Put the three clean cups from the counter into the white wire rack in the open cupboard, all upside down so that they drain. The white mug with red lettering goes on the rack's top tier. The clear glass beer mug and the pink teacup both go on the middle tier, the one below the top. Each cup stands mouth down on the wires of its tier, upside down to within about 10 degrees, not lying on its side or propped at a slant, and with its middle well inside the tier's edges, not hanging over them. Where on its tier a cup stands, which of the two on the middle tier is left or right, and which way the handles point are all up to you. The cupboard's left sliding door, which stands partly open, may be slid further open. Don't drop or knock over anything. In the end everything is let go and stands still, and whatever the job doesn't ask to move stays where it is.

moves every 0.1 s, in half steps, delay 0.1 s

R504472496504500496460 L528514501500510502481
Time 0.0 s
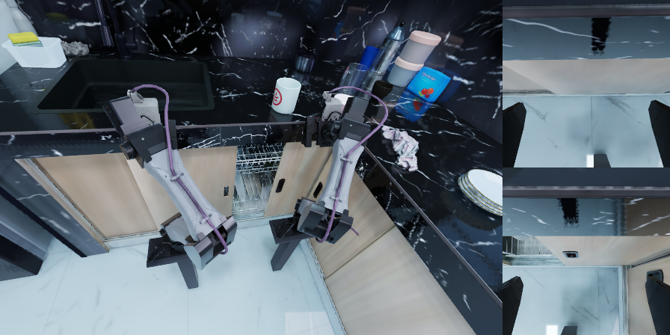C546 R570617403483554582598499521087 L437615372482554582598500522087

R507446493507500495460 L554528504497518506481
R506440497511500493469 L546522501499514506489
R510422503517498490490 L538524500501510506500
R510414503517496490495 L542534505501514506500
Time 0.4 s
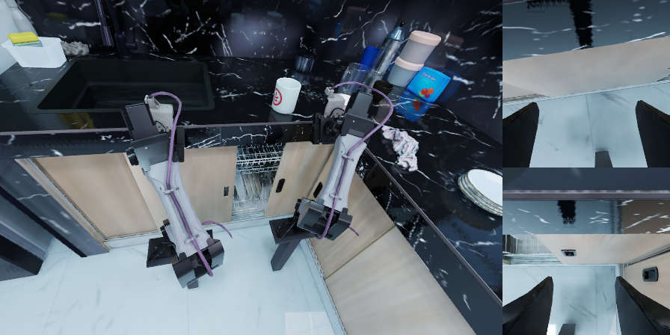C546 R571611402484554583598498520038 L446619373491554584600503508068

R512410505517496490500 L548538505502516504500
R511410513519494490500 L544534505503514506500
R514408520519492490500 L542532506507514507500
R514412522517492490500 L538530506507512507500
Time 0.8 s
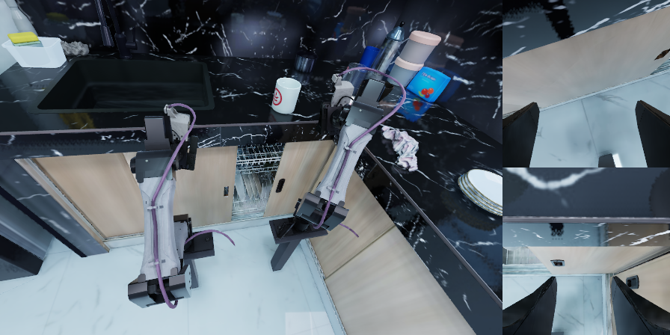C546 R574598403487548587598492519038 L458626374506553585599507489068

R515414528517490490500 L535530508509512507500
R517414530519490488500 L537528512511512507500
R517418530519490488500 L533526510512510505500
R522426537517490490500 L539526514513510507500
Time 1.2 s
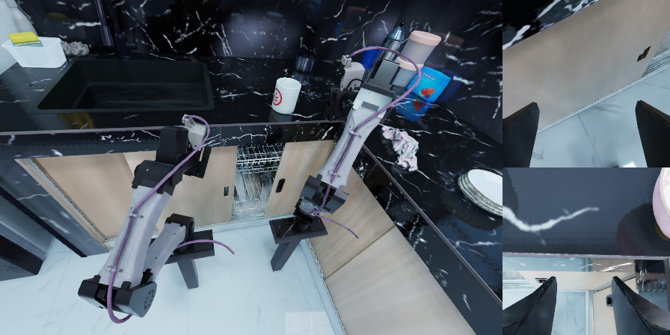C546 R578586409487543589597486521038 L467632375517549586596511475068

R528428541517490490500 L546528521517512508500
R528438541515490490500 L542528521515508508500
R530464541509490493500 L542526523515504510500
R533486544503490494500 L549520527519504510500
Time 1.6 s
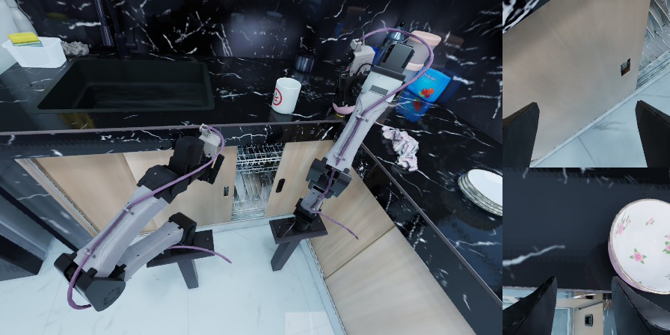C546 R584578417485539591595482524038 L478637379527542587591518463068

R536494542500492496500 L553522530517504512500
R523490529502494496500 L553528530516500518500
R509486511504496496500 L557526528518498518500
R496480498509496495500 L558522526520498520500
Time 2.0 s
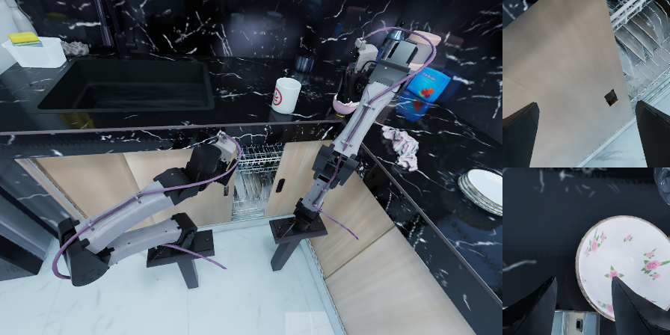C546 R589580423483542589595483526038 L491639383533532589588524458068

R495478493509496495500 L556522522522496522500
R497480494509498495500 L556522518522496522500
R496480496509498495500 L557522516524494523500
R494482495506498497500 L555522510523494525500
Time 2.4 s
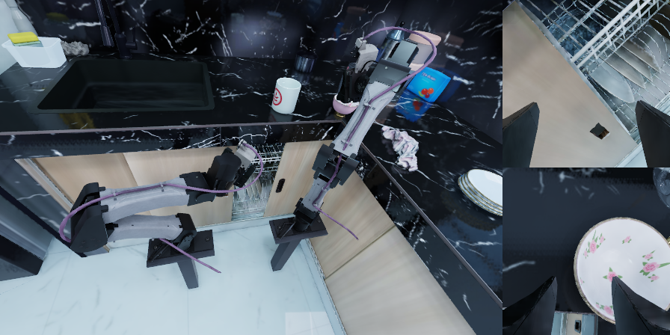C546 R589579423482541590595482527038 L505642386535522591585534459068

R496486496 L556524502523494527500
R498492498 L550524499523492525500
L526520499518492522500
L515518496514490522500
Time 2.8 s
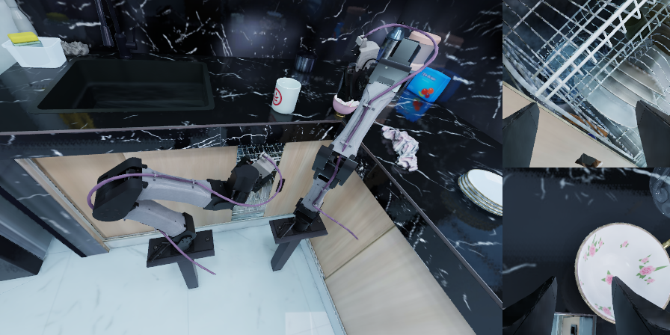C546 R588577422482539590594480527038 L517645386534514593581545463068

L517512492514492516500
L521514490513494513500
L515516492510494515500
L509514493508494515500
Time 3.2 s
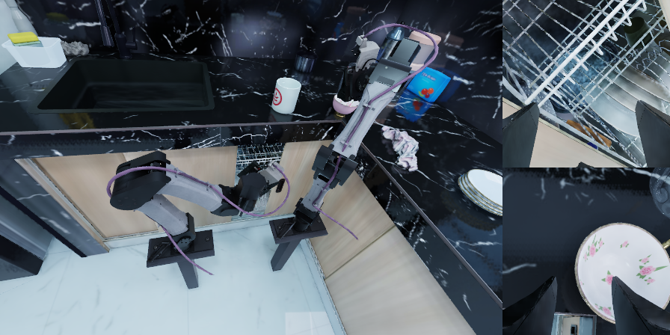C546 R588577422482539590594480527038 L522647384533509594580550467068

L507510493507496513500
L507508495507496509500
L509508495507496507500
L509512495505496509500
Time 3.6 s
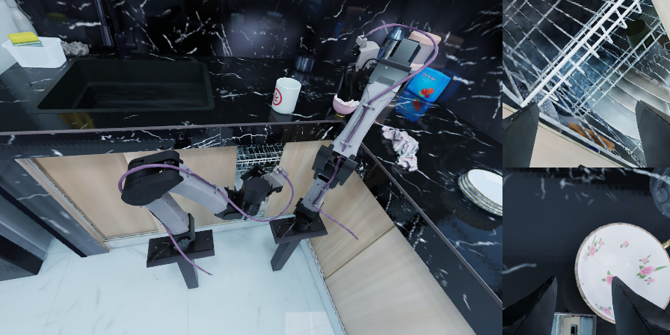C546 R588577422482539590594480527038 L525647383532506595579553470068

L509512495505496511500
L504506496503498508500
L500502498503498506500
hold
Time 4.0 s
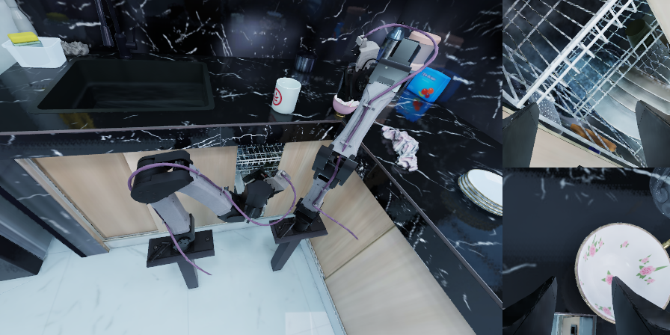C546 R588577422482539590594480527038 L526649383531506595577556471068

hold
hold
hold
hold
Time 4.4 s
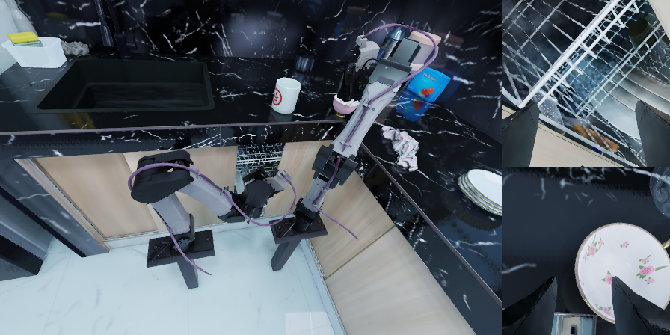C546 R588577422482539590594480527038 L526649383531505595577557472068

hold
hold
hold
hold
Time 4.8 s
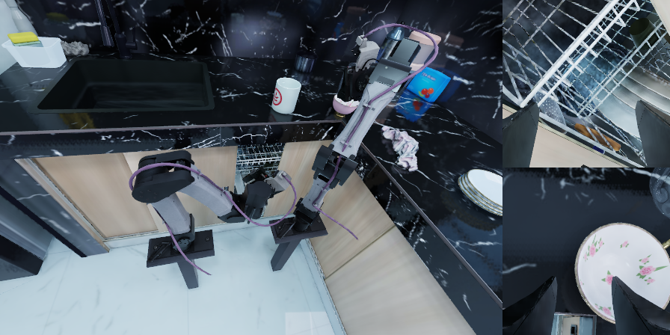C546 R588577422482539590594480527038 L525649383530505595577557472068

R502518504
R501536506496500498500
R497544508492500499500
R495538512490502499500
R492532515488502497500
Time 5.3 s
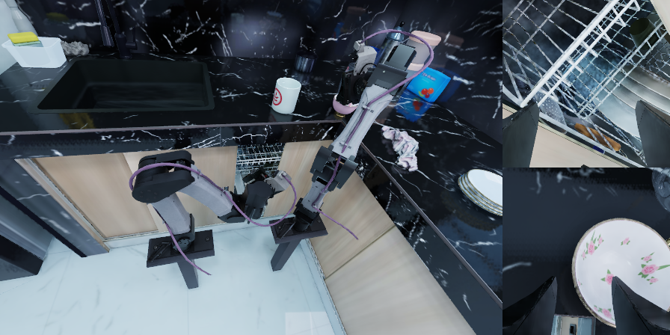C546 R589582424482540590594480528038 L525649383530505595577557472068

R494532515486502497500
R499526512490504499500
R502530514488504501500
R502532516488504501500
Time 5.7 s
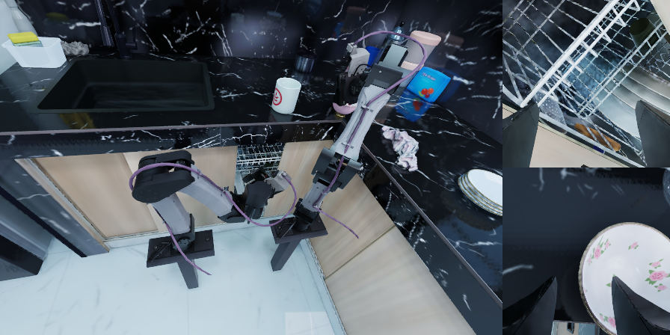C546 R588584426484544588593478528038 L525649383530505595577557472068

R500532518488502501500
R502530518488502501500
R504528519490502501500
R504528519490502501500
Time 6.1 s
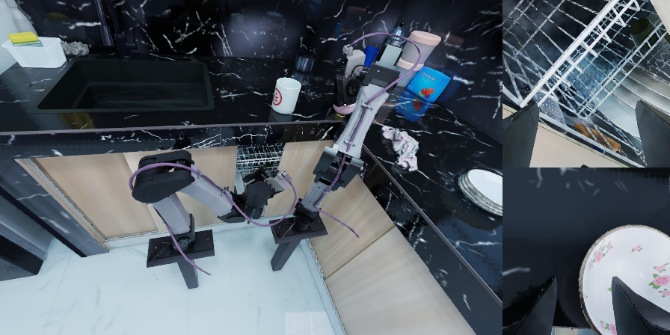C546 R588587428484548586593478529038 L525649383530505595577557472068

R502524514490502501500
R501520510492502503500
R501516508494502503500
R500512504
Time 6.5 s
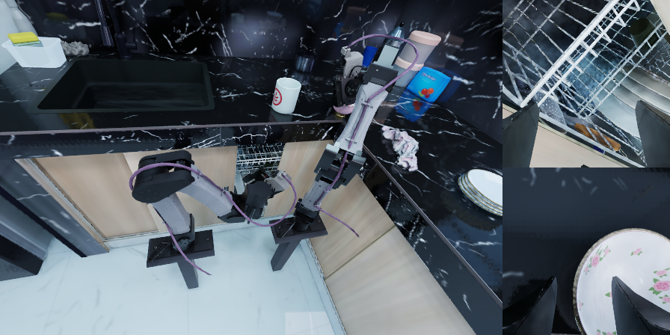C546 R588589429485550585593478529038 L525649383531505595577557472068

R498510504
R498510504
R498510504
R498510502
R498508500
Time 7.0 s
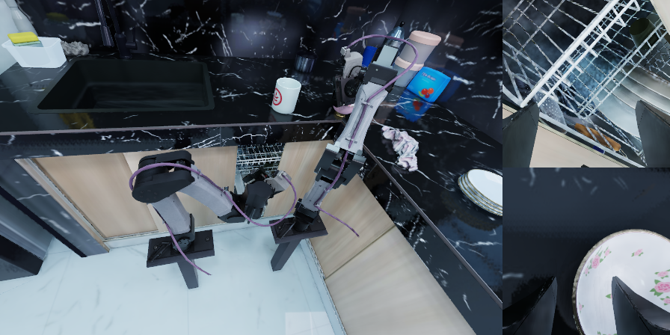C546 R588589430485551585593479529038 L525649383531505595577557472068

R500506500
hold
hold
R500500500500500500462
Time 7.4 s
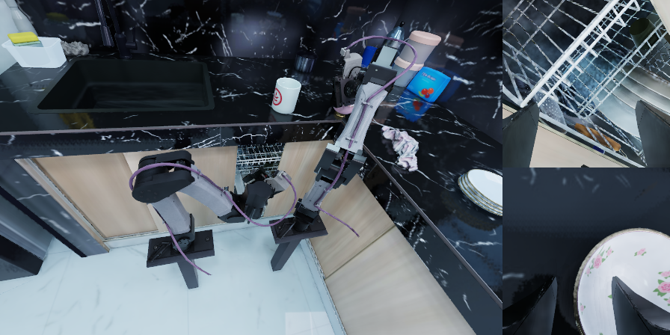C546 R588590430485551585594480529038 L525649383531505595577557472068

R500500500500500500462
R500498500500500500483
R498498500500500500493
R498498500500500500493
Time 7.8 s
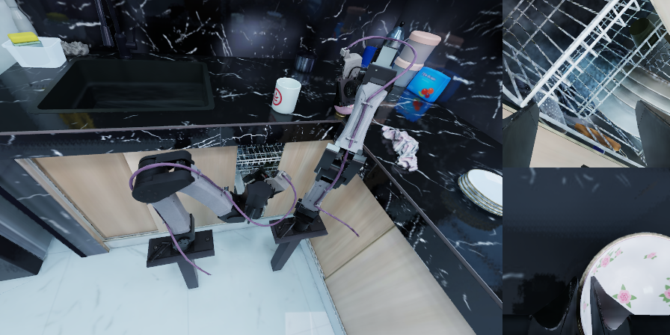C546 R588590430485551585594480529008 L525649383531505595577557472068

R498498500500500500493
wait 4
R502476480510498503493 L504468504503504494500
R506456460519498506493 L509436509505508488500
R477448451521492508493 L509406511508512483500
R441442449522486504493 L513386511509516477500
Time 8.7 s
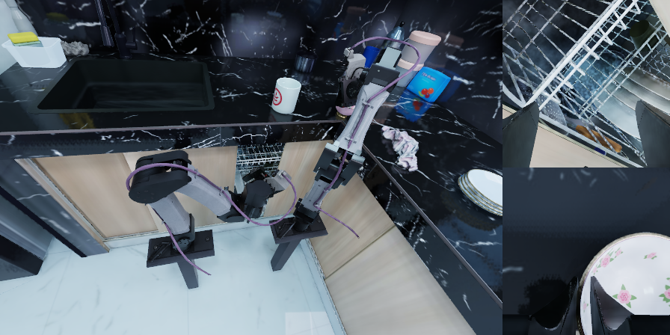C546 R589589427484549586595484527008 L526644383533504594577556471068

R419438453522480504493 L511388513510516479500
R413446450519478508493 L509390511510516479500
R411456452515478510493 L507392509512518481500
R409464450511476513493 L505388507512518481500
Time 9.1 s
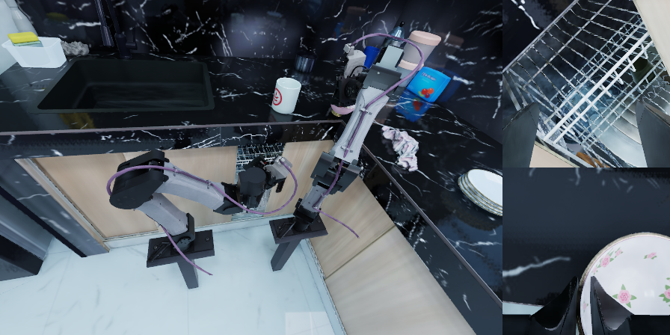C546 R577584420474544586593487535008 L526630384539497592581549468068

R436470463509484509493 L504414504510514485500
R440472461509482509493 L502412502512514485500
R432472456509480511493 L496408500512516485500
R419470447509476513493 L490390499514518481500
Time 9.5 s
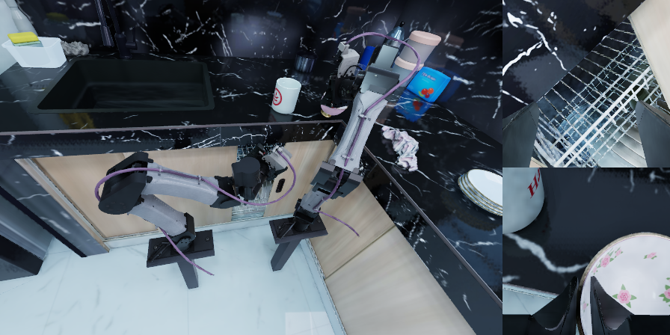C546 R567583414463543582590495543008 L526620385545491589581546464068

R438470457511482509493 L492408497512514483500
R441474451509480511493 L492408495514514485500
R437478449505478513493 L490410495513516487500
R426480442504472517493 L485392492516516484500
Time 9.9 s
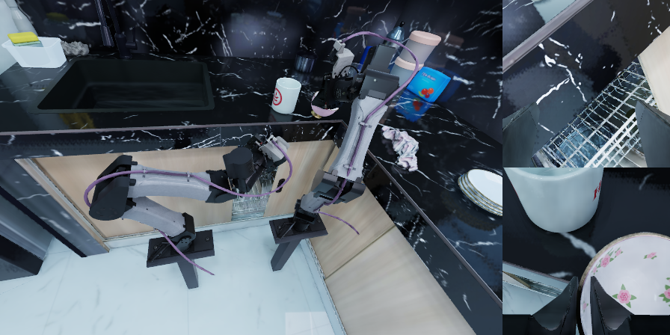C546 R557581407452540578585500552008 L525609384549484586581543461068

R446476456507480511493 L487406493514514483500
R447478450507480513493 L489406491514514485500
R445482448502476514493 L491408491515516488500
R438482441500472516493 L487392487518518484500
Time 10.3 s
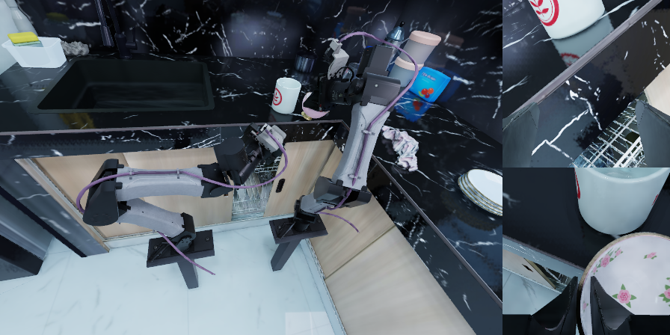C546 R548579400441537572579506561008 L524597383553477581582539458068

R432476436502466518493 L487412487516514486500
R430472436502462520493 L491440491511510491500
R449476450502470516493 L494466495506506497500
R454470459506470515493 L494472497
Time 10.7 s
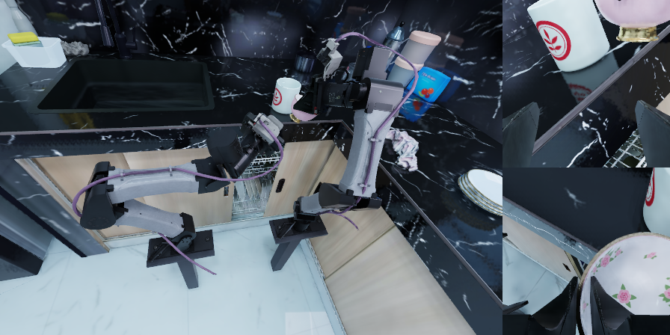C546 R538576390427532560566513574008 L524590382556471577581537455068

R459466469511472513493 L492470499504502496500
R461466470513472513493 L490470499504502496500
R471474475511478511493 L492476499
R475480475509480509493 L494486497
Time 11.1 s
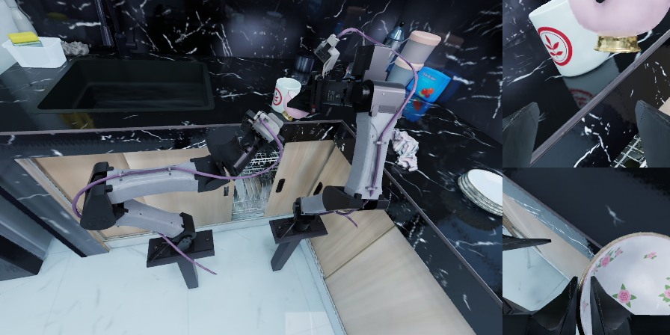C546 R533572387418525551555513582008 L523587382556469577581537455068

R478482478507482507493 L498494500
R480484480507482507493 L498498500
R482484482508484505493
R482486484508484505493
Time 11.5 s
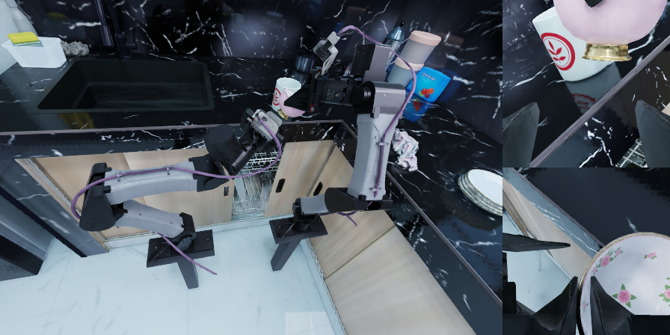C546 R530570384413522545548514586008 L523586382557469576581537455068

R483486486508484505493
R483486488508486505493
R487490491506488505493
R492494495504492502493
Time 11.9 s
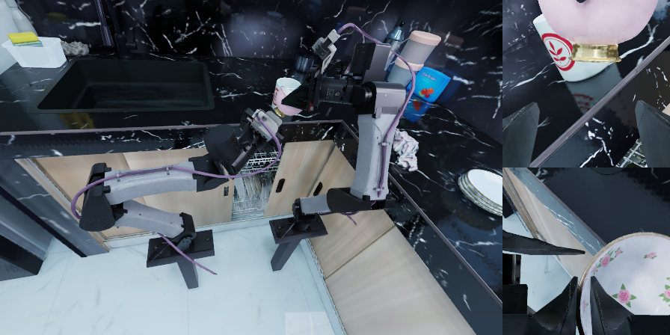C546 R528568382410519540542513590008 L523586382557468576581537455068

R496498498
R498496498506496503493
R498496498506496501493
R498496496
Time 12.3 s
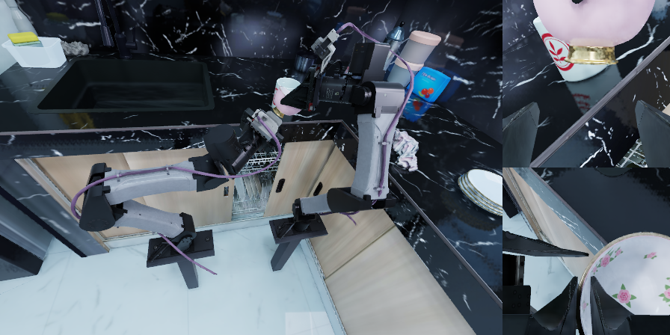C546 R527569383410519538541513590008 L523586382557468576581537455068

R500496496
R500496498
R500496498
hold
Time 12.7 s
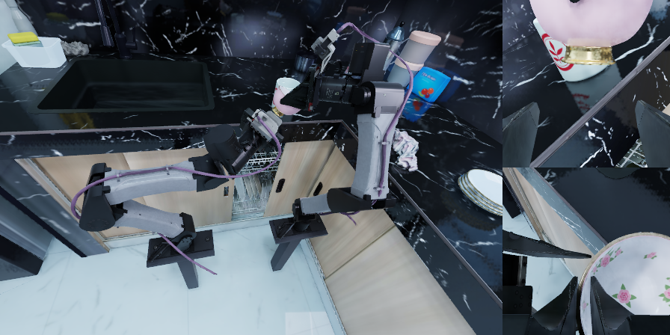C546 R527568382409518537540512591008 L523586382557468576581537455068

hold
hold
hold
L513492513
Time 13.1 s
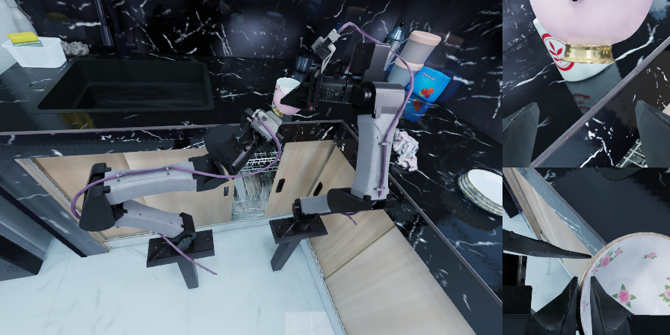C546 R527568382409518537540511591008 L523586382557468576581537455068

L522486522502500504500
L527484527
L528500519501504506500
L529504515501504506500
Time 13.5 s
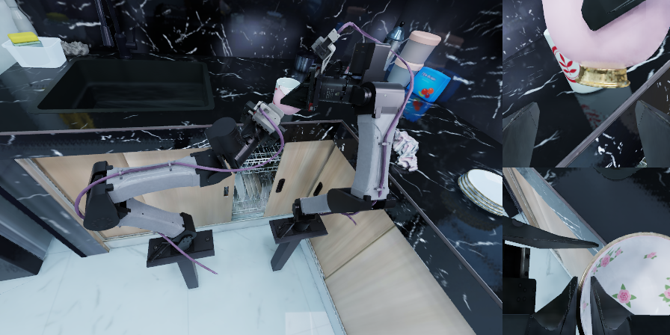C546 R527568382409518537540511591008 L524583386555468577582538457068

L527502513501504506500
L525494513502504504500
L523496513501504506500
L523500513501504506500
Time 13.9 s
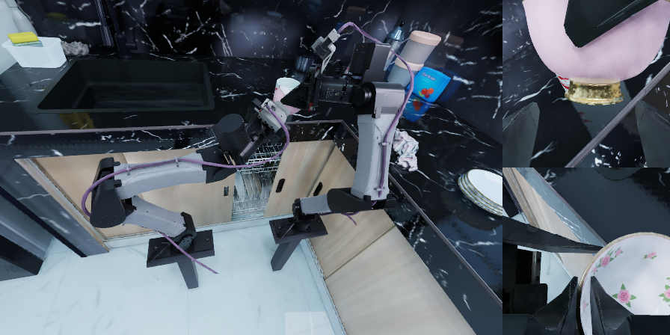C546 R527568382409518537540511591008 L527581388556468577581539457068

L523502513501504506500
L523502513501504506500
L519504510500504504500
L515506506
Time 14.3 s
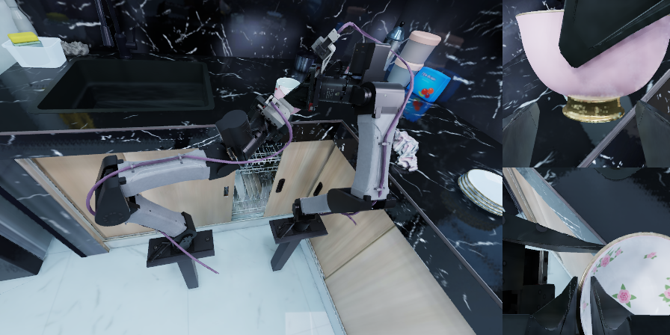C546 R527568382409518537540511591008 L529580389557469576580541457068

L514506503
L512508503
L512508503
L512510503
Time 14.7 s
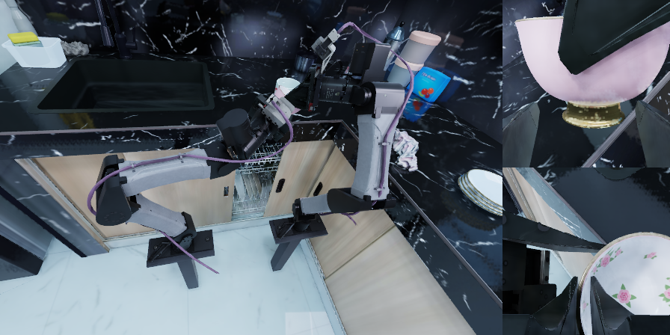C546 R527568382409518537540511591008 L529580390557469576580541456068

L510508503
L506504501
hold
hold
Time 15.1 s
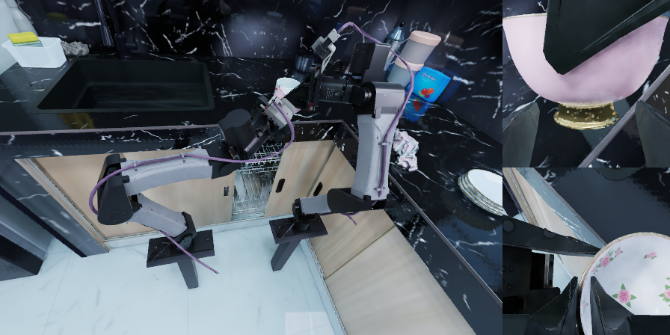C546 R527568382409518537540511591008 L530581390558470575579542456068

hold
L500500500500500500460
L500500500500500500460
L500500500500500500460
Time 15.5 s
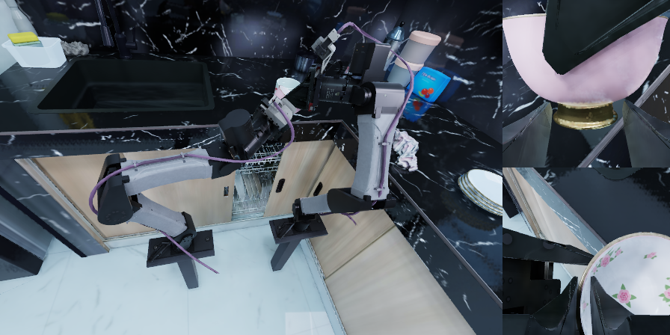C546 R527568382409518538540511591008 L530581390558470575579542456042

L500500500500500500460
L500500500500500500460
L500500500500500500460
hold
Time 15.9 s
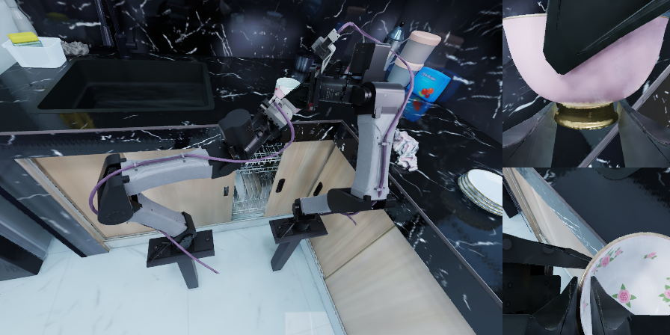C546 R527568382409518538540511591008 L530581390558470575579542456042

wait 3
R500500500500500502531
R500500500500500502531
R500504498498500500522
R500506500 L498496498
R500506500 L496494498
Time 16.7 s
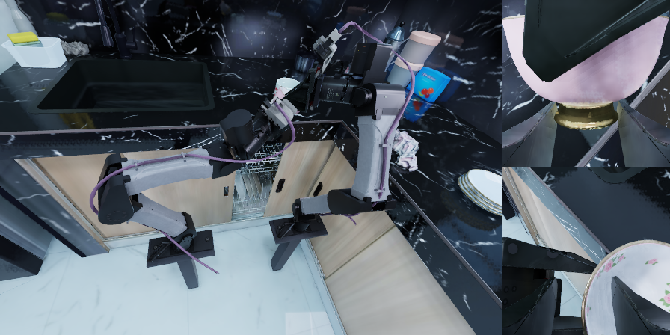C546 R527567382409517538540510591038 L530582390559471576579543455042

R500504502 L496494498
L488512497
L478530496
L470550495
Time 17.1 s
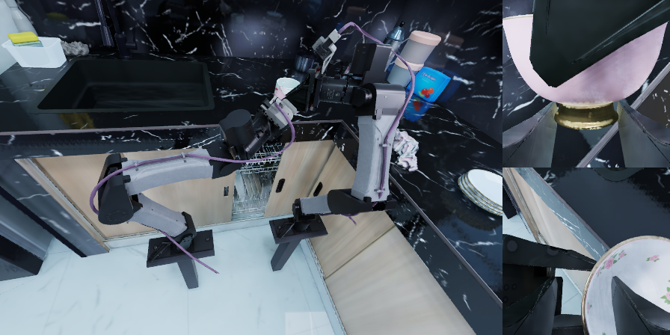C546 R527568382409517538540510591038 L529582390558469575579542456042

L468564495
R505486507504506502500 L490576485497504510490
R513470511510512505500 L511584473498506514490
R519458512513516505500 L526588467498508518490
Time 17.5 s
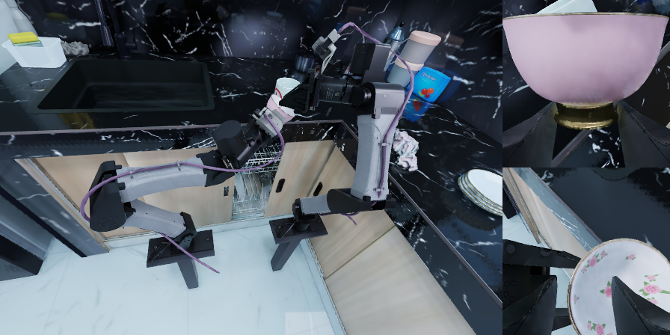C546 R528567383410517541543511590038 L526591388559470575579542455042

R527456529515520506500 L530594463500506522490
R533464548514522503500 L524592464499502524490
R534472560510522501500 L520590468501500524490
R537482566508518499500 L514598479501494526490
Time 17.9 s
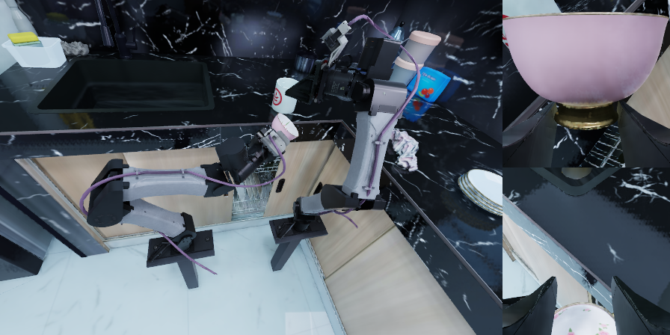C546 R533563391417513554555507583038 L532602381566475571572548450042

R543486569510518497500 L511608491501490530490
R545488565513518495500 L508616497498488534490
R528488537513510495500 L502588500499490528490
R531492533511510493500 L496584502499488526490
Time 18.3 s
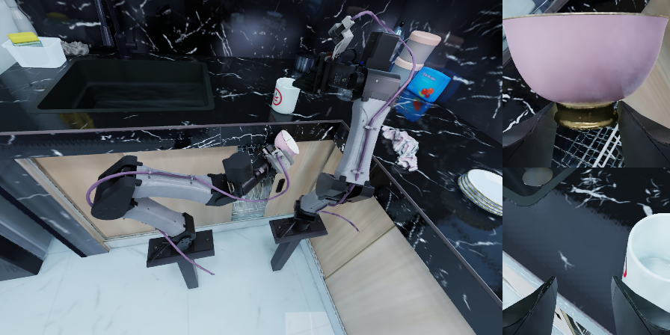C546 R541563404424513563565507576038 L535616380568484572566557451042

R540496542511512493500 L494588503499488526490
R551496554513514491500 L495610506499486532490
R534496536511510493500 L494590503499488526490
R538502536509510493500 L489586507501488526490
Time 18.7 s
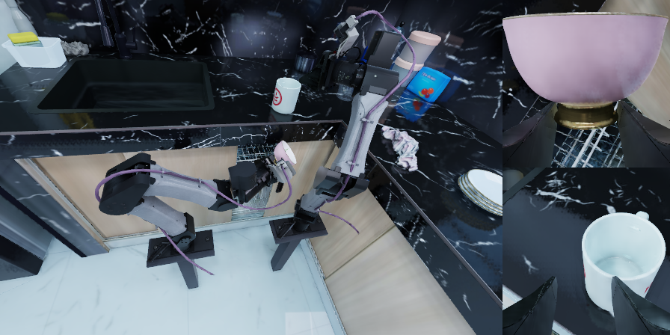C546 R548563413429513570571505571038 L536627380566491574561563453042

R550504544507512493500 L483586510501486528490
R559506551509514493500 L482606514498484534490
R542504539507508493500 L481588512499486528490
R545508535505508492500 L474584513499486528490
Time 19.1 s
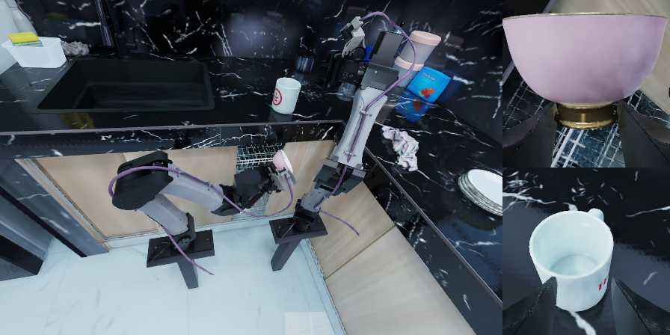C546 R557565421436514575576502565038 L536639382564499577556569455042

R552508536507510493500 L470586515501486528490
R564506541509512491500 L468602519498484534490
R543506529507508493500 L468584515499484530490
R545510529505508492500 L462580516499484530490
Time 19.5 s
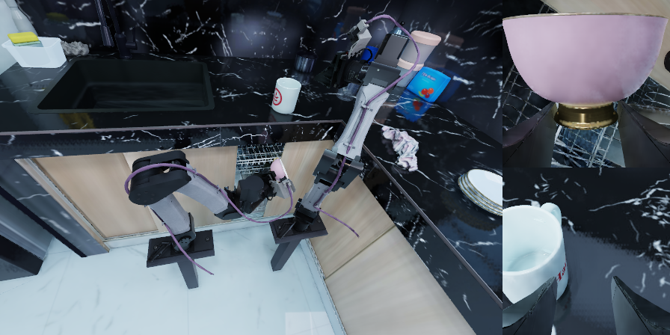C546 R566567428442514580581500559038 L535650383560507579549575456042

R555510532505510492500 L460580518501482528490
R570514540505512492500 L453600521500480534490
R551512532505508492500 L456582515499484532490
R551510530505508492500 L452576517499482532490
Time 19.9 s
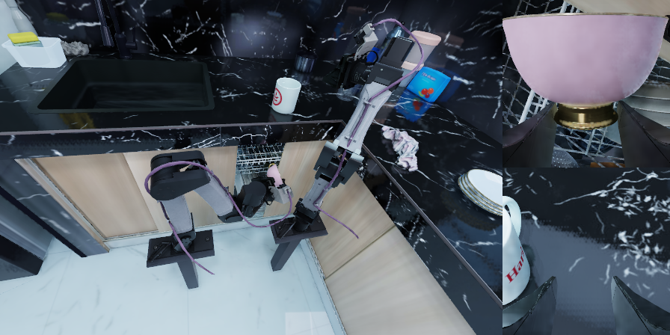C546 R576570434447515584584498553038 L532661386555514582543580458042

R557510528507508491500 L450572519501482530490
R573514534505512490500 L445588522500480536490
R554514526503508494500 L450570517501482530490
R554512526505508492500 L447556522503480530490
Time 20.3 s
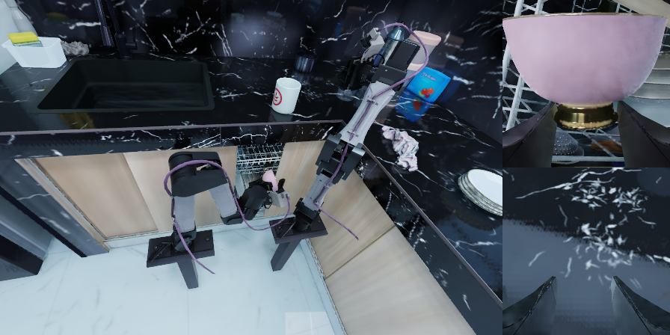C546 R586572439453516587588496548038 L529671389548521585535584459042

R559508527507508491500 L446548530507478529490
R571516532505510492500 L444554538507474533490
R553518528503506494500 L455540527505478527490
R551518530503506494500 L465524528509480525490
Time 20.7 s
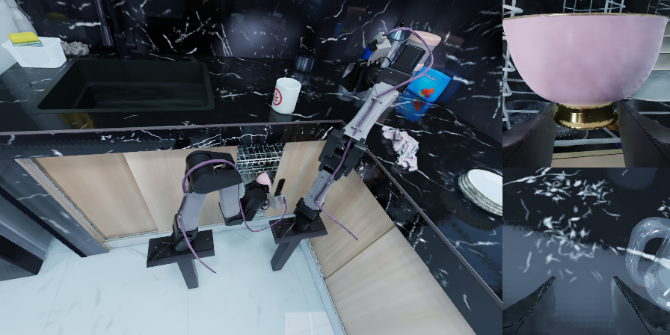C546 R596575443458515589590494543038 L524679393538526589527589463042

R549516529505504492500 L473512529512480521490
R553518530503506492500 L471516529511480525490
R549522529501504494500 L467518525509480525490
R536512522503504494500 L472510519510484521490
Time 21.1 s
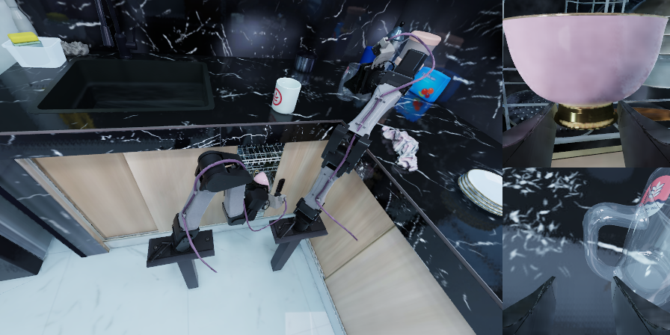C546 R604579448460516590591493541038 L523682397531525592522592468042

R519496510505502492500 L474512519512482523490
R506488501505502492500 L474514521513482528490
R504488500505502492500 L472516521513480532490
R504486500505502492500 L470512515511482529490
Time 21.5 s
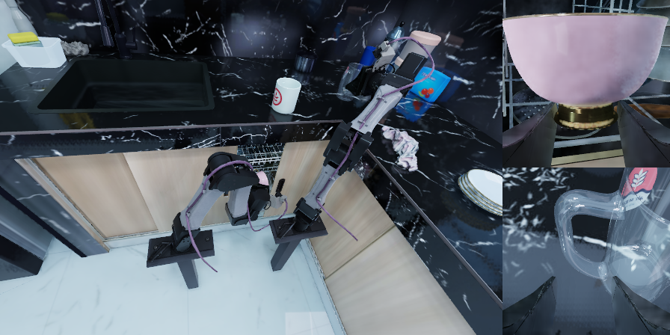C546 R606580450461516591591492541038 L522684400525522594515595474042

R504488500505502492500 L472508513511482527490
R504488500505502492500 L472506515511480527490
R504488498505502494500 L472508517511480529490
R502488498505502494500 L470508517513478530490
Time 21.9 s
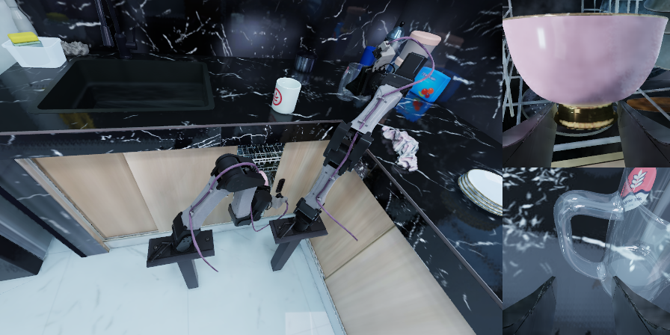C546 R606580450461516591591491541038 L522685402518519596507598479042

R500490498 L471506509510482523490
R498492498 L472506503506486519490
R498492498 L474502499502488514490
R496492496 L476504499501490510490
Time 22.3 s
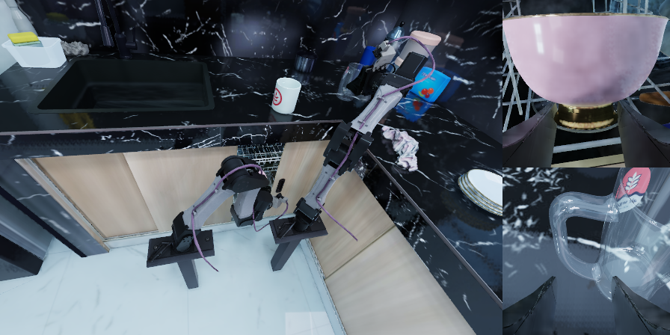C546 R607579450462515591591489540038 L521685404514516598502599483042

R496494498 L478504500501490510490
R496496498 L478504500501492508490
R496496498 L480504498501492508490
R496498498 L486506498499496506490
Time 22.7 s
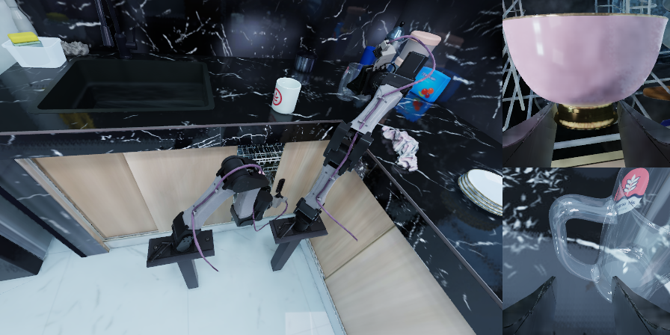C546 R607579450462515591591489540038 L520685404511516598500599484042

R496498498 L490504497
R496498498 L494502497
L496502498
L496502498
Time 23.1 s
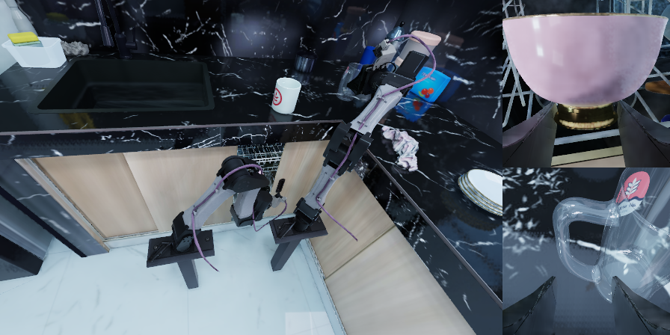C546 R606578449462515591591488540038 L519685404509516598499599484042

R502504500 L496502498
R502504500 L496502498
R500504502
R500504500
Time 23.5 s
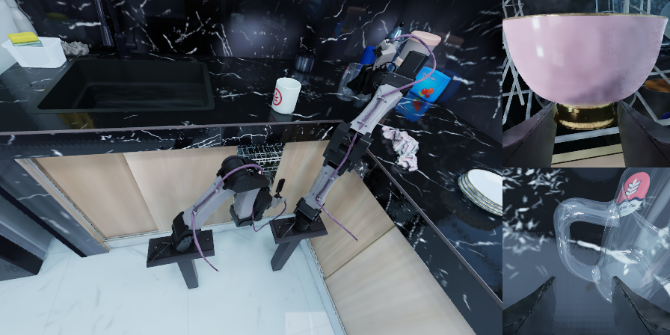C546 R606578449462515591591488540038 L518686404509516598498599484042

R500504500
R502504500
R495510506500490500500 L493498527502498498490
R489514511502482500500 L484498555504498498490
R484516514504476498500 L481498578506498501490
R484520518504474498500 L491500586506500503490
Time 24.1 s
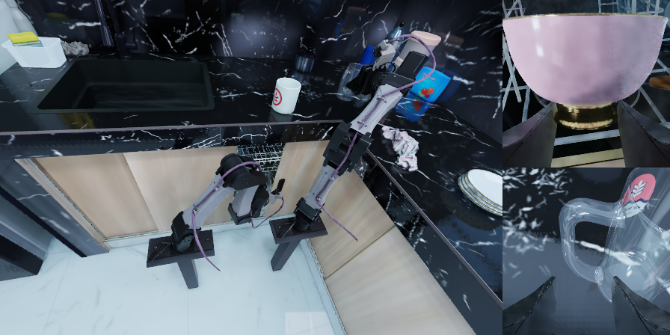C546 R605579449458514590589486543038 L513686410503515599500599485042

R486520519502476500500 L506496575506506501490
R484518518504474498500 L510494576506508499490
R480512518506472497500 L508494579506508499490
R480510516508474497500 L511494566506508499490
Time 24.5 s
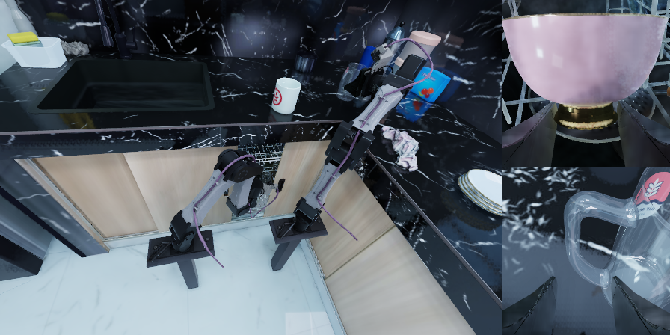C546 R604582451450514586585486552038 L509686422500513599499599487042

R480506522508480497500 L512494560506510499490
R477504524504486498500 L516494556506512499490
R477508526502490502500 L514494558506510497490
R486510521500492504500 L516492542506510497490
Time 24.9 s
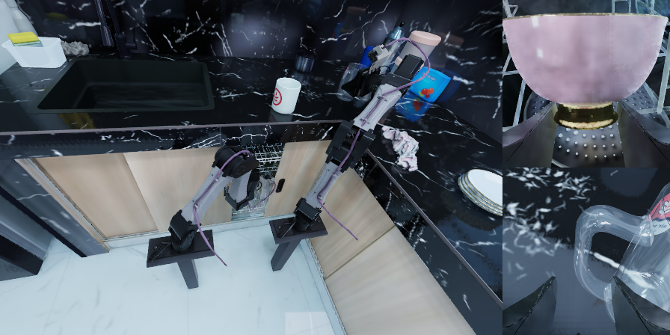C546 R601581453445512583580480556038 L506686431500512599499599488042

R490518519495496508500 L518494536506510497490
R490520517493496509500 L518494534506510499490
R488522517491496509500 L518492534506508499490
R490520517493498507500 L517490532506508497490
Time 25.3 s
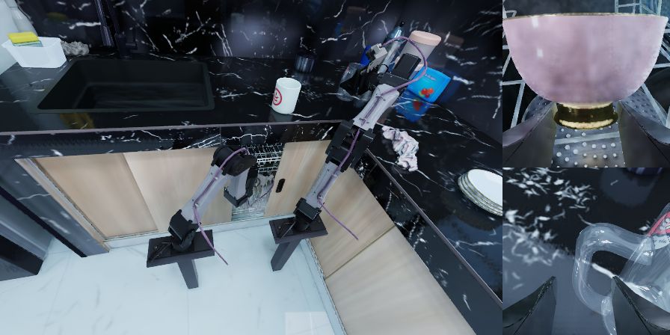C546 R600581454444511582580479557038 L505687435501511599498599489042

R494518517493498505500 L517492530506508497490
R494520517493498507500 L517494530504508496490
R494518515493498507500 L515494530504508496490
R494520517493498507500 L517492528506508497490
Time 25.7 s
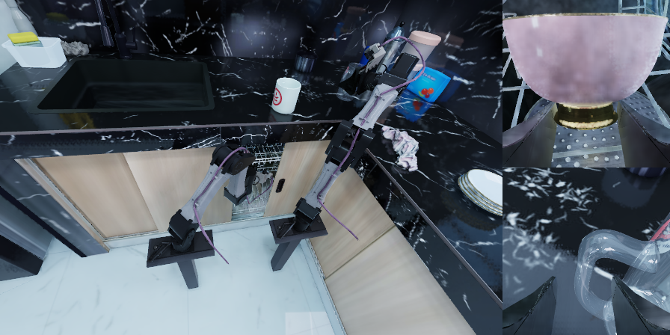C546 R600580455444511582579479557038 L505687438502510599499599490042

R494520515493500507500 L518494522504508498490
R497522514493500507500 L521494514504508498490
R497520510491500507500 L521492512504506496490
R495516508493498505500 L521492512504506496490
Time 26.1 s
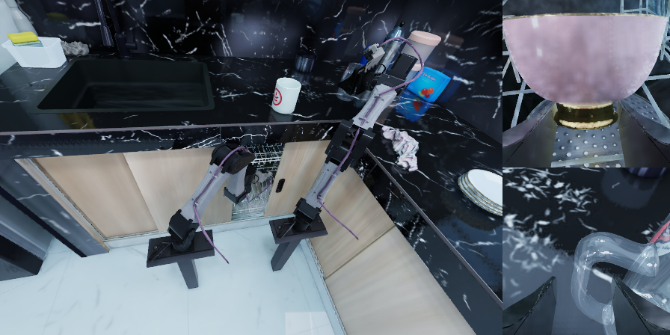C546 R600582456444511582580481557038 L505687439502510599498599490042

R495512508496498504500 L521492512504506496490
R497510508 L517494508502506498490
R499510508 L512498505
R501510506 L506498503
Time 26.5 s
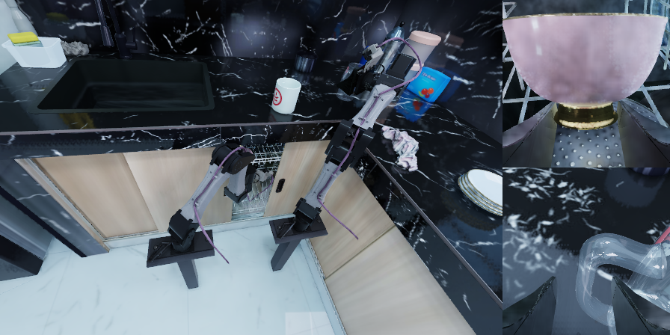C546 R599582456443511582580482558038 L507686441504508600500600492042

R503508506
R504508504
R504506504
hold
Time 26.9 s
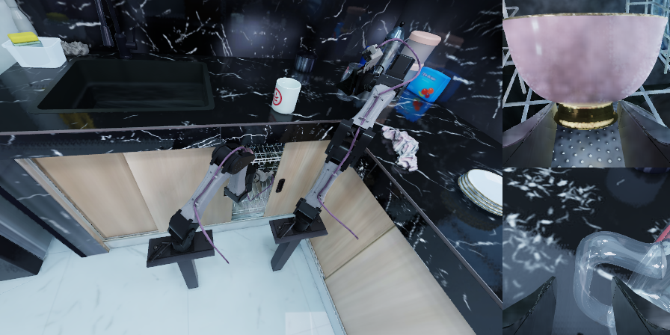C546 R599583457443512581580483558038 L507686441505508600500600492042

hold
hold
R500500500500500500462 L496502500502490504490
R500500500500500500462 L492506501501480508490
R500500500500500500484 L488506501500472514490
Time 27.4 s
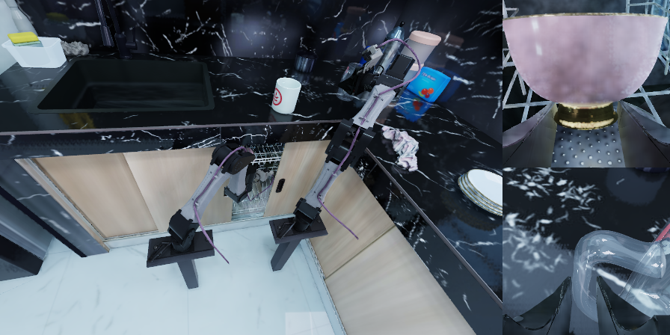C546 R599583457443512581580483558012 L507686442503508600499600492042

R500500500498500500488 L480506496500466518490
R500500500498500502488 L489502489502466522490
R500498500500500500488 L496502485501464528490
L505502488498466536490
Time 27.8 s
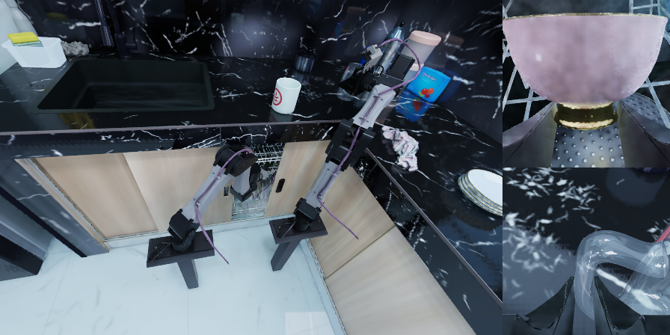C546 R599583457443512581579482558012 L507687443488506599490599493042

L511500491495470542490
L517498496493476546490
L524496499491480549490
L530496499486486551490
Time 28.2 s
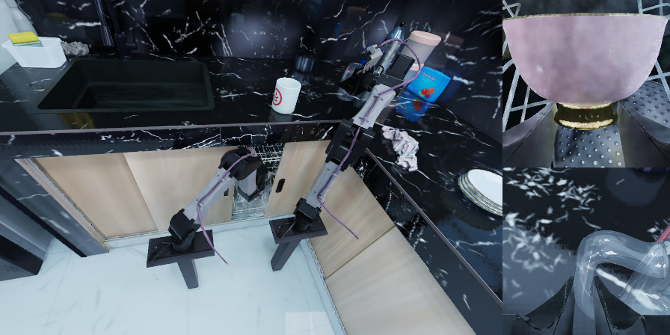C546 R599583457443512581579482558012 L512686444477504597470595489042

L534494500483490548490
L530496501481494544490
L526498503482496536490
L516506502481498530490
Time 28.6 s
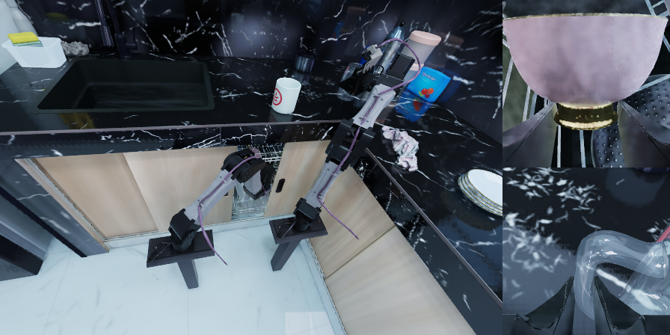C546 R599583457443512581580483558012 L518687446475509596447582478042

L510510503481500524490
L506508503486500517490
L506498505493500509490
L508494505495502506490
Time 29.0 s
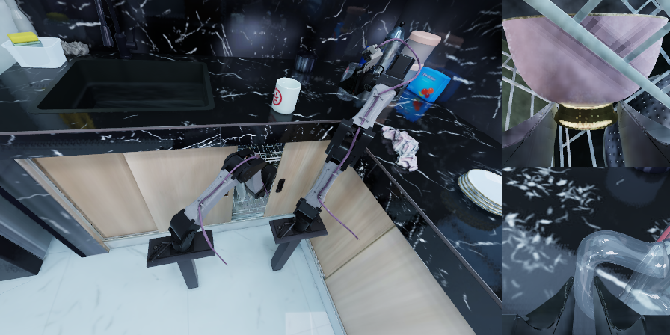C546 R599583457443512581580483558012 L518692446474517595437571470042

L506498503495502506490
L506502503495502506490
L504502502495500506490
L502500502496500504490
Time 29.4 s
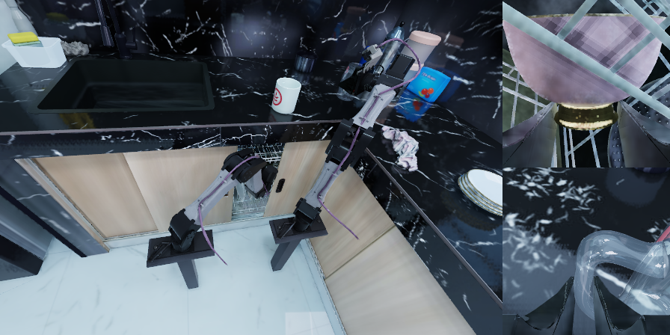C546 R599583457443512581580483558012 L519693447475520595433567468042

hold
L500494502
L500492500
L500492500
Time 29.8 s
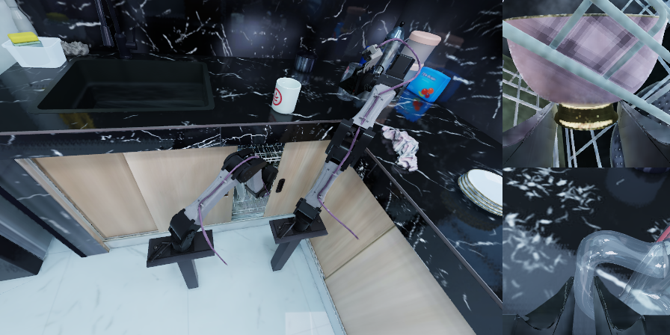C546 R599583457443512581580483558012 L519694447475521594432566467042

L498492500
L498492500
L498492500
L498492500
L498494500
L498494500
L500494500
L498494500
L498494500
R492500499500504502490 L498494500502498498519
R486500498500510502490 L500494500502498500519
R480502498498514502490 L500490500502498500517
R475500491496518502490 L500494500
R473500491498520504490 L500494500
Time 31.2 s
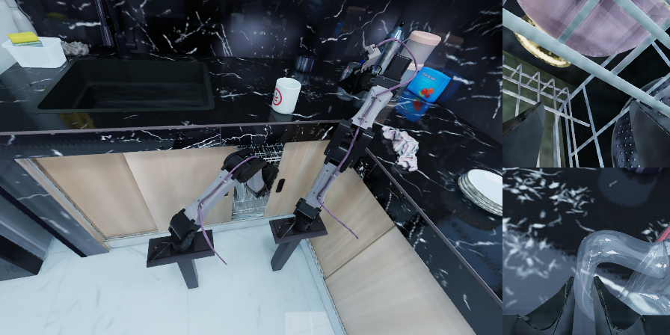C546 R598583459448511585583482553012 L519693447473520594433566467060

R473500493498520504490 L500496500
R474500495498522504490 L500494498503504492500
R476498497498524504490 L498494496507504487500
R478500500498526504490 L497494492512506481500
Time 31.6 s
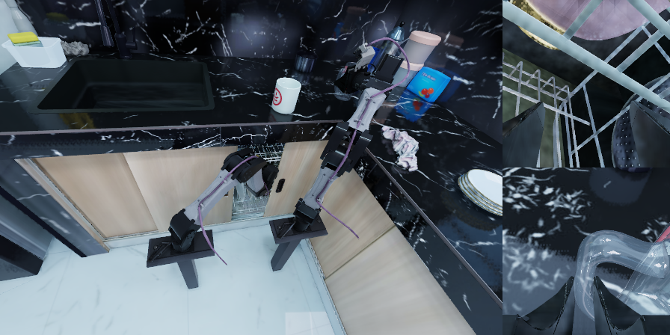C546 R594583460457511590588482544012 L519691447474518595436570469060

R480500502498528504490 L495500489510508481500
R483500504500530504490 L495510487508508483500
R487500505500532502490 L497512488508510483500
R491500507500534502490 L499516490503510488500
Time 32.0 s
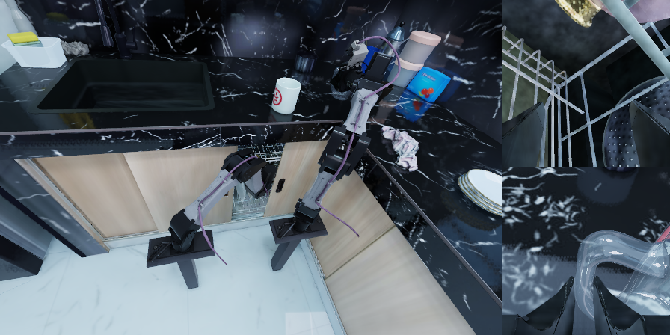C546 R591583463469511595593483532012 L518687446476511596446581477060

R493500507500536502490 L499524492496510498500
R497502510500538502490 L501526492494508501500
R501502510500540502490 L501524494494508503500
R505502511500544502490 L501524494494508503500
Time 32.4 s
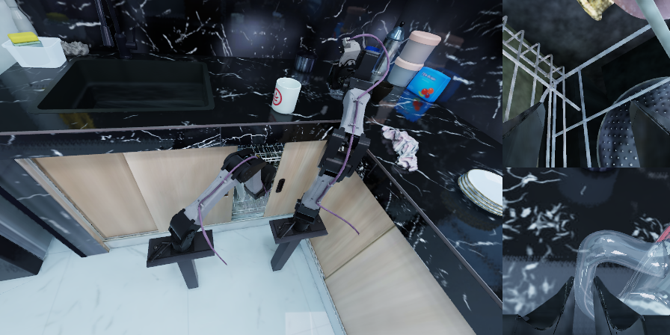C546 R588582466485511598597483517012 L518688446476510597448583478060

R509502511500546502490 L501524494494508503500
R515502514500548502490 L502520496496506504500
R520502516500548502490 L502514498496504502500
R526502519502548502490 L500510498
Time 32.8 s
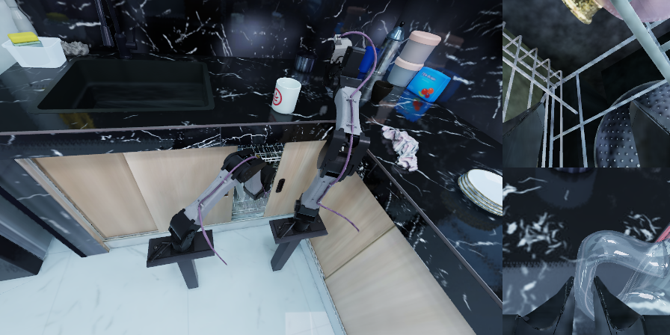C546 R586582470503512599599484499012 L518689445479512597447582478060

R530502519502546502490 L500510498
R531502515500542502490 L500506498
R531502513500540502490 L498504498
R529502511500538502490
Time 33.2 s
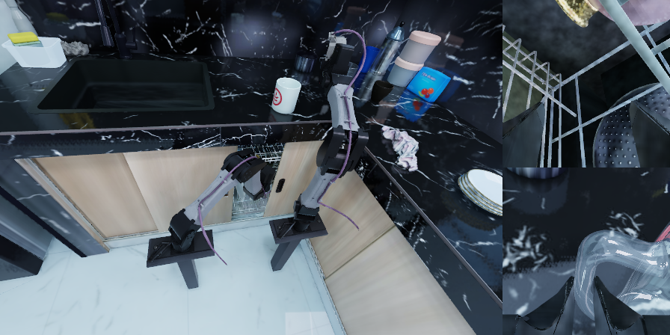C546 R587582474521511597597484481012 L518690445479513597447582478060

R529504509500536502490
R527502507500534502490
R524504501500526502490
R521504496500518500490
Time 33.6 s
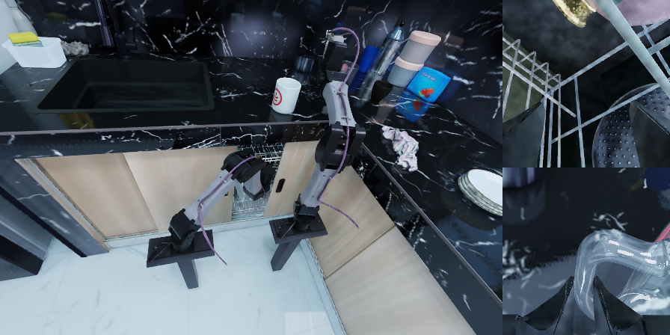C546 R589582477533511594594484469012 L518690445479513597446581478060

R517504492500512500490
R515504494500510502490
R513504495498508500490
R513504495500508500490
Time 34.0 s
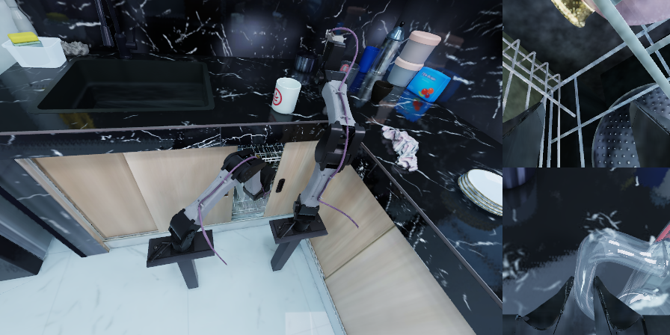C546 R590582476536511593593484466012 L518690445479513597446581478060

R510504497500506500490
R506504497
R504506498
R502506498
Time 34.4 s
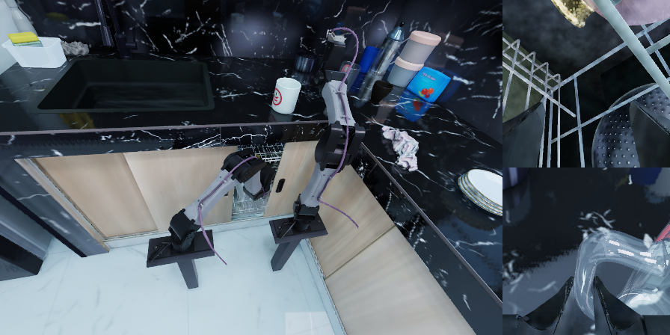C546 R591582476538511592592485464012 L518690445479513597446581478060

R502506500
R500506500
R500506500
R498506500
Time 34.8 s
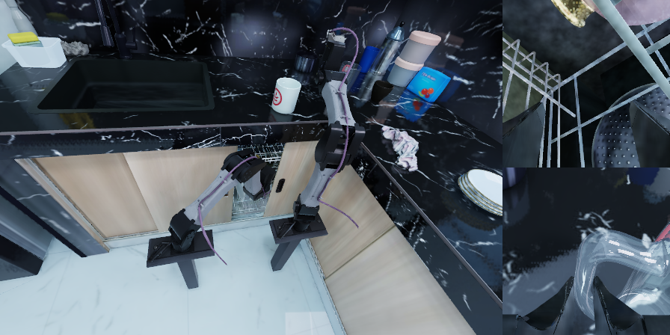C546 R591582476539510592592485463012 L518690445479513597446581478060

R498506500
R498504500
R498504500
R496502500
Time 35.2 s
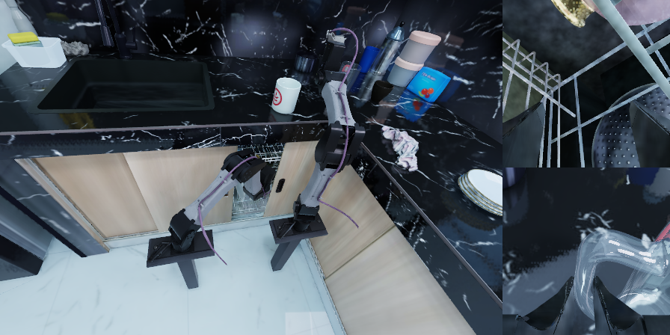C546 R591582476538510592592484463012 L518690445479513597446581478060

R496504500
hold
R498502500498498502522 L487492495505496492490
R498502500498500502522 L471484489512492483490
R498494502502500500518 L458482483515490473494
R500484502 L448482482516486467500
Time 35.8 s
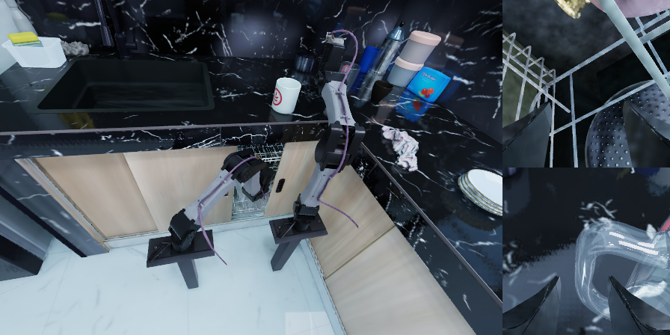C546 R591585476538514591592486464033 L516691443480511597451585480050

R497484490 L447482486516488462500
R493486475 L452474493517492456500
R488484462 L462472498517498456500
R483472450 L474472503517502456500
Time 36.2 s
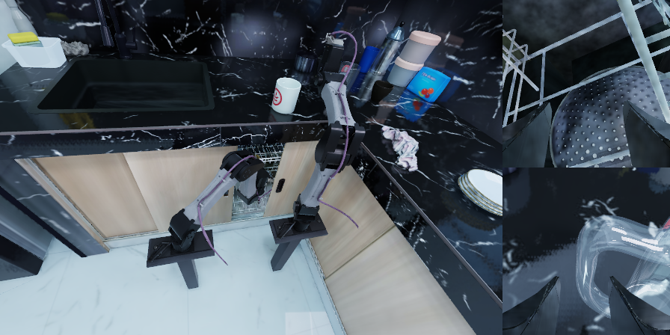C546 R590587475538515591592485464033 L508691439477510597467593483050

R486456446506494497500 L483474506514506461500
R491452449508488499500 L489476507512508465500
R495452455508484501500 L494476503510510467500
R494458459506478503500 L496476500509510469500
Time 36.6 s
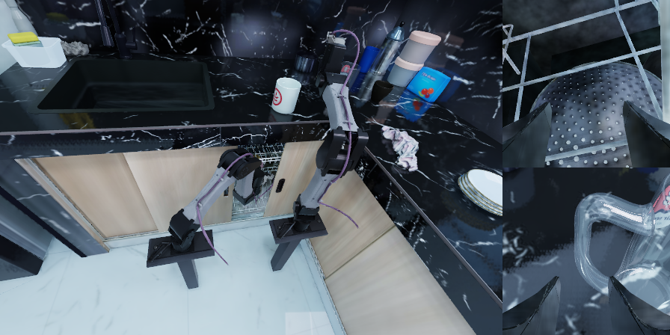C546 R588582468535512593593486467033 L505691438481510598482597486050

R500458460506478505500 L503478490507512473500
R501452458510474505500 L508482483507514477500
R501442454513474505500 L519482476504516480500
R501434450514472503500 L527484471504516484500
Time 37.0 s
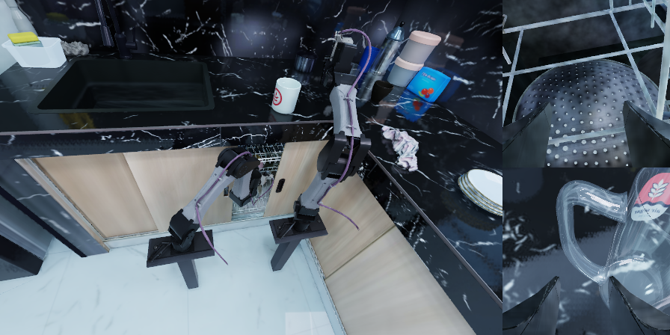C546 R591580463526514595596490475033 L503691435486511598491599487050

R503436450514470503500 L538480462503518486500
R505436454516470504500 L541478456503518486500
R505434456516468504500 L538474448502518486500
R503432456516468502500 L536470442502516486500
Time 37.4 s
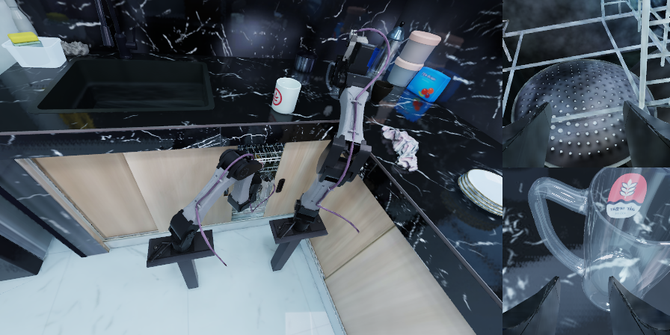C546 R597577458517513598599495484033 L508691426496514599493599486050

R502434462518468500500 L538466432502514486500
R501440468516468500500 L536466425502514486500
R495446473514472500500 L525470440503508488500
R494448479514474498500 L516472441503506490500
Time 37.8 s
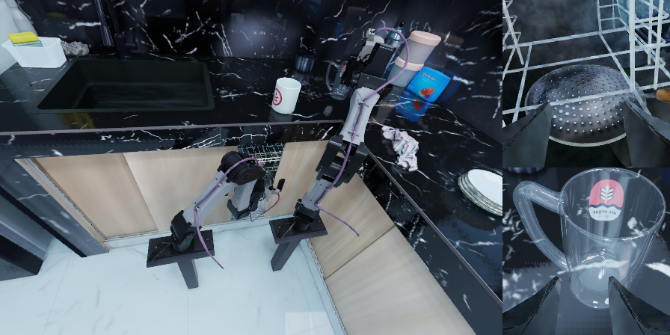C546 R601572453506509599600499494033 L514689414508516598494599485050

R497460488512476497500 L513472439503504490500
R505468492510478497500 L515470437503504490500
R505472494508480497500 L514470447503502488500
R510472497508478497500 L503478472503496490500
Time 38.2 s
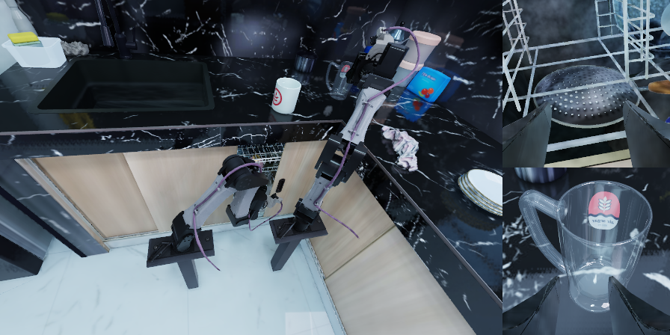C546 R604570452498506600600501502033 L517686404514516598495599484050

R512468497510478497500 L495484489503494492500
R514470498510478497500 L494486499503494494500
R504474498508480497500 L496486500502494496500
R500476498506480497500 L498486500502496496500
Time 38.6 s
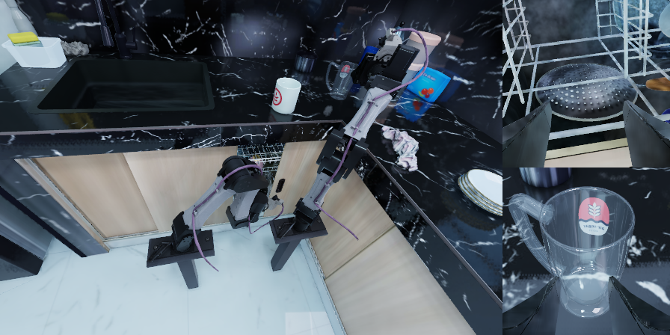C546 R608570453490503599599502510033 L517686403513516598496599484050

R498476498506482497500 L498484500503496494500
R504476498509482495500 L500488500
R506478499509484495500 L500492500
R506480499506484497500
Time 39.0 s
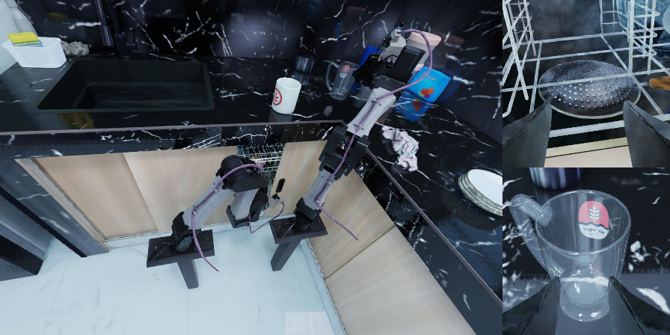C546 R610569454483501598598503517033 L517684403512515598499599485050

R500480498504488496500
R496478496505490494500
R493476493507494493500
R495476493507496493500
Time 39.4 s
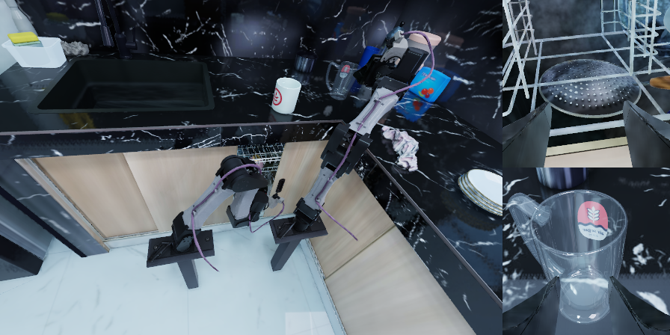C546 R611570454478501598598504522033 L517684403512515598499599485050

R497478494505498494500
R497480494505498494500
R499482494505498494500
R500492498
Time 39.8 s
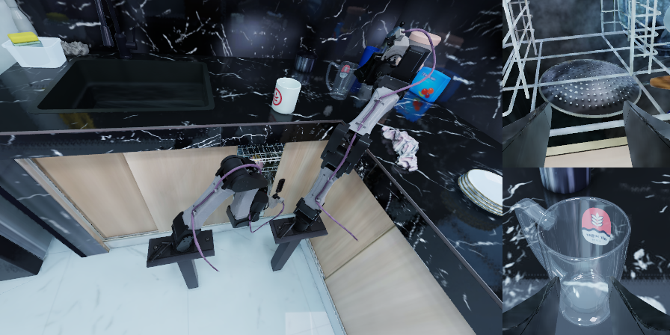C546 R610568453477500597597502523033 L517684403512515598499599485050

R500494498
R500496500
hold
hold
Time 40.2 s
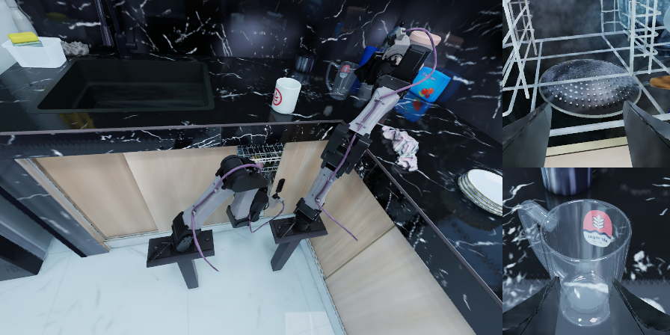C546 R610567453477499597597502523033 L517684403512515598499599485050

hold
hold
R502500500500502500540
R502500500500502500540
R502500500500502500535
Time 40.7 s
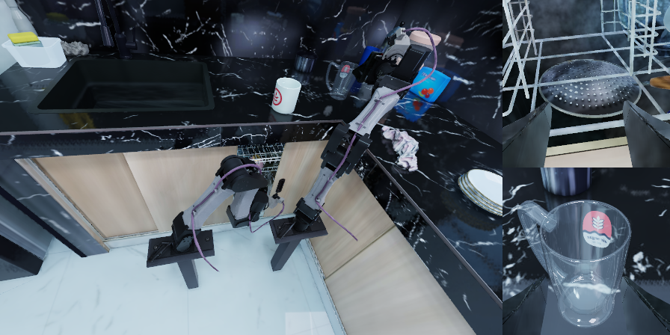C546 R610567453477499597597501523073 L517684403512515598499599485050

R500500500500500500514
R500500500500500500508
hold
hold
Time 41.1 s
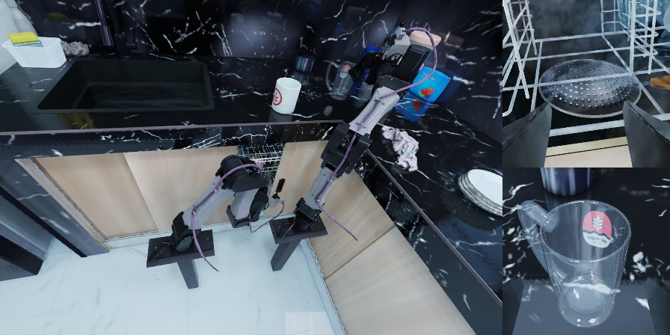C546 R610567453477499597597501523086 L517684403512515598499599485050

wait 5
R497504512498500500500
R496506522494500499500
R495510528494500499500
R495512524
R496512520496502500500
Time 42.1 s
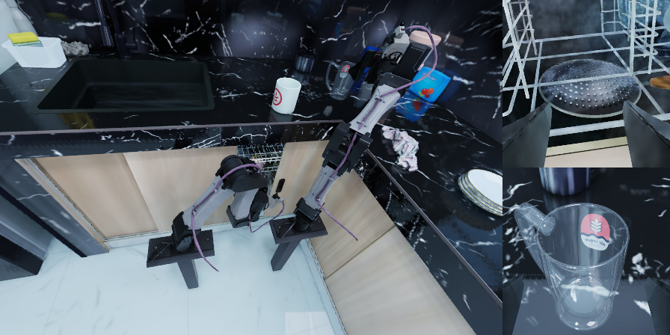C546 R610567456476501597597501523086 L517684403512515598499599485050

R494510519494502499500
R491510523
R493510525
R495512524494502499500
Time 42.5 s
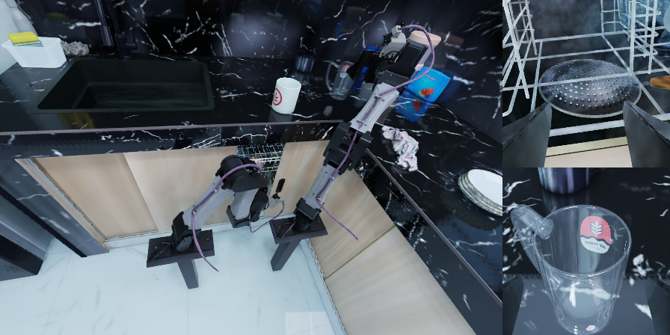C546 R610568458477503597597500523086 L517684403512515598499599485050

R496510518
R497506514
R495506510
R493506507
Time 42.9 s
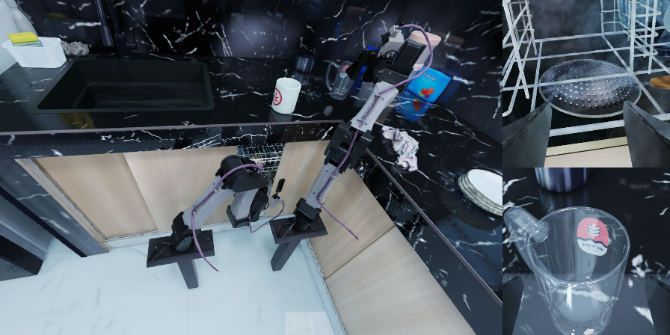C546 R610568459477504597597500523086 L517684403512515598499599485050

R493506507
R493506507
R495506506
R498504504
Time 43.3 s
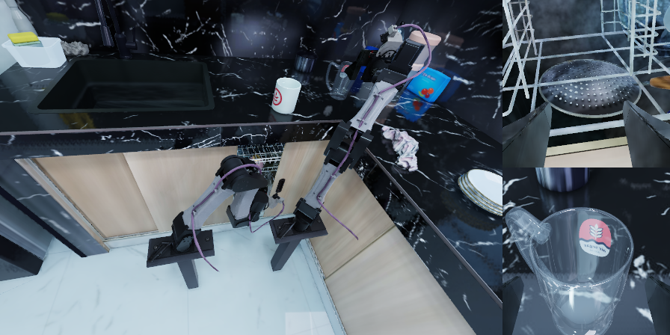C546 R609569460477505597597501523086 L517684403512515598499599485050

hold
hold
hold
hold
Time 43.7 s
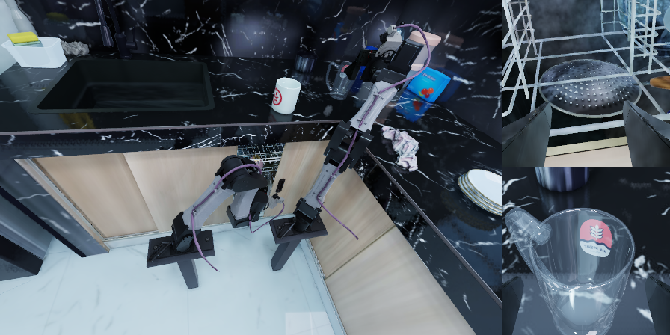C546 R609569460478505597597501522086 L517684403512515598499599485050

R497504508
R494508515496500500500
R493510523494500499500
R495506526494500497500
R497502524496502496500
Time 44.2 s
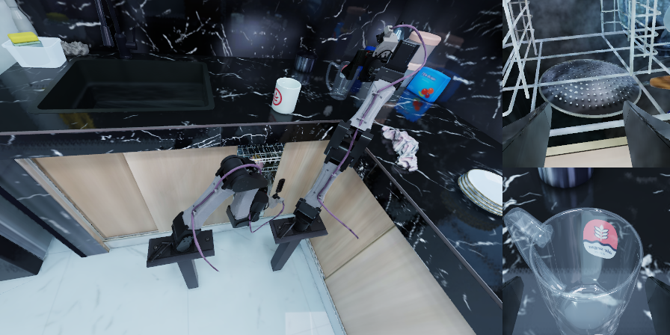C546 R607571464477509597597503523086 L517684403512515598499599485050

R498498520498502496500
R500498516498502496500
R500498514
R500500516498502496500
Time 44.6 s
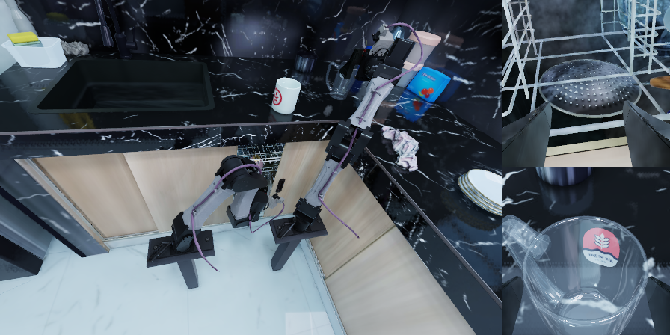C546 R607572467477511597597502523086 L517684403512515598499599485050

R498502516496500498500
R499500512
R501496506
R500494502
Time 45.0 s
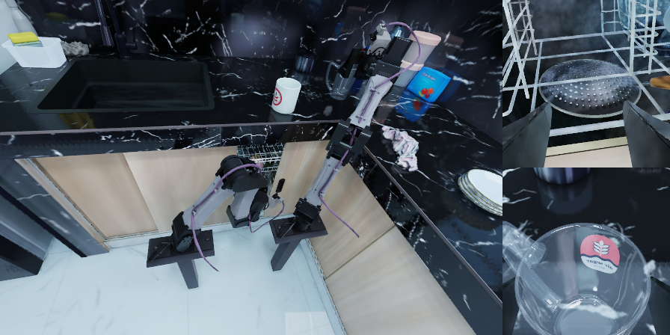C546 R607573469477514596597503523086 L517684403512515598499599485050

R500494500
R498494500
hold
hold
hold
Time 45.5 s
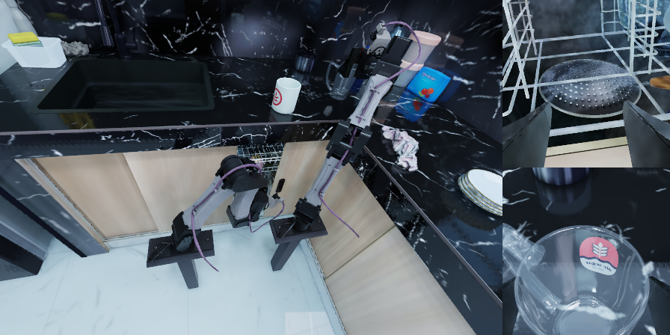C546 R607572469477513597597502523086 L517684403512515598499599485050

hold
hold
R500500500500500500460
R500500500500500500460
R500502500500500500460
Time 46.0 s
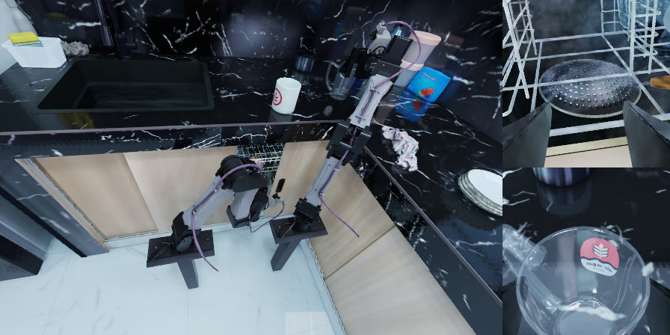C546 R607572469477513597597502523080 L517684403512515598499599485050

R500500500500500500460
R500502500500500500460
hold
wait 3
R504480478510500501490 L502466496504508496537
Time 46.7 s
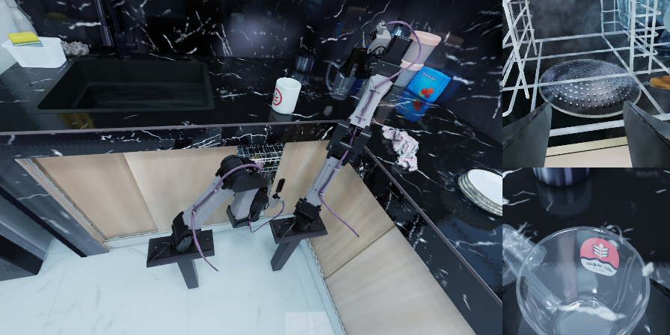C546 R607572469477513597597502523080 L517684403512515598499599485050

R509456457520500504490 L503430490507516493537
R492452429513500509490 L505408487511522491520
R476446407504500515490 L511406487511524489500
R457438397502496516490 L514416485511526493500
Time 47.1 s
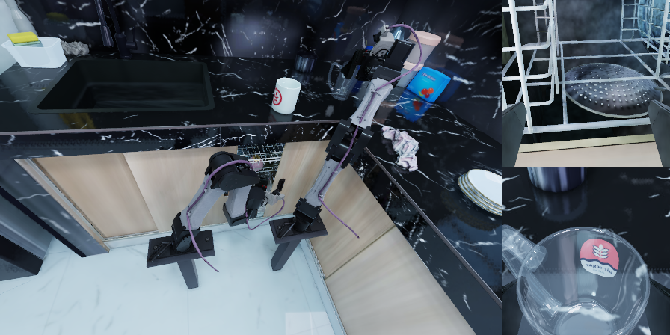C546 R609572465479509597598504520080 L516671401519508598506599490086

R455438417505494511490 L513444487508522499500
R449438414507492511490 L516446486510524499500
R444438405505494513490 L516442480512526501500
R437436391504494515490 L519424476514528498500
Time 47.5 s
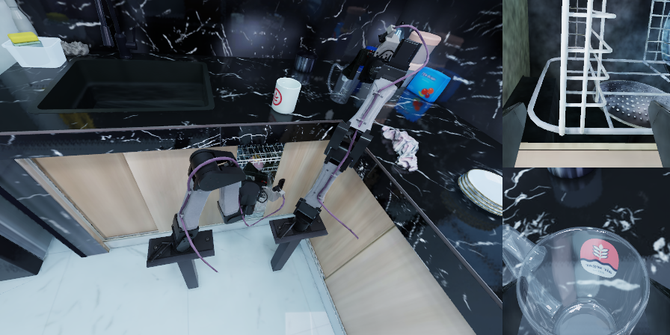C546 R606571457478513597597515520080 L517659399530502595510599495086

R442434405507494511490 L520442482512522497500
R437438409509492511490 L518444480512524499500
R436446407506492515490 L517444476514526500500
R431452396502492518490 L517424470519528496500
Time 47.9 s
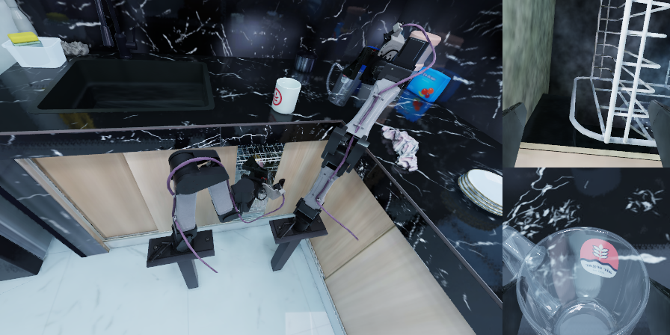C546 R601568446477514596595523520080 L518648396540493591516599500086

R439452417505492513490 L518448478514522500500
R433450416507492511490 L517452476516522502500
R429458414504492515490 L515448473516524500500
R424464403502494520490 L514430467521526496500
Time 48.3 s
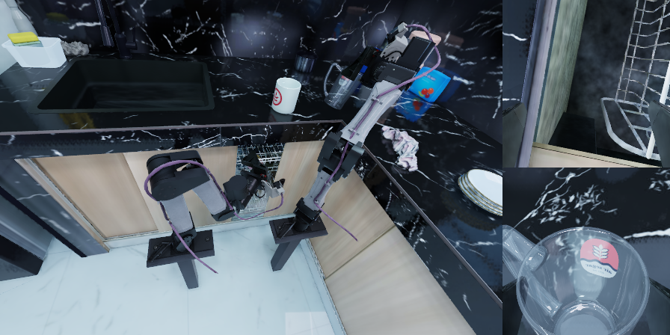C546 R595567436475515596593532519080 L520637392549483586522597507086

R414462404504492523490 L514422463523528494500
R408464406504492523490 L514426461525528497500
R405468409501490524490 L514430461525528497500
R405476415499490526490 L512430459524526499500
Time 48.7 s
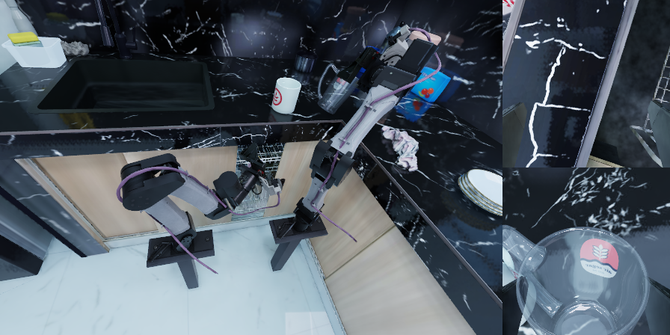C546 R585565423474514596589541518080 L520622387557469576532594515086

R405482425499488526490 L511432457526526499500
R407488432497488528490 L509428457526526497500
R408496440493486529490 L509428457526526497500
R409502446491484531490 L509426455527524495500
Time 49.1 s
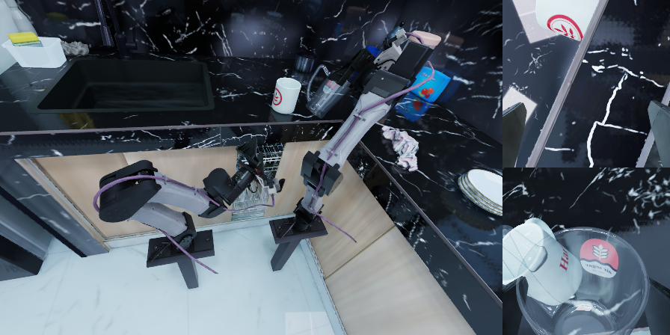C546 R574565414471515595584551518080 L519610380564458564538590521086

R411506452490484533490 L507418452529524493500
R433500465493488525490 L509438469523518496500
R431508464487486529490 L510456481514510500500
R427520464480486534490 L511474493510504501500
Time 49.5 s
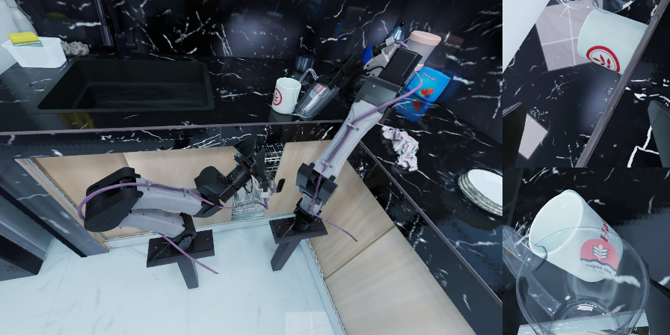C546 R563567409463516592577560520080 L519602375569450552544586525086

R439520469482488532490 L508480501506500501500
R441516468483490530490 L508480501506500499500
R443516468481490530490 L506480503
R445516470481488530490 L506486503
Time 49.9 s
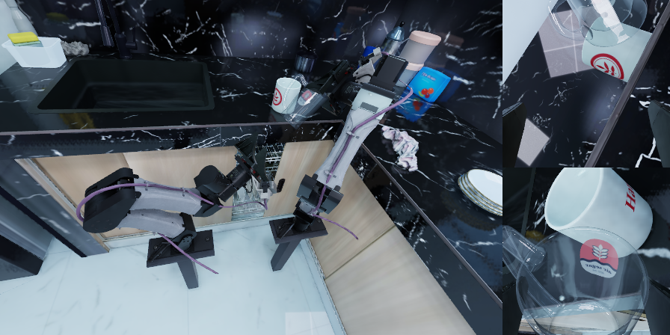C546 R555573405455521587569570518080 L519600374569448551545585527086

R460506476485492525490 L504492502
R466502478487494523490 L502498504
R466502476488494521490
R464502476488492521490
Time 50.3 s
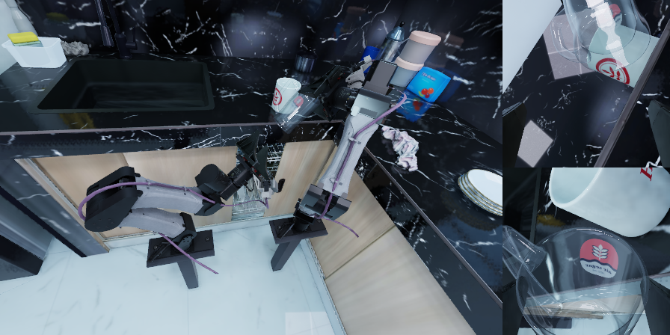C546 R550577404451525584563576515080 L521600375569449551544586527086

R468498476490494519490
R470496477492494519490
R472494479492494519490
R472494479492494517490
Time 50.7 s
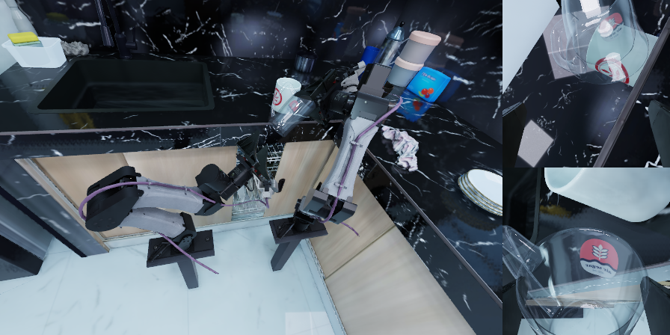C546 R548579402449527581560579512080 L520600375569448551544586528086

R470492477494492517490
R476490479496494516490
R482486482498496516490
R484482484498496514490
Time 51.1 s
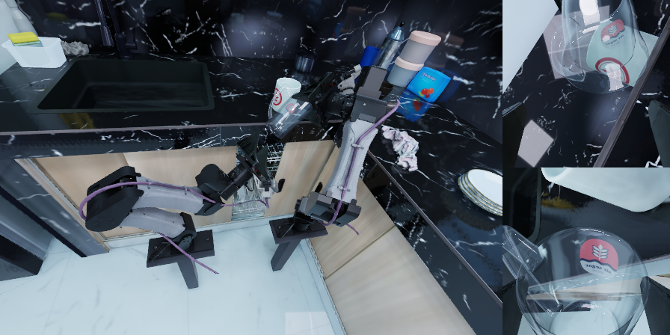C546 R546581402447528580558581510080 L520600375569448551544586528086

R484482482498496514490
R484480482501496512490
R482480480501494512490
R484482484501494510490
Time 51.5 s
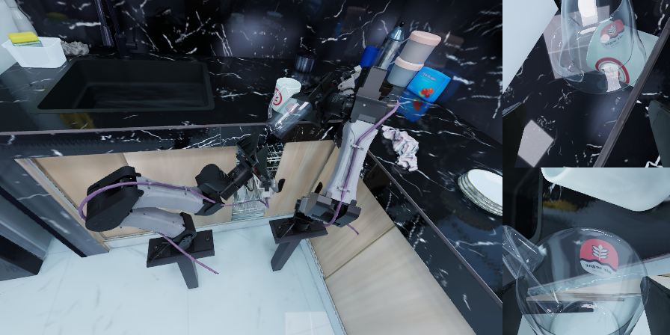C546 R546580401447527580556582509080 L520600375569448551544586528086

R485486486501494508490
R491488491502496504490
R495492493
R498496500
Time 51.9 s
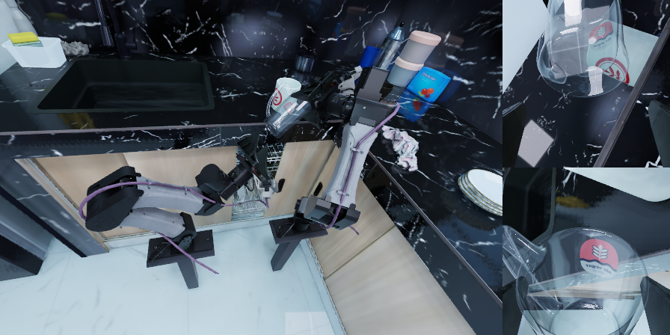C546 R544579399444525579553584511080 L520600375569448551544586528086

hold
hold
R504496502
R504496502
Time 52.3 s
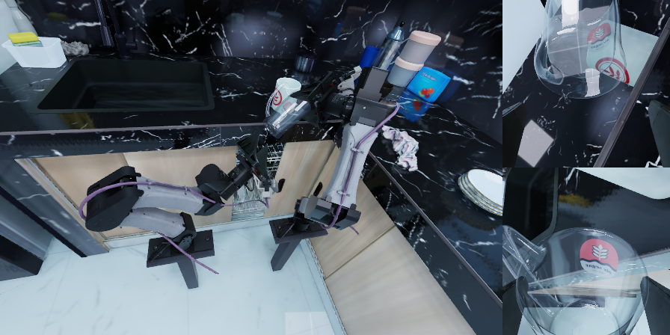C546 R544578399444525579553584512080 L520600375569448551544586528086

R504498502
R504502502
R504502502
R502502502
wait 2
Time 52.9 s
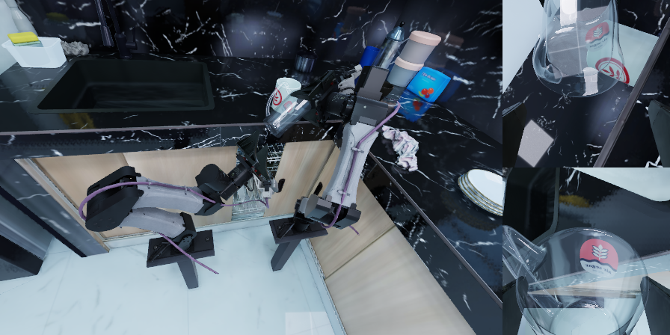C546 R544578399444525579553584512080 L520600375569448551544586528086

hold
hold
hold
L517486506494500497500
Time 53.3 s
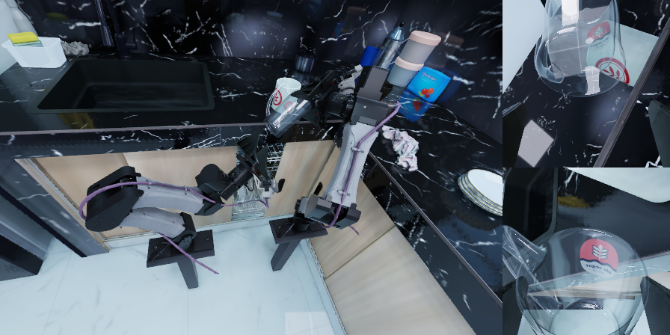C546 R544578399444525579554584511080 L520600375569448551544586528086

L537470512490500495500
L551458516487498493500
L554464518483498494500
L535486514484496496500
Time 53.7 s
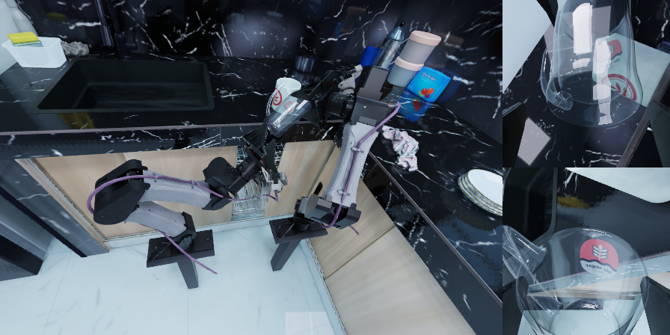C546 R544578399445525579554584511080 L528593377568448552546585524086

L509494507490496495500
L502506502492498499500
L502508500
L502506498
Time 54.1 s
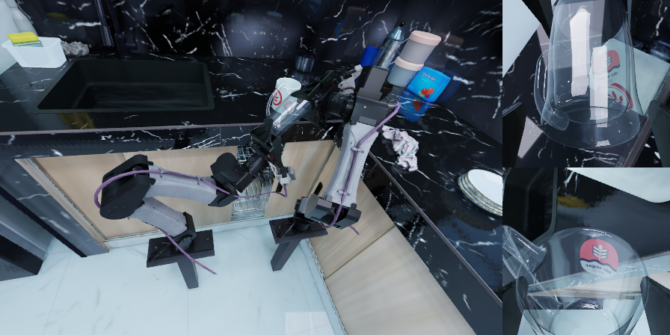C546 R544578399444525579554584511080 L529591378566449555547585522086

L502504496
L500504498
hold
hold
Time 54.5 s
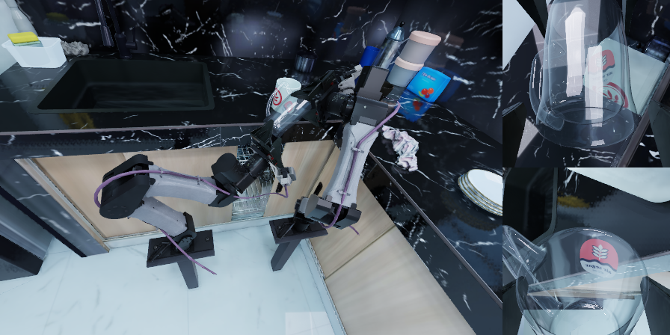C546 R544578399444525579554584511080 L530592378566450555547586521086

hold
hold
hold
L498498498502500498460
L500498498502500500460
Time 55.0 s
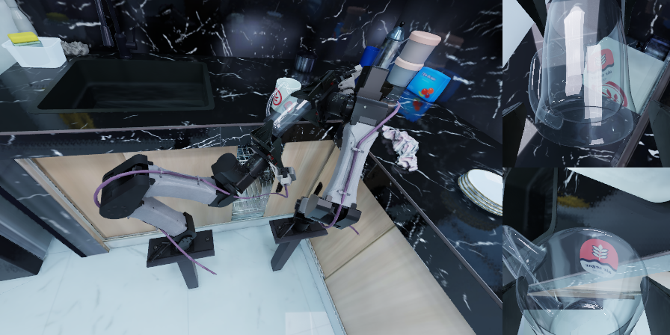C546 R544578399444525579554584511080 L530592378566450556547586521072

L500500500500500500460
L500500500500500500460
L500500500500500500460
hold
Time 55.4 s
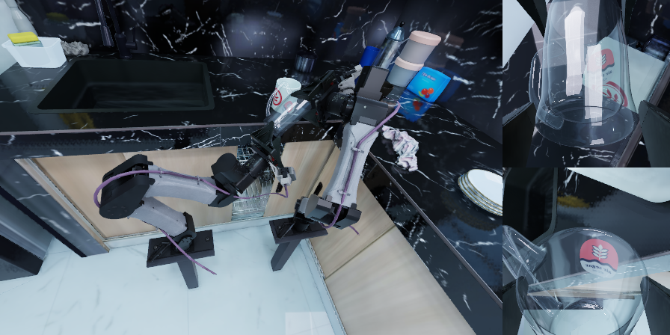C546 R544578399444525579554584511080 L530592378566450556547586521072

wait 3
R500500500500500500514
R500500500500500500508
R500500500500500500507
hold
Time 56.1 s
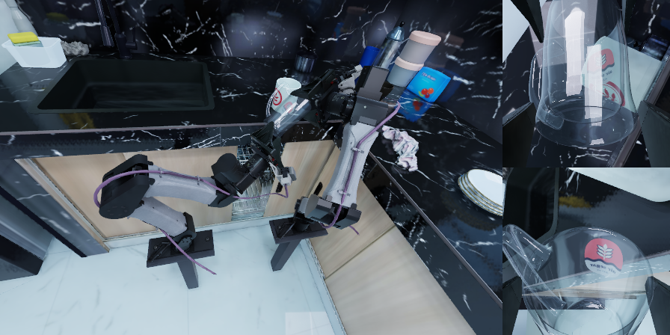C546 R544578399444525579553584511087 L530592378566450556548586520072

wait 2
L485508488
L472518479
L459530469
L457534465
R514496522502504496500 L475552469499502506490
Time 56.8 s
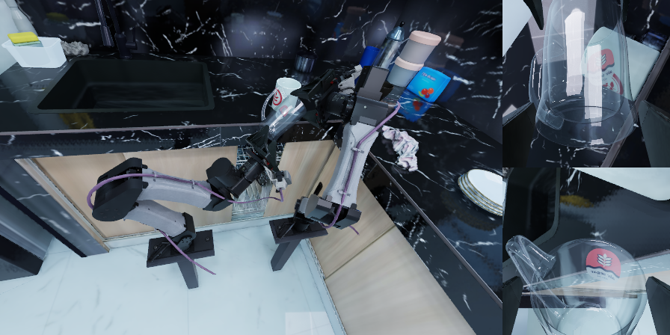C546 R544578399444524579553584512087 L525596375566451557548586519072

R526492543505506492500 L493570475495504512490
R536492560505508490500 L501572476493508511490
R539498571506508485500 L503564472491510509490
R539496571508506479500 L505562470489512507490
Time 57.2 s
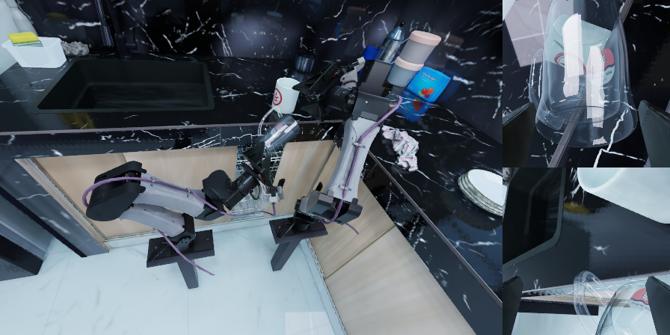C546 R546573405444521580556581517087 L525612372572463559538592512072

R537494566513506473500 L507562469487514505490
R532496554515506469500 L511566475485512506490
R526500543516506467500 L514570479483512508490
R522502539516504465500 L518574484481510510490
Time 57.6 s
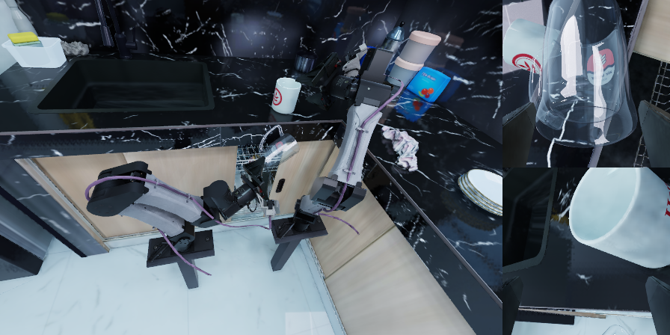C546 R549571413446521581564573524087 L527625368577474558531595501072

R521506530511506473500 L511546487487508505490
R519506530511506473500 L509548493485504504490
R519506530511506471500 L506556497481502506490
R520504534514506467500 L508574499477502510490
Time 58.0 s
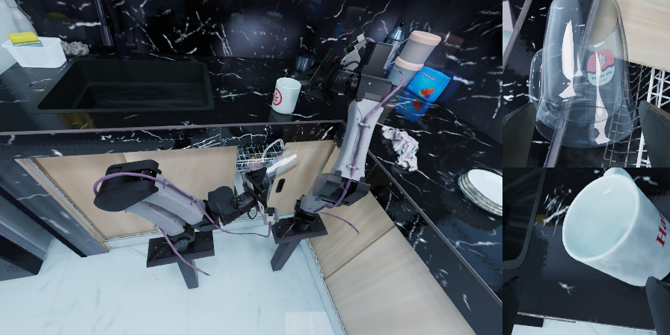C546 R549569415447521582573561531087 L529635367580484558525597492072

R520504538516506465500 L506582505475500511490
R520504540516504464500 L503582510473496511490
R520504538514506465500 L498570514475494507490
R520504540516504462500 L494568517475492505490
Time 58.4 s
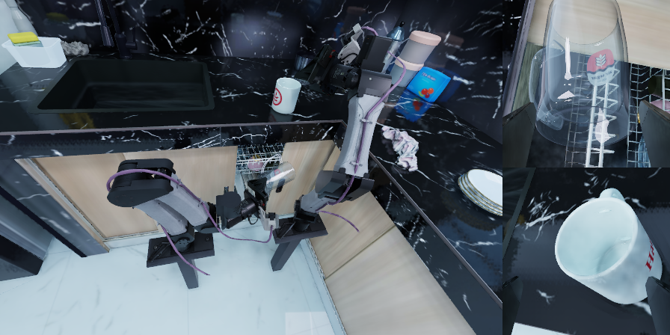C546 R550567419448520583580545539087 L531650367581502559514596478072

R517502544519504458500 L489570523475488505490
R518506538514506465500 L488552521481490504490
R520510540514506463500 L488554521481488504490
R519510544514504459500 L485558525479486504490
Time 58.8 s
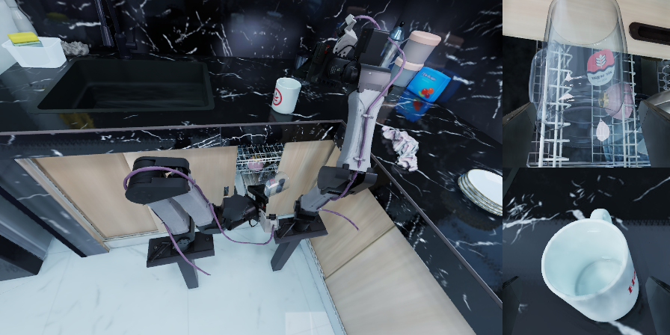C546 R549566423449520584585527545087 L530662369578514561509594467072

R518510538512504467500 L490544521486488502490
R517528544506504464500 L487540529484486502490
R517542548502504460500 L484542536484482502490
R516538542501504468500 L480542554486474502490
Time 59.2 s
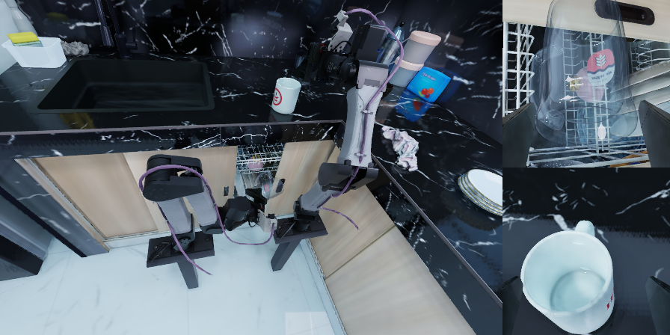C546 R549566427450521584586509549087 L527673373572527564505590457072

R521532530498508478500 L483534567488470501490
R518524518497508488500 L489510581494466495490
R515522514495508491500 L494496592501464492490
R513522513492508495500 L494490594507464495490
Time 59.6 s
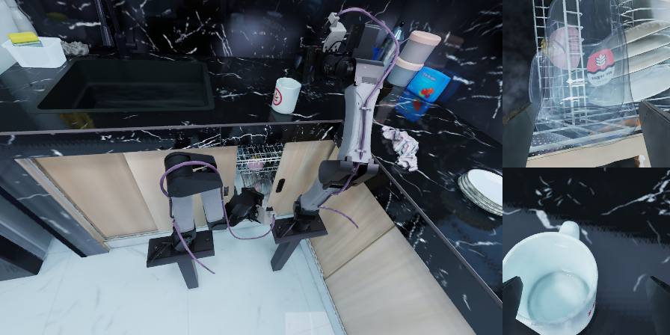C546 R550567430452523584587501549087 L523681383559535573507587452072

R513522513492508495500 L490492591510464499490
R511520511494506497500 L491484567512472499490
R507514509494504497500 L491484561516474504490
R503512506 L492484559519474510490
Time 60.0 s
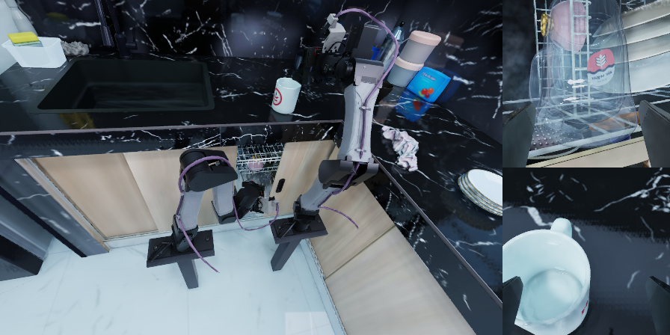C546 R551569431454525585588500547087 L522684392549536579511588453072

R502508504 L492484553519478510490
L489484545521478514490
R498496496 L488486541522478520490
R498496496 L492490537523478525490
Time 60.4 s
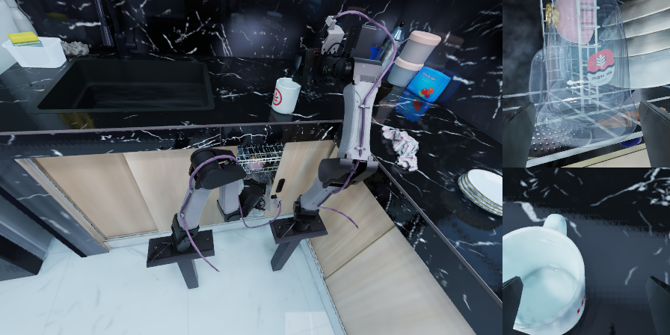C546 R552571432455527585589501546087 L523686398541536584507590458072

R498496496 L493490529527478529490
R498496496 L492484521522480520490
R498496496 L492482519522482522490
R498496498 L494480519523480525490
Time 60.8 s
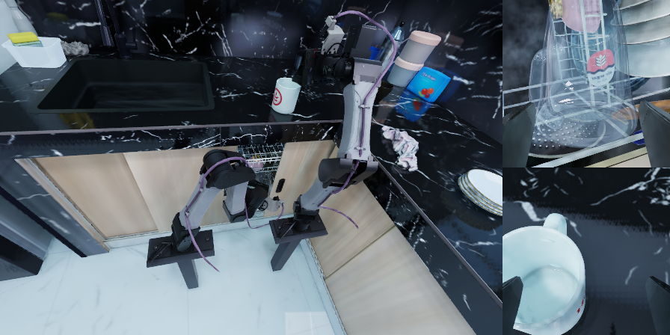C546 R552571432455527585589501546087 L523688400533534588498593464072

R500496498 L493480523525480527490
R500496498 L489478523525478525490
R500496498 L487472525523478525490
R500496498 L486474519518480518490
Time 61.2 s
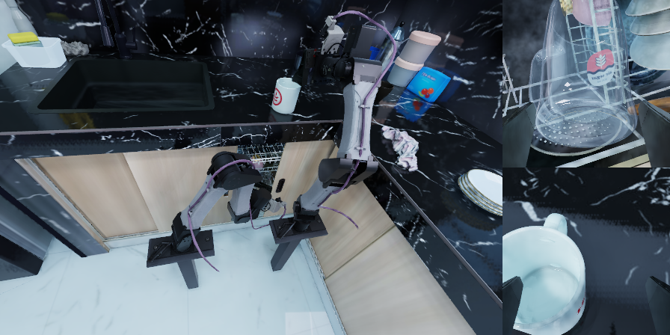C546 R552571432455527585589501546087 L524689403525530592489595472072

L487474513515484512490
L485480508511486507490
L487482507510488505490
L489482505510488505490
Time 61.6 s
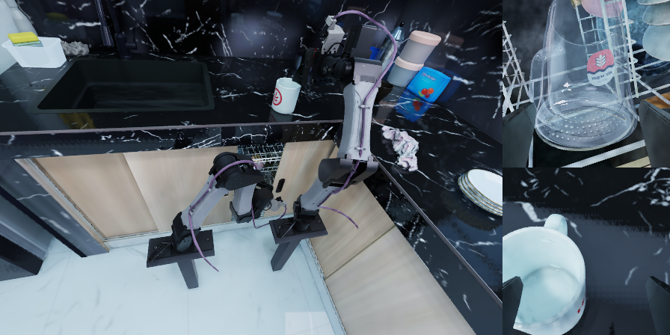C546 R552570432455527585589501546087 L523688404522529593486595474072

L489482505510490503490
L489484505508490503490
L492492503504494502490
L494496501
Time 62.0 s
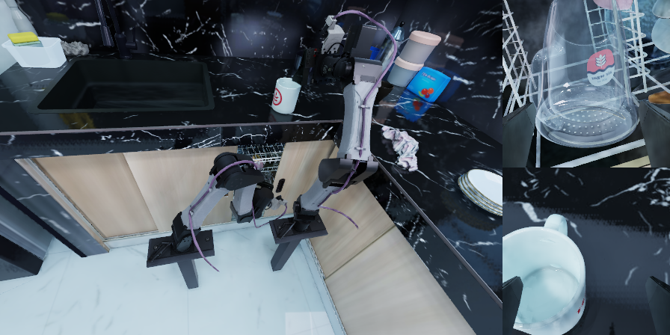C546 R552570432455527585589501546087 L523685405518525595486596477072

hold
hold
hold
hold
R500500500502500500460 L506500503503498494490
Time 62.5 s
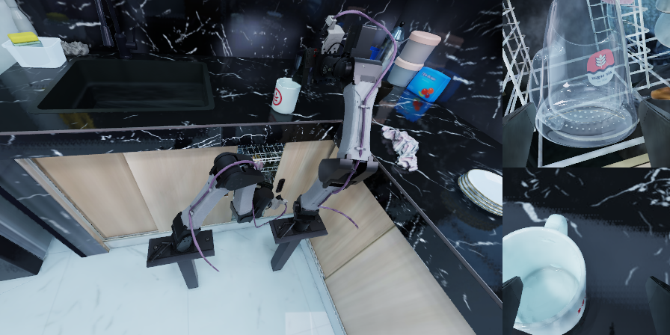C546 R552570431455527585589501546087 L522685405517525595485596477072

R500500500500500500460 L509500507505496488490
R500502500500500500465 L508498519508492485490
R502506504498500500486 L501500528508488485490
R502506504498500500492 L488502535507486491490
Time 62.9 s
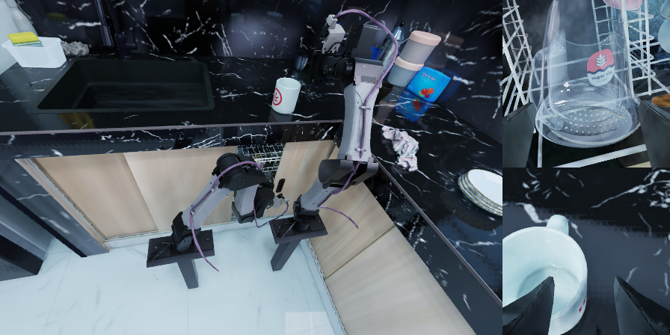C546 R552569431455526586589500546034 L524685407517520597492598481072

R502506504 L473506543506482497490
R502506504 L463510548503480506490
R502506504 L463512548503482512490
R502506504 L469510545502484516490
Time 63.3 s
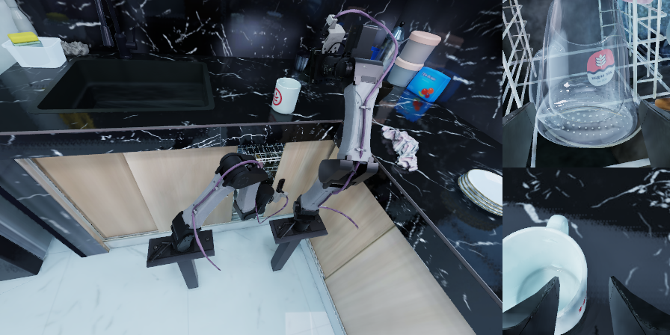C546 R552569431455526586589500546034 L520686414507517598494598483072

R502506504 L473512543500488522490
R502506504 L477516542499490528490
R502506504 L477520542497490532490
R497510510 L482524534494494534490
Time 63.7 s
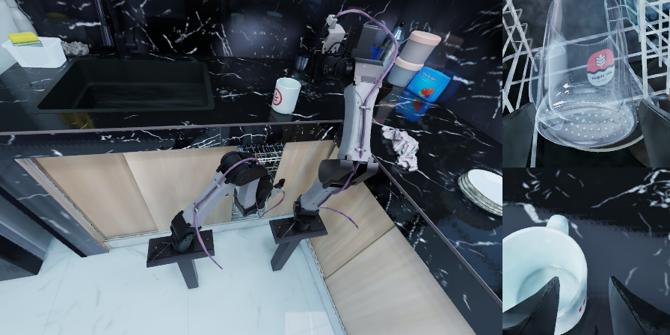C546 R552570431455526585589501546034 L517688420498517599483597483072

R495514513494500499500 L485522529493496531490
R492516517494500497500 L490520521493498531490
R490514517492500497500 L490518519493500531490
R493512513494500497500 L490516515491500531490
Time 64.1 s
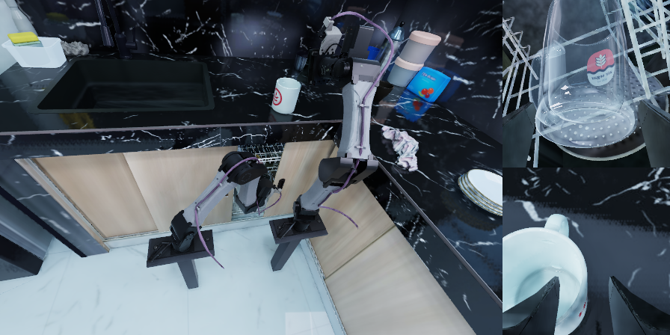C546 R550573433455530584588502547034 L516691423494520598468592479072

R495506512496502496500 L488516515491500531490
R495500508 L491510513491500529490
R495500508498500496500 L493508513491500529490
R495502508 L493508513489498529490
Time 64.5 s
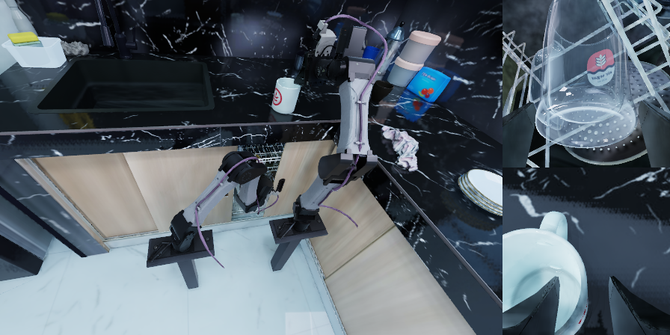C546 R549576435455534583588502547034 L516692425491523597453585475072

R495502510498500496500 L491508511489498529490
R493502507498500496500 L491506511489496529490
R493502507 L491506511489496529490
R493500507498500496500 L491506511489496527490
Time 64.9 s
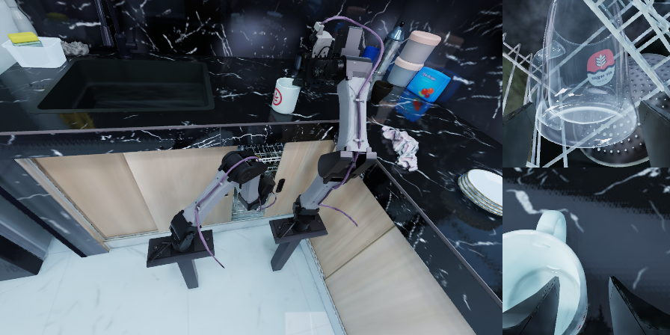C546 R548578437455537582588502547034 L516693427485527595439574470072

R495502508 L489506509489496525490
R495504510498502496500 L489504509487494527490
R495506510496502496500 L491504511487494527490
R497504508 L490502515487496527490
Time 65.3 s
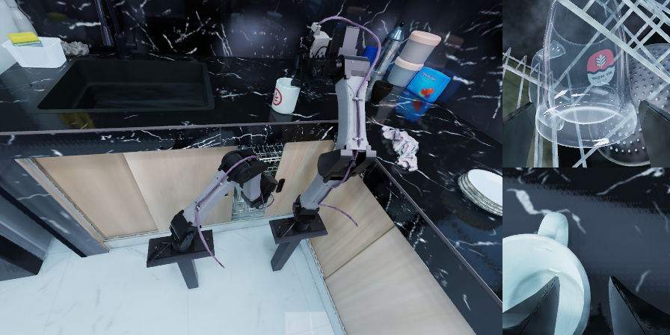C546 R547579437456538581588502547034 L516694428479530593428560464072

R499502506 L490500517487496525490
L490500515490496519490
L486496515492496515490
L482494516495494513490
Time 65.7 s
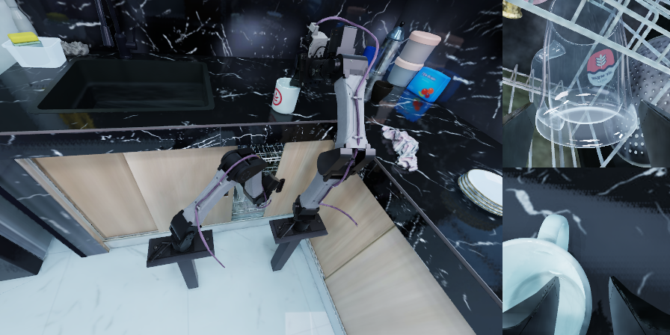C546 R547579438456539581588502547034 L517695430475533591421547461072

L480494518494492515490
L482492516497492512490
L485492510501494506490
L485492504502494502490
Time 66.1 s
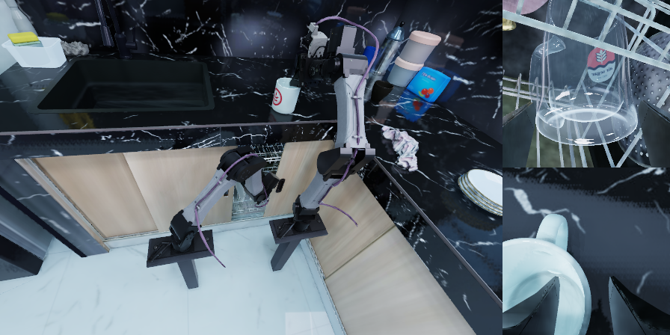C546 R547579438457540581588502547034 L516695432472535590417539459072

L485494504502492500490
L483494504504492498490
L485494504504492496490
L486494502504494496490
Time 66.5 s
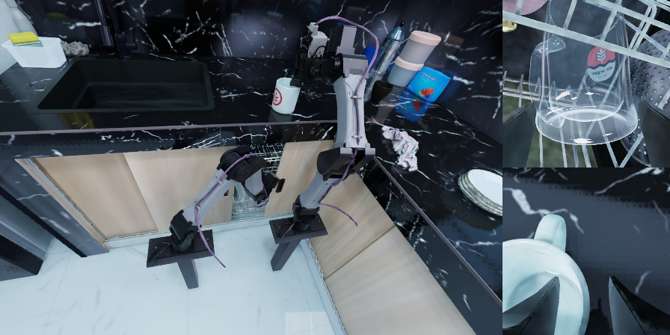C546 R547579438457540581589501546034 L515694432471534589417538459072

L488496501502494496490
L494496499
L496498498
hold
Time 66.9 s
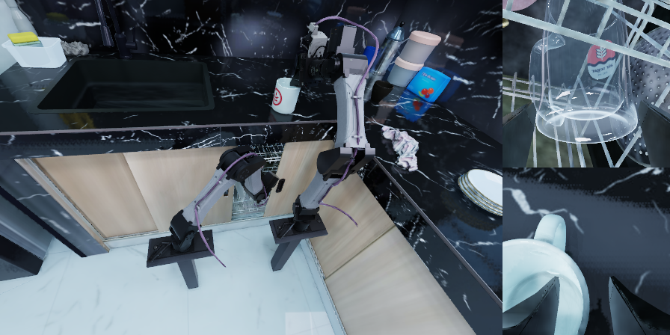C546 R547579438457540581589501546034 L514694433470534589419540457072

hold
hold
hold
hold
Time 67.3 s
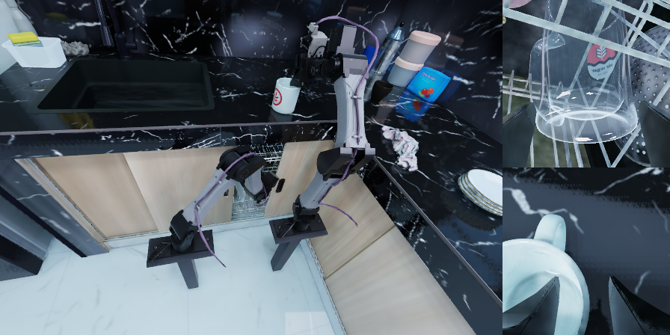C546 R547579438457540581589501546034 L514694433469533589419540457072

hold
hold
R500498500500500500466 L498492502497500506490
R500498500500500500466 L496484504495498512490
R500502500500500500485 L493476507492496515490
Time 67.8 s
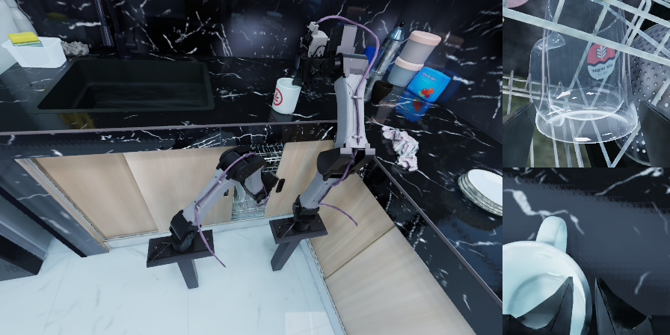C546 R547579438457540581589501547011 L513694432467534588418536455072

R500504502500500502490 L493470509492496515490
R500504502500500502490 L495464513495496513490
R500506502500500502490 L496458516497496512490
R500504502 L496452518499496512490
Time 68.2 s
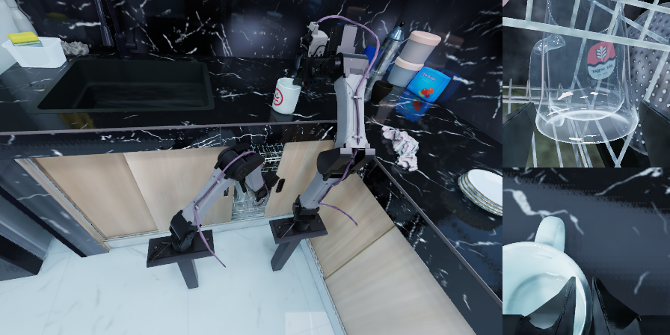C546 R547578438457539581589501547011 L511693432461537585416523451072

R500506500 L496448518501494512490
R502506500 L494446517501494512490
R502506500 L492446515503492510490
R500506500 L491448513505492511490
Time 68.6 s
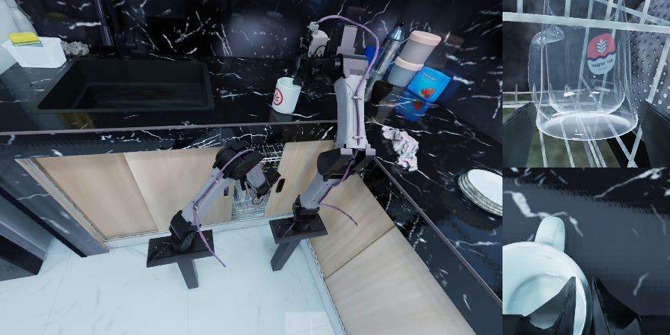C546 R547578438457538582589500547011 L511690433458539582414514450072

R498506500 L489450513507492511490
R498506500 L487450513507492511490
R500506500 L487450513505492513490
R500506500 L489454511507492509490
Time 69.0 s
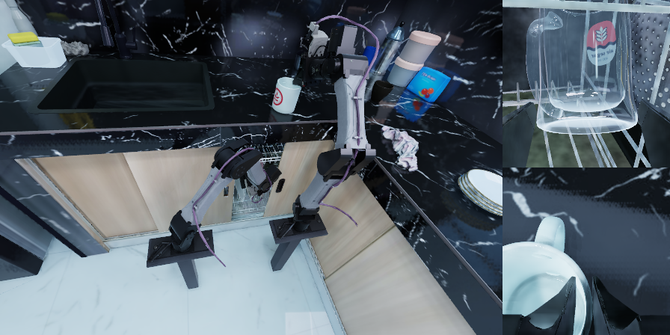C546 R547578438457538582589500547011 L511688434456539581414509449072

R500506500 L489460511509492507490
R500506500 L489462509510492505490
R498504500 L489464507510492505490
R498504500 L489466507510494503490
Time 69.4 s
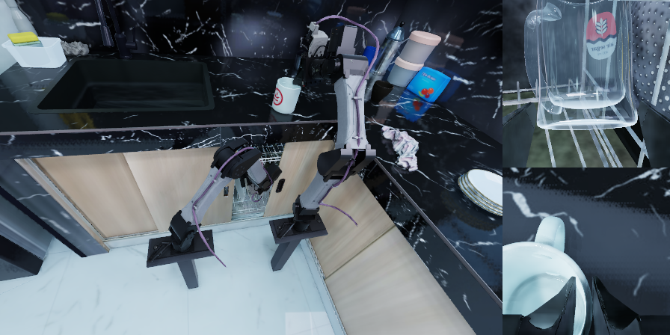C546 R547578438457538582589500547011 L510687435455538581415507449072

R500504500 L489468507510494503490
R500504502 L491470505508494503490
R500504500 L496476504506496503490
R498504500 L502484502
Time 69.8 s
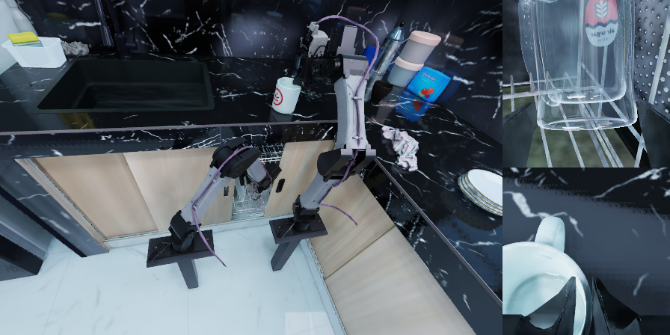C546 R547578438457538582589500547011 L508684435452535580416507446072

R498504500 L506492501
R500504500 L508494501
R500504502 L508496501
L508498501
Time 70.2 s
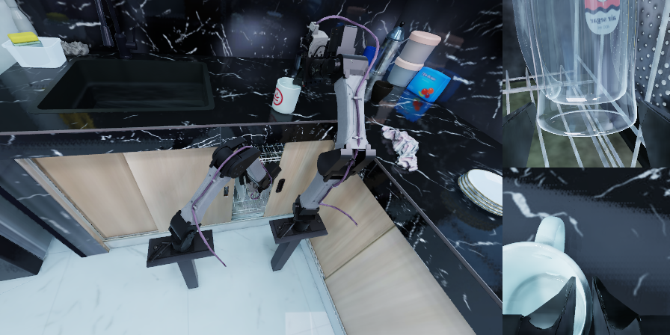C546 R547578438457538582589500546011 L508683435451534580416507446072

L508500501
L506500501
L506502501
L506502501
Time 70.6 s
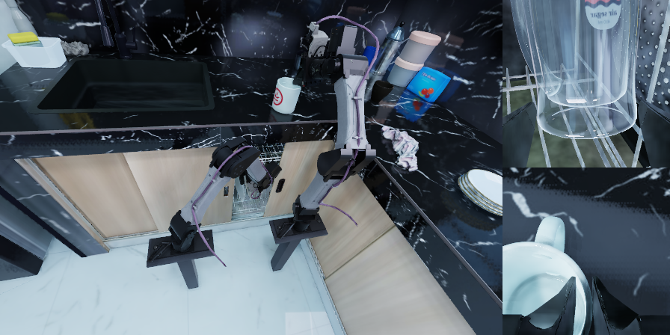C546 R547578438457538582589500546011 L509682436451534580416508446072

L506502501
L504502500
L502504500
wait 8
L500506498
L500510498
L500510500
L498510500
L498510498
L498510498
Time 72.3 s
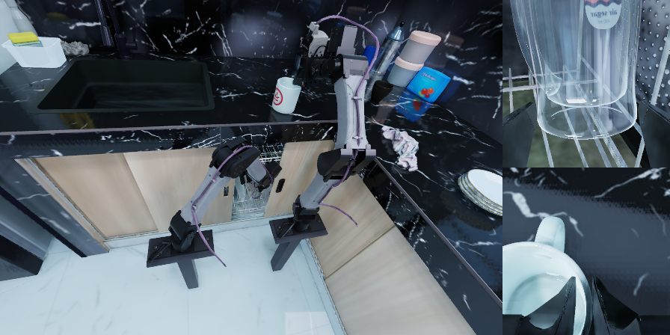C546 R547578438457538582589500546011 L509682436452535581416509446072

L496508498
L496508498
L496508498
L498508498
L498508498
L496508498
L496508498
L498508498
L496508498
L496510498500500502514
L496512498500500502509
L496512498498500504507
L502524498492504499500
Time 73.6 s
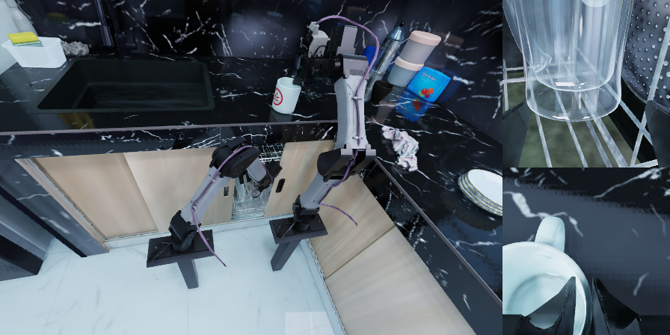C546 R547578438457538582589500546011 L508680436449530581417510444080

L506530501490506497500
L508532501488508495500
L510534503488508495500
L510534503488508495500
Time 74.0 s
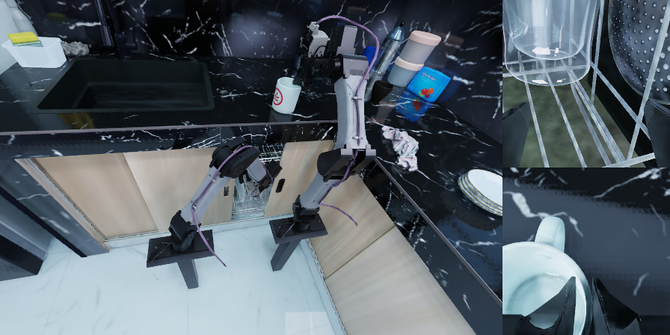C546 R547578438457538582589500546011 L508680436448529581418509444080

L508532503488508495500
L506528501490506497500
L504524498492504499500
L500518498
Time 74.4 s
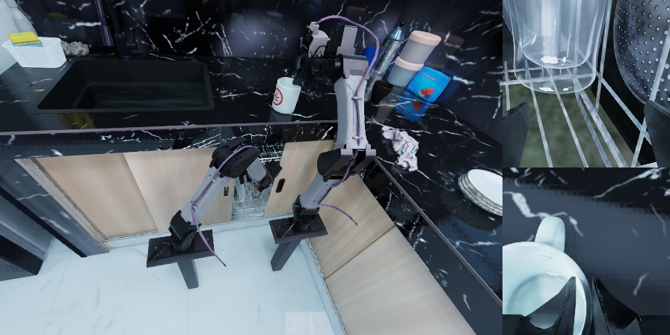C546 R547578438457538582589500546011 L509681436452533581417510446080

L498514498
L496512498
L498504498
L498492500
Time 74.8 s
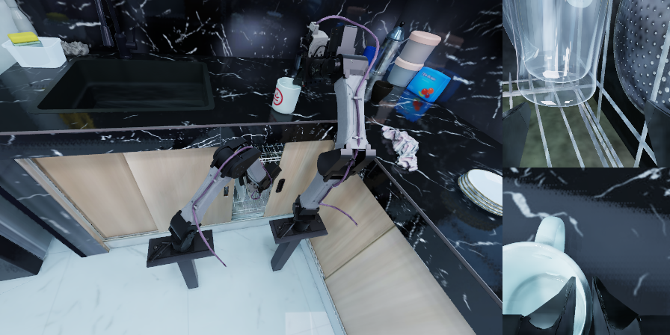C546 R547578438457538582589500546011 L509684436452534581416508446080

L500490500
L500490500
L500490500
L500490500
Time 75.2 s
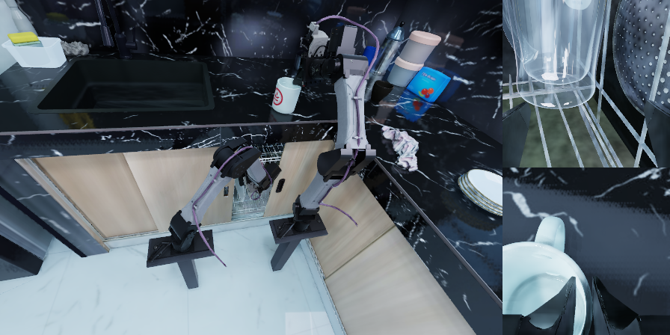C546 R547578438457538582589500546011 L509685436452535580416507446080

L500490500
L500490500
L500490500
L500490502
L515500490507504493470
L529508477509508489470
L534518465510510483483
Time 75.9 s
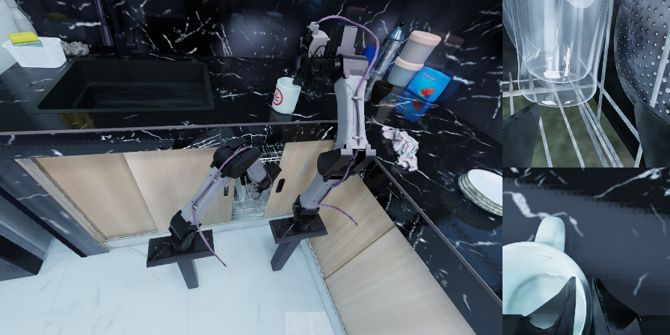C546 R547578438457538582589500546011 L511684436454533582416513448051

L533528455510512481500
L523530454513510475500
L515532453511510471500
L507530452512510467500
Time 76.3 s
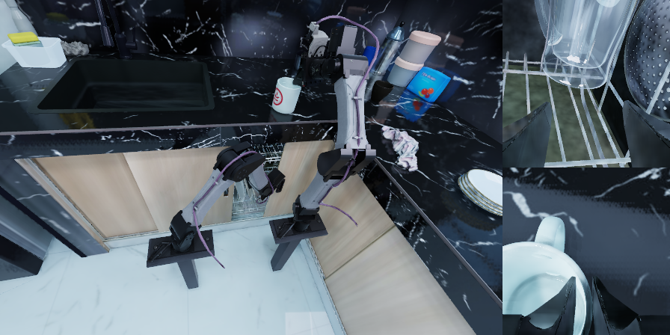C546 R547578438457538582589500546011 L516686429464531588416529455050

L505526450512512461500
L503520450512512459500
L503514450511514457500
L503504454513514453500
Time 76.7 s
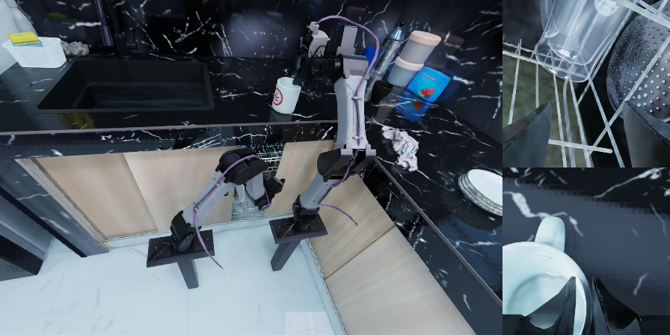C546 R547578438457538582589500546011 L517688421474528592422551463050

L503498454513514451500
L501498454511514453500
L501498452509514453500
L499496452509514453500
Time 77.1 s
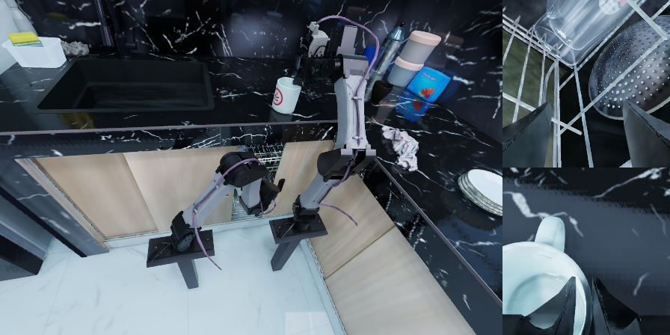C546 R547578438457538582589500546011 L516687414486524596436572473050

L499494452509514451500
L499492452509516451500
L497490451507516451500
L504466464494524463500
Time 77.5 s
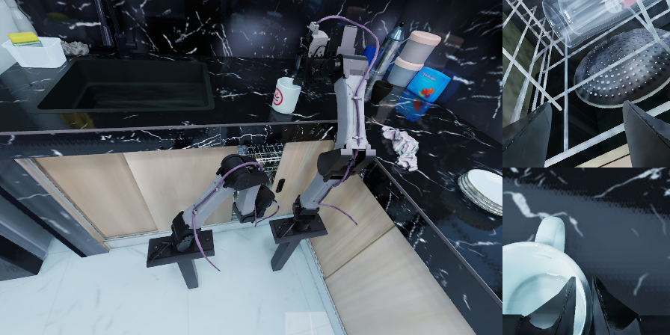C546 R547578438457538582589500546011 L515685406498518598457589483050

L511442475483530474500
L517446490486526478500
R510480483508500503490 L519440490483530474500
R520456464517500508490 L508450485471536485500
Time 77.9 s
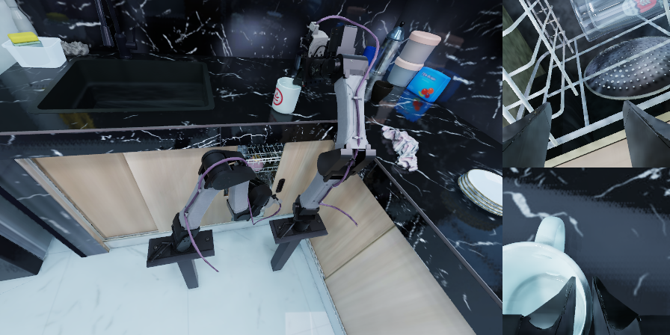C546 R547578438457538582589501546011 L515675403510525596462590480050

R502444442527488509490 L502432482470540481500
R482430426540478506490 L505418487471540469500
R461422415550468505490 L502436482471540473500
R452418408556462502490 L502452478470542477500
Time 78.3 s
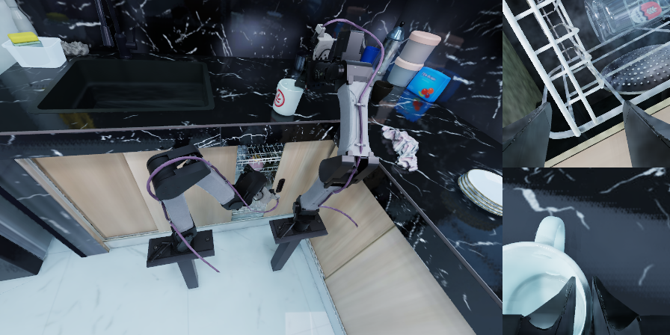C546 R547577432451530582586503551011 L511660401526538589464589472050

R450418400558460500490 L505462476474538479500
R451418396560460500490 L511464477478536482500
R451422392563458499490 L513460477480532482500
R450430390563458499490 L512450479482530482500
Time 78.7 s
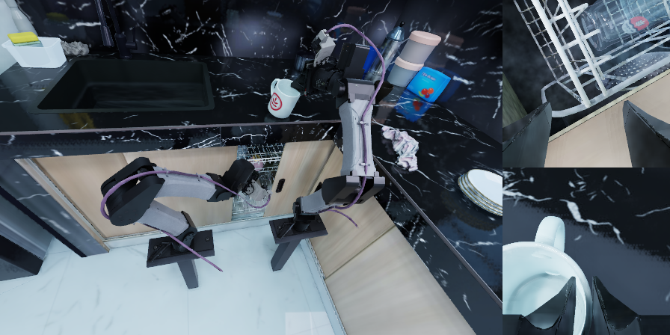C546 R541573422437513576576493564011 L507656397539549578464586464050

R452438386563458497490 L509442477484530480500
R454442384561458496490 L507438475486530478500
R458448385561460495490 L505438470486530480500
R458456385561460495490 L503436468488530483500
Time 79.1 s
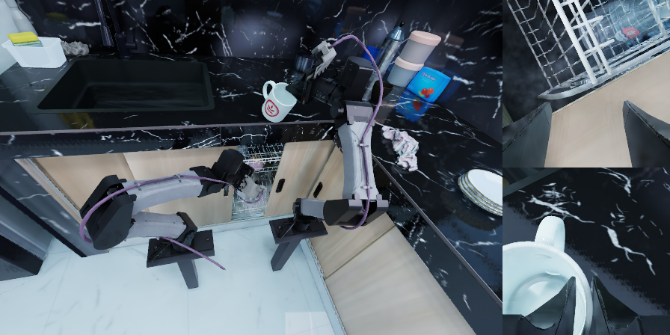C546 R534572410423497563562478575011 L503648393548553569466584458050

R462466387561462493490 L502434466488530483500
R466472390561464493490 L500432464490528483500
R471478394561466493490 L500432464492528483500
R475482395561466493490 L498432464494526483500
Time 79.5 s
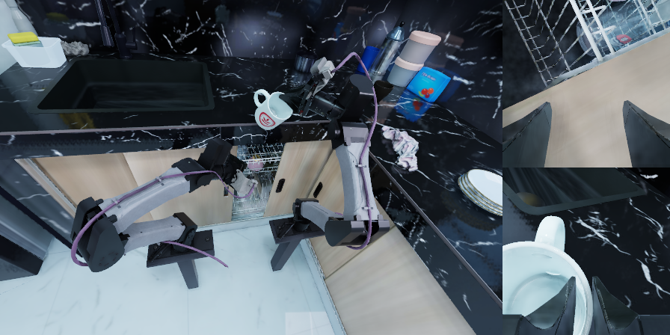C546 R528573396411486543545460580011 L498640388556556561468583454050

R476492401559468492490 L498432466494524483500
R478500403559468492490 L498430466496524483500
R482506406561468493490 L500428464496522481500
R485514412561472495490 L500430462496522483500
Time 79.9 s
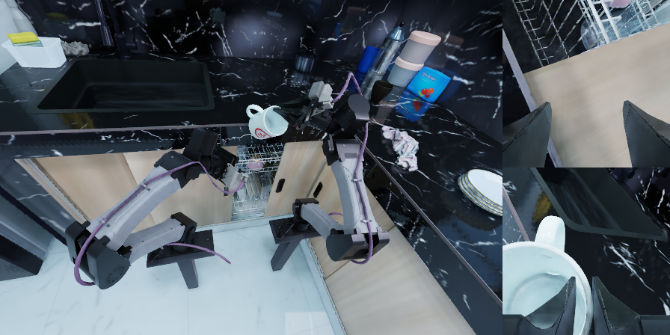C546 R524579385404482521527440576011 L492631382562555556471582451050

R487526416557472494490 L501424458496522481500
R488532422559474494490 L501420458498522480500
R491532433557478498490 L505414454498524478500
R492530441556480502490 L513414453500526478500
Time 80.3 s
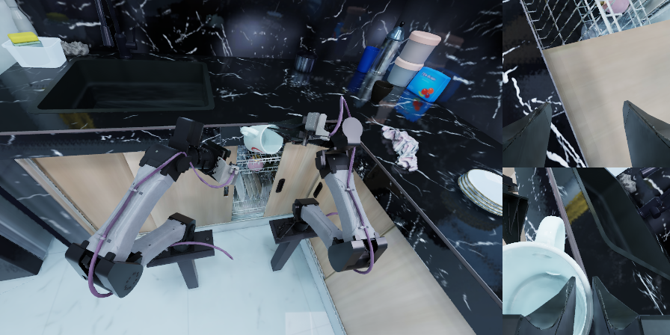C546 R521592375401487498509426567011 L487621376566554552475581447050

R497514453552486506490 L522422460502526478500
R498500460543492509490 L529436471500526480500
R500486464537494510490 L531450477496526481500
R501474468541496514490 L530456483496524481500
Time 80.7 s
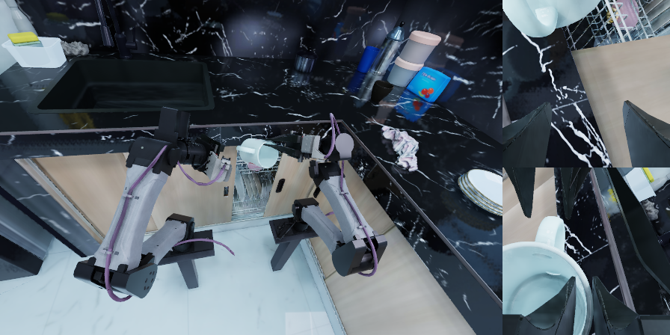C546 R519602370402491484498420560011 L488611370573549547478582448050

R503468474540500516490 L530460487500522482500
R502468480533502516490 L527464489500520484500
R504466480531504515490 L523470488500518486500
R504460480532504518490 L521472492499516488500
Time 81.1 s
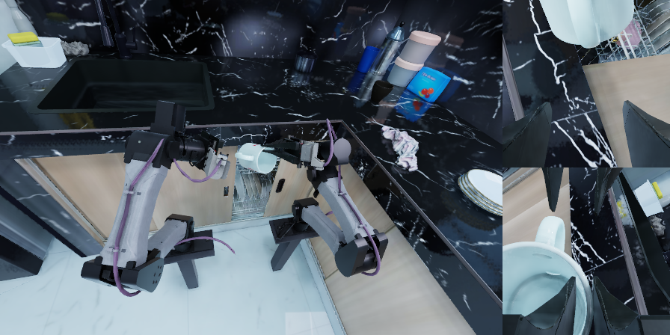C546 R519604368403493479495416555011 L489607367578546542480583448050

R504460482534504520490 L521474494499514488500
R504460482534504520490 L519472494499514488500
R503458486530506519490 L517478496497512490500
R505454488528508519490 L516482502499512490500
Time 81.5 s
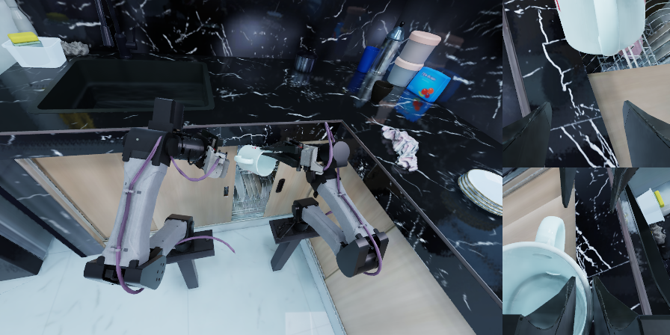C546 R518606366403493476493415552011 L490604366580544540480583448050

R505450490528508519490 L514486503499510492500
R507448491528510519490 L512488503499508492500
R507448491528510519490 L512488503499508494500
R507448491528510519490 L512490503499508494500
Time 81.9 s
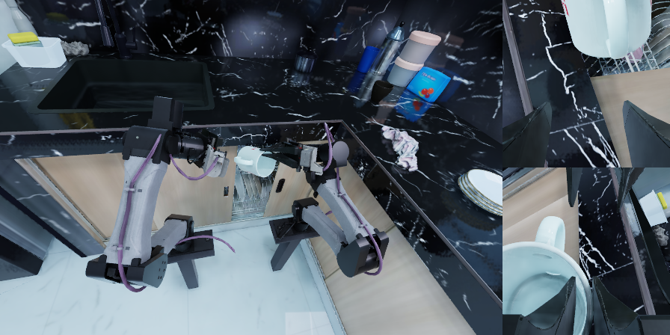C546 R518606366403493475493414550011 L491604366582543539481583448050

R505452494524510519490 L510492503499506494500
R504458498516508516490 L506496501500504496500
R504464500513506511490 L504496500
R502474500507504507490
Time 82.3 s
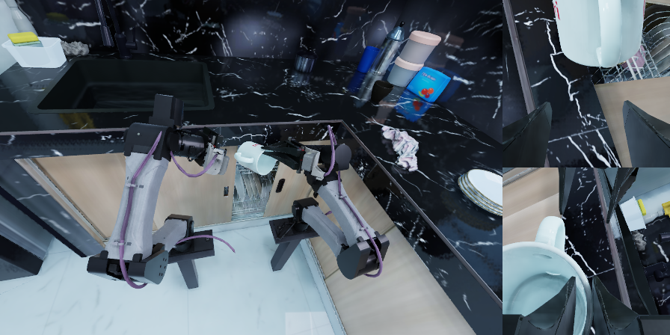C546 R519602365403489477501408539011 L492603366584541536481583448050

R500488502
R500498504
hold
hold
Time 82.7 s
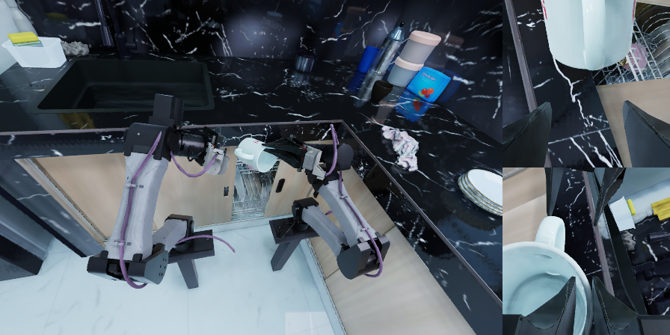C546 R519600365403488478502408540011 L492603366584541537481584449050

hold
hold
hold
L516510504500500498500
L531516509500498496500
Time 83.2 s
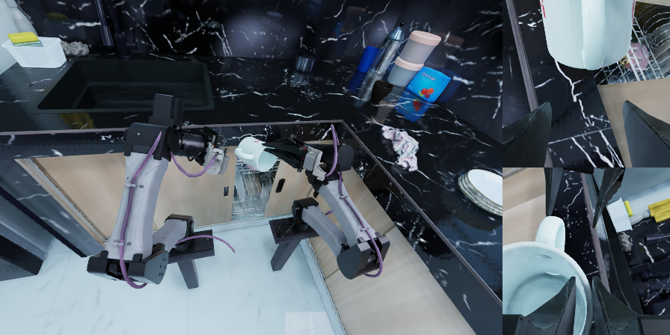C546 R519600365403488478502408540011 L493601367585538537481587454050

L530536505490492495500
L508542505482484498500
L499542510482480500500
L503534512488484501500
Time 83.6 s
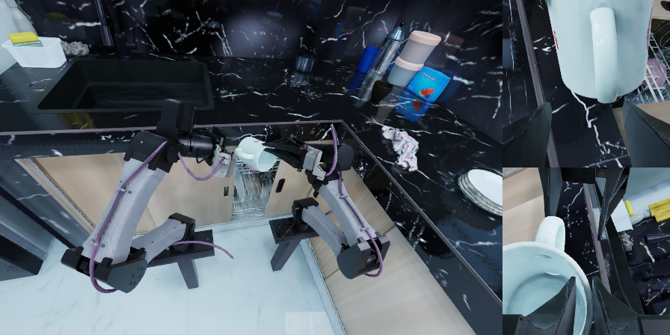C546 R519600365403488478502409540011 L499603368587535535483588455050

L505532511490486501500
L503532512492486501500
L501530510494486501500
L501528510494486499500
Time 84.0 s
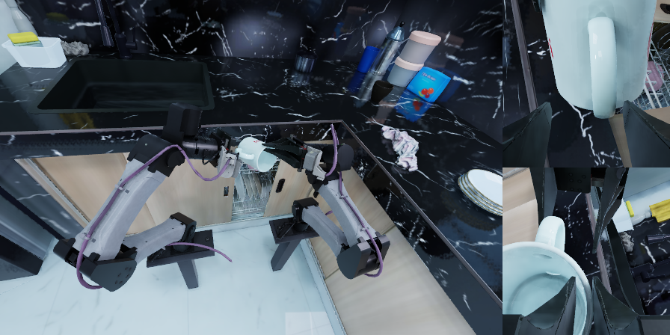C546 R519600365403488478502408540011 L502605368587535536484587454050

L501526510494488499500
L499526510494488501500
L495522508494490501500
L491518505496490502500
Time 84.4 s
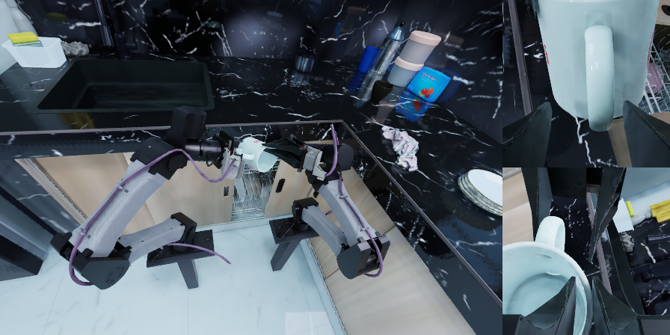C546 R519600365403488478502408540011 L504606369586534537486587453050

L491516505496492502500
L492516503498492502500
L494516503498494502500
L494512503498494502500
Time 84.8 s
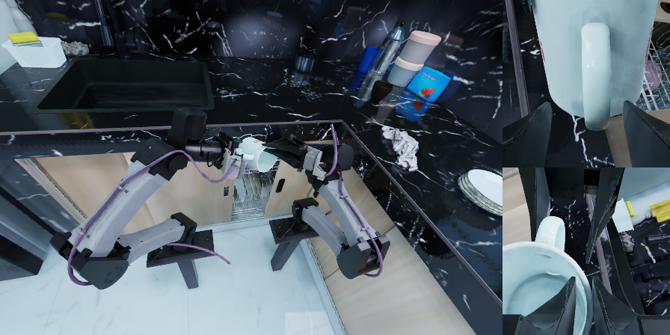C546 R519600365403488478502408540011 L503607369585535539486587452050

L496506502
L498504500
hold
hold
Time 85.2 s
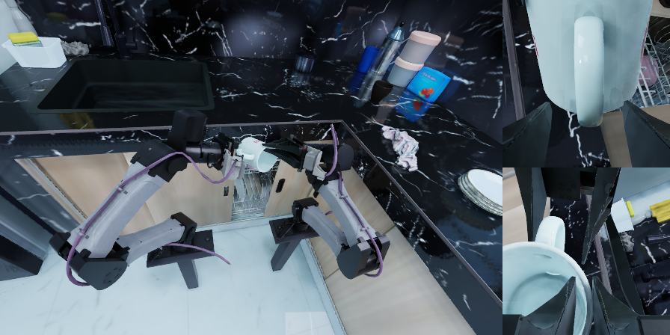C546 R519600365403488478502408540011 L502608370584536540487586451050

hold
hold
L500500500500502500460
L500500500500502500460
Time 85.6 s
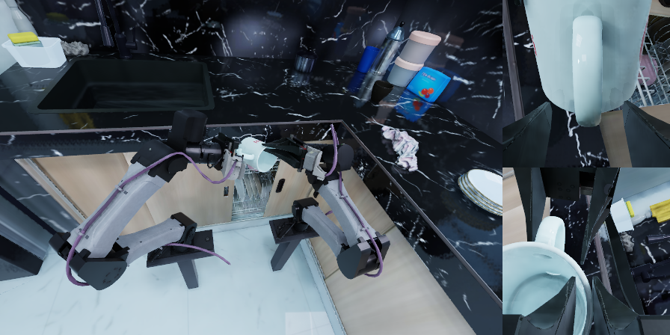C546 R519600365403488478502408540011 L502608370584536540487586451032

L502500498500502500468
L502498498500502500486
L502498498500502500486
L502498500500502500486
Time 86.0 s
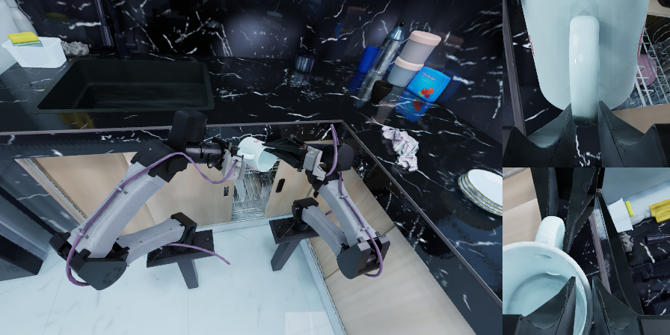C546 R519600365403488478502408540011 L502608370584536540487586451015

hold
hold
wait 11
R500500500500500500524
R500500500500500500524
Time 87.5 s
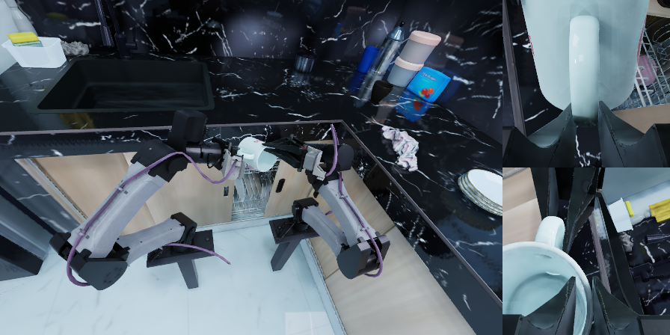C546 R519600365403488478502408540015 L502609370584536540486586450015

R500502500498500500518
R500508502 L496486502506498497490
R500508502 L494486499506498497490
R498508502 L494488499506496497490
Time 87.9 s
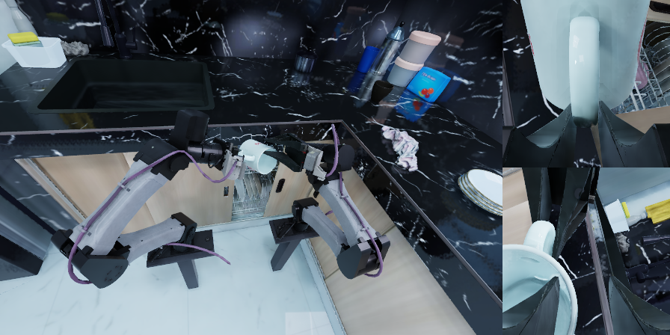C546 R519599365403488478503408538034 L503610369585538537485584449015

R498510502494500497500 L482496514506496499490
R500508502 L471502527506496501490
R500502496 L469508531
R501502494 L479514524502508500490
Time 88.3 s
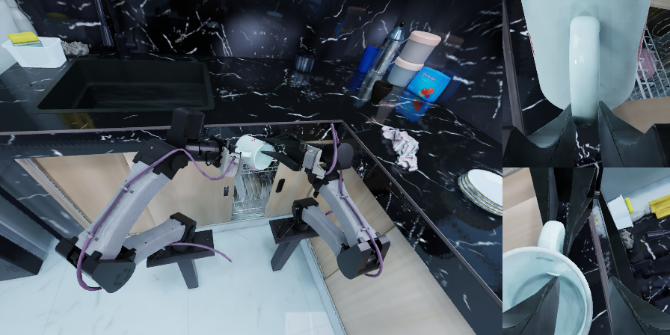C546 R519600366403487479503409541034 L498610374582537543488586450015

R500502496 L497518510502512498490
L508520497502514498490
R502476482504494502500 L513542487496510504490
R504450466508490503500 L511558489489506509490
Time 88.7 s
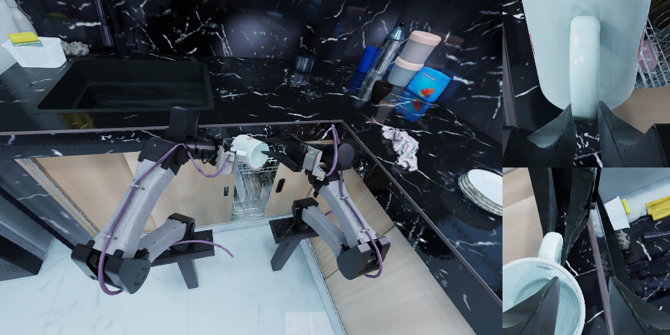C546 R519599365403487479504408538034 L497613376583538541486585450015

R503452468504490502500 L509554493489502509490
R497450488494494499500 L508566499495498513490
R493446507488496499500 L510582503500496516490
R490428515492498499500 L510596505502492518490
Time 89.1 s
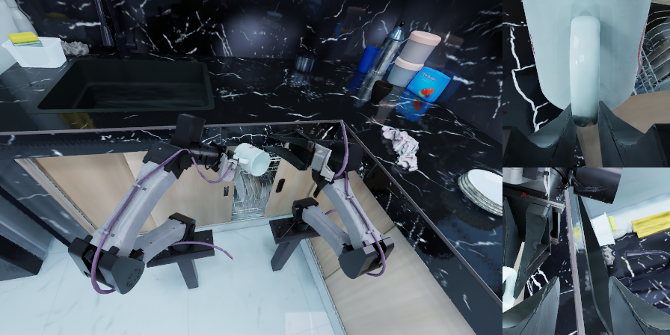C546 R520588360404486474504406534034 L501622375583543537479584449015

R492452515 L499570506500490514490
R498464538502512502500 L509556525509482511490
R502470559508524503500 L526546543519476510490
R501472564506526503500 L526550541517474510490
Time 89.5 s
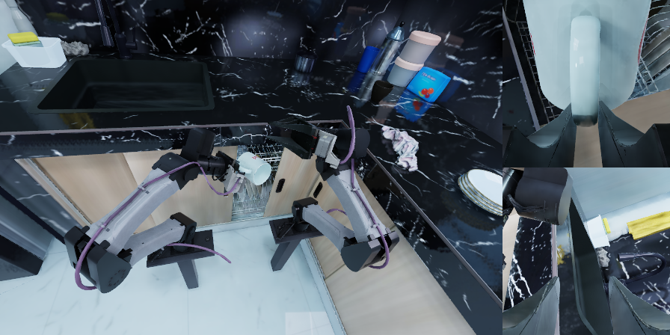C546 R520580363403486478506406534034 L506630377581543541475587457014

R508468573512532503500 L520558542515462512490
R514460578520538504500 L521556549519454512490
R513468566516532502500 L508542539515456510490
R508480541514518502500 L498538534517450510490
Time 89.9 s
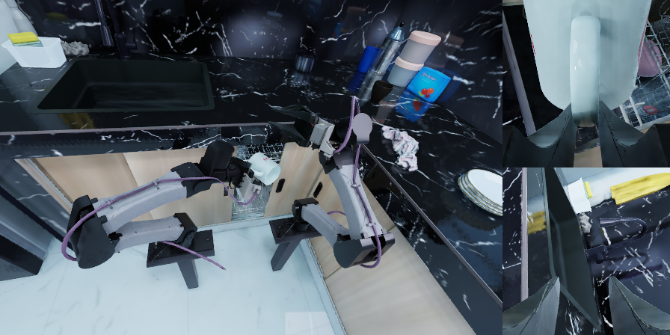C546 R521575373401486494512405530034 L516638381575542551474590464014

R504490523512510501500 L499528530525446507490
R500498518 L493516527522456504490
R500500516 L480520522521450508490
R500500514 L478518518525446507490
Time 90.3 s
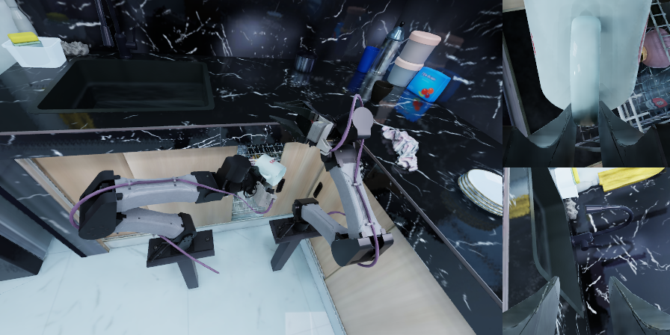C546 R521574375401485497513404524034 L521641382567537565477593471014

R501500512 L480510514522454504490
R499502512 L468516513521450508490
R499504510 L466514514523446509490
R500500504 L466510512519452506490
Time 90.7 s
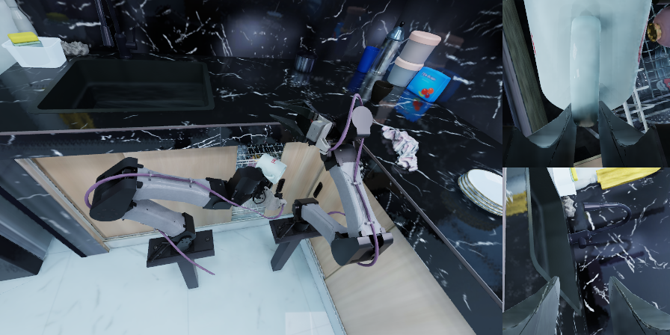C546 R521574376401485498514404525034 L525642382556529578479596480014

L458512514521448508490
L454504517526442505490
L454502519523444507490
L448498520519446510490
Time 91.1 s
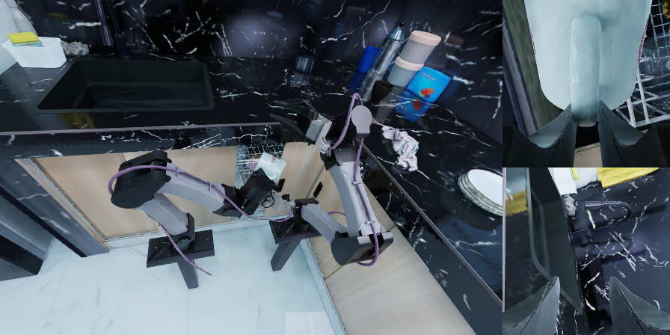C546 R521574376401485498514404525034 L525645383541522588480597485014

L449484521517450506490
L460476516516460502490
L469470511512470499490
L475472507510476497490
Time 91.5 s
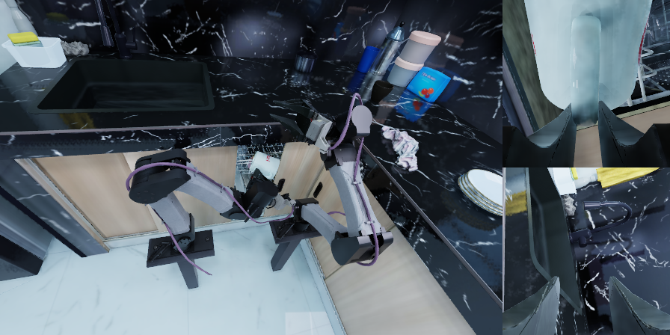C546 R521574376401485498514404525034 L522646385528518594478597488014

L477474504508480497490
L479478504506482499490
L479478504506484499490
L482482502504486498490
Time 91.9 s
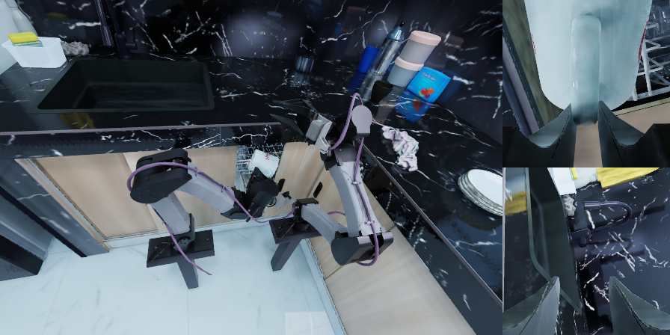C546 R521574376401485498514404525034 L521644386525517595479597489014

L484488500504488498490
L488492501502492498490
L492494501
L498496500
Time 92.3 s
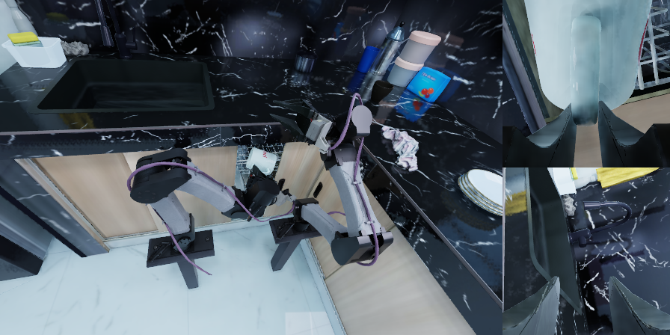C546 R521574376401485498514404525034 L519643386520515597479597489014

hold
hold
hold
hold
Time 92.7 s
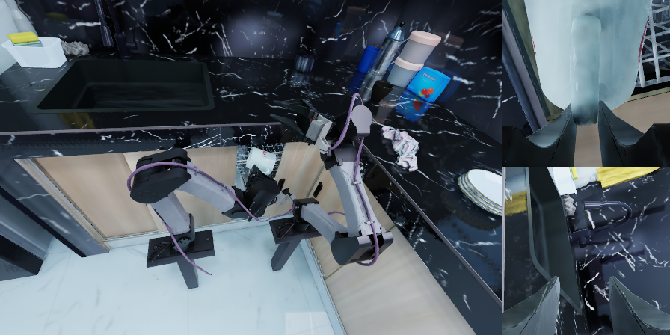C546 R521574376401485498514404525034 L519643386520515597479597489014

L504498498499496490490
L507494495498492480490
L507492495495486471490
L507496493495484469490
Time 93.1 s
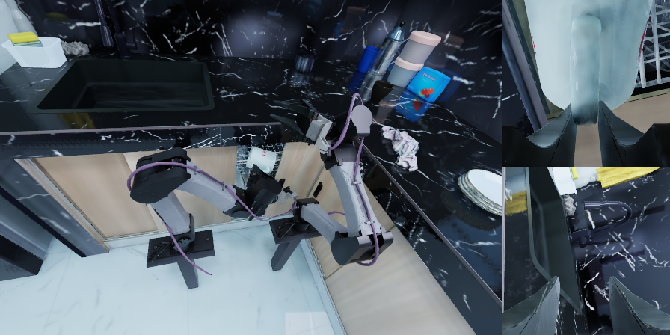C546 R521574376401485498514404525034 L520641386518515597486598488014

L505502509495482469490
L501506524497480474490
L494510552498482486490
L486512575499482494490
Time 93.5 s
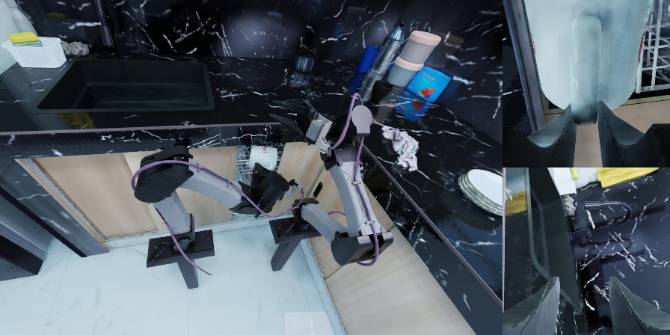C546 R521574376401485498514404525034 L521639388512514598502599486014

L487514587498484500490
L495514586497490506490
L503514581497496512490
L506514577496498516490
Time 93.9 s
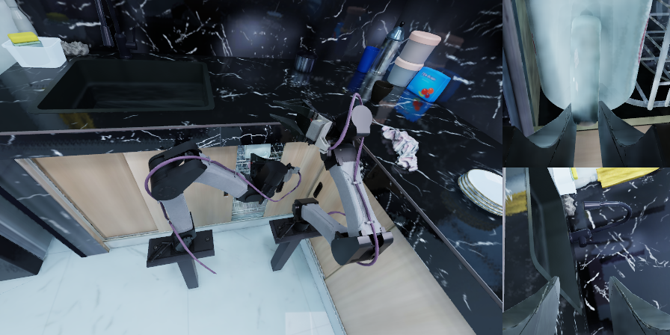C546 R521574376401485498514404525034 L517639402499513599508599487014

L510514557493500527490
L512514538490500537490
L513514526489500545490
L510514523489498545490
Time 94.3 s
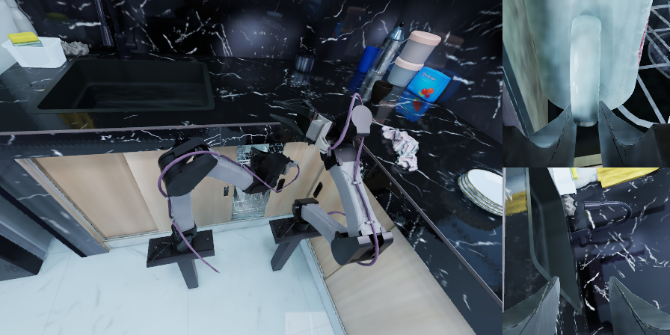C546 R521574376401485498514404525034 L518640409495516599494599484014

L504514523489496547490
L500514520491494547490
L498512518491492547490
L496514516491492549490
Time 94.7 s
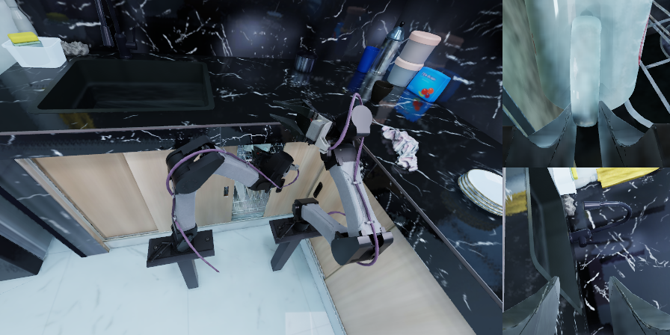C546 R521574376401485498514404525034 L520641412490519598473594479014

L495514513491490549490
L495514513491490547490
L495512513491490547490
L495510513493490548490
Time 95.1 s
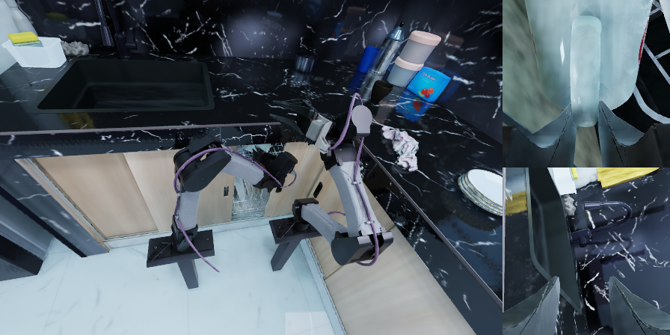C546 R521574376401485498514404525034 L521642413484522596454585473014

L493506513493490548490
L493506513491490549490
L491506513491488549490
L490506515491488547490
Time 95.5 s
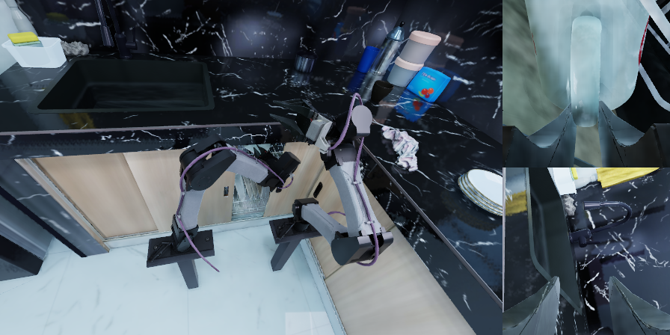C546 R521574376401485498514404525034 L522642415478522595438572469014

L490508515491488545490
L488508517491488545490
L488506517491488543490
L488506517491490543490
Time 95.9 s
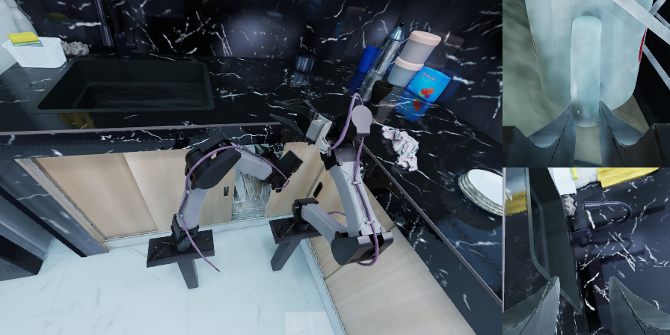C546 R521574376401485498514404525034 L523642417472523593426556464014

L488508517491490543490
L488508517489490545490
L488512517487490547490
L488512517487490547490
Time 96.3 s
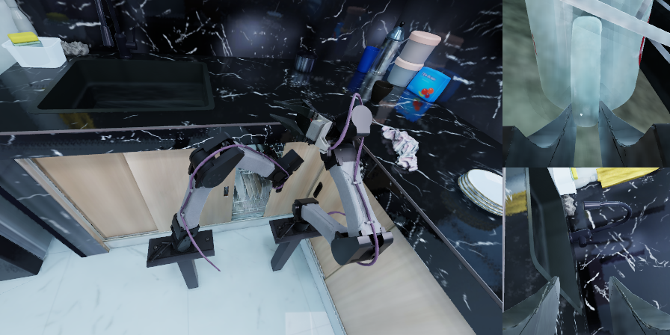C546 R521574376401485498514404525034 L523642420467524591417539460014

L488516515489490545490
L488518515490490541490
L489516511492492535490
L487516509495492530490
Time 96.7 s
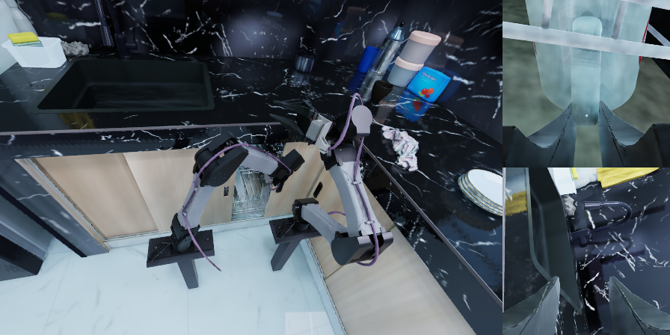C546 R521574376401485498514404525034 L524645422463526589412522457014

L487518507497492530490
L487522507497492530490
L485518504497492526490
L483510504500492522490
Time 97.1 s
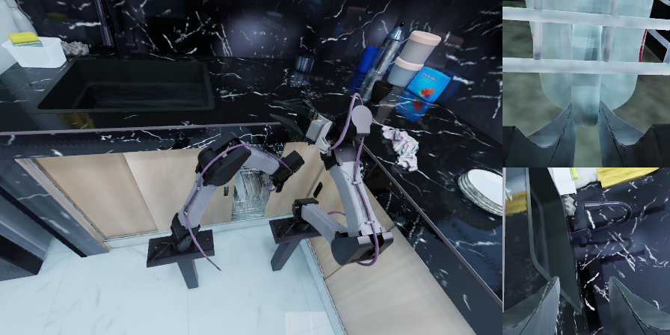C546 R521574376401485498514404525034 L524647422461526588411513457014

L485508504502492516490
L486508502502492514490
L486508502502492514490
L486506502504492515490
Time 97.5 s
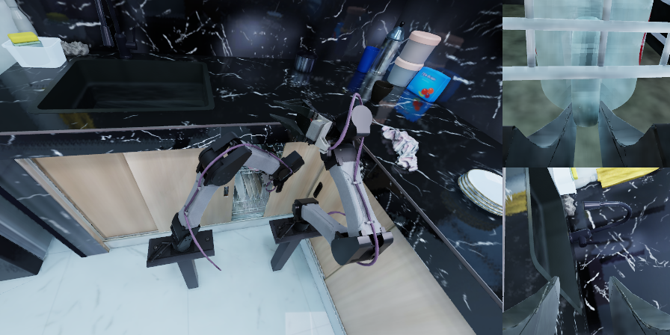C546 R521574376401485498514404525034 L524647423460525588411511456014

L488506501503494510490
L490504501503496508490
L494502499
L496502498
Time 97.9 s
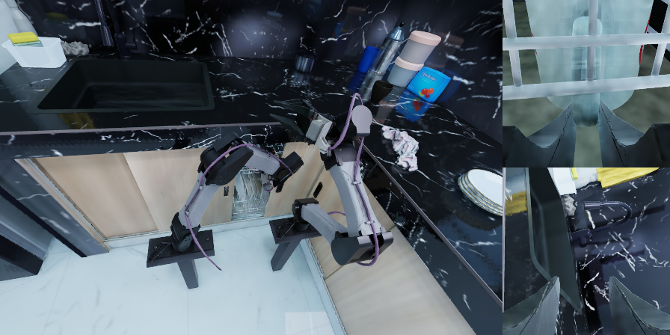C546 R521574376401485498514404525034 L523647423457522588412509454014

L496506496
L496508498
L496508498
L496508498
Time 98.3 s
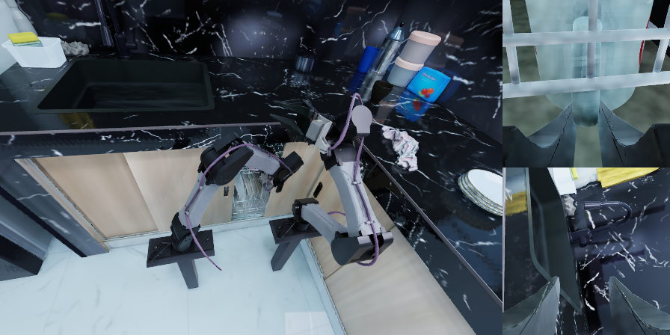C546 R521574376401485498514404525034 L523647423456521587412508454014

L498506498
L498504498
hold
hold
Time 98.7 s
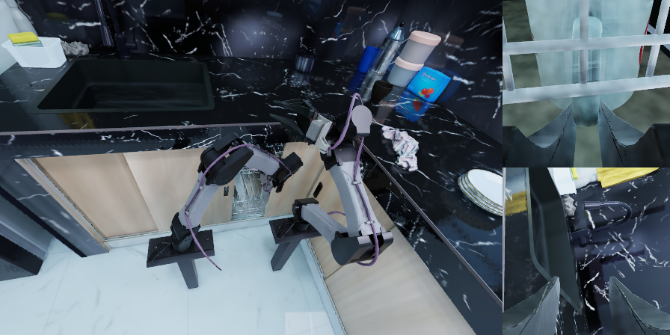C546 R521574376401485498514404525034 L522647423456521587411506454014

hold
hold
hold
L502500500500500498526
L502500500500500498526
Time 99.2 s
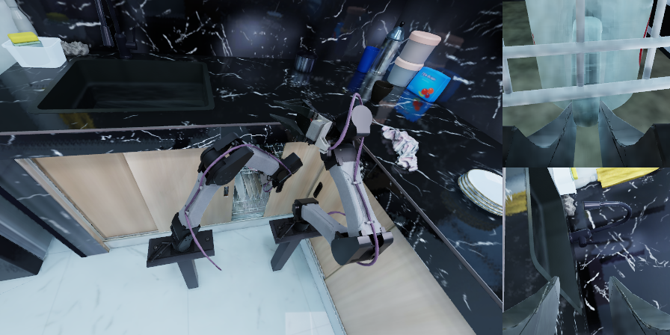C546 R521574376401485498514404525034 L522647423456520587412506454019

L502502500498502498520
L508510503492504495500
L508512503492504495500
L508512505493504493500
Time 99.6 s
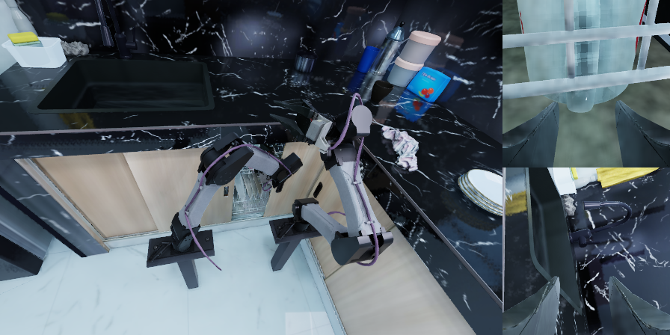C546 R521574376401485498514404525034 L521646422454518587412505452039

L510508505495504491500
L510506505497504494500
L508504503
L504502502
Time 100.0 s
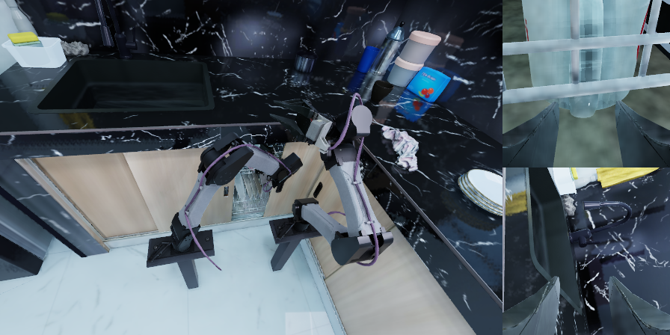C546 R521574376401485498514404525034 L522647423456521587412507453039

hold
L509486489502504500500
L517472476504506498500
L519464458506512497500
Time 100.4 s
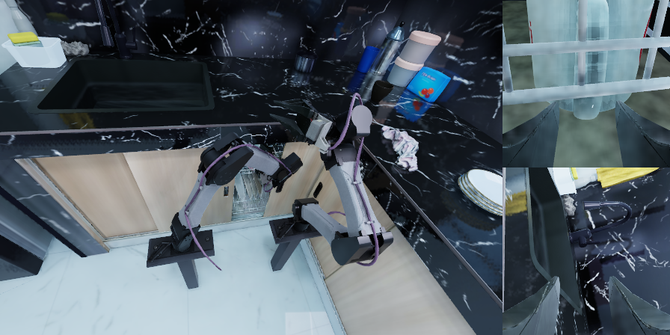C546 R521574376401485498514404525034 L522648423457522587411507454039

L520456442509514493500
L509460451507510495500
L493482453503510490500
L485500454502510486500
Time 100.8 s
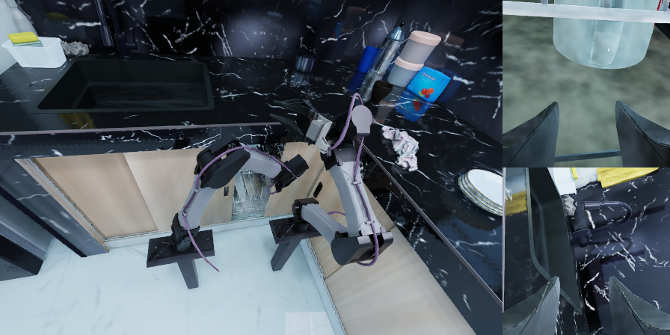C546 R521574376401485498514404525034 L527642416465521591409514461039

L482506458502508486500
L486504460500510484500
L486506466500508484500
L483506470500508486500
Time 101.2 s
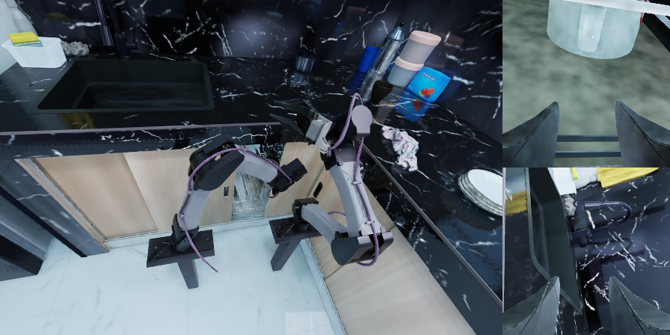C546 R521574376401485498514404525034 L525642411470523593408521465039

L487506472500506486500
L485508472499506490500
L487508472499506490500
L485508472499506490500
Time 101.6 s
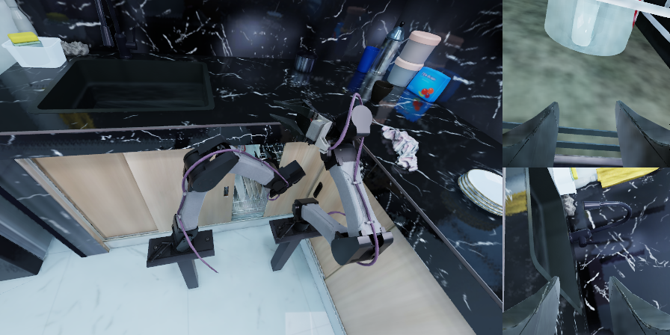C546 R521574376401485498514404525034 L525643408475525593409527468039

L488504479499504492500
L488504485
L489504489
L489506489
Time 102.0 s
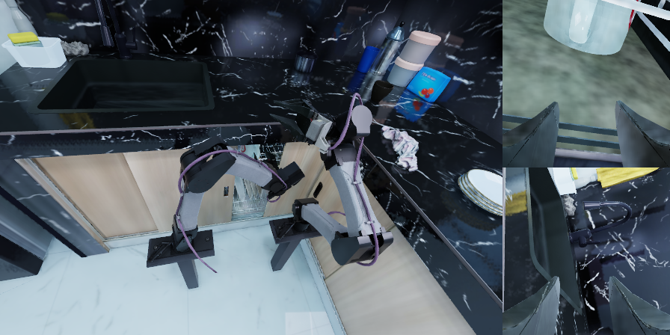C546 R521574376401485498514404525034 L524643407477526594410530469039

L487504489
L487504489
L491502491
L497502494
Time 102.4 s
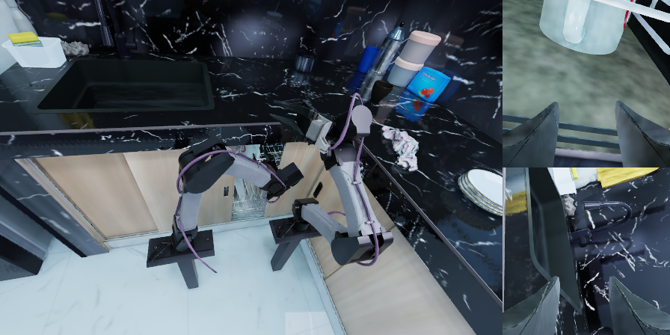C546 R521574376401485498514404525034 L523643405477527594410530469039

L498502498
hold
hold
hold
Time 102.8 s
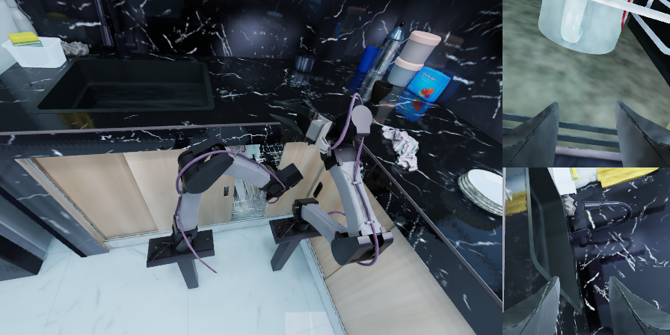C546 R521574376401485498514404525034 L523643405477527594410530470039

hold
hold
hold
hold
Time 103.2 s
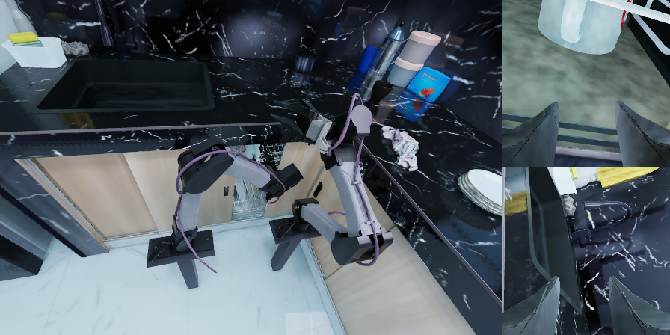C546 R521574376401485498514404525034 L523643405477527594410530470039

hold
hold
hold
hold
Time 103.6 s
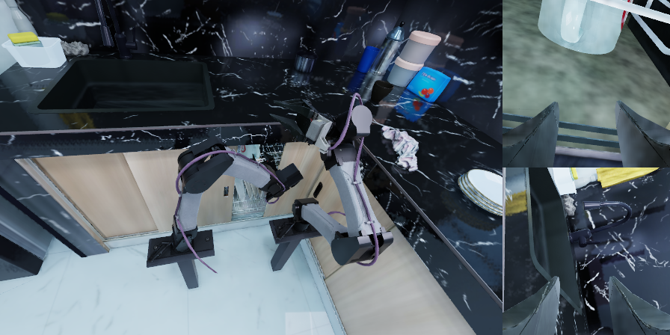C546 R521574376401485498514404525034 L523643405477527594410530470039

hold
hold
hold
hold
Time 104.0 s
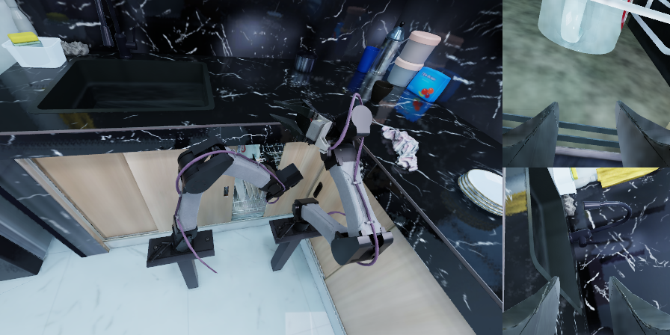C546 R521574376401485498514404525034 L523643405477527594410530470039

done
